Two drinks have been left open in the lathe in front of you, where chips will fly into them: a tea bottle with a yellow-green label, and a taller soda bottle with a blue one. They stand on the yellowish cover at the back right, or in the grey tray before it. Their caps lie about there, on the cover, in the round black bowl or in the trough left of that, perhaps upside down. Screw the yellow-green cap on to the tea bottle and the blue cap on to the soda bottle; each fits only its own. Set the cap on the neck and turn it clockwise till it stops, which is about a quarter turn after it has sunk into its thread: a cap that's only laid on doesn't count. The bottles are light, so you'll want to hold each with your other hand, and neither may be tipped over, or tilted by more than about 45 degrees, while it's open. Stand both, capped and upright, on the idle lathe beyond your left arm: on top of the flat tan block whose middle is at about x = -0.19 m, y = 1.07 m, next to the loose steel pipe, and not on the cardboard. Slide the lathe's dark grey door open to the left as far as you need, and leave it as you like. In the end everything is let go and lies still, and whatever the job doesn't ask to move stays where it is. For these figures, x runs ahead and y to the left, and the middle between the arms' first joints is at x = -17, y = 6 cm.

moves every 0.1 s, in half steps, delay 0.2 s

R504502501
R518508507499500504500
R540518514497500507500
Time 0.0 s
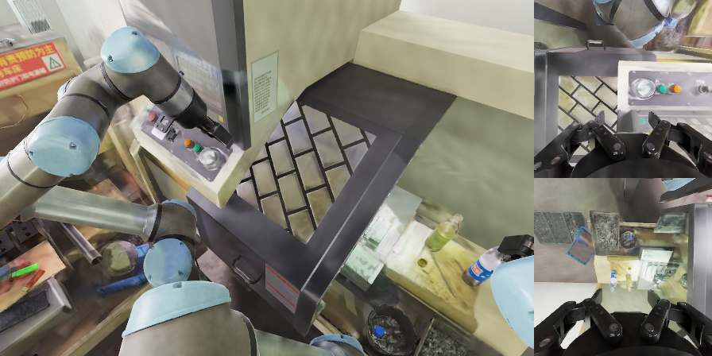C546 R616608296532587538424499565088 L470608387533586538424500565088

R564530526496500512500
R581546537494500513500
R595564551493500515500
R603584567490500515500
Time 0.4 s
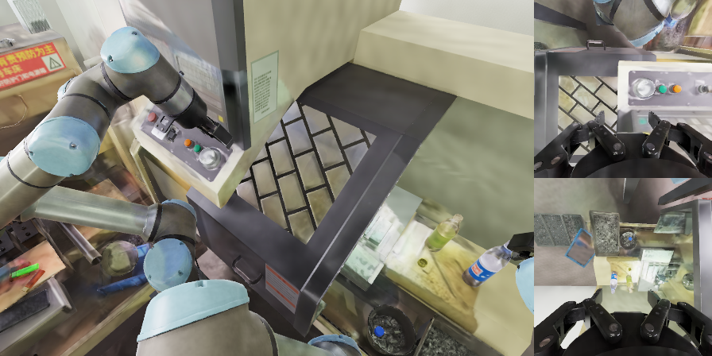C546 R626613300526590536424496565088 L470608387533586538424500565088

R607606584488500518500
R604630597486500520500
R597652609485500519500
R583674621485500516500
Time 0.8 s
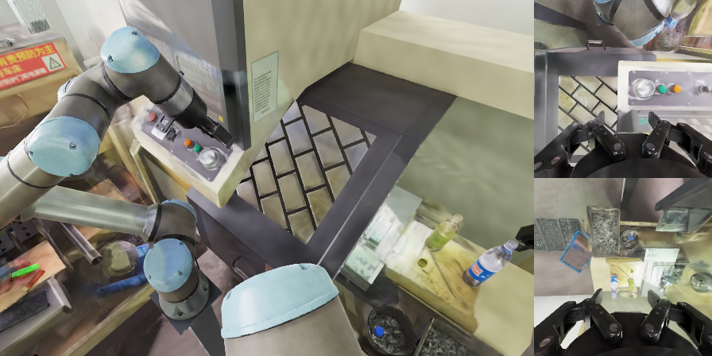C546 R642628312517594530425493566088 L470608387533586538424500565088

R565694627483500515500
R545710629482500513500
R525718625480498512500
R504718619480498509500
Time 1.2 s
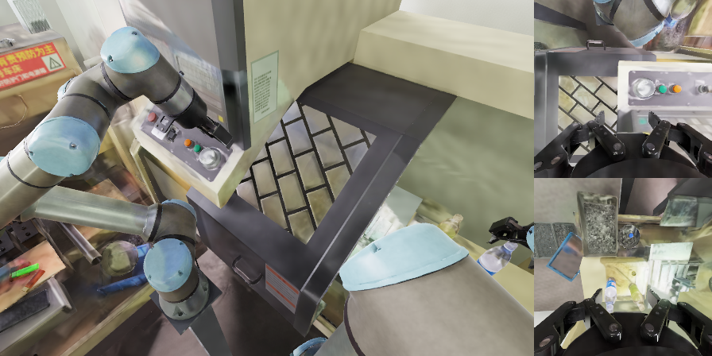C546 R658666336506598519426492567088 L470608387533586538424500565088

R487712605481498508500
R474698590482500506500
R468678572486500504500
R468648556487498503500
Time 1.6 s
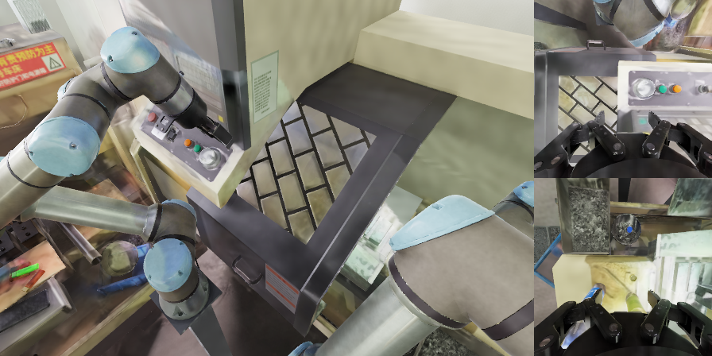C546 R657704356501600507426496567088 L470608387533586538424500565088

R470612540492498501500
R481568523494498501500
R491532511
R497510503
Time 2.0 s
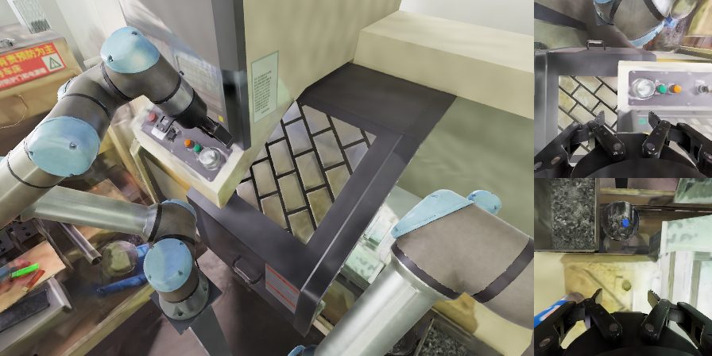C546 R652727364500600501425499566088 L470608387533586538424500565088

hold
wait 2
R500506500503496500500
R502514501509486495500
R503520500519472489500
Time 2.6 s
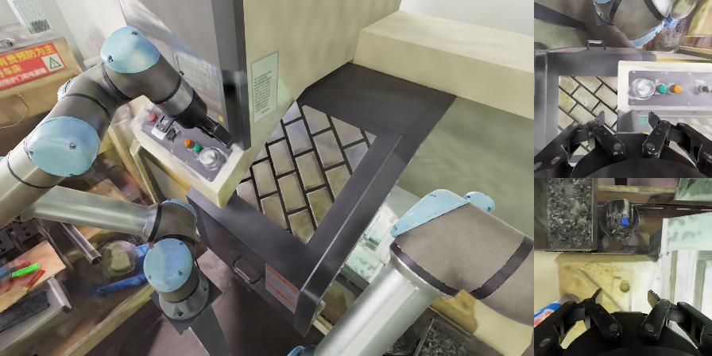C546 R651728365500600501425499566088 L470608387533586538424500565088

R500520497525464484500
R498512496524464483500
R500504497517474485500
R501498498508488493500
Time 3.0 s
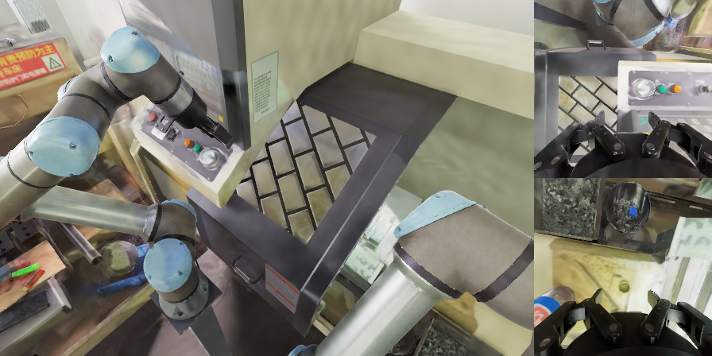C546 R651732365506599515413498550088 L470608387533586538424500565088

R503496500
hold
R503496500
hold
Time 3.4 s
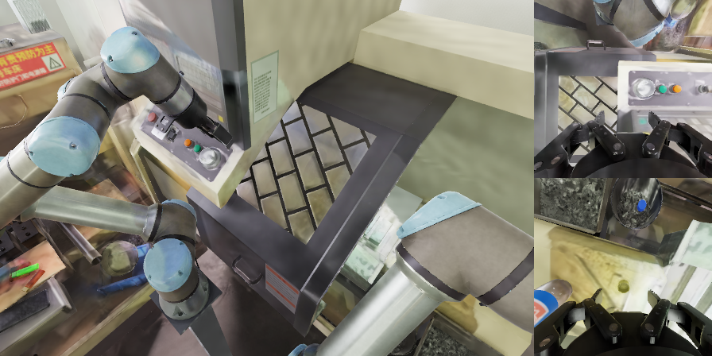C546 R651732365508598518411499545088 L470608387533586538424500565088

hold
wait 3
R503524505
R507568513
R509588518
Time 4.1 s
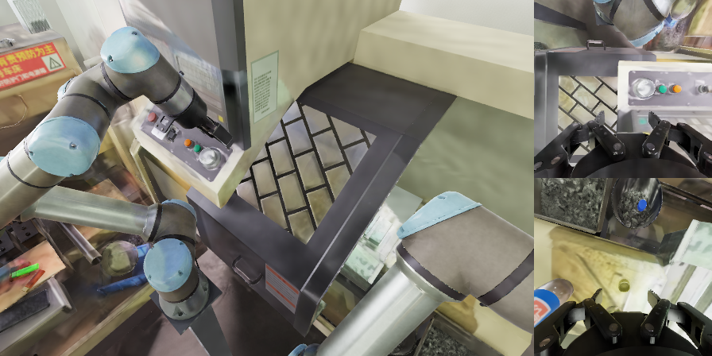C546 R652732365508598519411499545088 L470608387533586538424500565088

R503560513
R499520504
R497504500
hold
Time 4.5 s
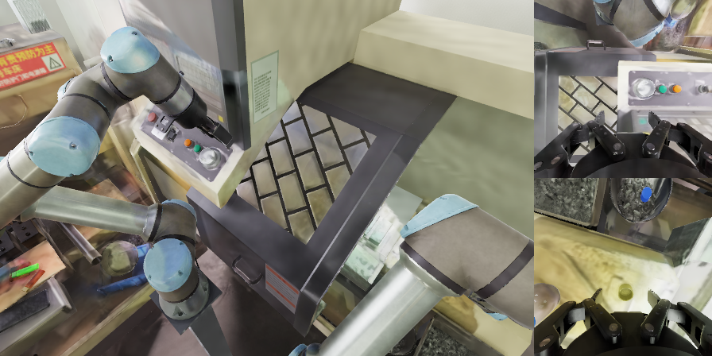C546 R653742367508598519411499545088 L470608387533586538424500565088

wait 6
R500500500500500500460
R500500500500500500460
R500500500500500500460
R500500500500500500460
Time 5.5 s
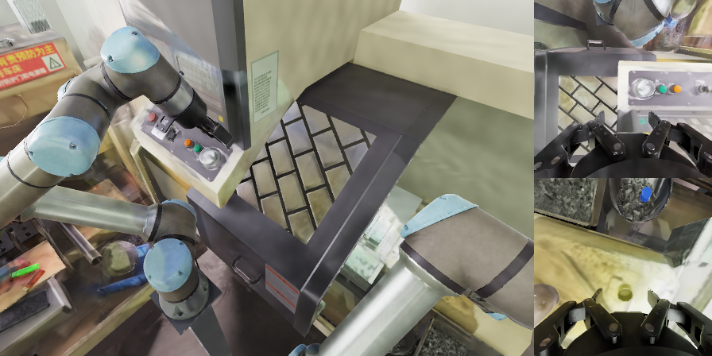C546 R653743367508598519411499545079 L470608387533586538424500565088

R500500500500500500460
R500500500500500500460
R500500500500500500465
R500500500500500500469
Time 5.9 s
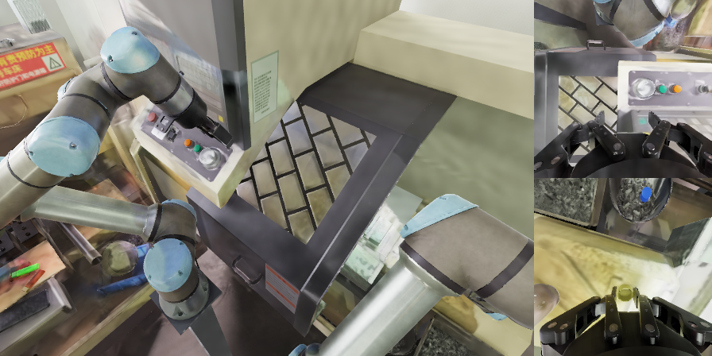C546 R653743367508598519411499545031 L470608387533586538424500565088

R500500500500500500469
R502498501500498497469
R502490501502492494490
R503478503503484490490
R505462504505474484490
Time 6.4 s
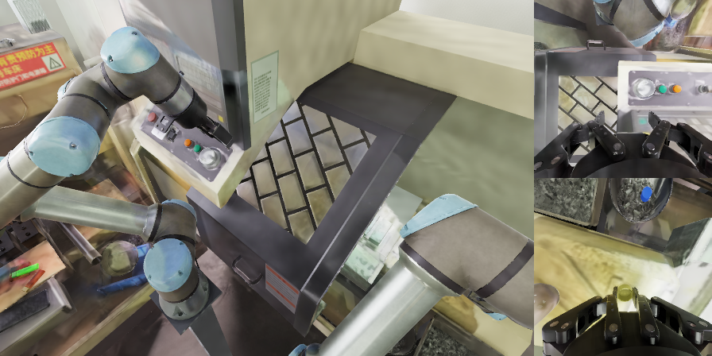C546 R653743367509598519410500544031 L470608387533586538424500565088

R509448505508468478490
R506438505508460471490
R505426504509456466490
R502418501506452461490
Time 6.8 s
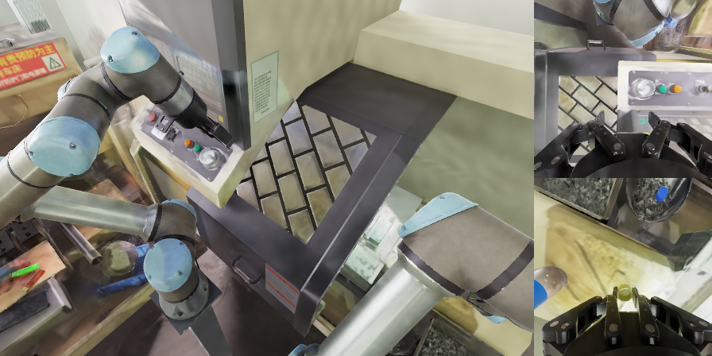C546 R653735368517595525404511526031 L470608387533586538424500565088

R498410499505450458490
R497404497502448453490
R491398495502448450490
R489396491499448448490
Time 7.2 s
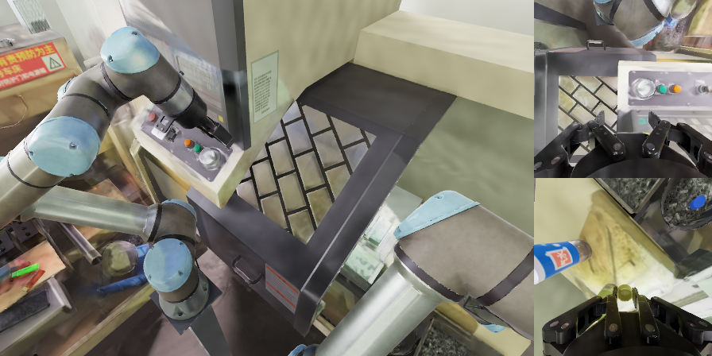C546 R653720368532588536407535495031 L470608387533586538424500565088

R483396489497450446490
R480396486494454447490
R475398483493458445490
R474402481491462447490
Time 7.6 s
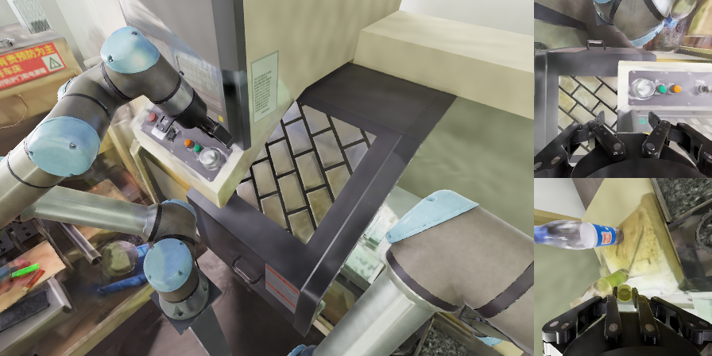C546 R650702366546575547430563467031 L470609387533586538424500565088

R472410480492466450490
R474420481491470454490
R475430483491476460490
R480442484492482468490
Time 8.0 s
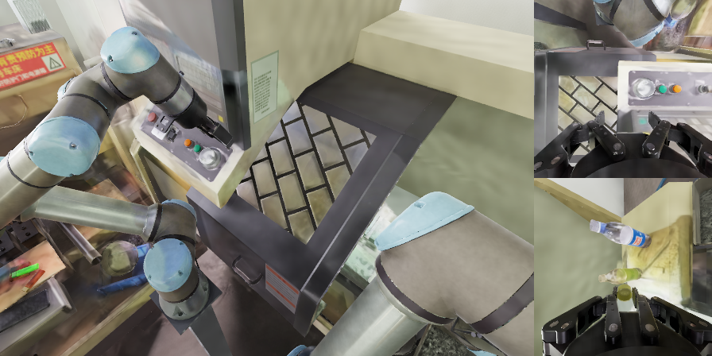C546 R644686362556562555462578451031 L470609387533586538424500565088

R484456487494486475490
R491472492497492485490
R498486496499496492490
R500492497
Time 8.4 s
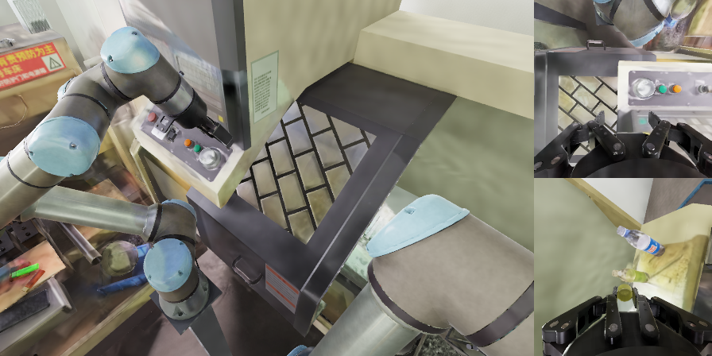C546 R641678360561554558481581444031 L470609387533586538424500565088

R500494500
R500496500
R502496501
R502496501
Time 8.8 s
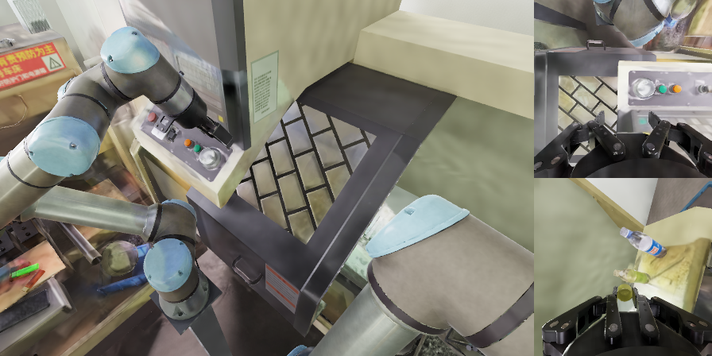C546 R641677360561553558482581444031 L470609387533586538424500565088

R502496501
hold
R500490503501498498490
R496470512502494491490
R487436526504484480490
R477400541506476467490
R464368548510470456490
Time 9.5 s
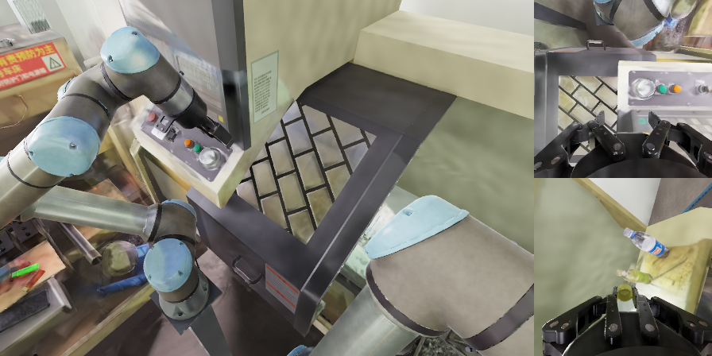C546 R641674361561551560486582445031 L470609387533586538424500565088

R450342552510466446490
R431316550510462434490
R412298545510462424490
R390286535512462415490
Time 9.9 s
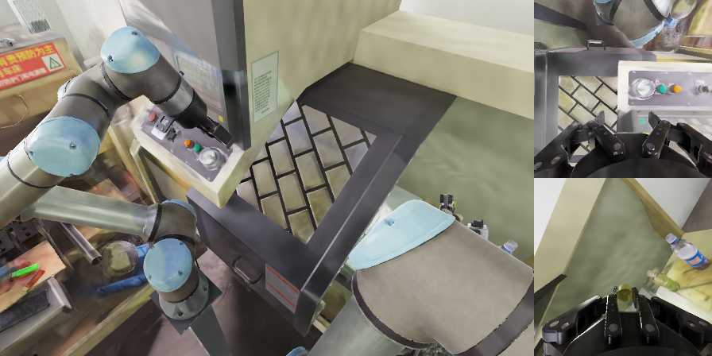C546 R632644371559525577527583451031 L470609387533586538424500565088

R368280520514466409490
R347278502516468400490
R328286484520474395490
R314300466523480392490
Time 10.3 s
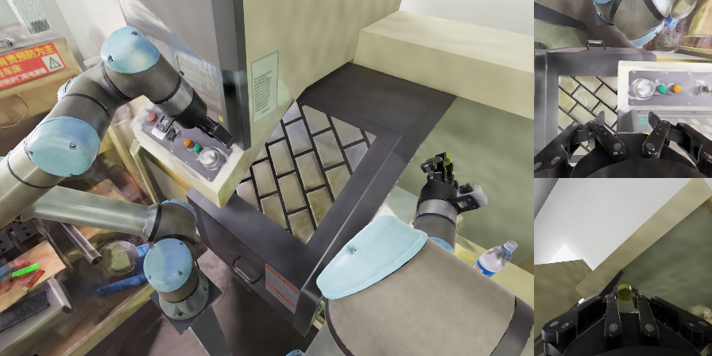C546 R612609375547492588573560467031 L470609387533586538424500565088

R305318448525486392490
R301340432528492392490
R302364420531498394490
R310390414533502401490
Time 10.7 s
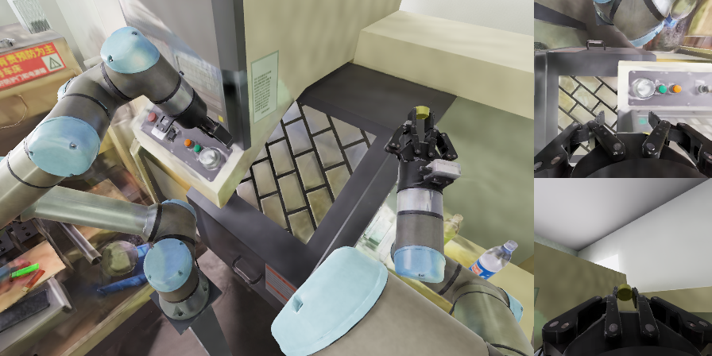C546 R573569367512453587598494483031 L470609387533586538424500565088

R323414411536506408490
R339436414535508418490
R358454419535510428490
R380468429532508438490
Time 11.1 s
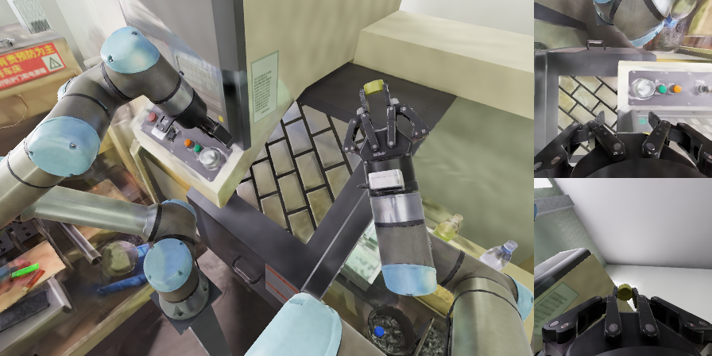C546 R540552350480437575578444473031 L470609387533586538424500565088

R404482441527508450490
R431490458520506462490
R457496473512504479490
R483498489505502491490
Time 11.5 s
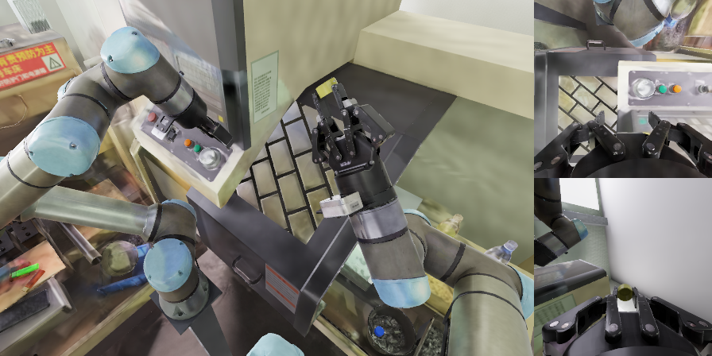C546 R521548339461434564554427458031 L470609387533586538424500565088

R497500497
hold
hold
hold
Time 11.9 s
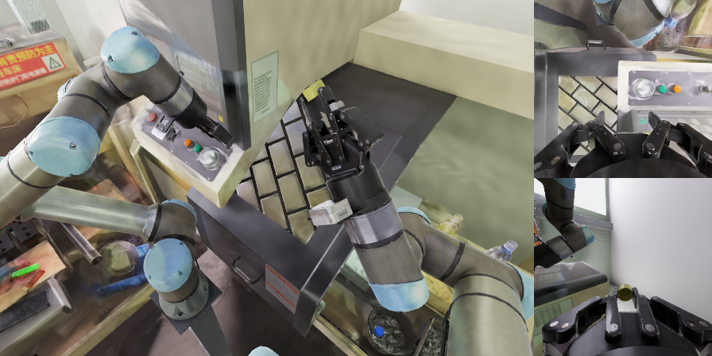C546 R518547337459434563550426456031 L470609387533586538424500565088

L501494496497504507500
L506484487488516521500
L514474480479524532500
L518478484480522528500
L512488492489512514500
hold
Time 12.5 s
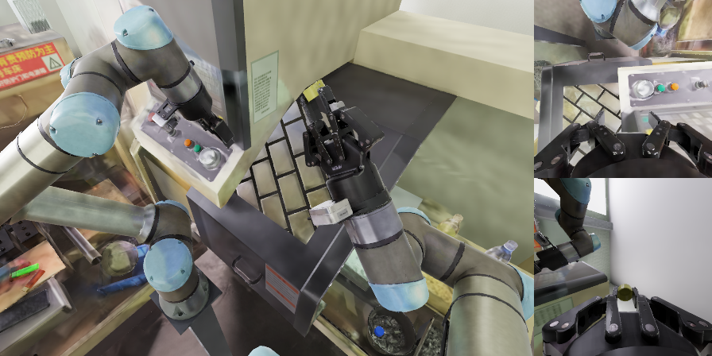C546 R519548337459434563551426456031 L472605385523594526433496574088

hold
hold
hold
L503498500
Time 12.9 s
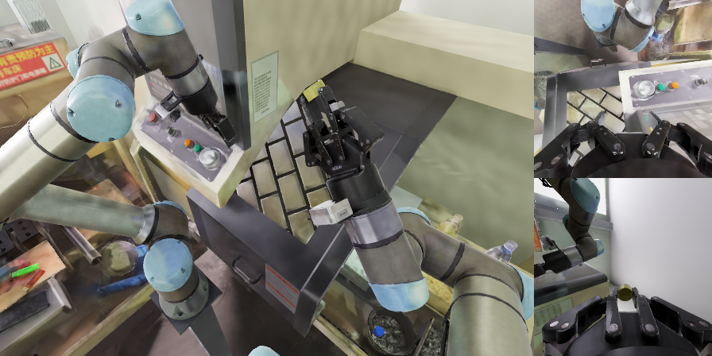C546 R519548337459434563551426456031 L472604384522595525434496575088

L509490492498508499500
L519480479494518498500
L529466467491530498500
L538456459488536496500
L546444452488544493500
L552434445488550490500
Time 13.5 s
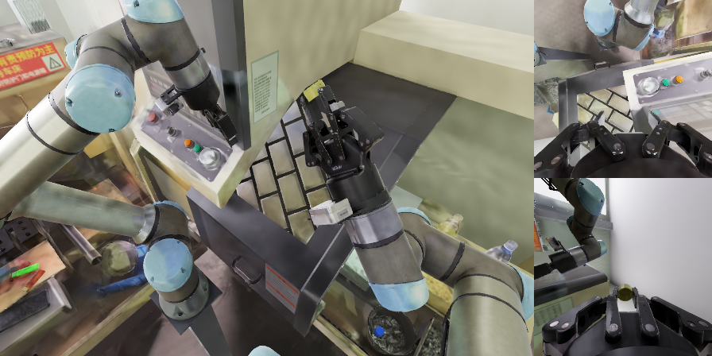C546 R519548337459434563551426456031 L477599379526595516447500585088

L558422441489556488500
L561416436490560484500
L564408433489562478500
L564404433490564474500
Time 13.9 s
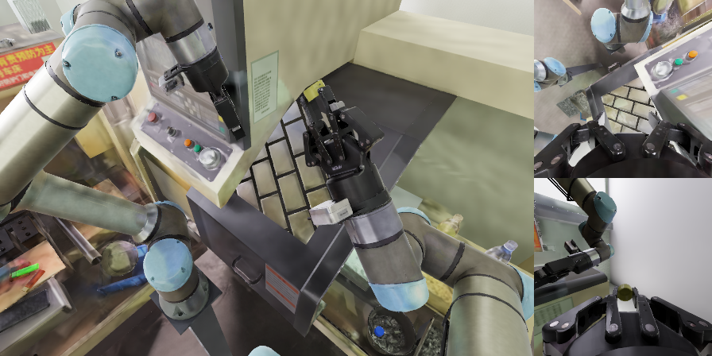C546 R519548337459434563551426456031 L486587370535594501474509596088

L563398435491564472500
L560396438495562471500
L555396441498558468500
L551400446499554466500
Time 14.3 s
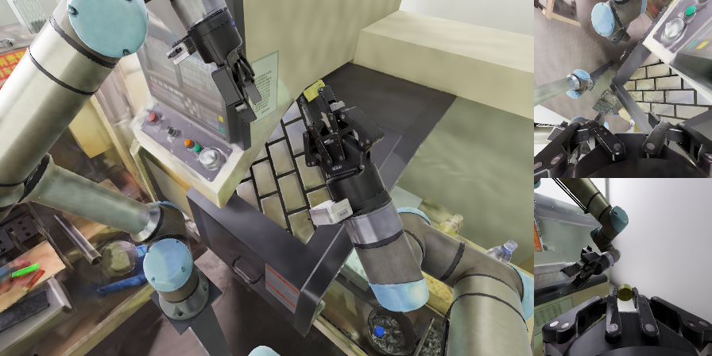C546 R519548337459434563551426456031 L499567357547585476521516596088

L546404452499550466500
L540412460499544469500
L532424467500536472500
L524438473499528476500
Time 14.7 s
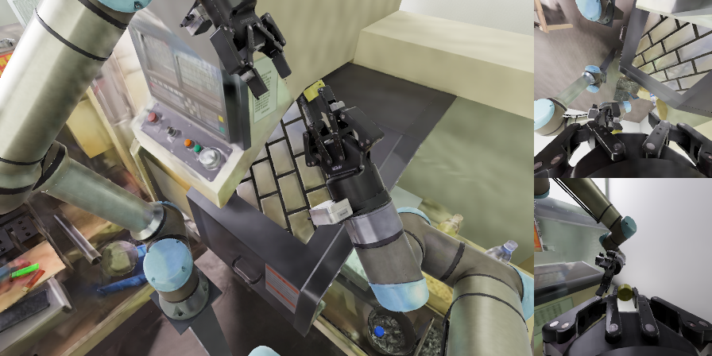C546 R519548337459434563551426456031 L507551348553576461551509586088

L519454479499520482500
L512472489500514487500
L504488495502506494500
L500496500
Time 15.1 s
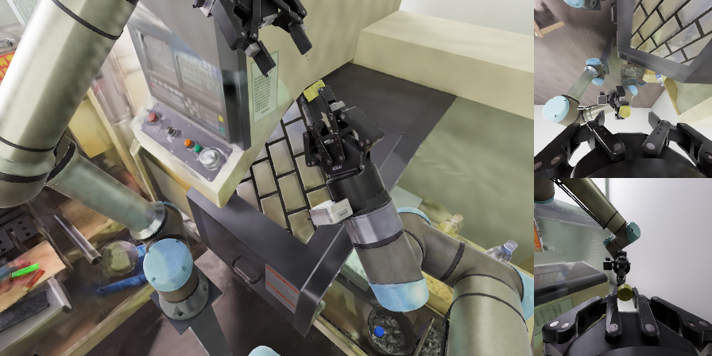C546 R519548337459434563551426456031 L511539343556567451566500575088

hold
hold
hold
hold
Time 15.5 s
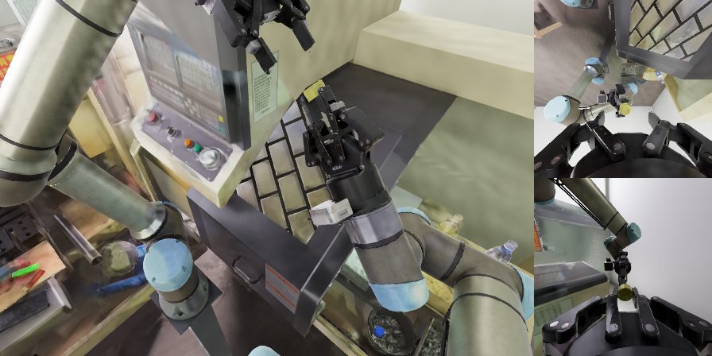C546 R519548337459434563551426456031 L511539343556567451566499575088

L509508492
L527530476
L544550461
L539548462499500502500
L520526478
L505508494
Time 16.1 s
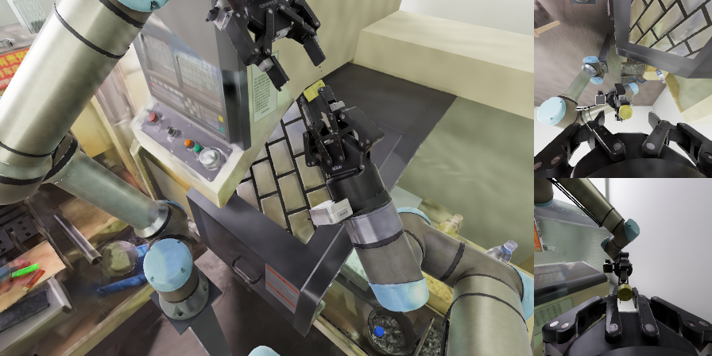C546 R519548337459434563551426456031 L518546338556567451567499575088

hold
hold
hold
L500502500500500500460
L500502500500500500460
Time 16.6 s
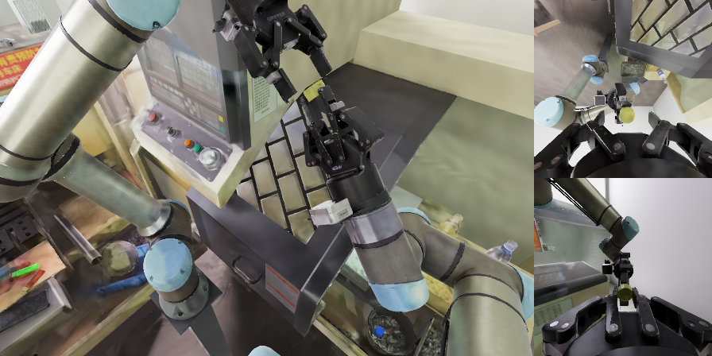C546 R519548337459434563551426456031 L518546337556567451567499575088

L500500500500500500460
L500500500500500500460
L500500500500500500460
L500500500500500500460
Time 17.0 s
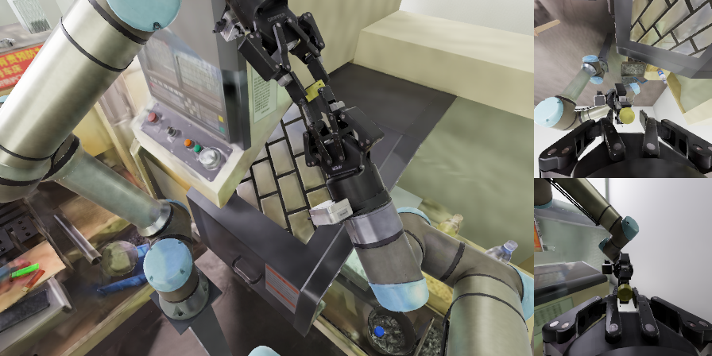C546 R519548337459434563551426456031 L518546337556567451567499575047

L500500500500500500465
L501500498499500502470
L501500498499500502470
R500500500500500500540 L501500498500500500470
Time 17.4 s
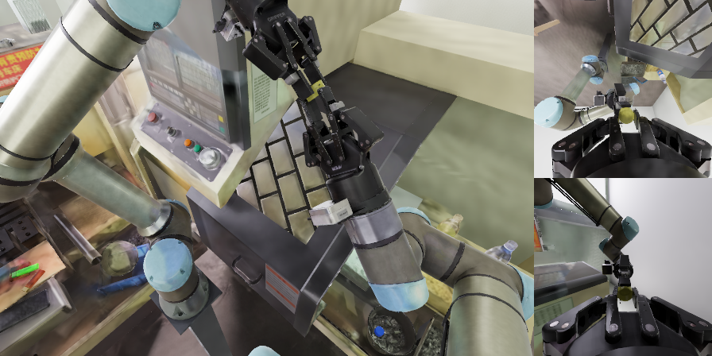C546 R519548337459434563550426455031 L518547337556567451566499575031

R500500500500500500540
R500500500500500500540
R500500500500500500540
R500500500500500500535
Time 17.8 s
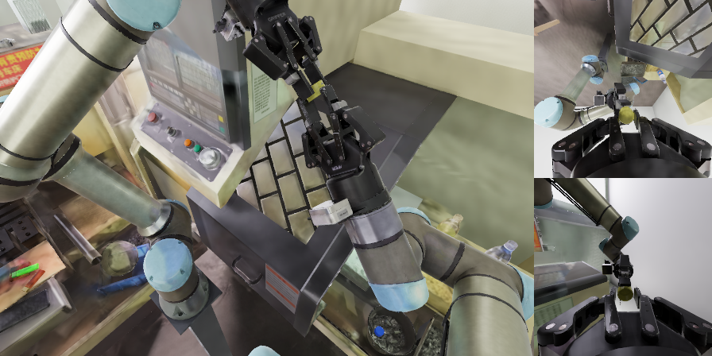C546 R519548337459434563550426455052 L518547337556567451566499575031

R500500500500500500522
R500500500500500500510
hold
hold
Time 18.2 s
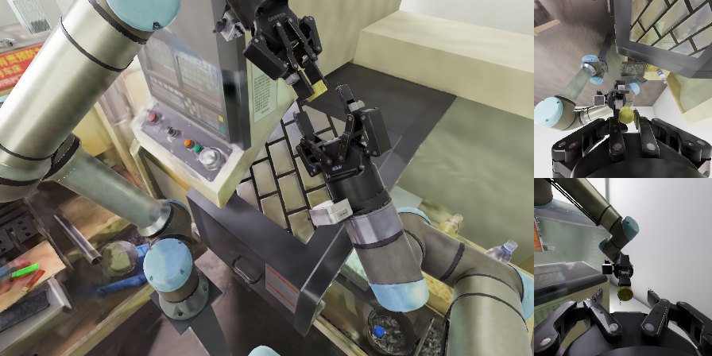C546 R519548337459434563550426455088 L518547337556567451566499575031

hold
L495500503497498503490
L488498511497488513490
L476496524494476526490
L463494537494464536490
L446494544493454543490
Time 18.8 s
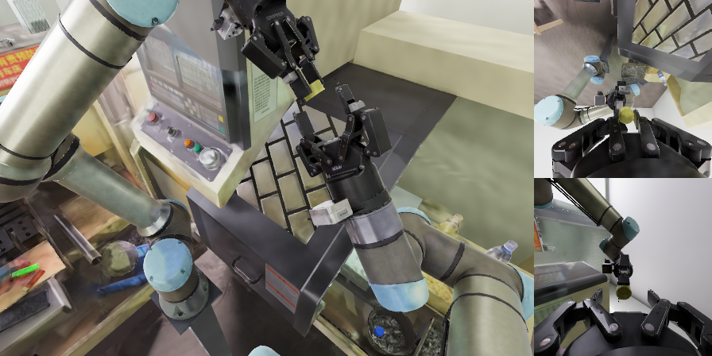C546 R519548337459434563550426455088 L516546339554570453561505579031

L433494548494446549490
L421494550495442550490
L417496549498444547490
L415496545500446544490
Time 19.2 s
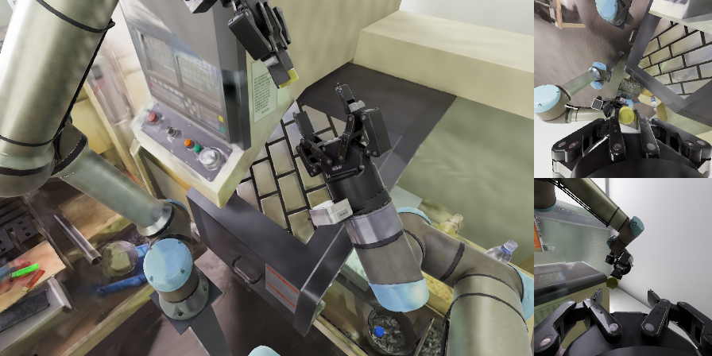C546 R519548337459434563550426455088 L505545347544583466529523593031

L420496538501454537490
L435496530501462527490
L457498519502476517490
L481500508501490508490
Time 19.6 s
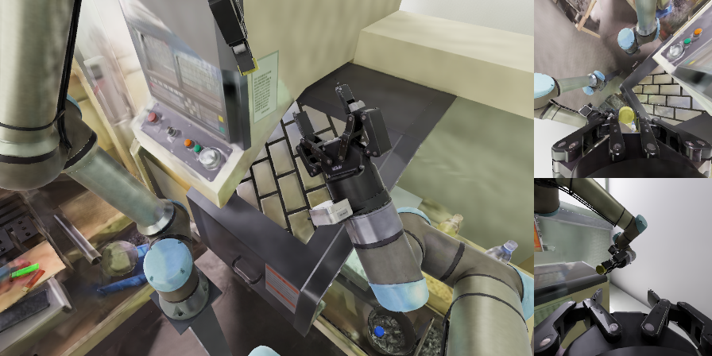C546 R519548337459434563550426455088 L490544354531593478493525597031

L496500502
hold
hold
hold
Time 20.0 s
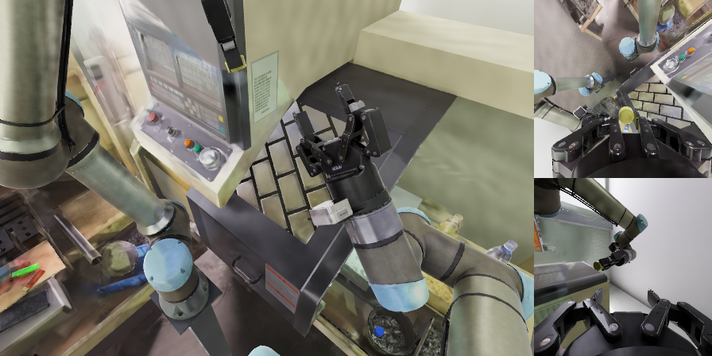C546 R519548337459434563550426455088 L488544355528594480488524596031

L488504508501492506490
L458512533506474521490
L421520560511452540490
L394520574517442549490
L392514567516444547490
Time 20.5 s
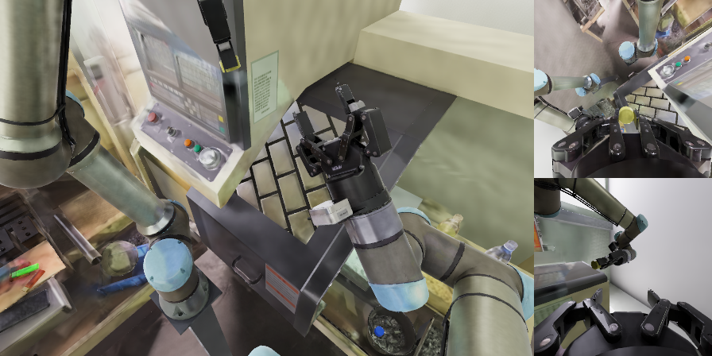C546 R519548337459434563550426455088 L481546360520597486472519594031

L418506547513462531490
L461502523506480515490
L491500505502496504490
hold
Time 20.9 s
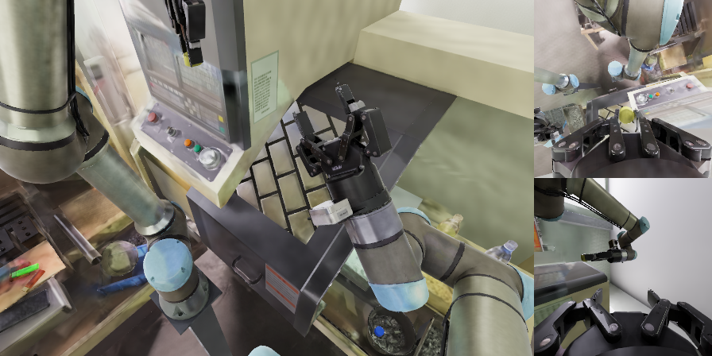C546 R519548337459434563550426455088 L466548370500600497446502584031

hold
hold
hold
R526514516497502507500
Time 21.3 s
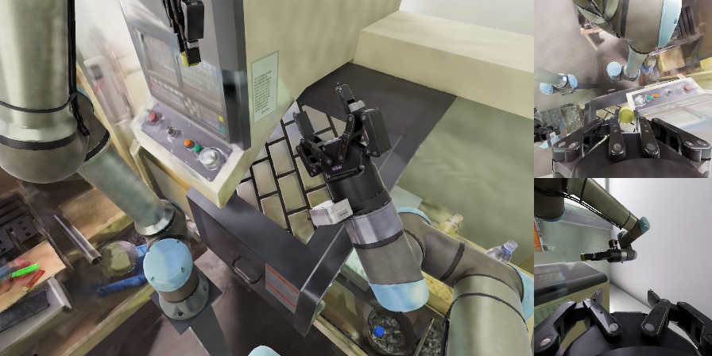C546 R519548337459434563550426455088 L466548369499600497446502584031

R595556551483508527500
R687616589470518556500
R765682601459530580500
R687634564472522557500
R699662540473528563500
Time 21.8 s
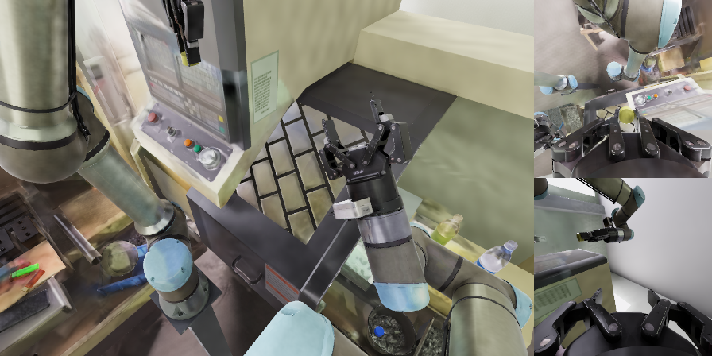C546 R547566351485437576567437461088 L466548369499600497446502584031

R715698517472534573500
R687678510474530564500
R649662484479528555500
R626652471483528550500
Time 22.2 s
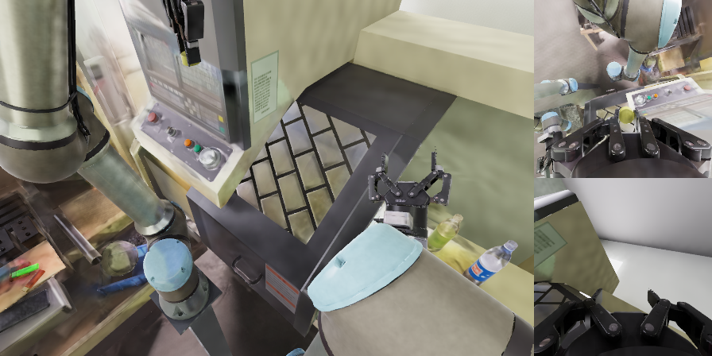C546 R585599356526455585581462455088 L466548369499600497446502584031

R623656465483530550500
R551568482492514522500
R509514495
hold
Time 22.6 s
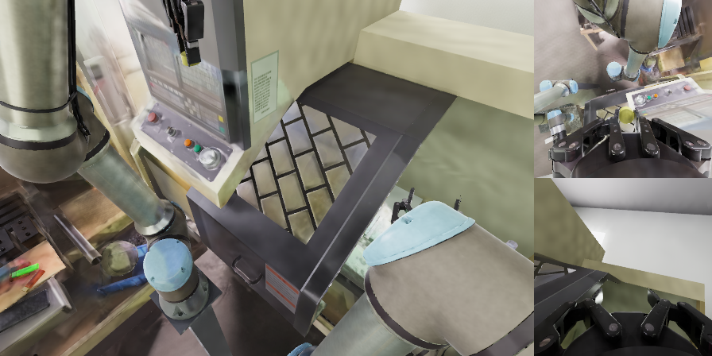C546 R603621351548472583581478446088 L466548369499600497446502584031

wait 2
R510510503499500502500
R539538516497502507500
R580584531491506518500
R615634542486510527500
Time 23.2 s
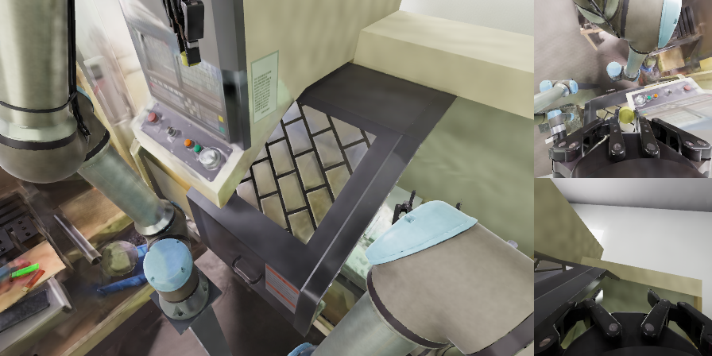C546 R605623352548473583582479446088 L466548369499600497446502584031

R634676544484514533500
R639714540481514536500
R632740534477516538500
R615752520477514538500
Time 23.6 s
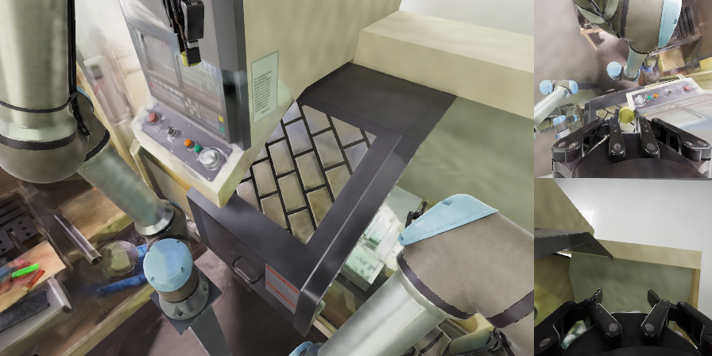C546 R628652360558492581580489442088 L466548369499600497446502584031

R591746509478514534500
R568722498481512531500
R543678494484510523500
R525614492490506515500
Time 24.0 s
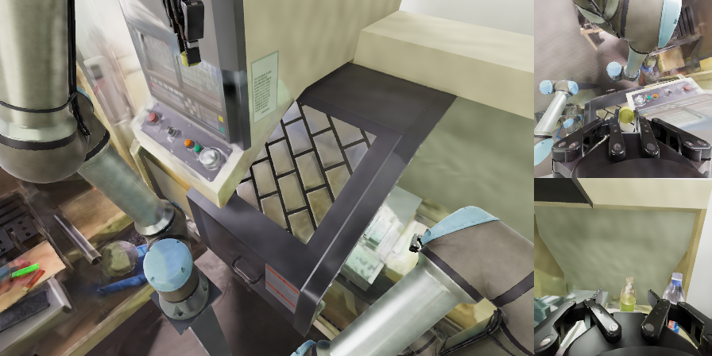C546 R646697362564516575577498436088 L466548369499600497446502584031

R509552495497504507500
R504512498
hold
hold
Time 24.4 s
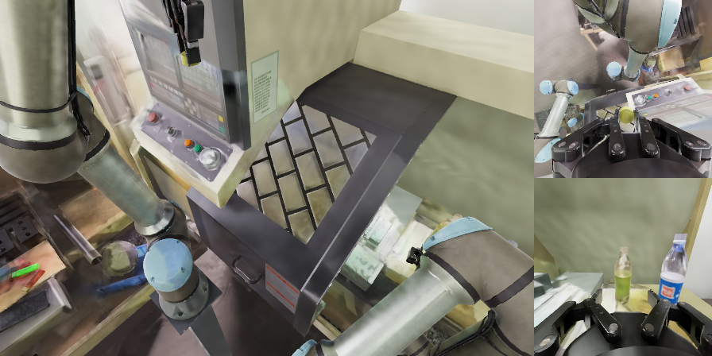C546 R649711361565524572574500433088 L466548369499600497446502584031

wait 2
R515506517
R546518555
R572526589
R563524584
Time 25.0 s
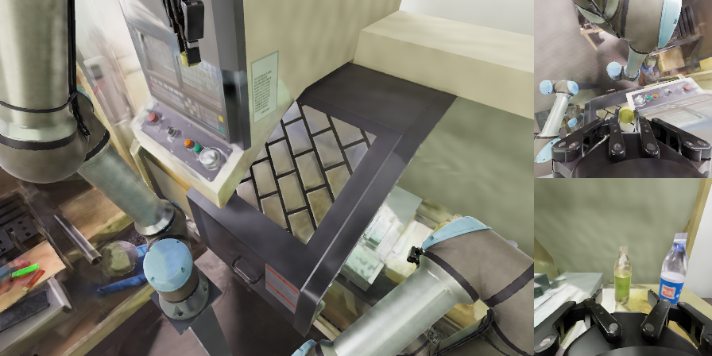C546 R651711363565524572574500433088 L466548369499600497446502584031

R533514545
R507506511
hold
hold
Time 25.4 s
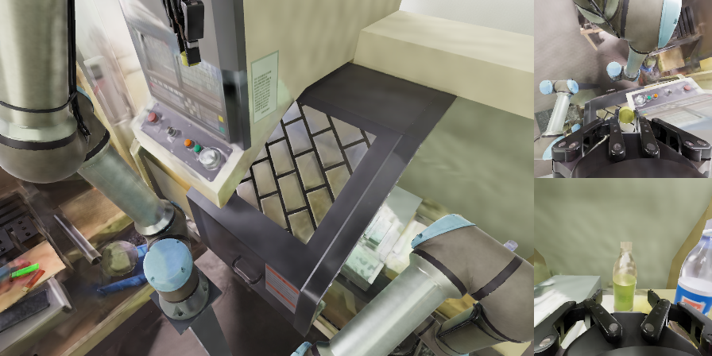C546 R660714376565524572574500433088 L466548369499600497446502584031

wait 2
R516508515
R547520550
R574528583
R565524578
R533514542
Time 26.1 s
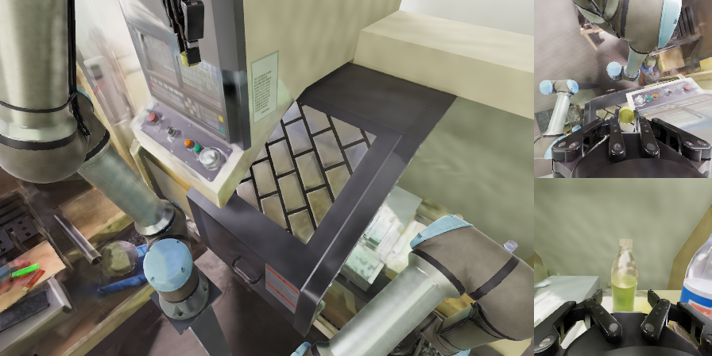C546 R667717383565524572574500433088 L466548369499600497446502584031

R507506511
hold
hold
hold
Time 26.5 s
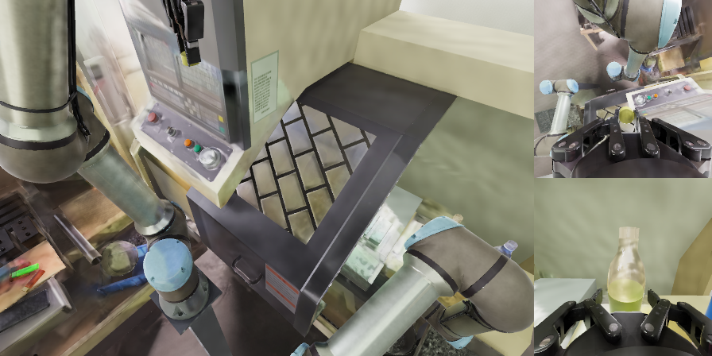C546 R671719388565524572574500433088 L466548369499600497446502584031

R500502500500500500460
R500502500500500500460
R500502500500500500460
R500500500500500500460
R500500500500500500460
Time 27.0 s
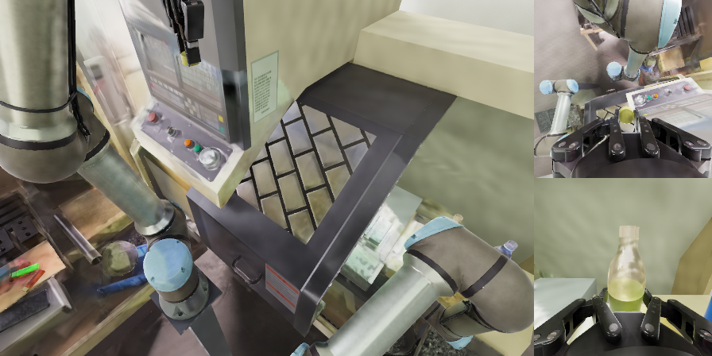C546 R671719388565524572574500433062 L466548369499600497446502584031

R500500500500500500460
R502490504500498500460
R506462515498496499490
R511416532498490499490
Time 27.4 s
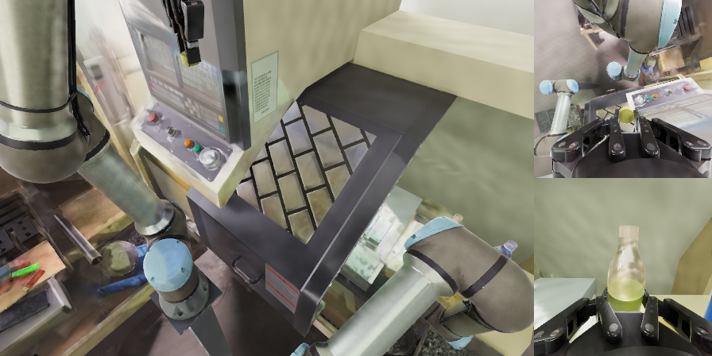C546 R671719388565524572575500433062 L466548369499600497446502584031

R513366544498486496490
R507326552497482497490
R498294550495480496490
R480262543497478495490
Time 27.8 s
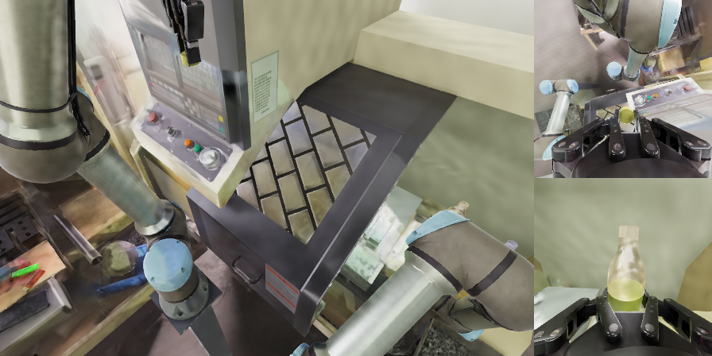C546 R673699395559525577580498439062 L466548369499600497446502584031

R460242534497474495490
R435226520497472495490
R412222504497472495490
R390226483498472493490
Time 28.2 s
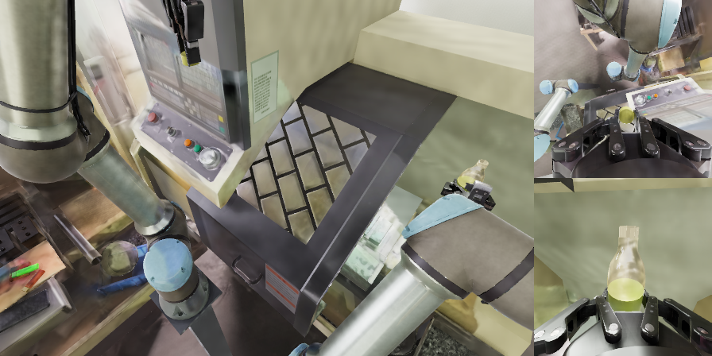C546 R668661402549526584587495451062 L466548369499600497446502584031

R371236468499472494490
R354256455501474493490
R350282444501476493490
R350312438499478494490
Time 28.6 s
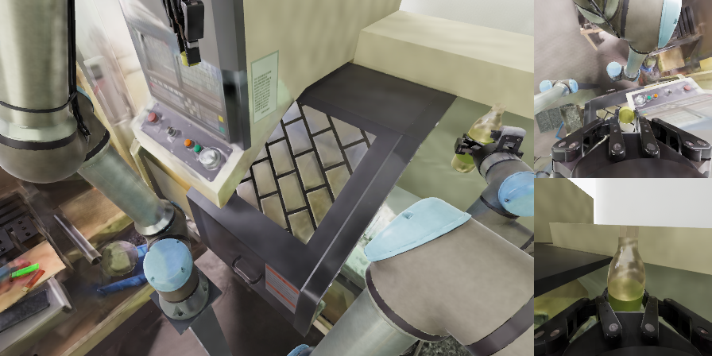C546 R648612399534525591594492467062 L466548369499600497446502584031

R357344439501480496490
R377378442501484496490
R406414455501488496490
R441448471500492497490
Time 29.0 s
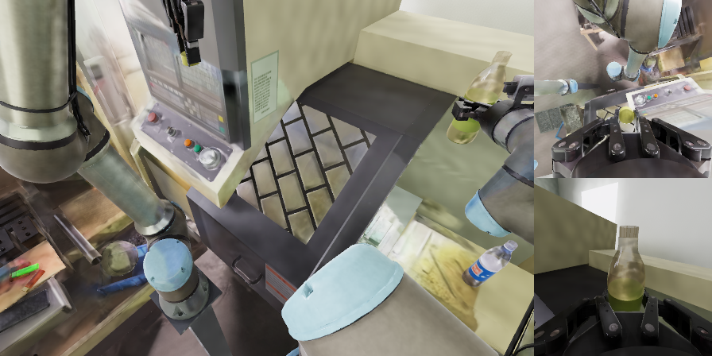C546 R619576387521524595598488482062 L466548369499600497446502584031

R474478487
R493494497
hold
hold
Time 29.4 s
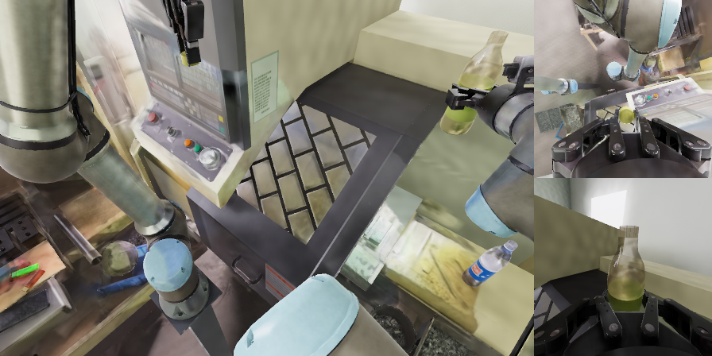C546 R611570384518524595598487485062 L466548369499600497446502584031

hold
R483502505500498500490
R438508522500488503490
R374518545499476504490
R306526559498464506490
R249536560496454505490
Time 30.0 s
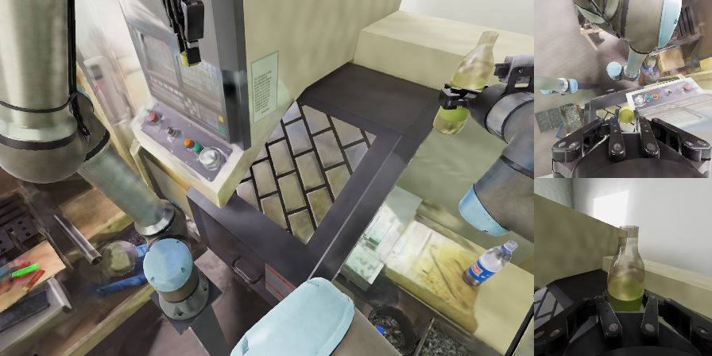C546 R601571387511524596599489492062 L466548369499600497446502584031

R202542548495446506490
R173544524494440508490
R286528505496462505490
R278530483496460505490
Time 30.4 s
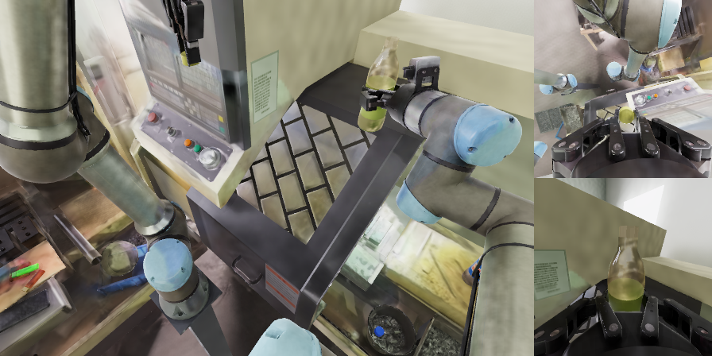C546 R550578396479527594597493524062 L466548369499600497446502584031

R248536459495454503490
R275530460495458503490
R297528442495462503490
R288530422495460503490
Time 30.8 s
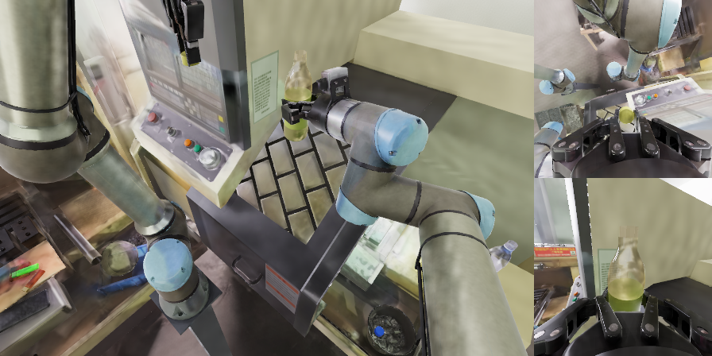C546 R506584390453529583587496550062 L466548369499600497446502584031

R230540385492448504490
R289532389493456502490
R340526405495466503490
R405514439496480502490
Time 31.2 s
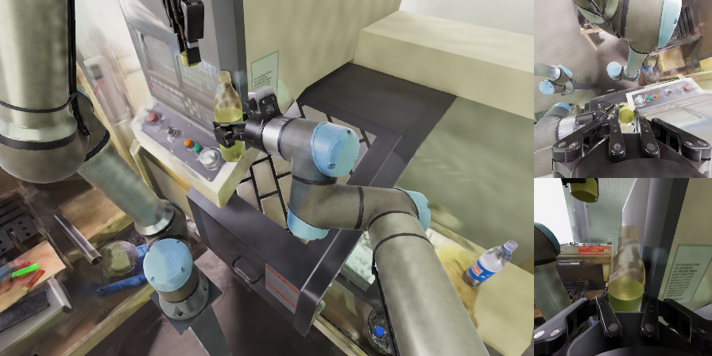C546 R467590374433531567571500571062 L466548369499600497446502584031

R459506472499492502490
R492502494
hold
hold
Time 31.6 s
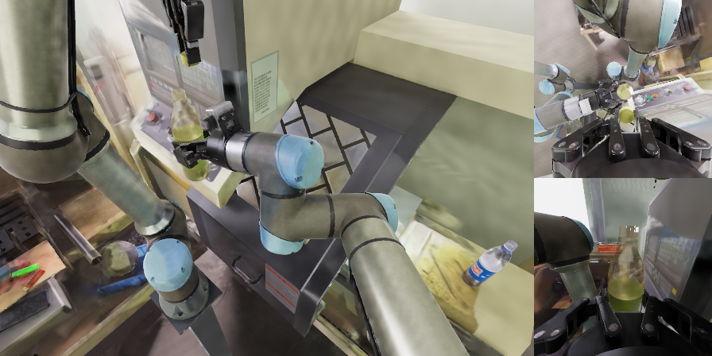C546 R455591366427531560564502577062 L466548369499600497446502584031

hold
L489508494
L468528479
L447548467
L450546470
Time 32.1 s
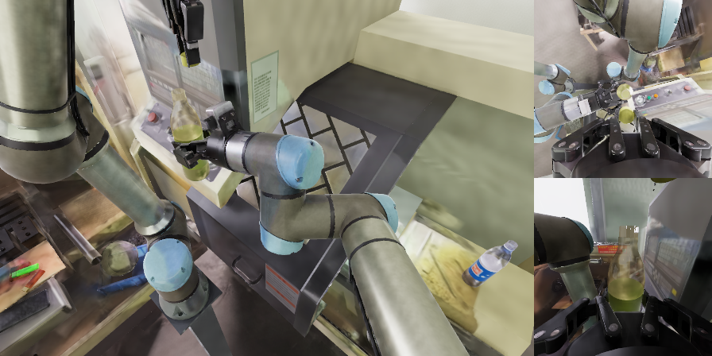C546 R456591366427531560564502577062 L464550368499600497446502584031

L474526484
L494506495
hold
hold
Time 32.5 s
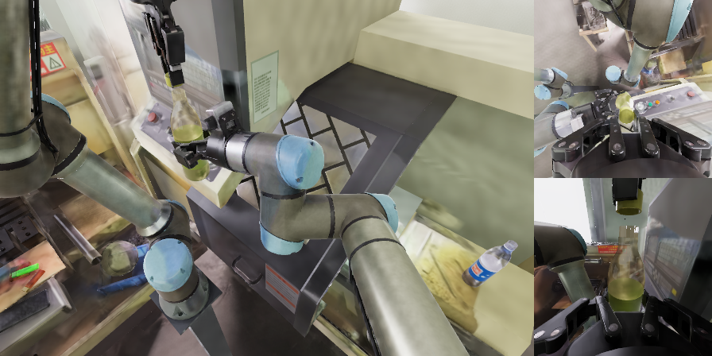C546 R456592366427531560564502577062 L458556365499600497446502584031

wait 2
L498504499
L500508500498500499490
L500512500
L500510500
L500510500
L500508500
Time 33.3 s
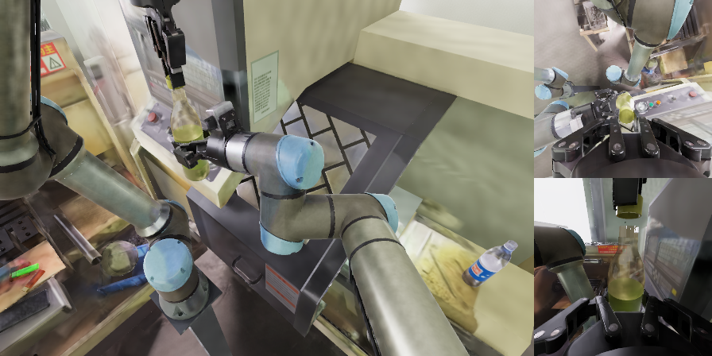C546 R456591366427531560564502577062 L458557364500600497446503584031

L500506500499500502490
L500504500
L500506500
L500506500
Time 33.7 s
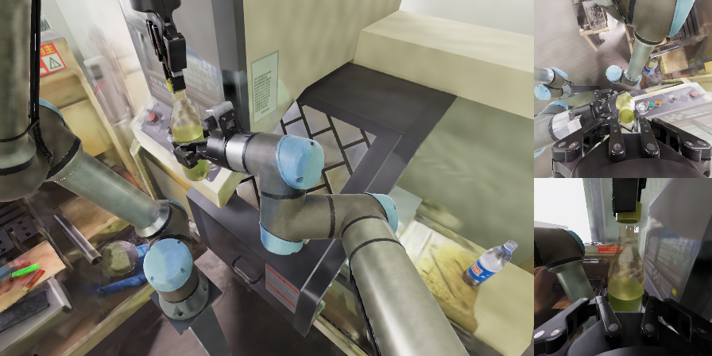C546 R456591366427531560564502577062 L458558364499600496446503584031

L499506502
L500504500
L500506500
L500506500
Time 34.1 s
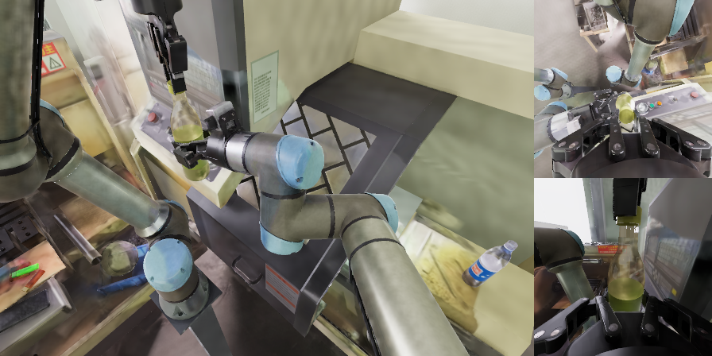C546 R456591366427531560564502577062 L458559365499600496446503584031

L500506500
L498506499
L498506499
L499506502
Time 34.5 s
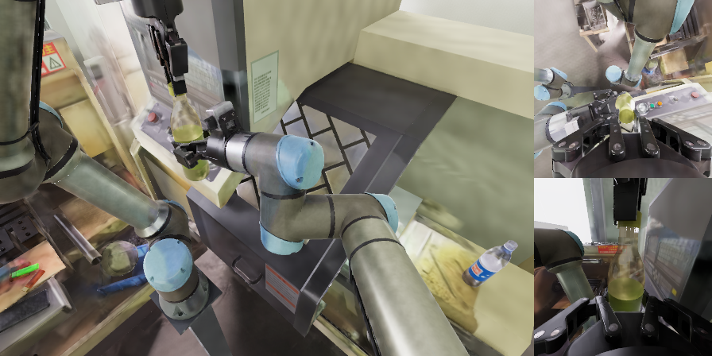C546 R456591366427531560564502577062 L458560364499600496446503584031

hold
hold
hold
hold
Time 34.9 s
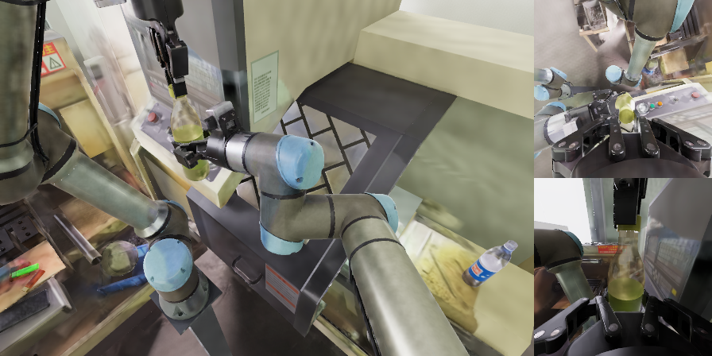C546 R456591366427531560564502577062 L458561365499600496446503584031

L500502500
L500504500500504500490
L498506499500508500490
L500506500500510500490
L500506500500508500490
L500504500
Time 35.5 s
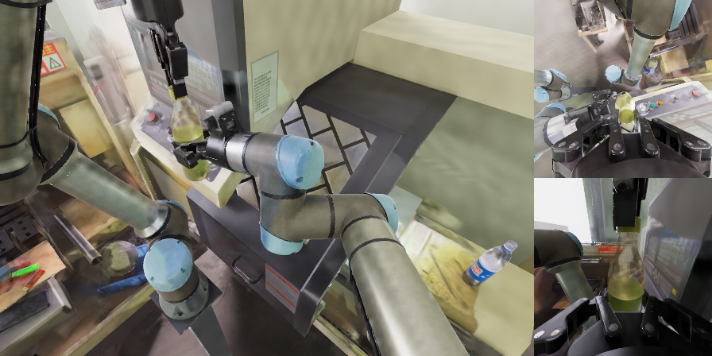C546 R456592366427531560564502577062 L458562365499600496448503585031

L498502499498536499490
L498502499500568497490
L500502497500594497490
L501502498500594497490
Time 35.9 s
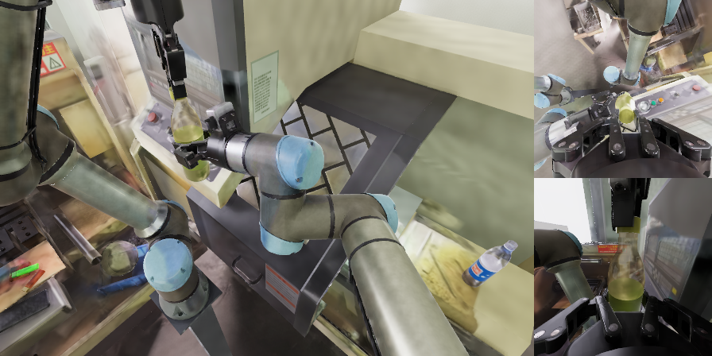C546 R456592366427532560564502577062 L458562365500600496468504595031

L501500498500560500490
L500500500499524502490
hold
hold
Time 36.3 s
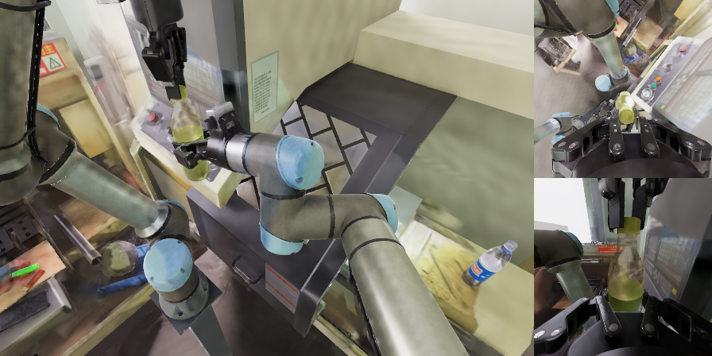C546 R456592366427531560564502577062 L458562364499600497508503600031

hold
L500502500500526500490
L500502500500550497490
L500502500500568497490
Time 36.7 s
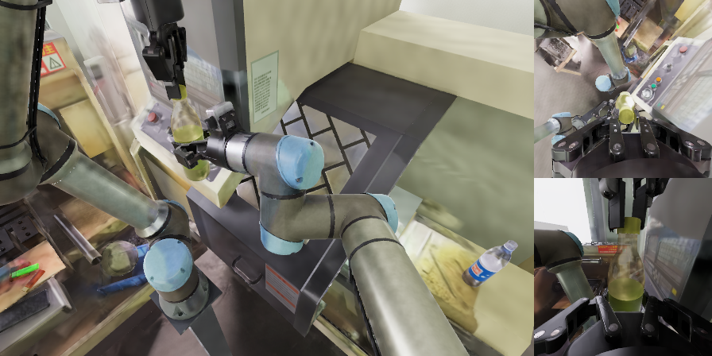C546 R456592366427531560564502577062 L458562364499600496509504599031

L500500500500568497490
L500500500500568500490
L502500501501570498490
L502500501500544500490
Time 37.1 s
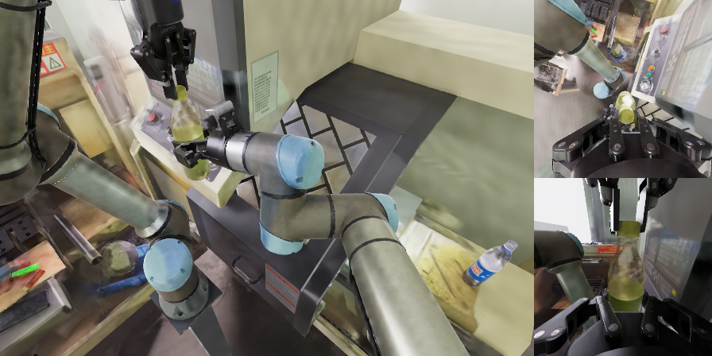C546 R456591366427531560564502577062 L458562364499600496552503585031

R500504500 L502500501500518500490
R500504500
R500504500
R498504499
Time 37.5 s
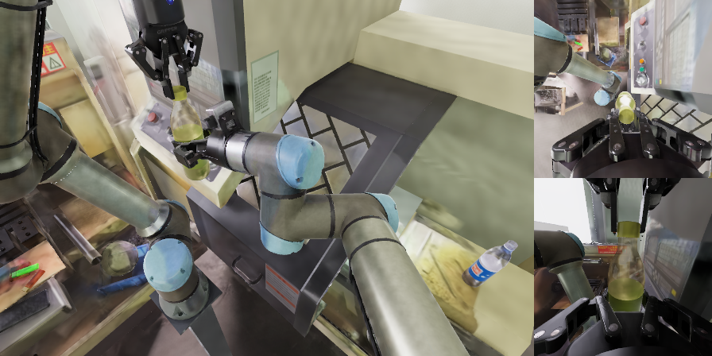C546 R456591366427531561564502577062 L458562364498600497567503574031

R498504499
R500504500
R500504500
R500504500
R498504499
R498504499
R500504500
R500504500
R498504499 L500502500501514498490
R498504499 L500504500500526497490
R500504500 L500504500500538497490
R498504499 L498504499498540499490
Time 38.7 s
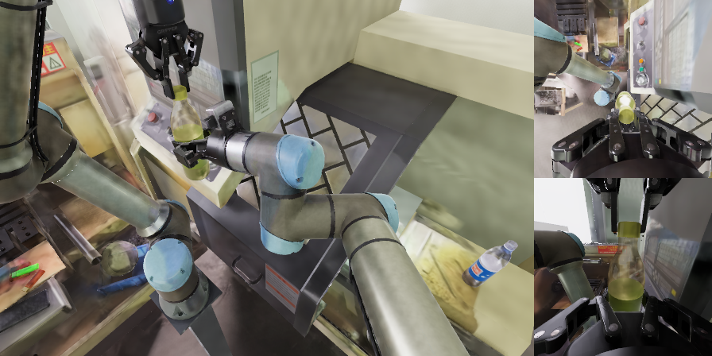C546 R456591366427531561564502577062 L458563365499600497573503569031

L498502499500528500490
L498502499500512500490
hold
hold
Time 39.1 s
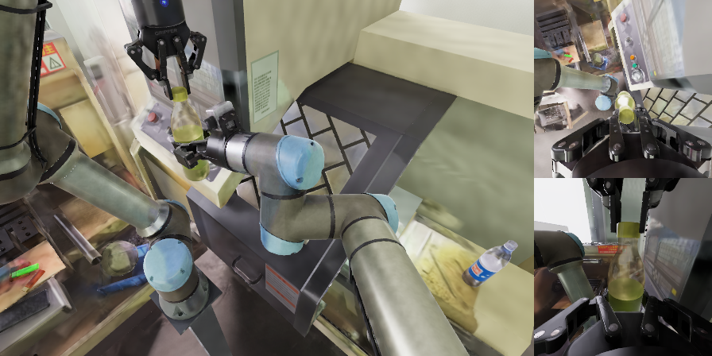C546 R456592366427531560564502577062 L458563365499600497584503555031

hold
L500500500498534499490
L500500500500568497490
L500500500500592497490
L500500500500592497490
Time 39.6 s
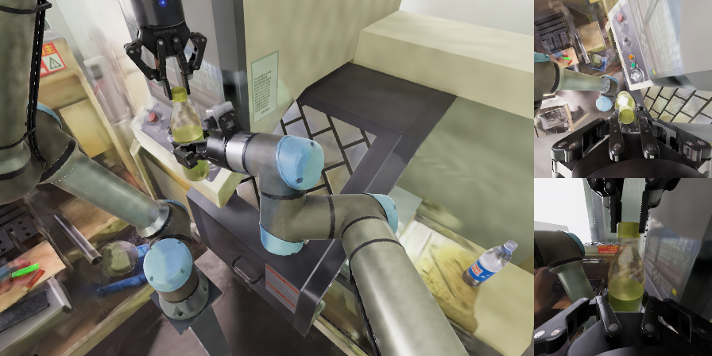C546 R456591366427531560564502577062 L458563365499600497593502538031

L500500500500592497490
L498500499500592497490
L498502499500592497490
L498502499498592496490
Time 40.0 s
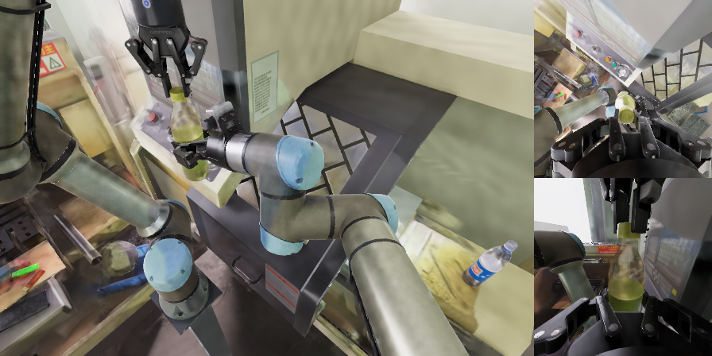C546 R455591366427531560564502577062 L458563365499600497598500480031

L500502500498592496490
L498500499500592497490
L498498499501558498490
L498494499500524500490
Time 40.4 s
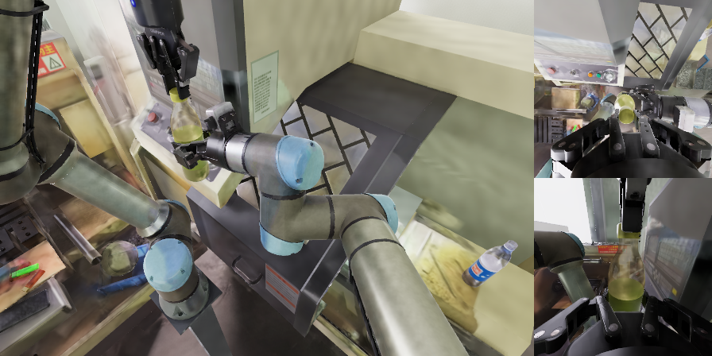C546 R455592366427531560564502577061 L458563365500600497570498429031

L498496499
L500496500
hold
hold
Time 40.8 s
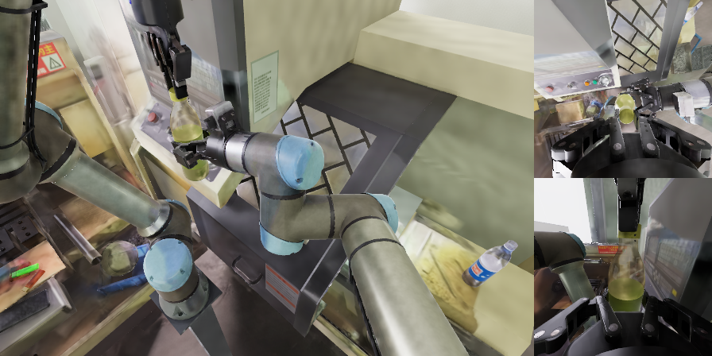C546 R455591366427531560564502577062 L458563365500600497562498422030

R502504501
R502504501
R502504501
R502504501
R502504501
R502504501
R502504501
R502504501
R502504501
R502504501498500499526
R502504501498500499526
R502504501498500499526
R502502501500500500521
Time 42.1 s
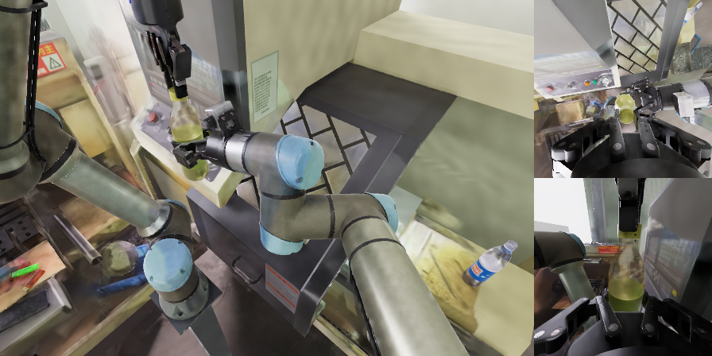C546 R455591366427531560564502577064 L458562365500600497562498422030

R502502501500500500507
hold
hold
hold
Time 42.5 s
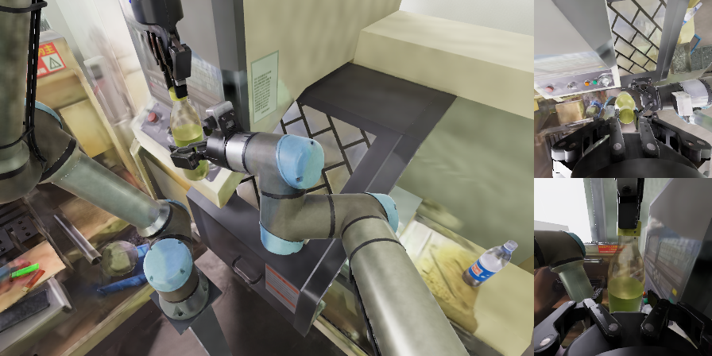C546 R456592366427531560564502577087 L458563365500600497562498422030

L496504502500496500490
L490508510500484503490
L481512521502466504490
L471516530502448507490
L459524539502432510490
L445530543503418513490
L431534544502406514490
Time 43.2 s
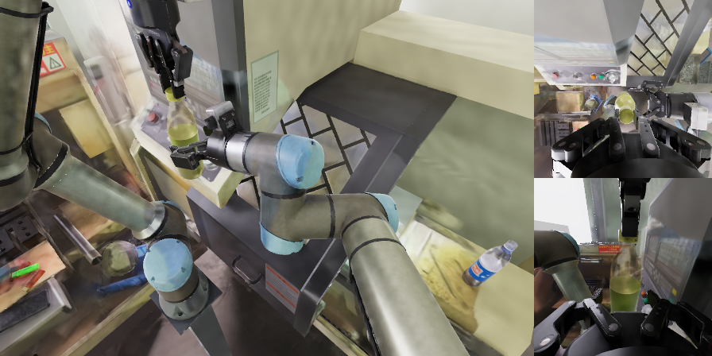C546 R456592366427531560564502577087 L453566369496600498582502443030

L421536541503398515490
L409540537503394515490
L401542528503392518490
L391542517502390517490
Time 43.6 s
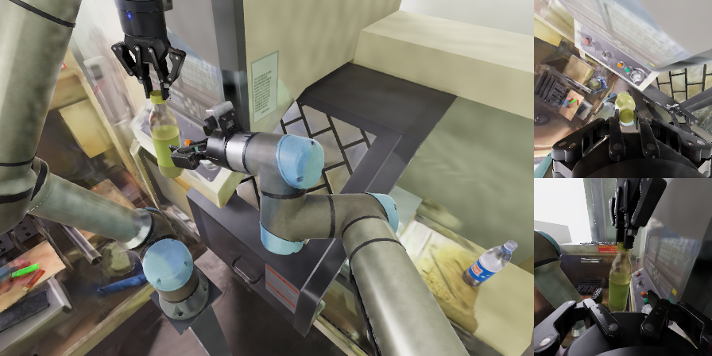C546 R456592366427532560564502577087 L439572377489599495599511503030

L390540506501392518490
L391540495501396518490
L397538484501404518490
L405534477499412517490
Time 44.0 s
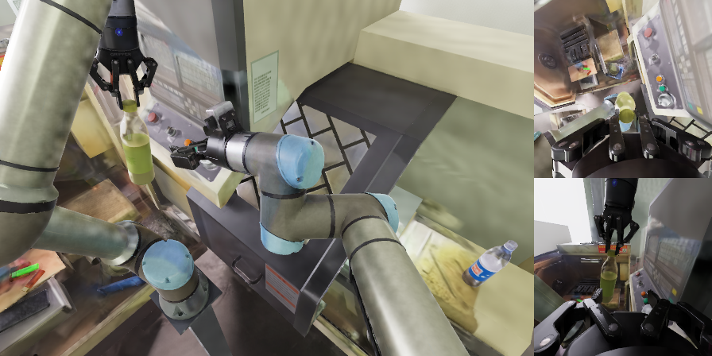C546 R456592366427532560564502577087 L419580378484598485573521565030

L416530473499424514490
L433526474497438513490
L451520478500454510490
L470512486499472507490
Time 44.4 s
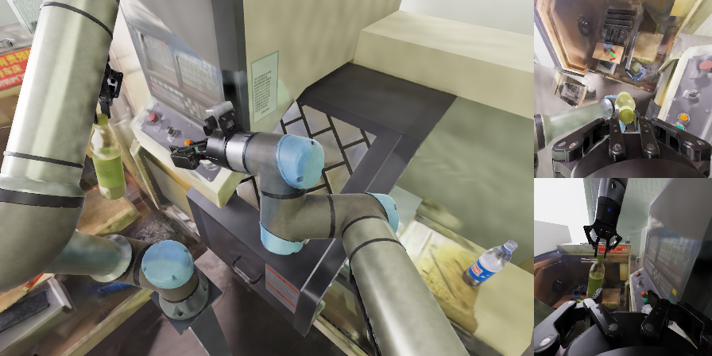C546 R456592366427532560564502577087 L403586374484596477530527591030

L487504494500488503490
hold
hold
hold
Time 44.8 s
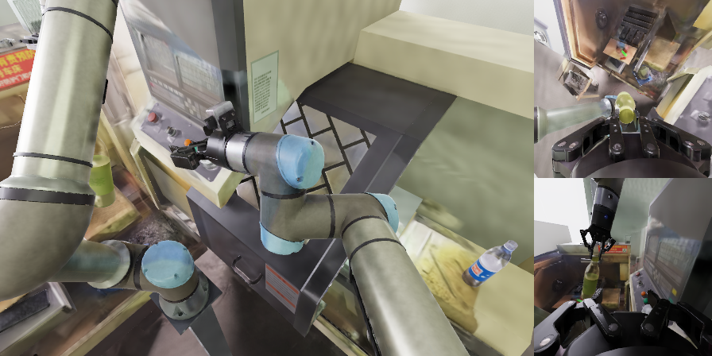C546 R456592366427532560564502577087 L399587372485595474518528594030

hold
L500502510502496501490
L496508540504484501490
L488518588507468501490
L475532636510452500490
L455550674513438503490
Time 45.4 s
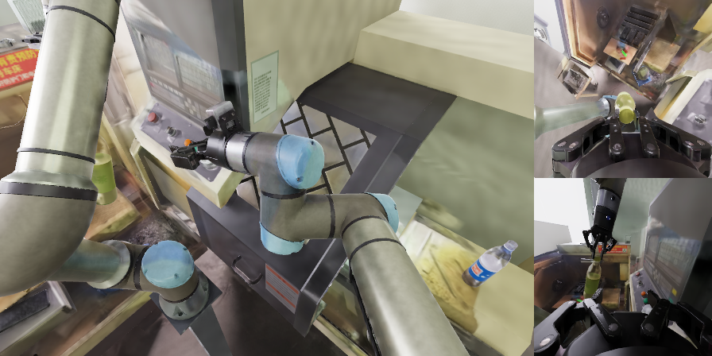C546 R456592366427532560564502577087 L398588379486596475509526596030

L425572699515426504490
L389598711516416505490
L349626712517410504490
L313654701517404504490
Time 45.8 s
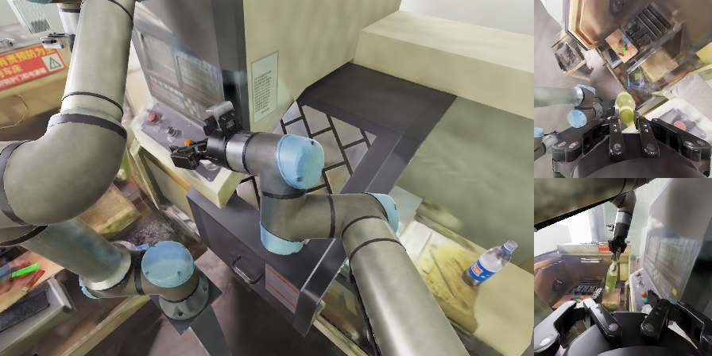C546 R456592366427532560564502577087 L386601413495598480466517592030

L369606621512438502490
L352620601510438503490
L319650593513430503490
L336634579509438502490
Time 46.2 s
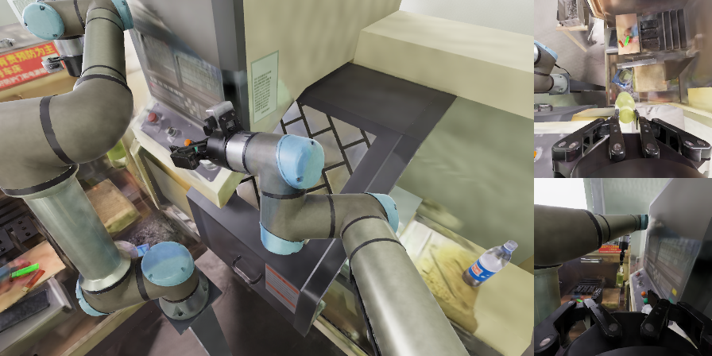C546 R456592366427532560564502577087 L361621440500599487429510570030

L339638550509442502490
L320656535510436503490
L341642526509444502490
L360630505507450501490
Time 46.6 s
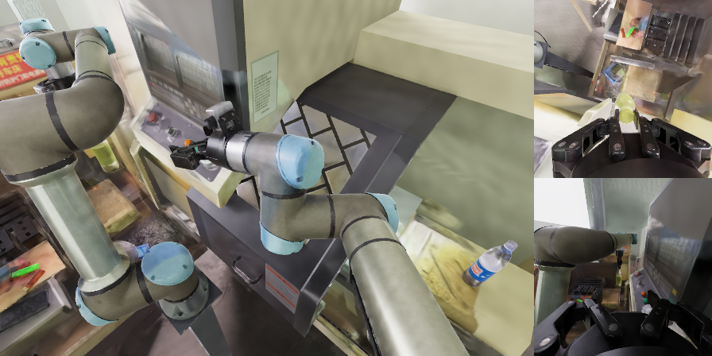C546 R456592366427532560564502577087 L324652454502600495405504531030

L357634493508452499490
L327668479510440500490
L375628474507456501490
L425580481504472501490
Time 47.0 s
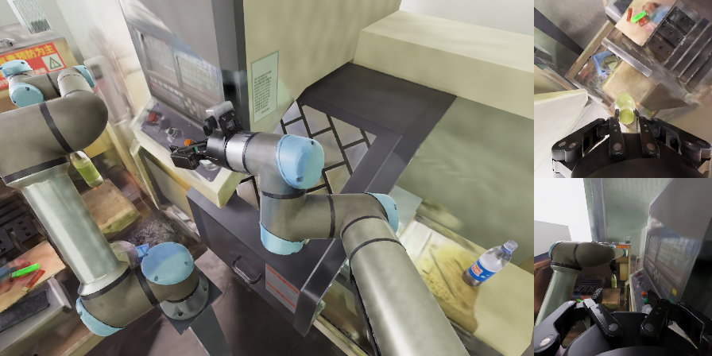C546 R456592366427532560564502577087 L297678453503600501400503498030

L468534492503488500490
L493508499
hold
hold
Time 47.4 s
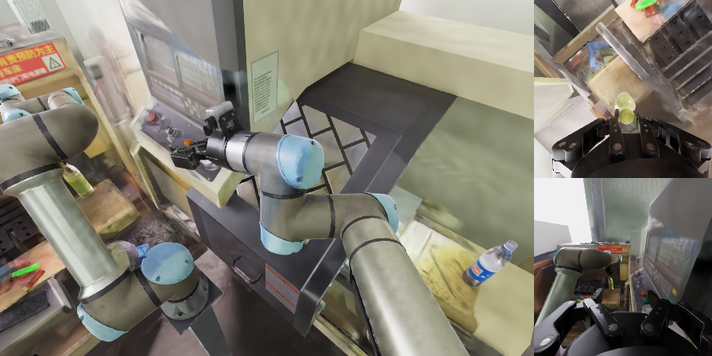C546 R456592366427532560564502577087 L287688450503600504401503486030

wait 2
L500520500
L499554502497500500490
L499568502
L500546500
L502516501
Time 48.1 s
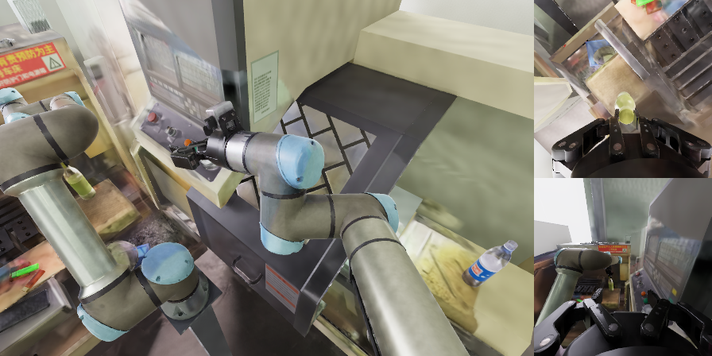C546 R456592366427532560564502577087 L287695450502600503401503486030

hold
hold
hold
L502500501500500500531
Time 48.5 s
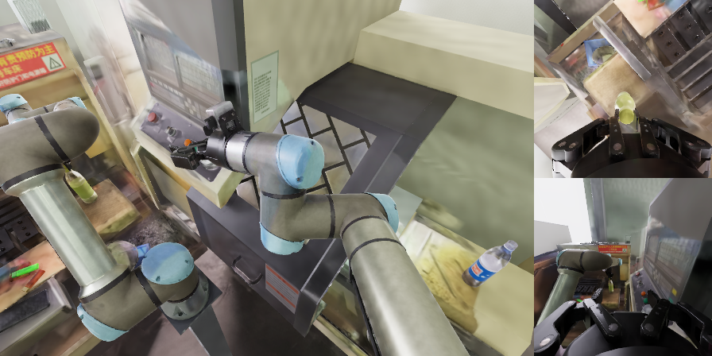C546 R456592366427532560564502577087 L287697450502600503401503486030

L500500500500500500531
L500500500500500500531
L500500500500500500524
L500500500500500500512
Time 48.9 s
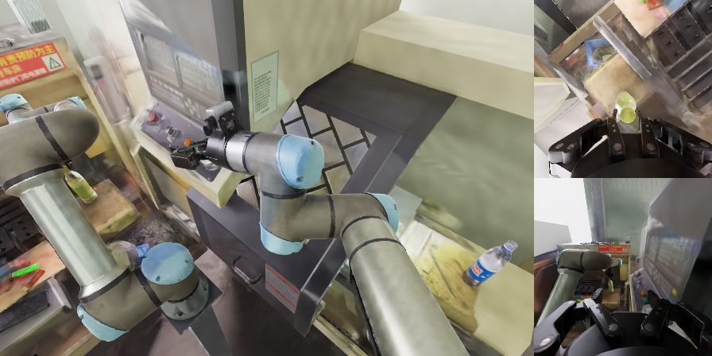C546 R456592366427532560564502577087 L287697451502600503401503486044

hold
hold
L510486503
L537450512496500502500
L578398522491498505500
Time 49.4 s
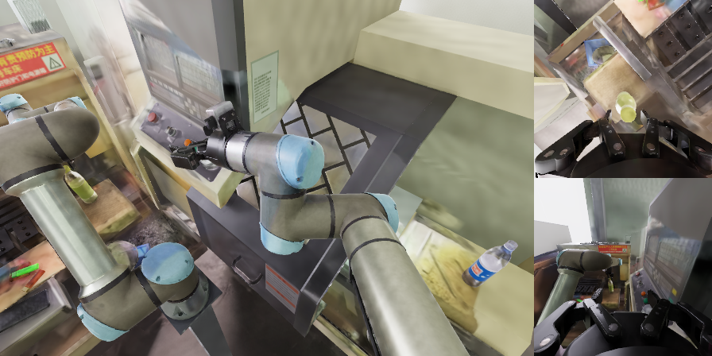C546 R456592366427532560564502577087 L287697451502600503401503486062

L619346524488498511500
L657308516489496514500
L684284494488496518500
L703270468486496520500
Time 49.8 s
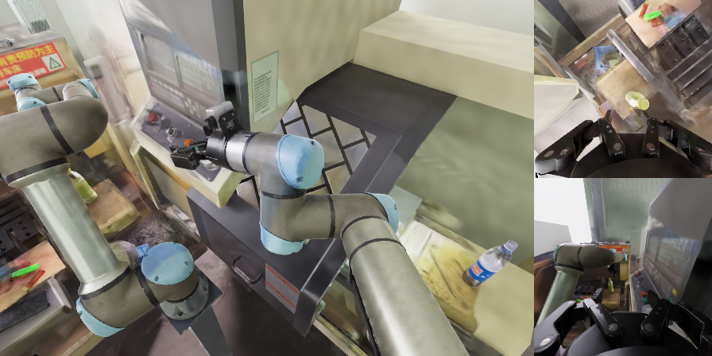C546 R456592366427532560564502577087 L306673455497600496401496485062

L706272435488498524500
L630356450495498516500
L623368430498498519500
L628364405496498520500
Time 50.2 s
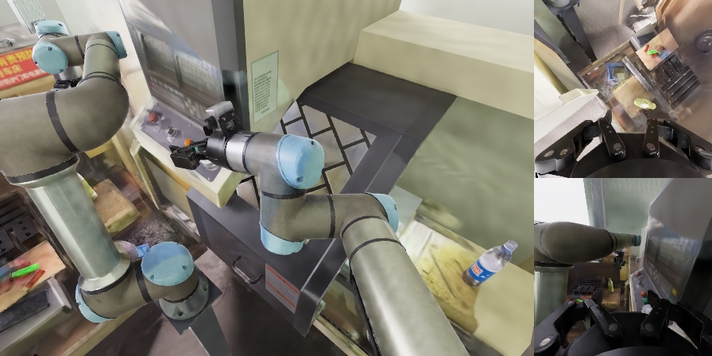C546 R456592366427532560564502577087 L338638448485598489403484483062

L661326360499498527500
L625356354503498525500
L596388359504500524500
L566416376506500521500
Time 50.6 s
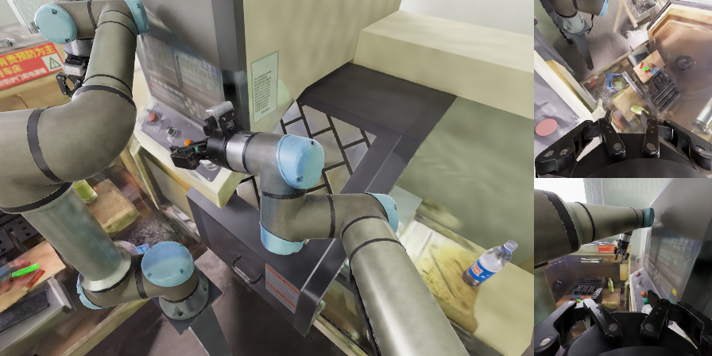C546 R456592366427532560564502577087 L365609426470595488407468482062

L544444404505500517500
L523468439505500509500
L509486473
L501498493
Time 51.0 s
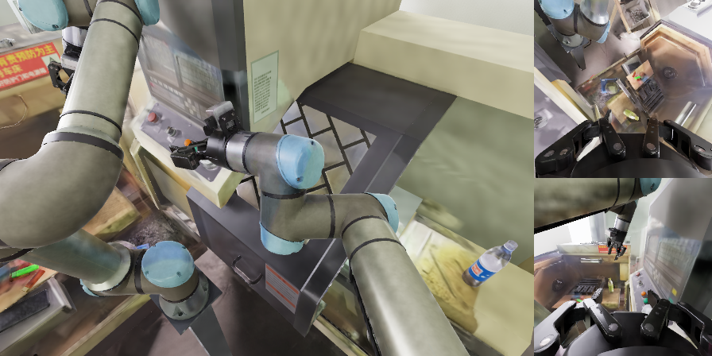C546 R456592366427532560564502577087 L375597407460591491411459481062

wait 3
L507496501
L527488509501504498500
L557474518504508495500
L592462526505514491500
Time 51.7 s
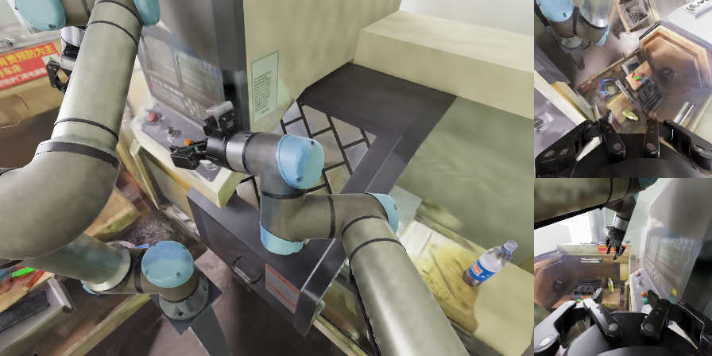C546 R456592366427532560564502577087 L376596407460591492411459481062

L621450525506518489500
L641442519506522487500
L659434507507524485500
L670428490507526482500
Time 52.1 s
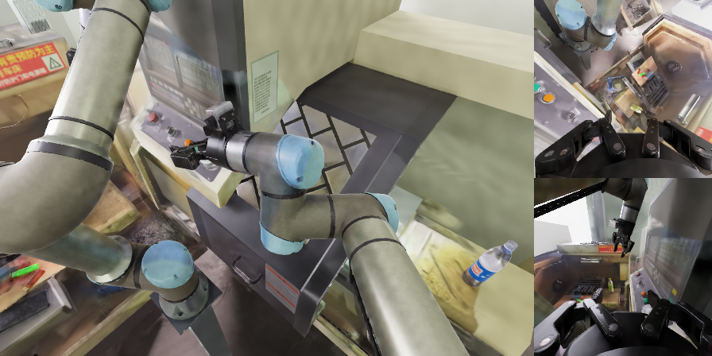C546 R456592366427532560564502577087 L396588412465594499407465490062

L673424470505528481500
L668424448501528480500
L657424426498530480500
L642426409495530481500
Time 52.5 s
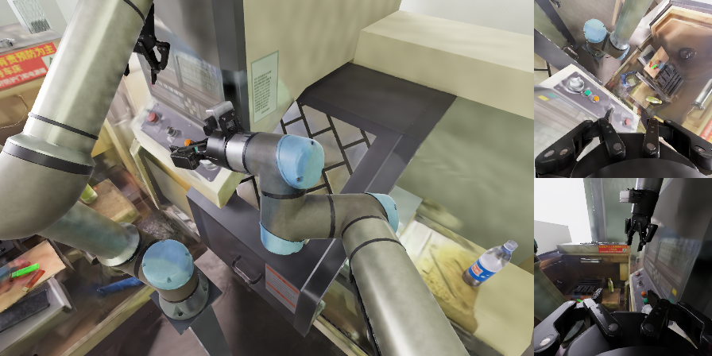C546 R456592366427532560564502577087 L428574408477597507403477506062

L622430396494530482500
L598436389491528482500
L573442387491528485500
L550448394490526487500
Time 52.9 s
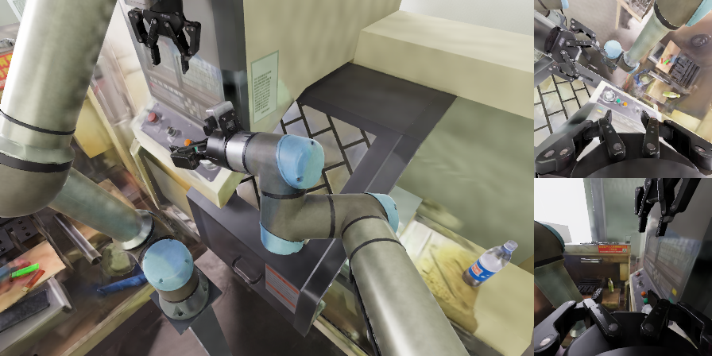C546 R456592366427532560564502577087 L449562392488599507404487523062

L534456404490522490500
L518462417489520491500
L508472432491516495500
L500480452493512497500
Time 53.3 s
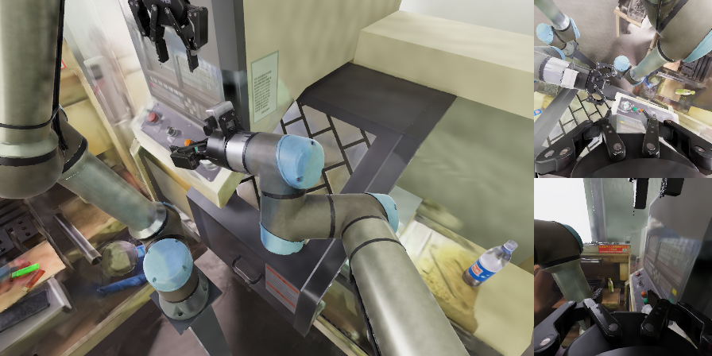C546 R456592366427532560564502577087 L459552372498600501408498540062

L499488469496506499500
L497494487
L498498496
hold
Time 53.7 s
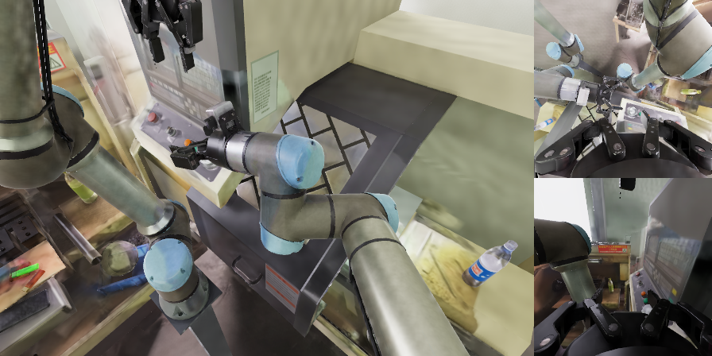C546 R456592366427532560564502577087 L459550365499600498411500545062

hold
hold
R513502506499504502500
R551506520495514503500
R605514538489530507500
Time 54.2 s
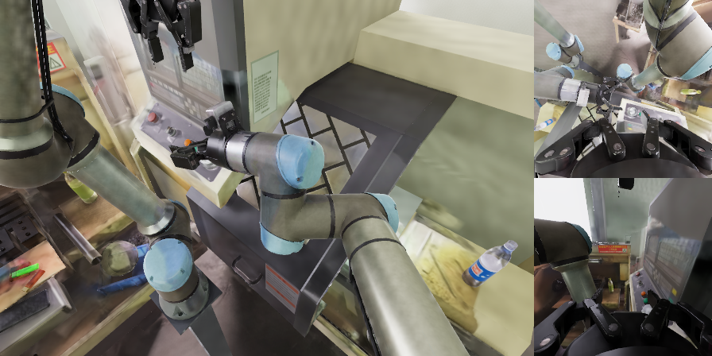C546 R456592366427531560564502577087 L459550365499600498411500545062

R661520552484544510500
R709530556482556516500
R747536547480566522500
R775540529480574525500
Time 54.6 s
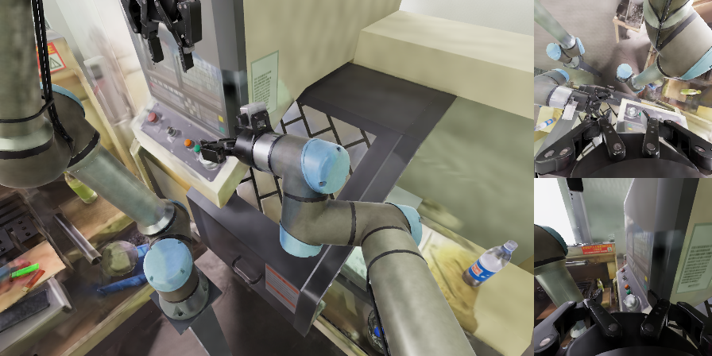C546 R482595375441534574580513558087 L459550365499600498411500545062

R788544506480580528500
R789546479483582530500
R782550453486584533500
R761546431491580534500
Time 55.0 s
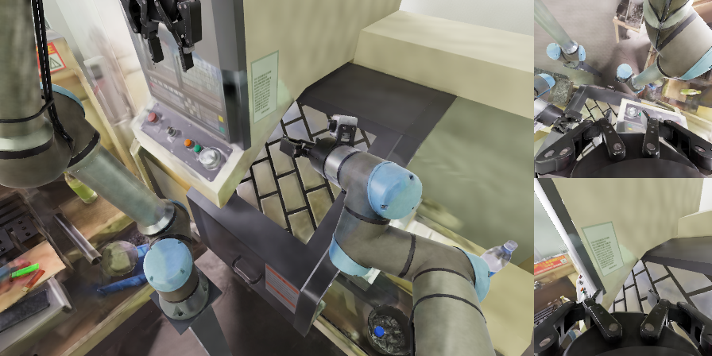C546 R534604378477537590594533510087 L459550365499600498411500545062

R734546416493574531500
R698540410499566527500
R657536416500556523500
R615526431502542517500
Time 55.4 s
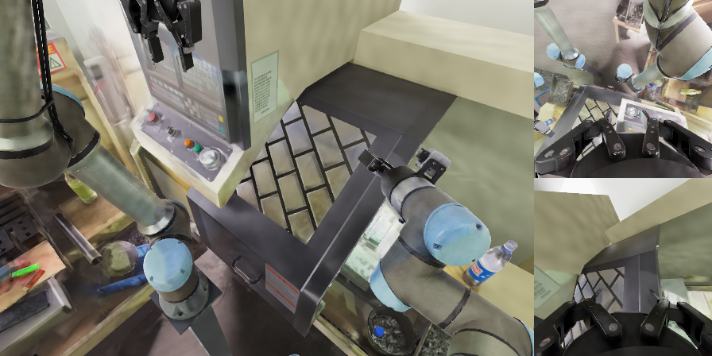C546 R574611366510540591582549470087 L459550365499600498411500545062

R569518456500526510500
R529508480500510503500
R504502495
hold
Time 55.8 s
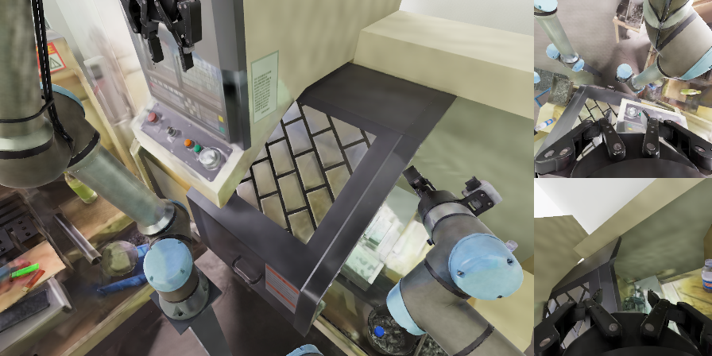C546 R594616355528542587567556451087 L459550365499600498411500545062

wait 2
R504508501499502504500
R525532504495504509500
R552572509488510518500
R576612510481516526500
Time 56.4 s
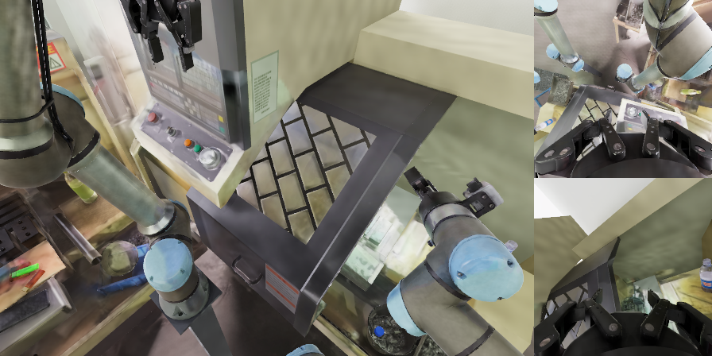C546 R595618355528543586565557450087 L459550365499600498411500545062

R592650507475520534500
R600686501471522539500
R600718491468526543500
R590746478462528547500
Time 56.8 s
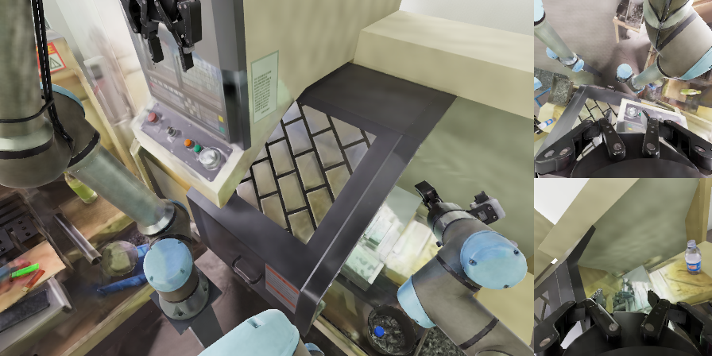C546 R611643356527560575547560435087 L459550365499600498411500545062

R573764461458530549500
R551776443455528549500
R526778429454528548500
R502772417455526546500
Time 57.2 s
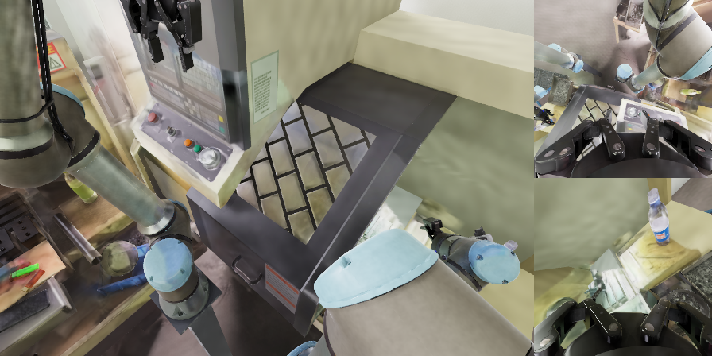C546 R625691350517583552516550415087 L459550365499600498411500545062

R478758406455524543500
R459738401457522540500
R448708402458518536500
R440676408465514531500
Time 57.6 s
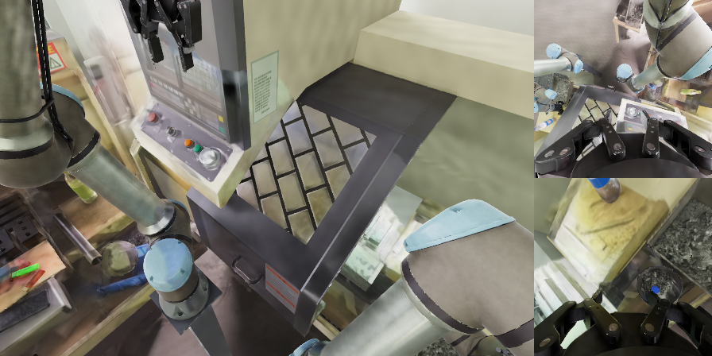C546 R623739333498597525491525403087 L459550365499600498411500545062

R443638421470510525500
R452602438478508518500
R470560463486506512500
R485526483495502506500
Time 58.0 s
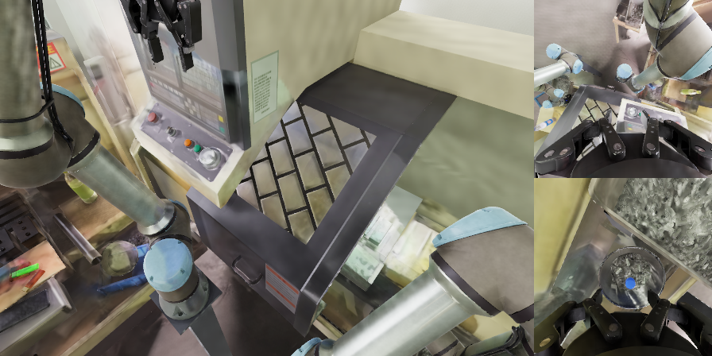C546 R613766319482598506481502402087 L459550365499600498411500545062

R498506496
hold
hold
hold
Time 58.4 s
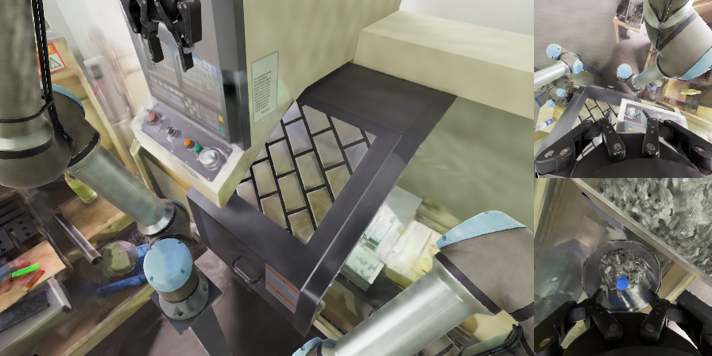C546 R611770316480598504480500402087 L459550365499600498411500545062

R500502500500502500461
R500502500500500500461
R500502500500500500461
R498500499500500500478
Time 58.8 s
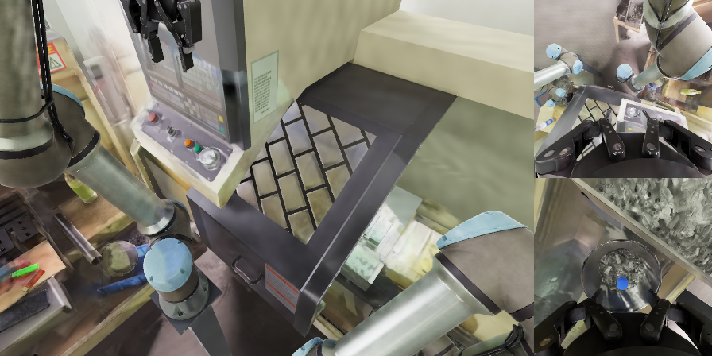C546 R611770316480598504480500402070 L459550365499600498411500545062

R498500499500502500494
hold
hold
R498530506
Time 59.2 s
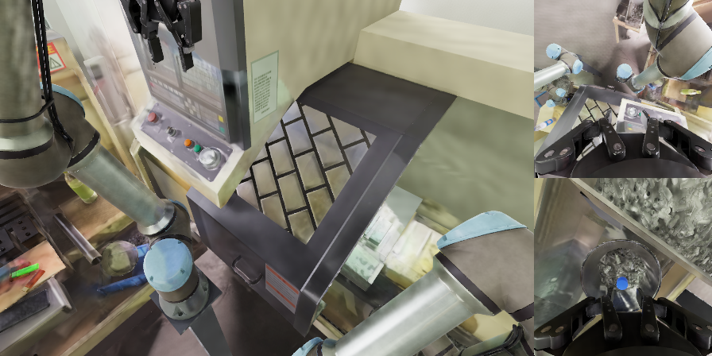C546 R611770316480598504480500402048 L459550365499600498411500545062

R487588513498500499500
R480614515
R484576507
R495522503
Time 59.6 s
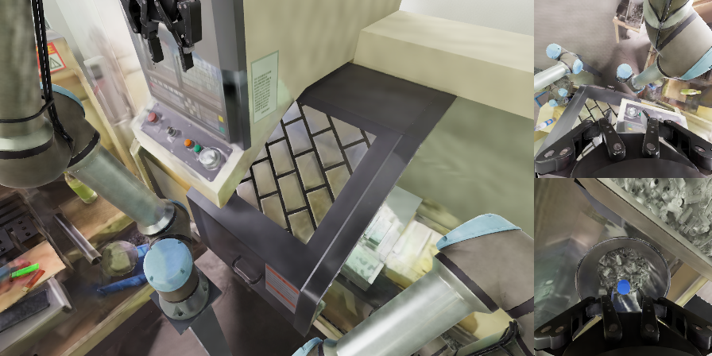C546 R609782318480598503480499402048 L459550365499600498411500545062

hold
hold
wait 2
R502496501500500500460
R503494500500500500460
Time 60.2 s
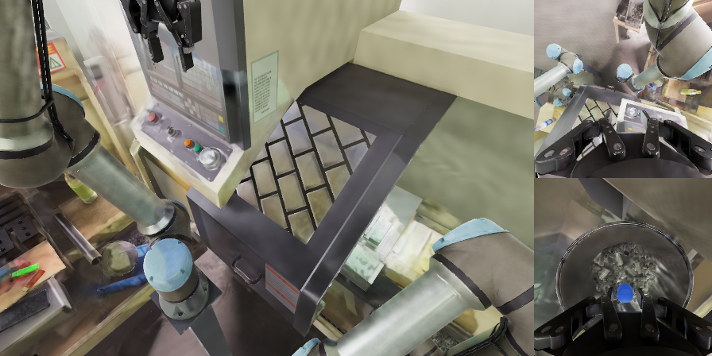C546 R608785318480598503480499402048 L459550365499600498411500545062

R503494500500500500460
R501498498500500500469
R498500499500500500469
R498500499500500500469
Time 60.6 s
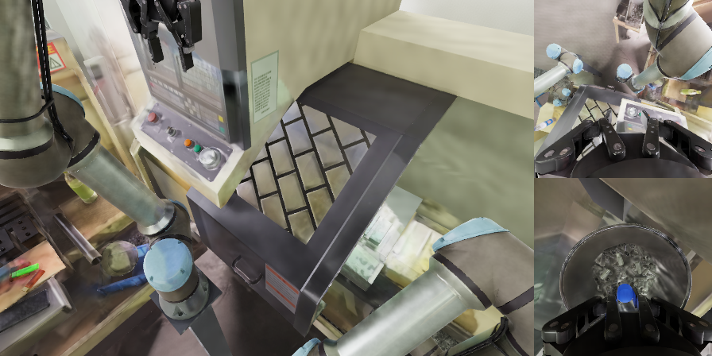C546 R609784318480598503480499402031 L459550365499600498411500545062

R506492499498502499490
R523470503497510497490
R547436509494520498490
R570398512494532495490
R585364512491540492490
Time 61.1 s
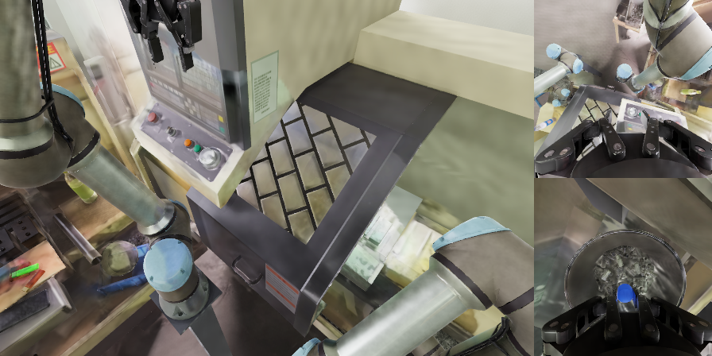C546 R611781319481598503476498403031 L459550365499600498411500545062

R587334506489548491490
R585308499489554491490
R573288489489558491490
R556278478490558490490
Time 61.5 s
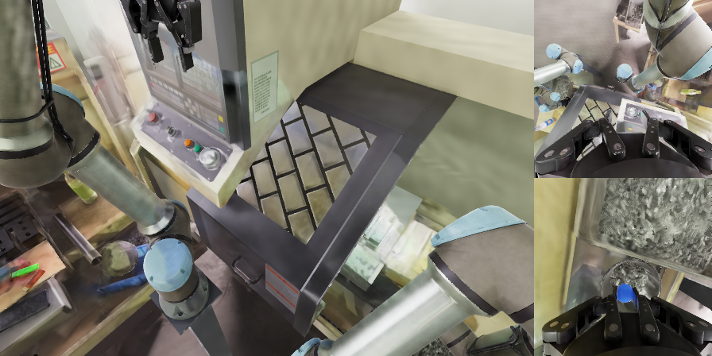C546 R627751320486599501448493415031 L459550365499600498411500545062

R535276469490558490490
R514284460490558490490
R497300456490554490490
R484324453493548489490
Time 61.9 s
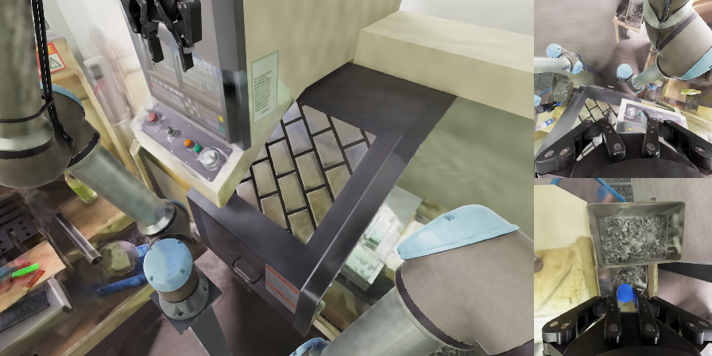C546 R635715316491600499423493437031 L459550365499600498411500545062

R477356458496540492490
R476392466498530493490
R484434479498518496490
R493472489498508499490
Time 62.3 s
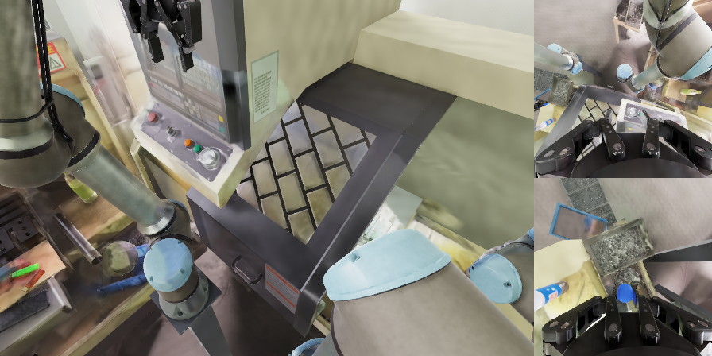C546 R631682307497600497407496464031 L459550365499600498411500545062

R500494497
hold
hold
hold
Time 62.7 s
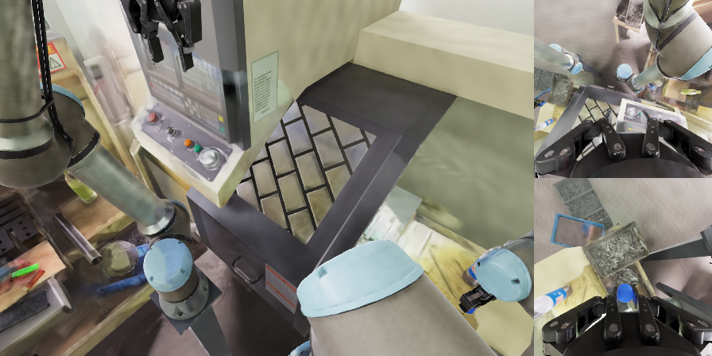C546 R630679306497600496405496468031 L459550365499600498411500545062

R511496506501504498490
R537488524503512497490
R574476552507524495490
R610468581509536495490
R632464601512544494490
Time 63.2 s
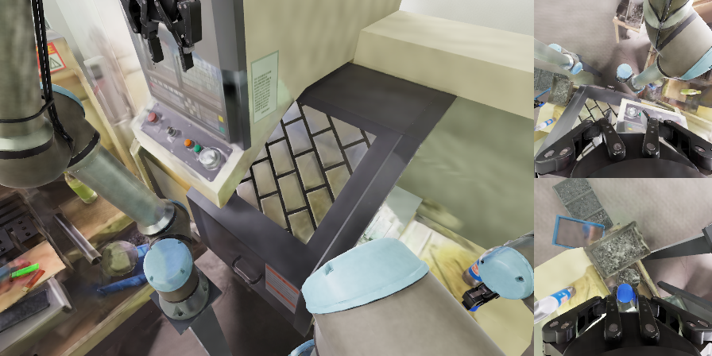C546 R636677310499600498403498474031 L459550365499600498411500545062

R648466616515550494490
R651472625517554495490
R650478629518556497490
R639486624517554498490
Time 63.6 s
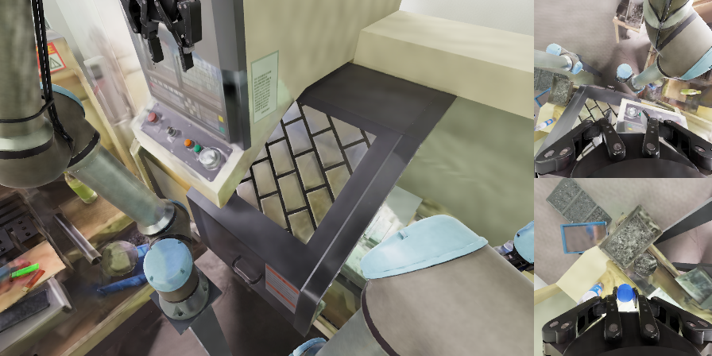C546 R662670330503600507400503505031 L459550365499600498411500545062

R623494615518548499490
R600502599514542501490
R575504576512532502490
R544506548507520501490
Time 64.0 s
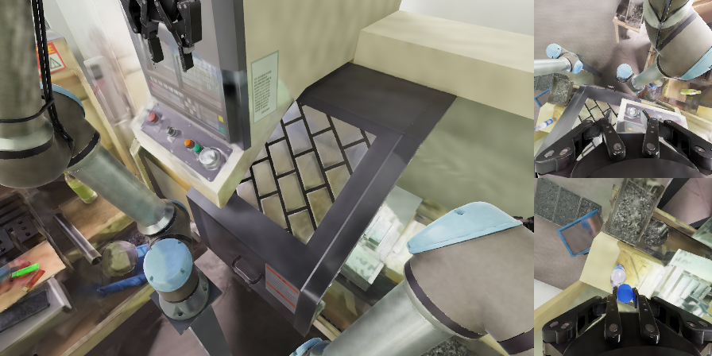C546 R686668351508598516407501537031 L459550365499600498411500545062

R518504522504508501490
R502502507
hold
hold
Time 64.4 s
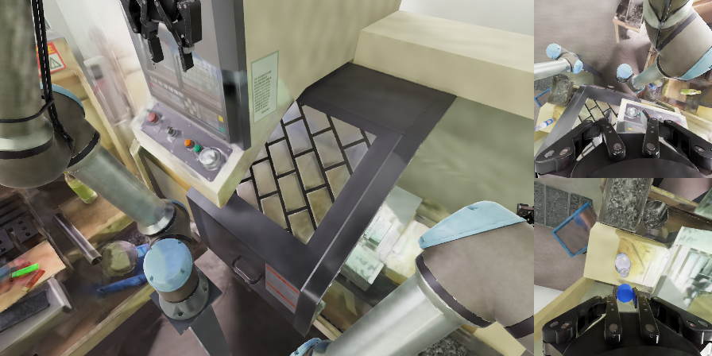C546 R692668357509598519411499545031 L459550365499600498411500545062

hold
R495520491498500499490
R484552469497500497490
R481562459497500495490
R487534472
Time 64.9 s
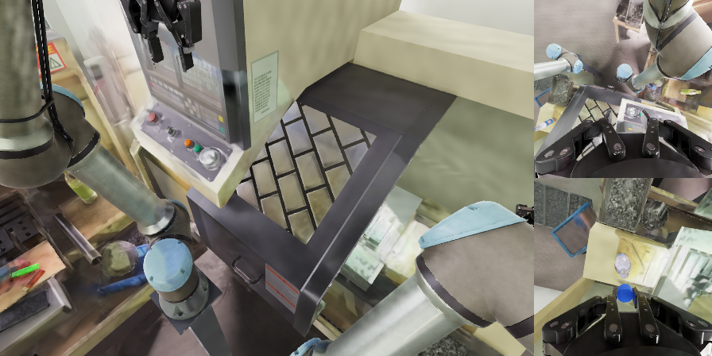C546 R691671356509598518411500545031 L459550365499600498411500545062

R498506490
R501494498
R501496498
hold
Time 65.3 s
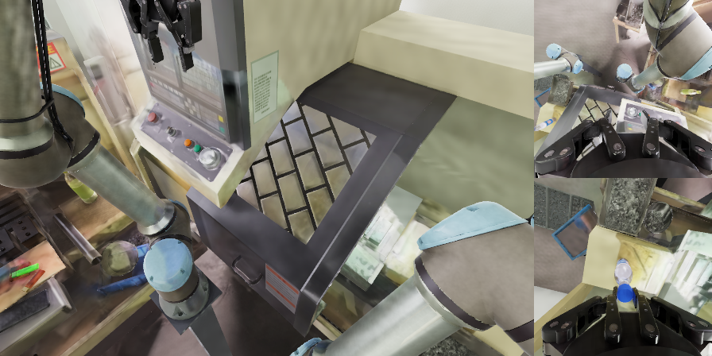C546 R689677352511598517411502545031 L459550365499600498411500545062

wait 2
R500502500
R500506500
R500508500
R500508500
R500510500
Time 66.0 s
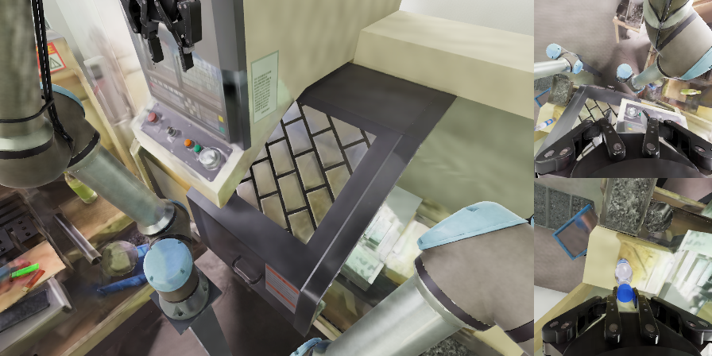C546 R689677351511598517411502545031 L459550365499600498411500545062

R500510500
R500512500
R500512500
R500512500
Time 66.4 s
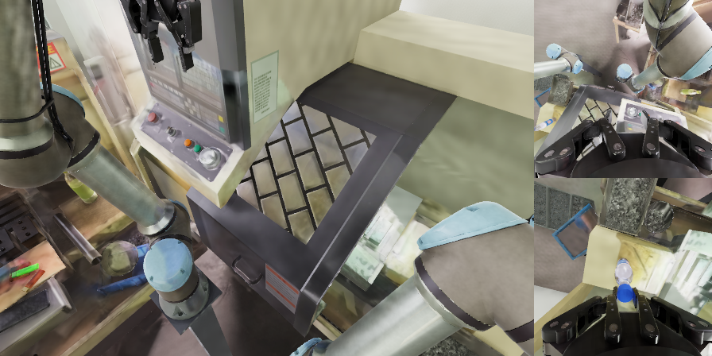C546 R689678351511598517411502545031 L459550365499600498411500545062

R500510500
R500512500
R500512500
R500512500
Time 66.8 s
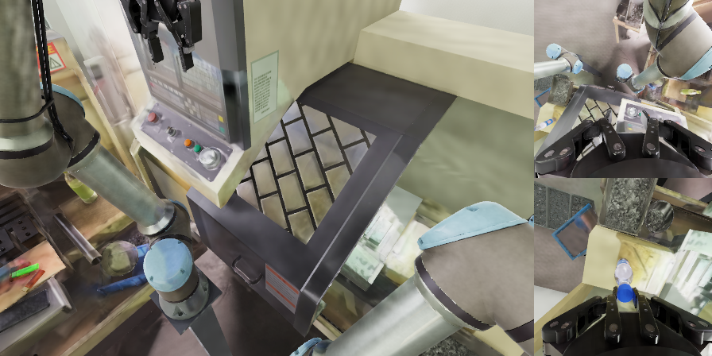C546 R689679351511598517411502545031 L459550365499600498411500545062

R500510500
R500508500
R500508500
R500506500
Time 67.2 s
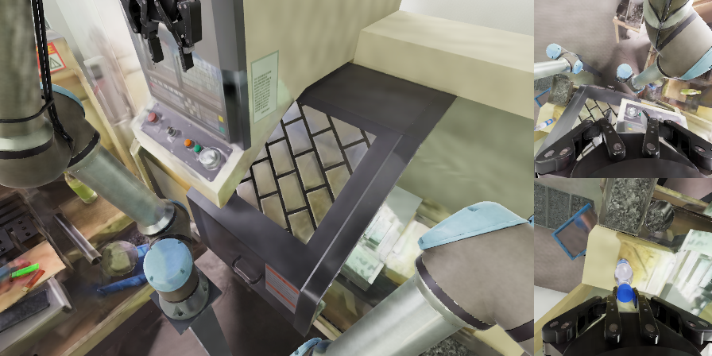C546 R689680351511598517411502545031 L459550365499600498411500545062

R500506500
R500504500
R500502500500500500540
R500500500500500500540
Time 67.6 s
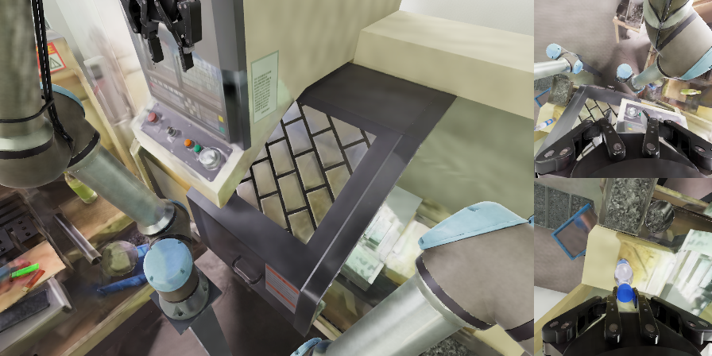C546 R689680351511598517411502545031 L459550365499600498411500545062

R500500500500500500540
R500500500500500500540
R500500500500500500535
R500500500500500500522
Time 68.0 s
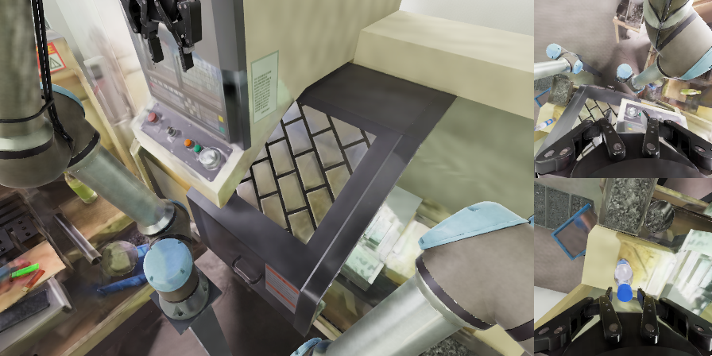C546 R689680351511598517411502545066 L459550365499600498411500545062

R500500500500500500509
hold
hold
hold
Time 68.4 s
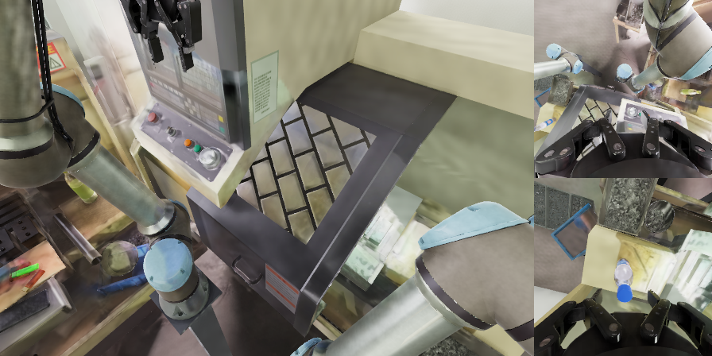C546 R689680351511598517411502545088 L459550365499600498411500545062

R501500498502504504500
R503500497509518518500
R502496494520536536500
R505486491529554554500
R509470489531568566500
R516454487531574574500
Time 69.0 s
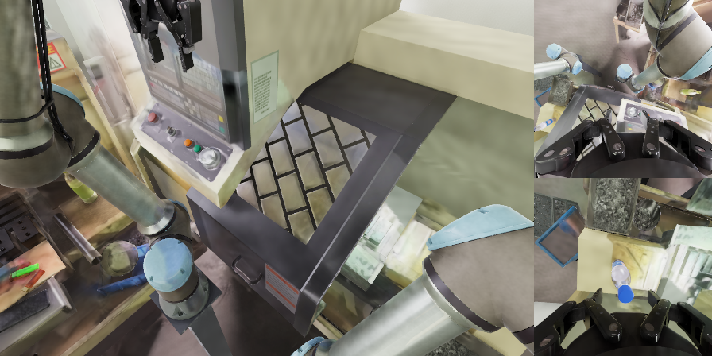C546 R689680350496596526423480560088 L459550365499600498411500545062

R521440486528574574500
R527434486524568568500
R527440489519556556500
R520458491512536536500
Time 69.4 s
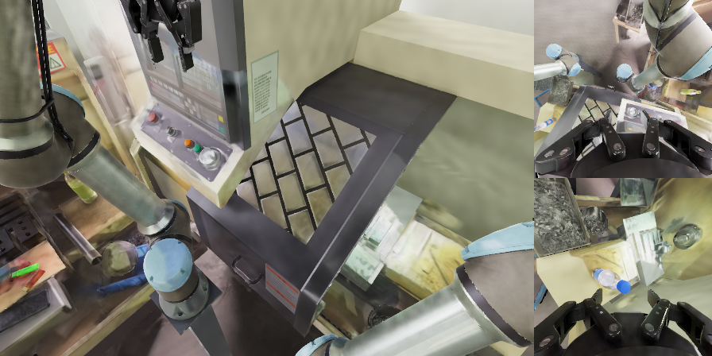C546 R692670348472581551475443578088 L459550365499600498411500545062

R511480496505516517500
R503494500
hold
hold
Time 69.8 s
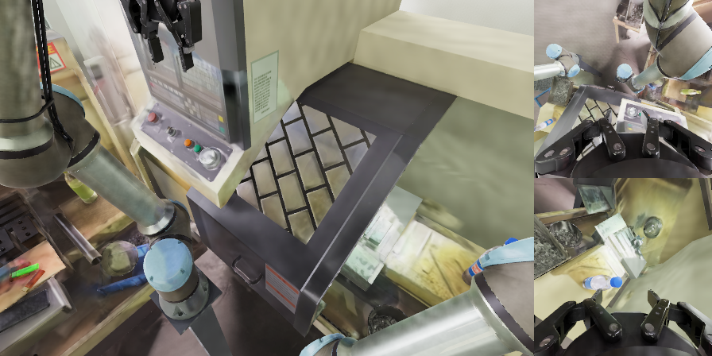C546 R695665346468574560497436577088 L459550365499600498411500545062

hold
R498522496502508514500
R496574486501528552500
R497636472500554602500
R503670461496574638500
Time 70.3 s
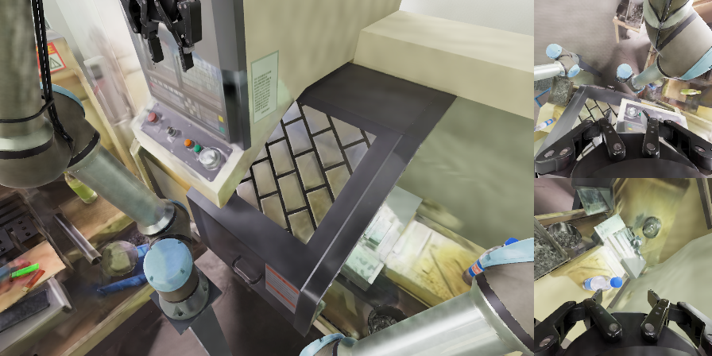C546 R695667346466572561504436577088 L459550365499600498411500545062

R515672456493578649500
R521648458492570635500
R521602468493546595500
R510546485496522543500
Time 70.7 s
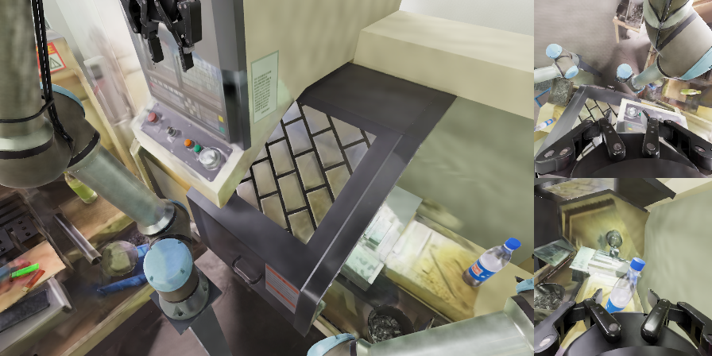C546 R696700339451531582582483555088 L459550365499600498411500545062

R504512495500504510500
hold
R503496500
hold
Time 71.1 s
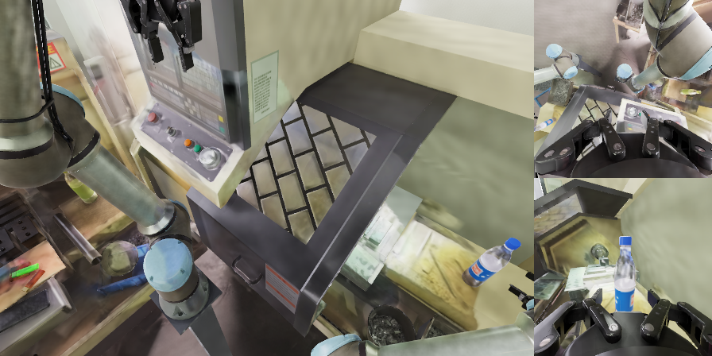C546 R697705337454523585588500548088 L459550365499600498411500545062

hold
R491508524
R465522575
R436532621
R435524612
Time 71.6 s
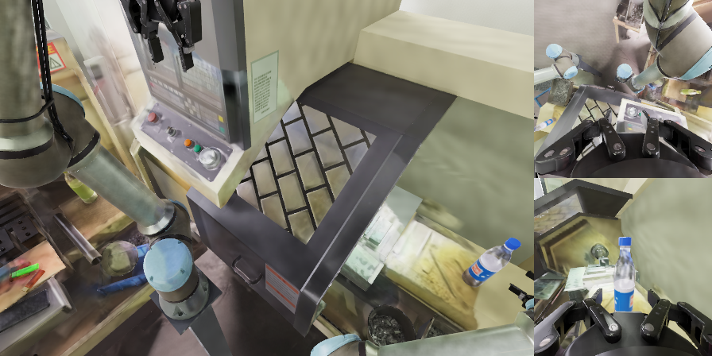C546 R695707341454523586588500548088 L459550365499600498411500545062

R465506559
R492498517
R502494501
R500494500
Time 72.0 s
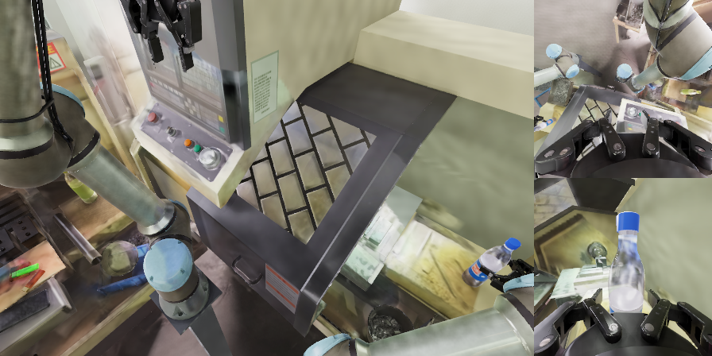C546 R687711355454523585588500548088 L459550365499600498411500545062

R500494500
R500494500
R503496500
hold
hold
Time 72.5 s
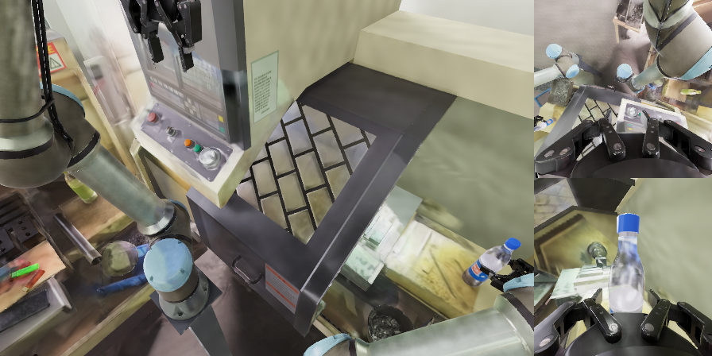C546 R687710355454523585588500548088 L459550365499600498411500545062

hold
hold
R500500500500500500460
R500502500500500500460
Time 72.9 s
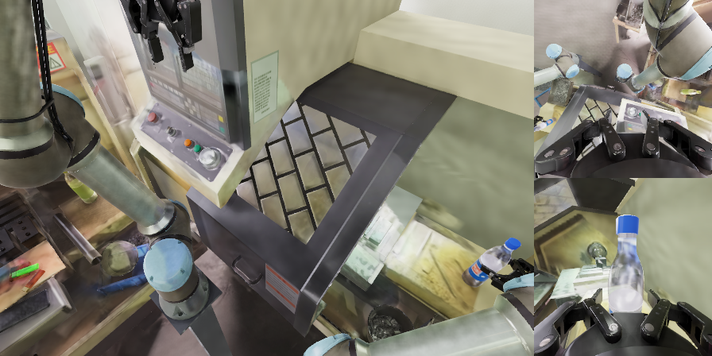C546 R687710355454523585588500548088 L459550365499600498411500545062

R500502500500500500460
R500500500500500500460
R500500500500500500460
R500500500500500500460
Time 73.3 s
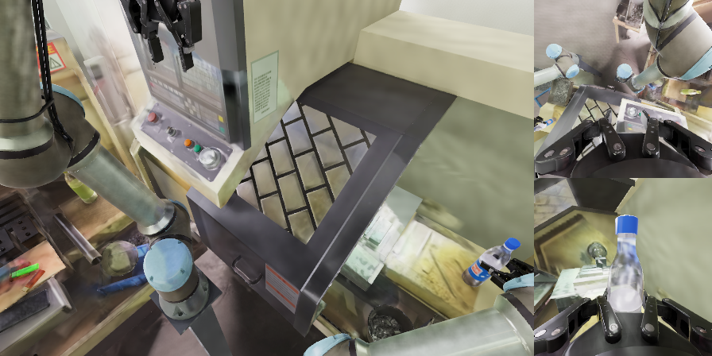C546 R687710355454523585588500548059 L459550365499600498411500545062

R499496502498500499460
R498478509
R496450517496502499490
R492420529494502498490
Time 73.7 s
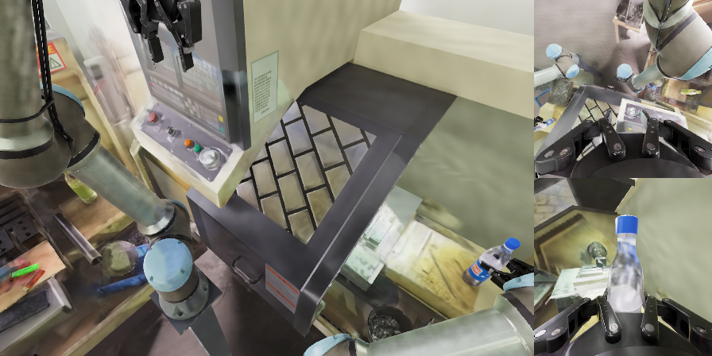C546 R687709355454524585588500548059 L459550365499600498411500545062

R488392537492502494490
R480370543491502492490
R471348549491504492490
R459330551491504492490
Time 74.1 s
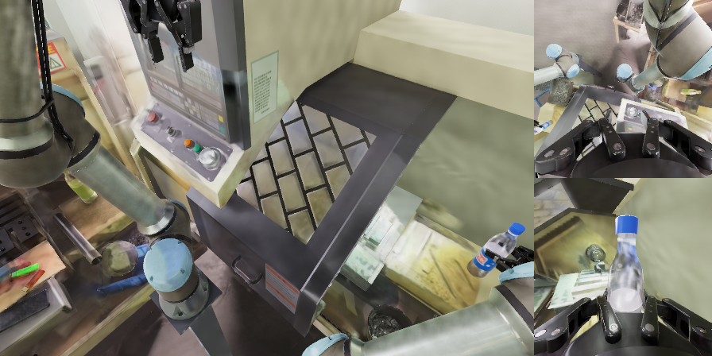C546 R686691361456529585589499546059 L459550365499600498411500545062

R443312554493506489490
R427298552495506491490
R410288551495508491490
R394282546498510490490
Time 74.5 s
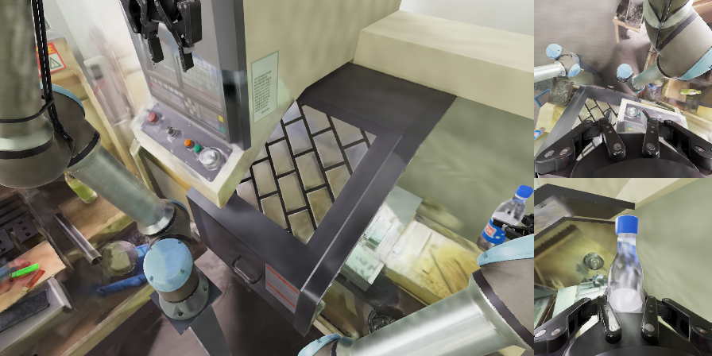C546 R676658371461536585590496543059 L459550365499600498411500545062

R375280540499510492490
R357280531502510491490
R344286521503510493490
R330296510508510493490
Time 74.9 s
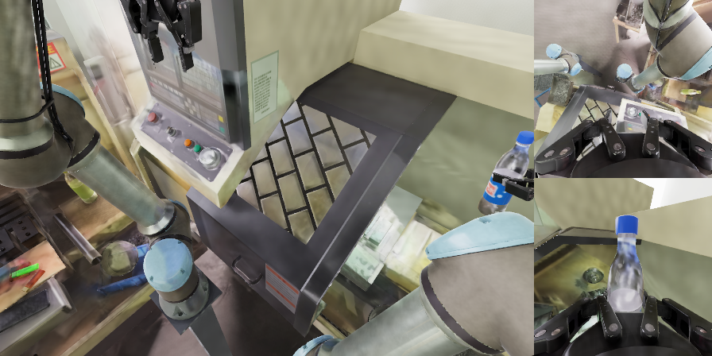C546 R658623378467539586592492538059 L459550365499600498411500545062

R322306498509508495490
R315320487511508496490
R315336477510506498490
R317354468511506499490
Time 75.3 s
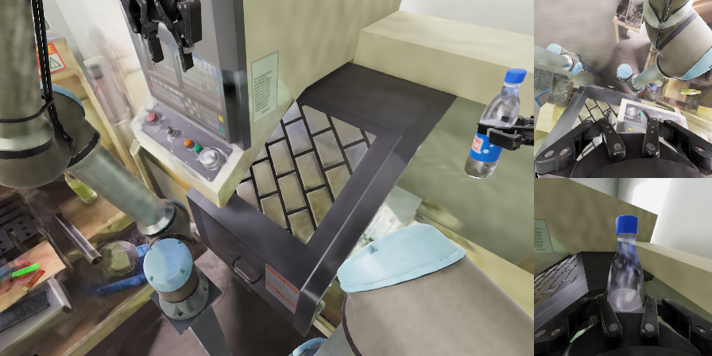C546 R623582379475535590594486532059 L459550365499600498411500545062

R328374462513504500490
R339394458513504500490
R356412459512502502490
R372428461510500500490
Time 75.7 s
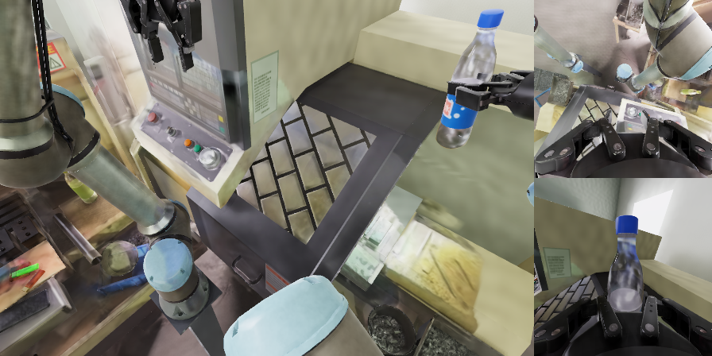C546 R591557372478528593595483527059 L459550365499600498411500545062

R398446467509500502490
R425462473507500501490
R454478484
R479490494
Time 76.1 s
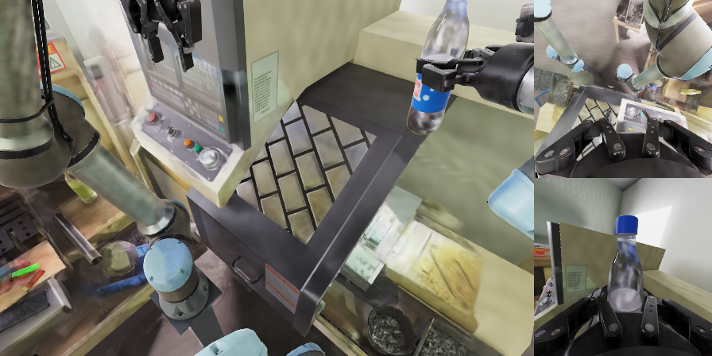C546 R571546366479523595595482526059 L459550365499600498411500545062

R496498499
hold
hold
hold
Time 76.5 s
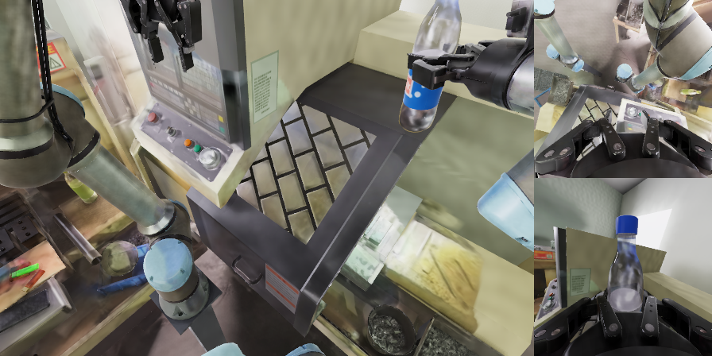C546 R569545365479522595595482525059 L459550365499600498411500545062

R492504504499498502490
R471516517499492502490
R438534535497486503490
R403556553495480506490
R369570561494476508490
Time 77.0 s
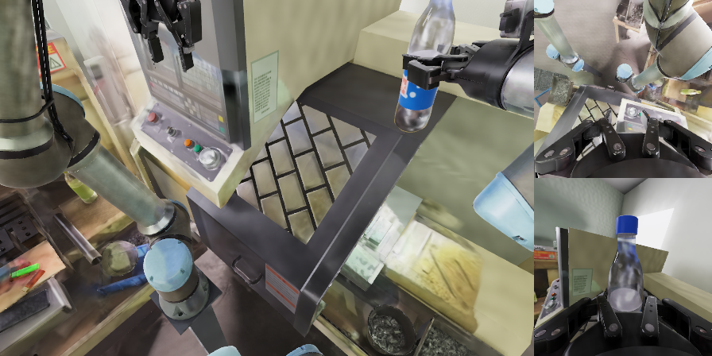C546 R564547367475523594594483530059 L459550365499600498411500545062

R335582562492470509490
R307590555494468511490
R282596540494466511490
R263600523494466511490
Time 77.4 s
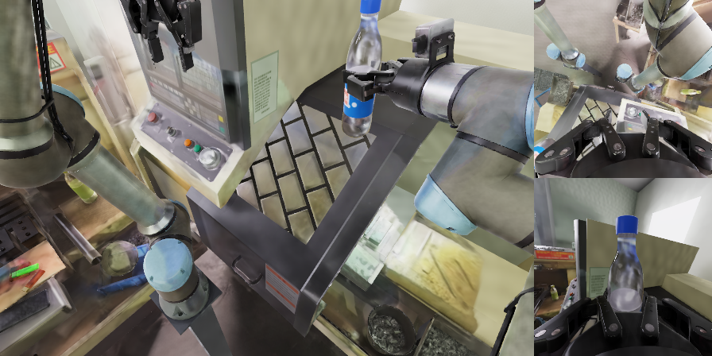C546 R536560378457524587588489546059 L459550365499600498411500545062

R254598499493466512490
R257594476493466512490
R272586455494468511490
R297576442494472508490
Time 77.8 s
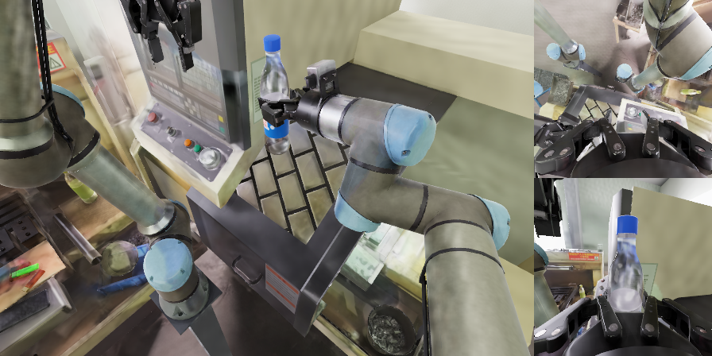C546 R492578379438523575576497564059 L459550365499600498411500545062

R331562439494478508490
R373548447495484506490
R424530464496490505490
R467516484
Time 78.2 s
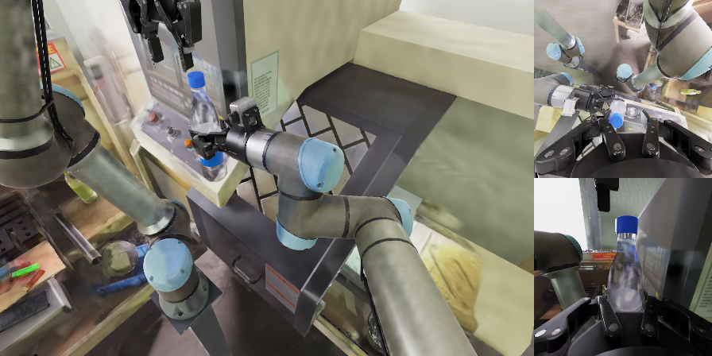C546 R459589368426522564566503575059 L459550365499600498411500545062

R493506497
R499504502
hold
hold
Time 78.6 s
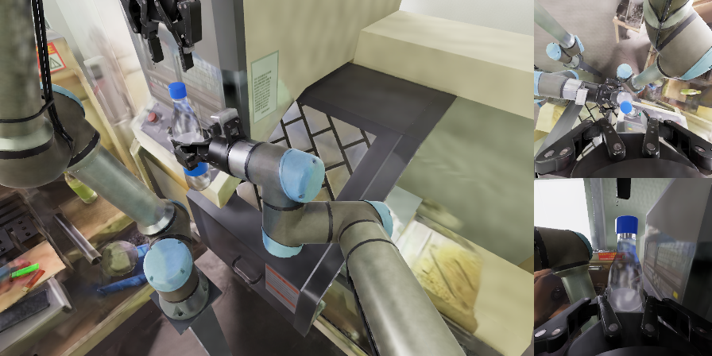C546 R455591366425522562564504577059 L459550365499600498411500545062

hold
hold
L500512500
L497542497
L495572496498500499500
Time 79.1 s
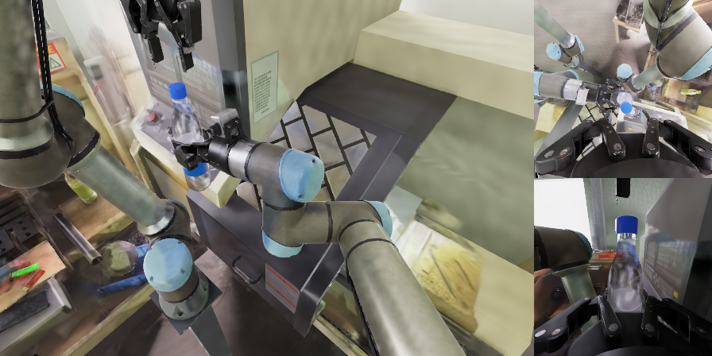C546 R455591366425522562564504577059 L459550365499600498411500545062

L494570495
L497540497
L498510499
hold
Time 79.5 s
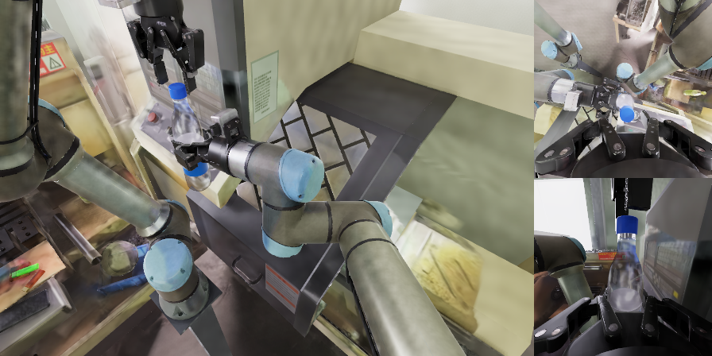C546 R455591366425522562564504577059 L458561364499600497411501545062

hold
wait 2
L500500500499500502460
L500500500499500502460
L500500500500500500460
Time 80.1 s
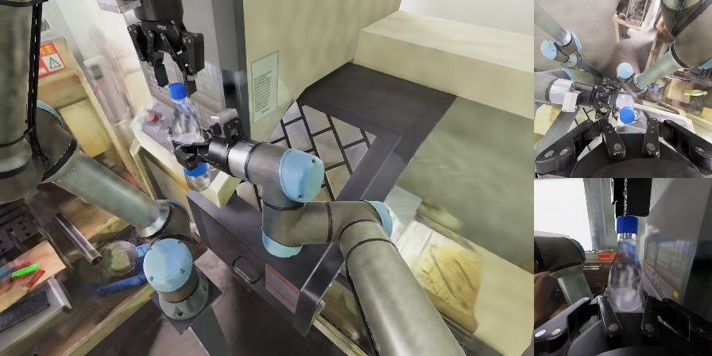C546 R455591366425522562564504577059 L458561364499600497411501545061

L500500500500500500460
L500500500500500500470
L500502500500500500470
L500500500500500500470
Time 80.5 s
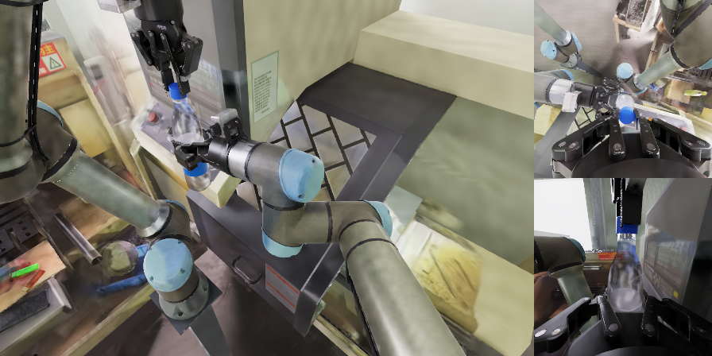C546 R455591366425522562564504577059 L458561364499600497411501545030

hold
hold
hold
hold
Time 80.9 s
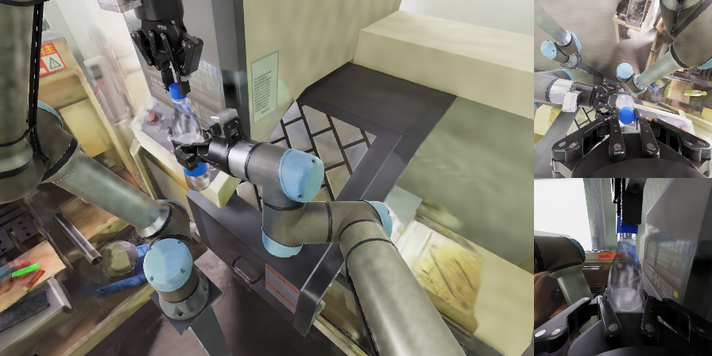C546 R455591367425522562564504577059 L458561364499600497411501545030

L500502500500506500490
L500504500500512500490
L500506500500512500490
L497504500498542499490
L497502500500572497490
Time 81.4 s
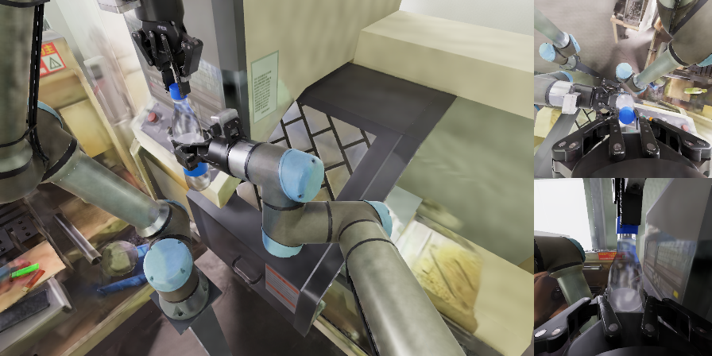C546 R455591367425522562564504577059 L458561364499600497413501550030

L497500500498594496490
L500500500498592496490
L500502500498558499490
L500502500500524500490
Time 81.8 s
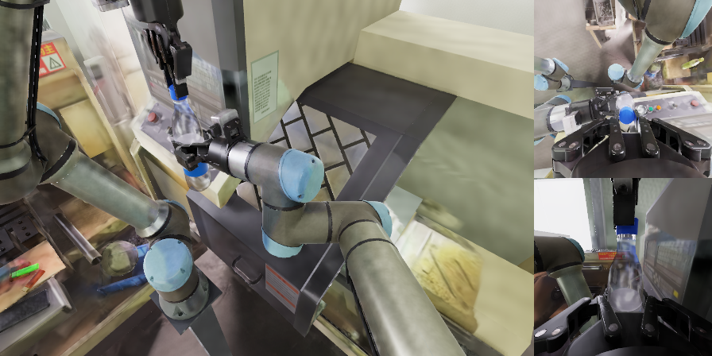C546 R455591367425522562564504577059 L458562364500600496448503585030

hold
hold
hold
L499500502500526500490
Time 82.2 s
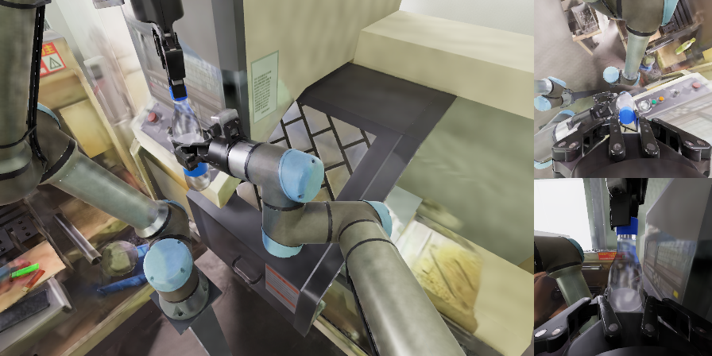C546 R455591367425522562564504577059 L458562364499600496457503590030

L499500502500550497490
L499500502500568497490
L500500503500568497490
L500500503500568497490
L500500503500568497490
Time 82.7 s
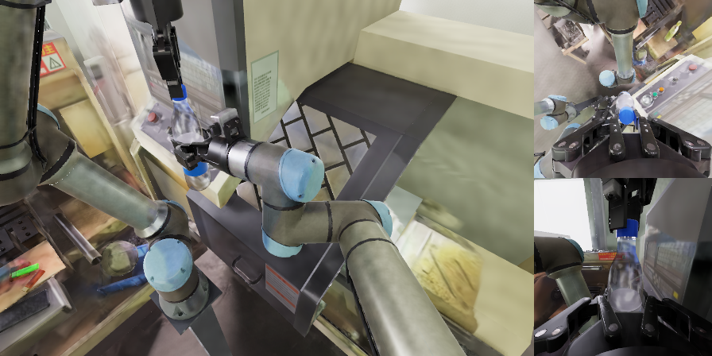C546 R455591366425522562564504577059 L458562364499600496492504600030

L502500501500542497490
L502500501500518500490
hold
hold
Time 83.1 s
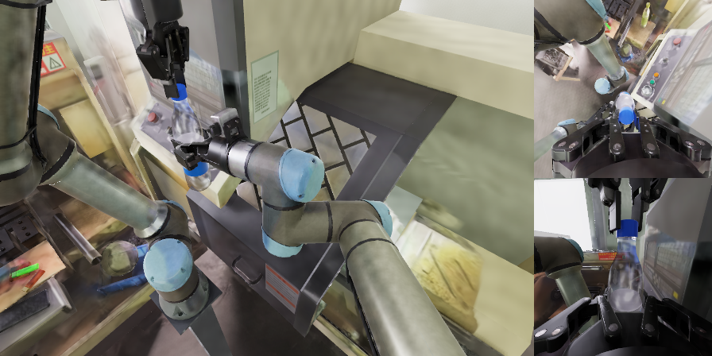C546 R455591366425522562564504577058 L457562365499600496521504598031

hold
L502502501501514498490
L502504501501526498490
L500502500501522498490
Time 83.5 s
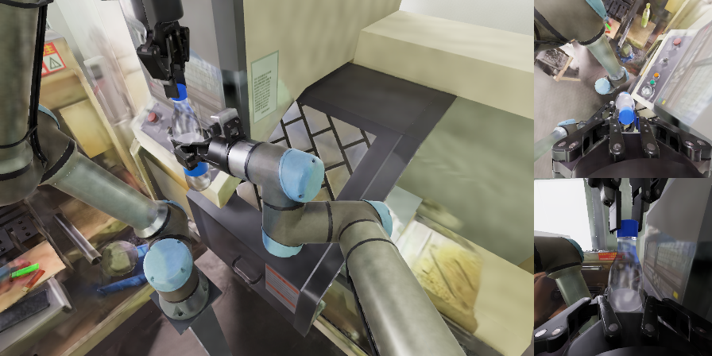C546 R455591366425522562564504577058 L458562365499600496523504597031

L500502500498526499490
L498502499498532499490
L498502499498528499490
L500502500500512500490
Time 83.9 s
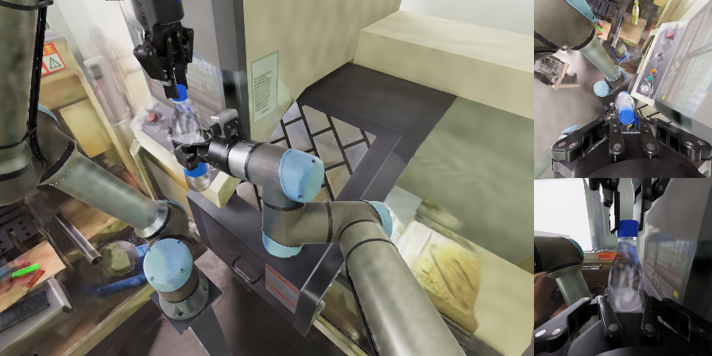C546 R455591366425522562564504577058 L458562365499600496541504591031

hold
hold
hold
hold
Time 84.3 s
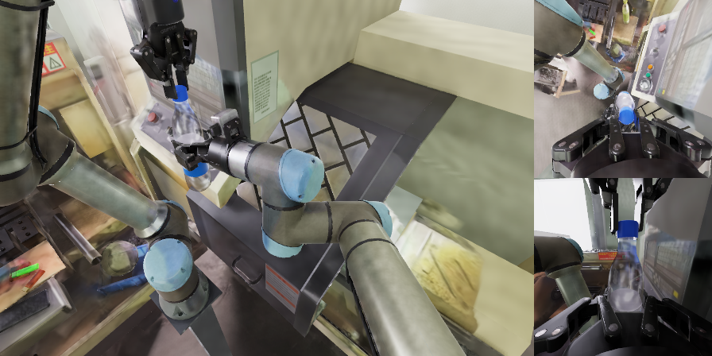C546 R455591366425522562564504577058 L458563365499600496545504589031

L500500500500534500490
L500500500500568497490
L500500500498592496490
L500502500498592496490
L500502500498590496490
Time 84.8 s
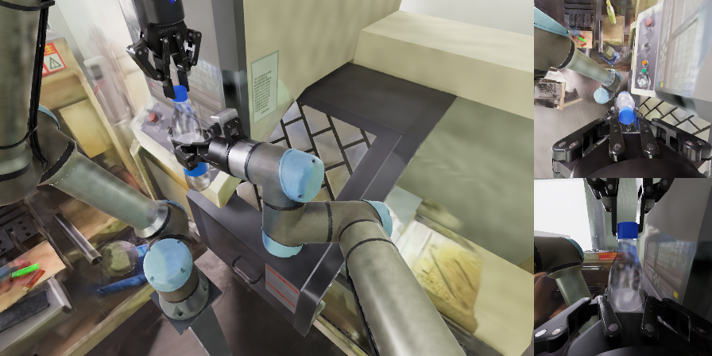C546 R455591366425522562564504577058 L458563365499600496573504569031

L501500498500592497490
L501500498498592496490
L501500498500592497490
L500500500498592496490
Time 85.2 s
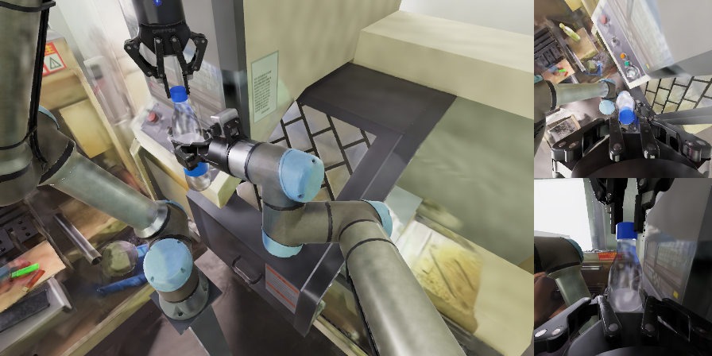C546 R455591367425522562564504577058 L458563365499600496597502524031

L501500498498592496490
L498498499500558497490
L501494498498524499490
L500496500
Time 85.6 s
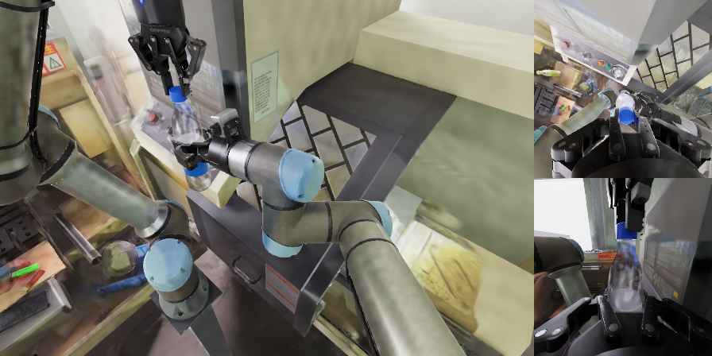C546 R455591367425522562564504577058 L458563365499600496593500463031

hold
hold
hold
hold
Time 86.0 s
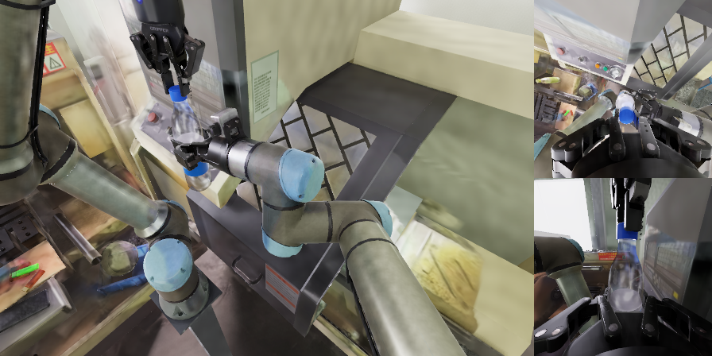C546 R455591366425522562564504577058 L458562365498600495593500463031

R500502500500500500529
R500502500500500500529
R500502500500500500529
R500502500500500500522
R500502500500500500510
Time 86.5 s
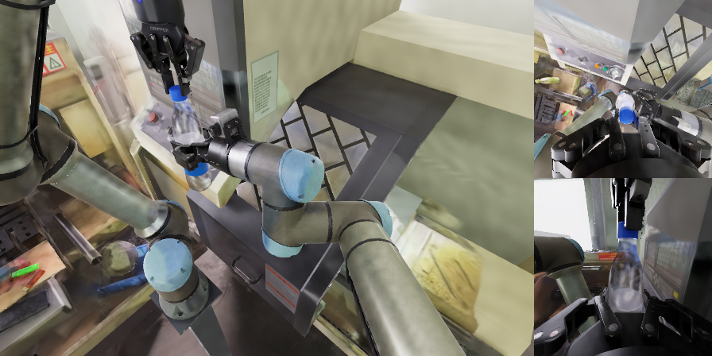C546 R455591366425522562564504577078 L458562365499600496593499463031

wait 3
L496504505502496501490
L482520519503488505490
L462544541508476509490
L437568559510464516490
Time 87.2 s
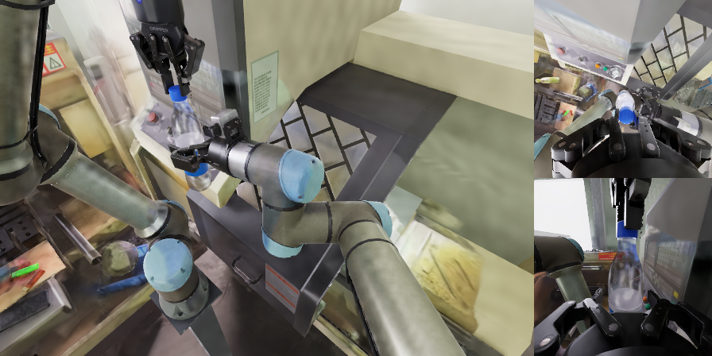C546 R455591366425522562564504577087 L457563366498600496594501465031

L410584567511456519490
L387600563510450523490
L366610551508448525490
L353614533507446526490
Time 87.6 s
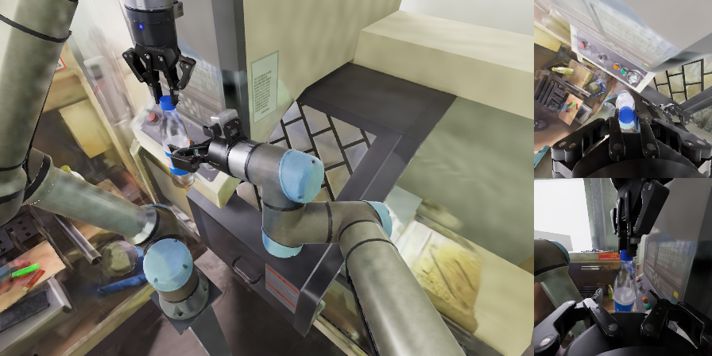C546 R455591366425522562564504577087 L442578377487599500599513491031

L348612514504448527490
L357606493501454524490
L375592479498460522490
L402570475497470516490
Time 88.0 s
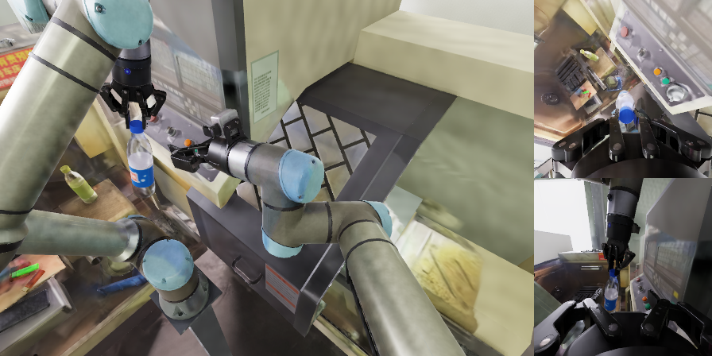C546 R455591366425522562564504577087 L418596381473596497594527520031

L438544481498480509490
L473520491499492504490
L496506499
hold
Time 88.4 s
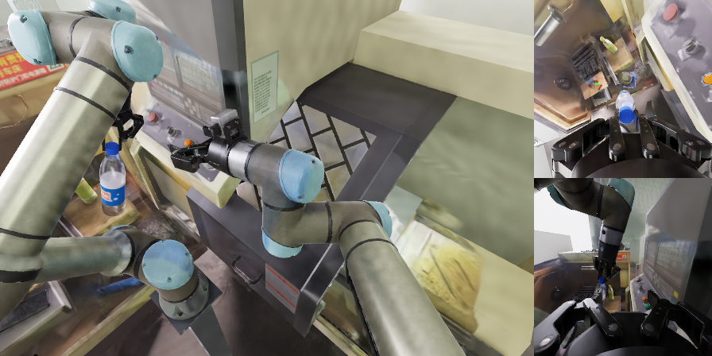C546 R455591366425522562564504577087 L402608377465593490586536536031

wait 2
L501502506500498500490
L506504525501494496490
L507510555501486493490
L505520586502478488490
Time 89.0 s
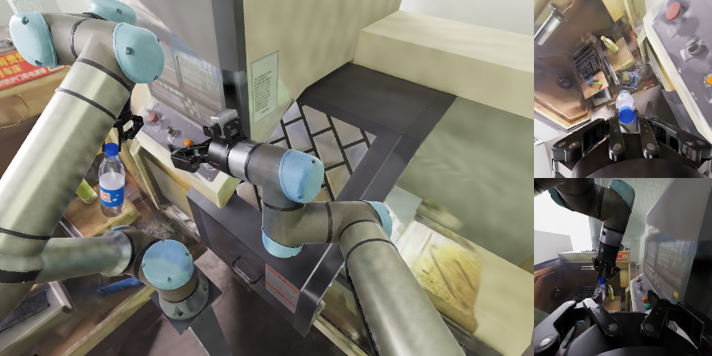C546 R455591366425522562564504577087 L402608378465593490586536537031

L492532615503472487490
L471548638504468485490
L440564654505464484490
L402586663507460482490
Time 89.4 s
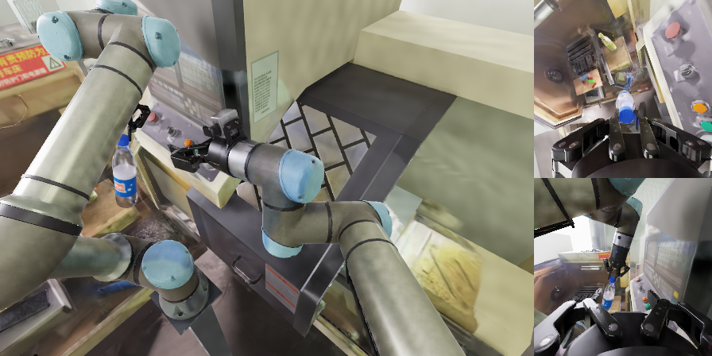C546 R455591366425522562564504577087 L401614397475596487581528552031

L362606659512460482490
L325624641514460483490
L292638615514460486490
L271650583514460488490
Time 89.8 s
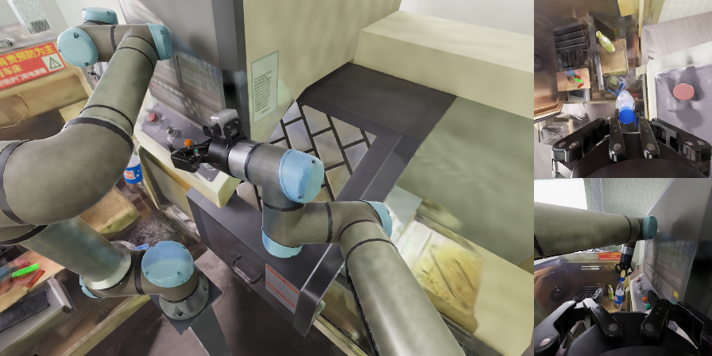C546 R455591366425522562564504577087 L378632426489599489568516572031

L266656548516464490490
L274654513516466493490
L297640488515472494490
L328622472511476496490
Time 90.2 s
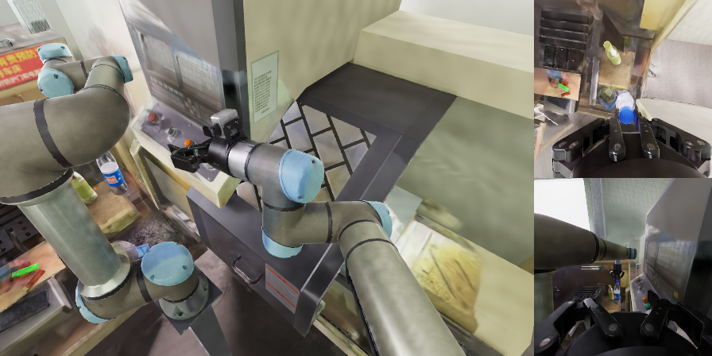C546 R455591366425522562564504577087 L341656437497600496551505586031

L370594470510482498490
L421560477506488499490
L465526490
L493508497
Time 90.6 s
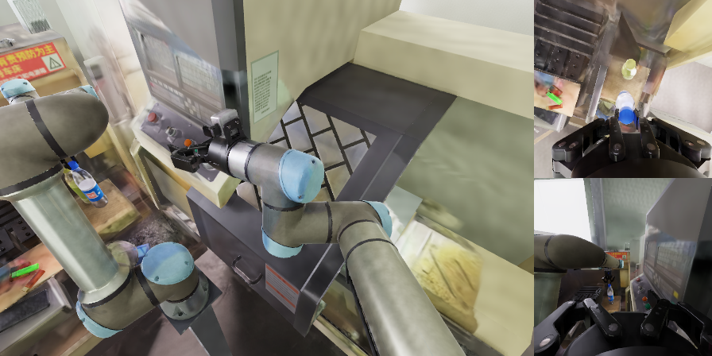C546 R455591366425522562564504577087 L310678432499600503537497593031

hold
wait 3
L499518502
L500554500
L501568498500500497490
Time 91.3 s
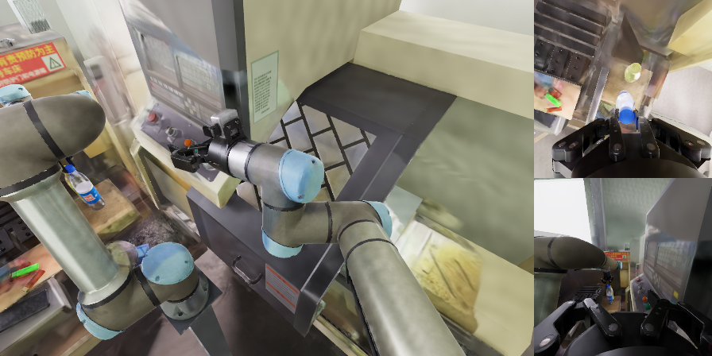C546 R455591366425522562564504577087 L309679432499600504537497593031

L501546498
L500514500
hold
hold
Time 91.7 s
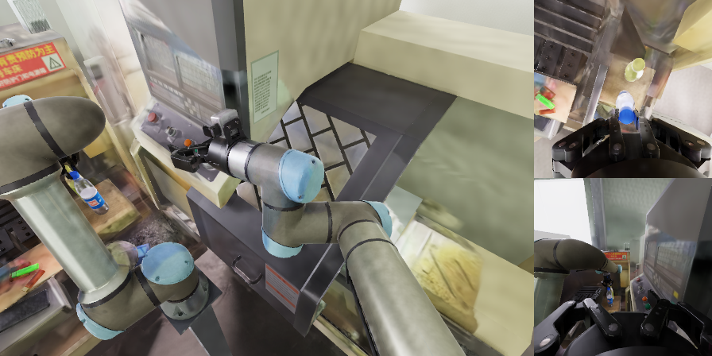C546 R455591366425522562564504577087 L309688432500600503537497593031

hold
L500500500500500500531
L500500500500500500531
L500500500500500500531
L500500500500500500524
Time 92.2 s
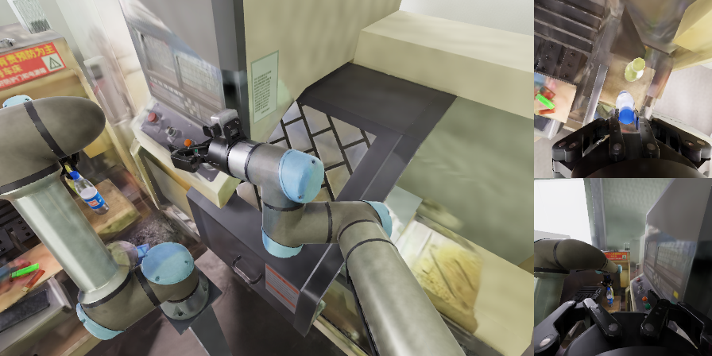C546 R455591366425522562564504577087 L309688432500600503537497593037

L500500500500500500512
hold
hold
L499472502
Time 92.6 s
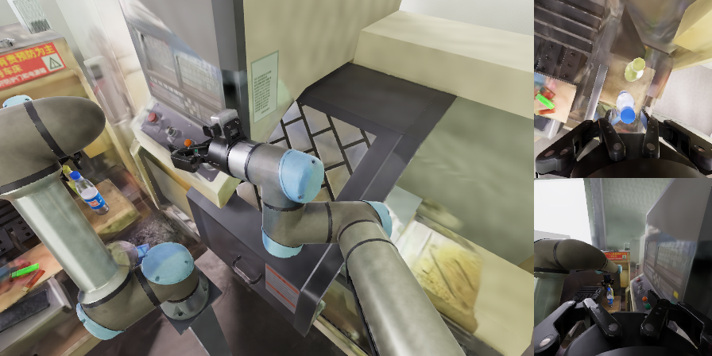C546 R455591366425522562564504577087 L309688432500600503537497593062

L497410503
L499352502
L501360498
L503424497
L501478498
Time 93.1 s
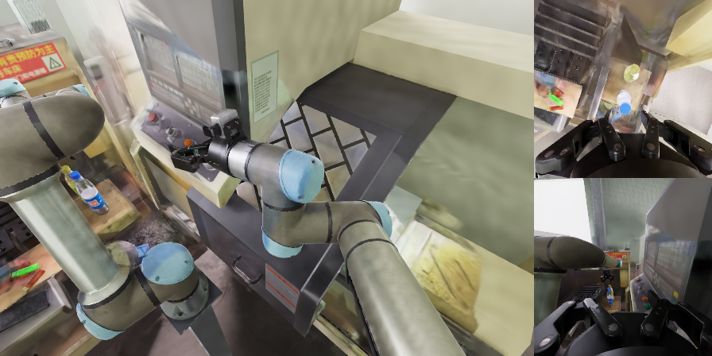C546 R455591366425522562564504577087 L309671432501600503537497593062

L500496500
L500496500
hold
hold
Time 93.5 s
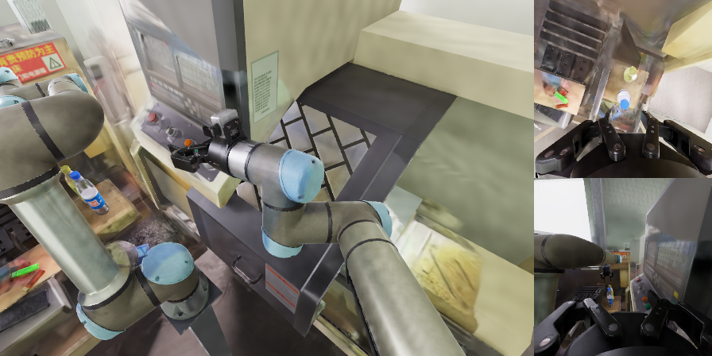C546 R455591366425522562564504577087 L309666432501600503537497593062

hold
hold
hold
hold
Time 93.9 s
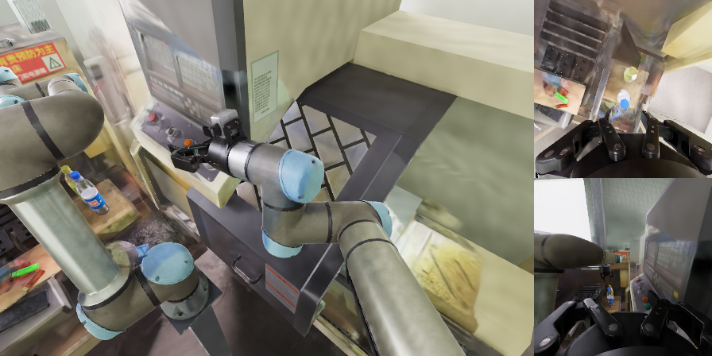C546 R455591366425522562564504577087 L309665432501600503537497593062

hold
hold
hold
hold
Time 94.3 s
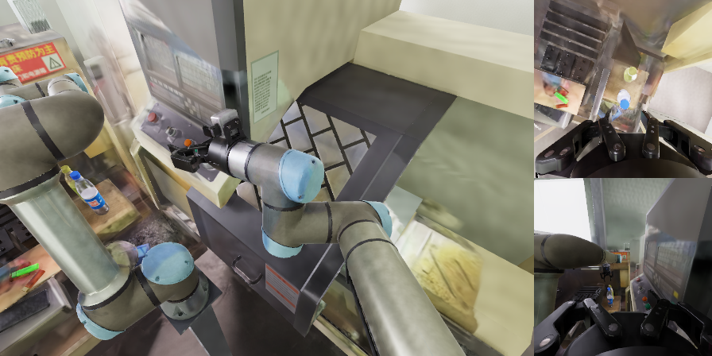C546 R455591366425522562564504577087 L309665432501600503537497593062

hold
hold
hold
hold
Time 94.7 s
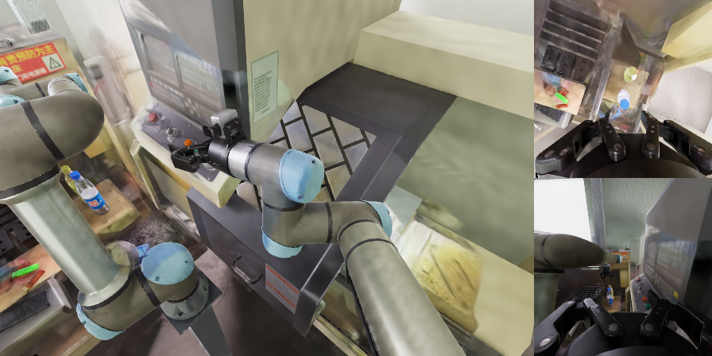C546 R455591366425522562564504577087 L309665432501600503537497593062

done
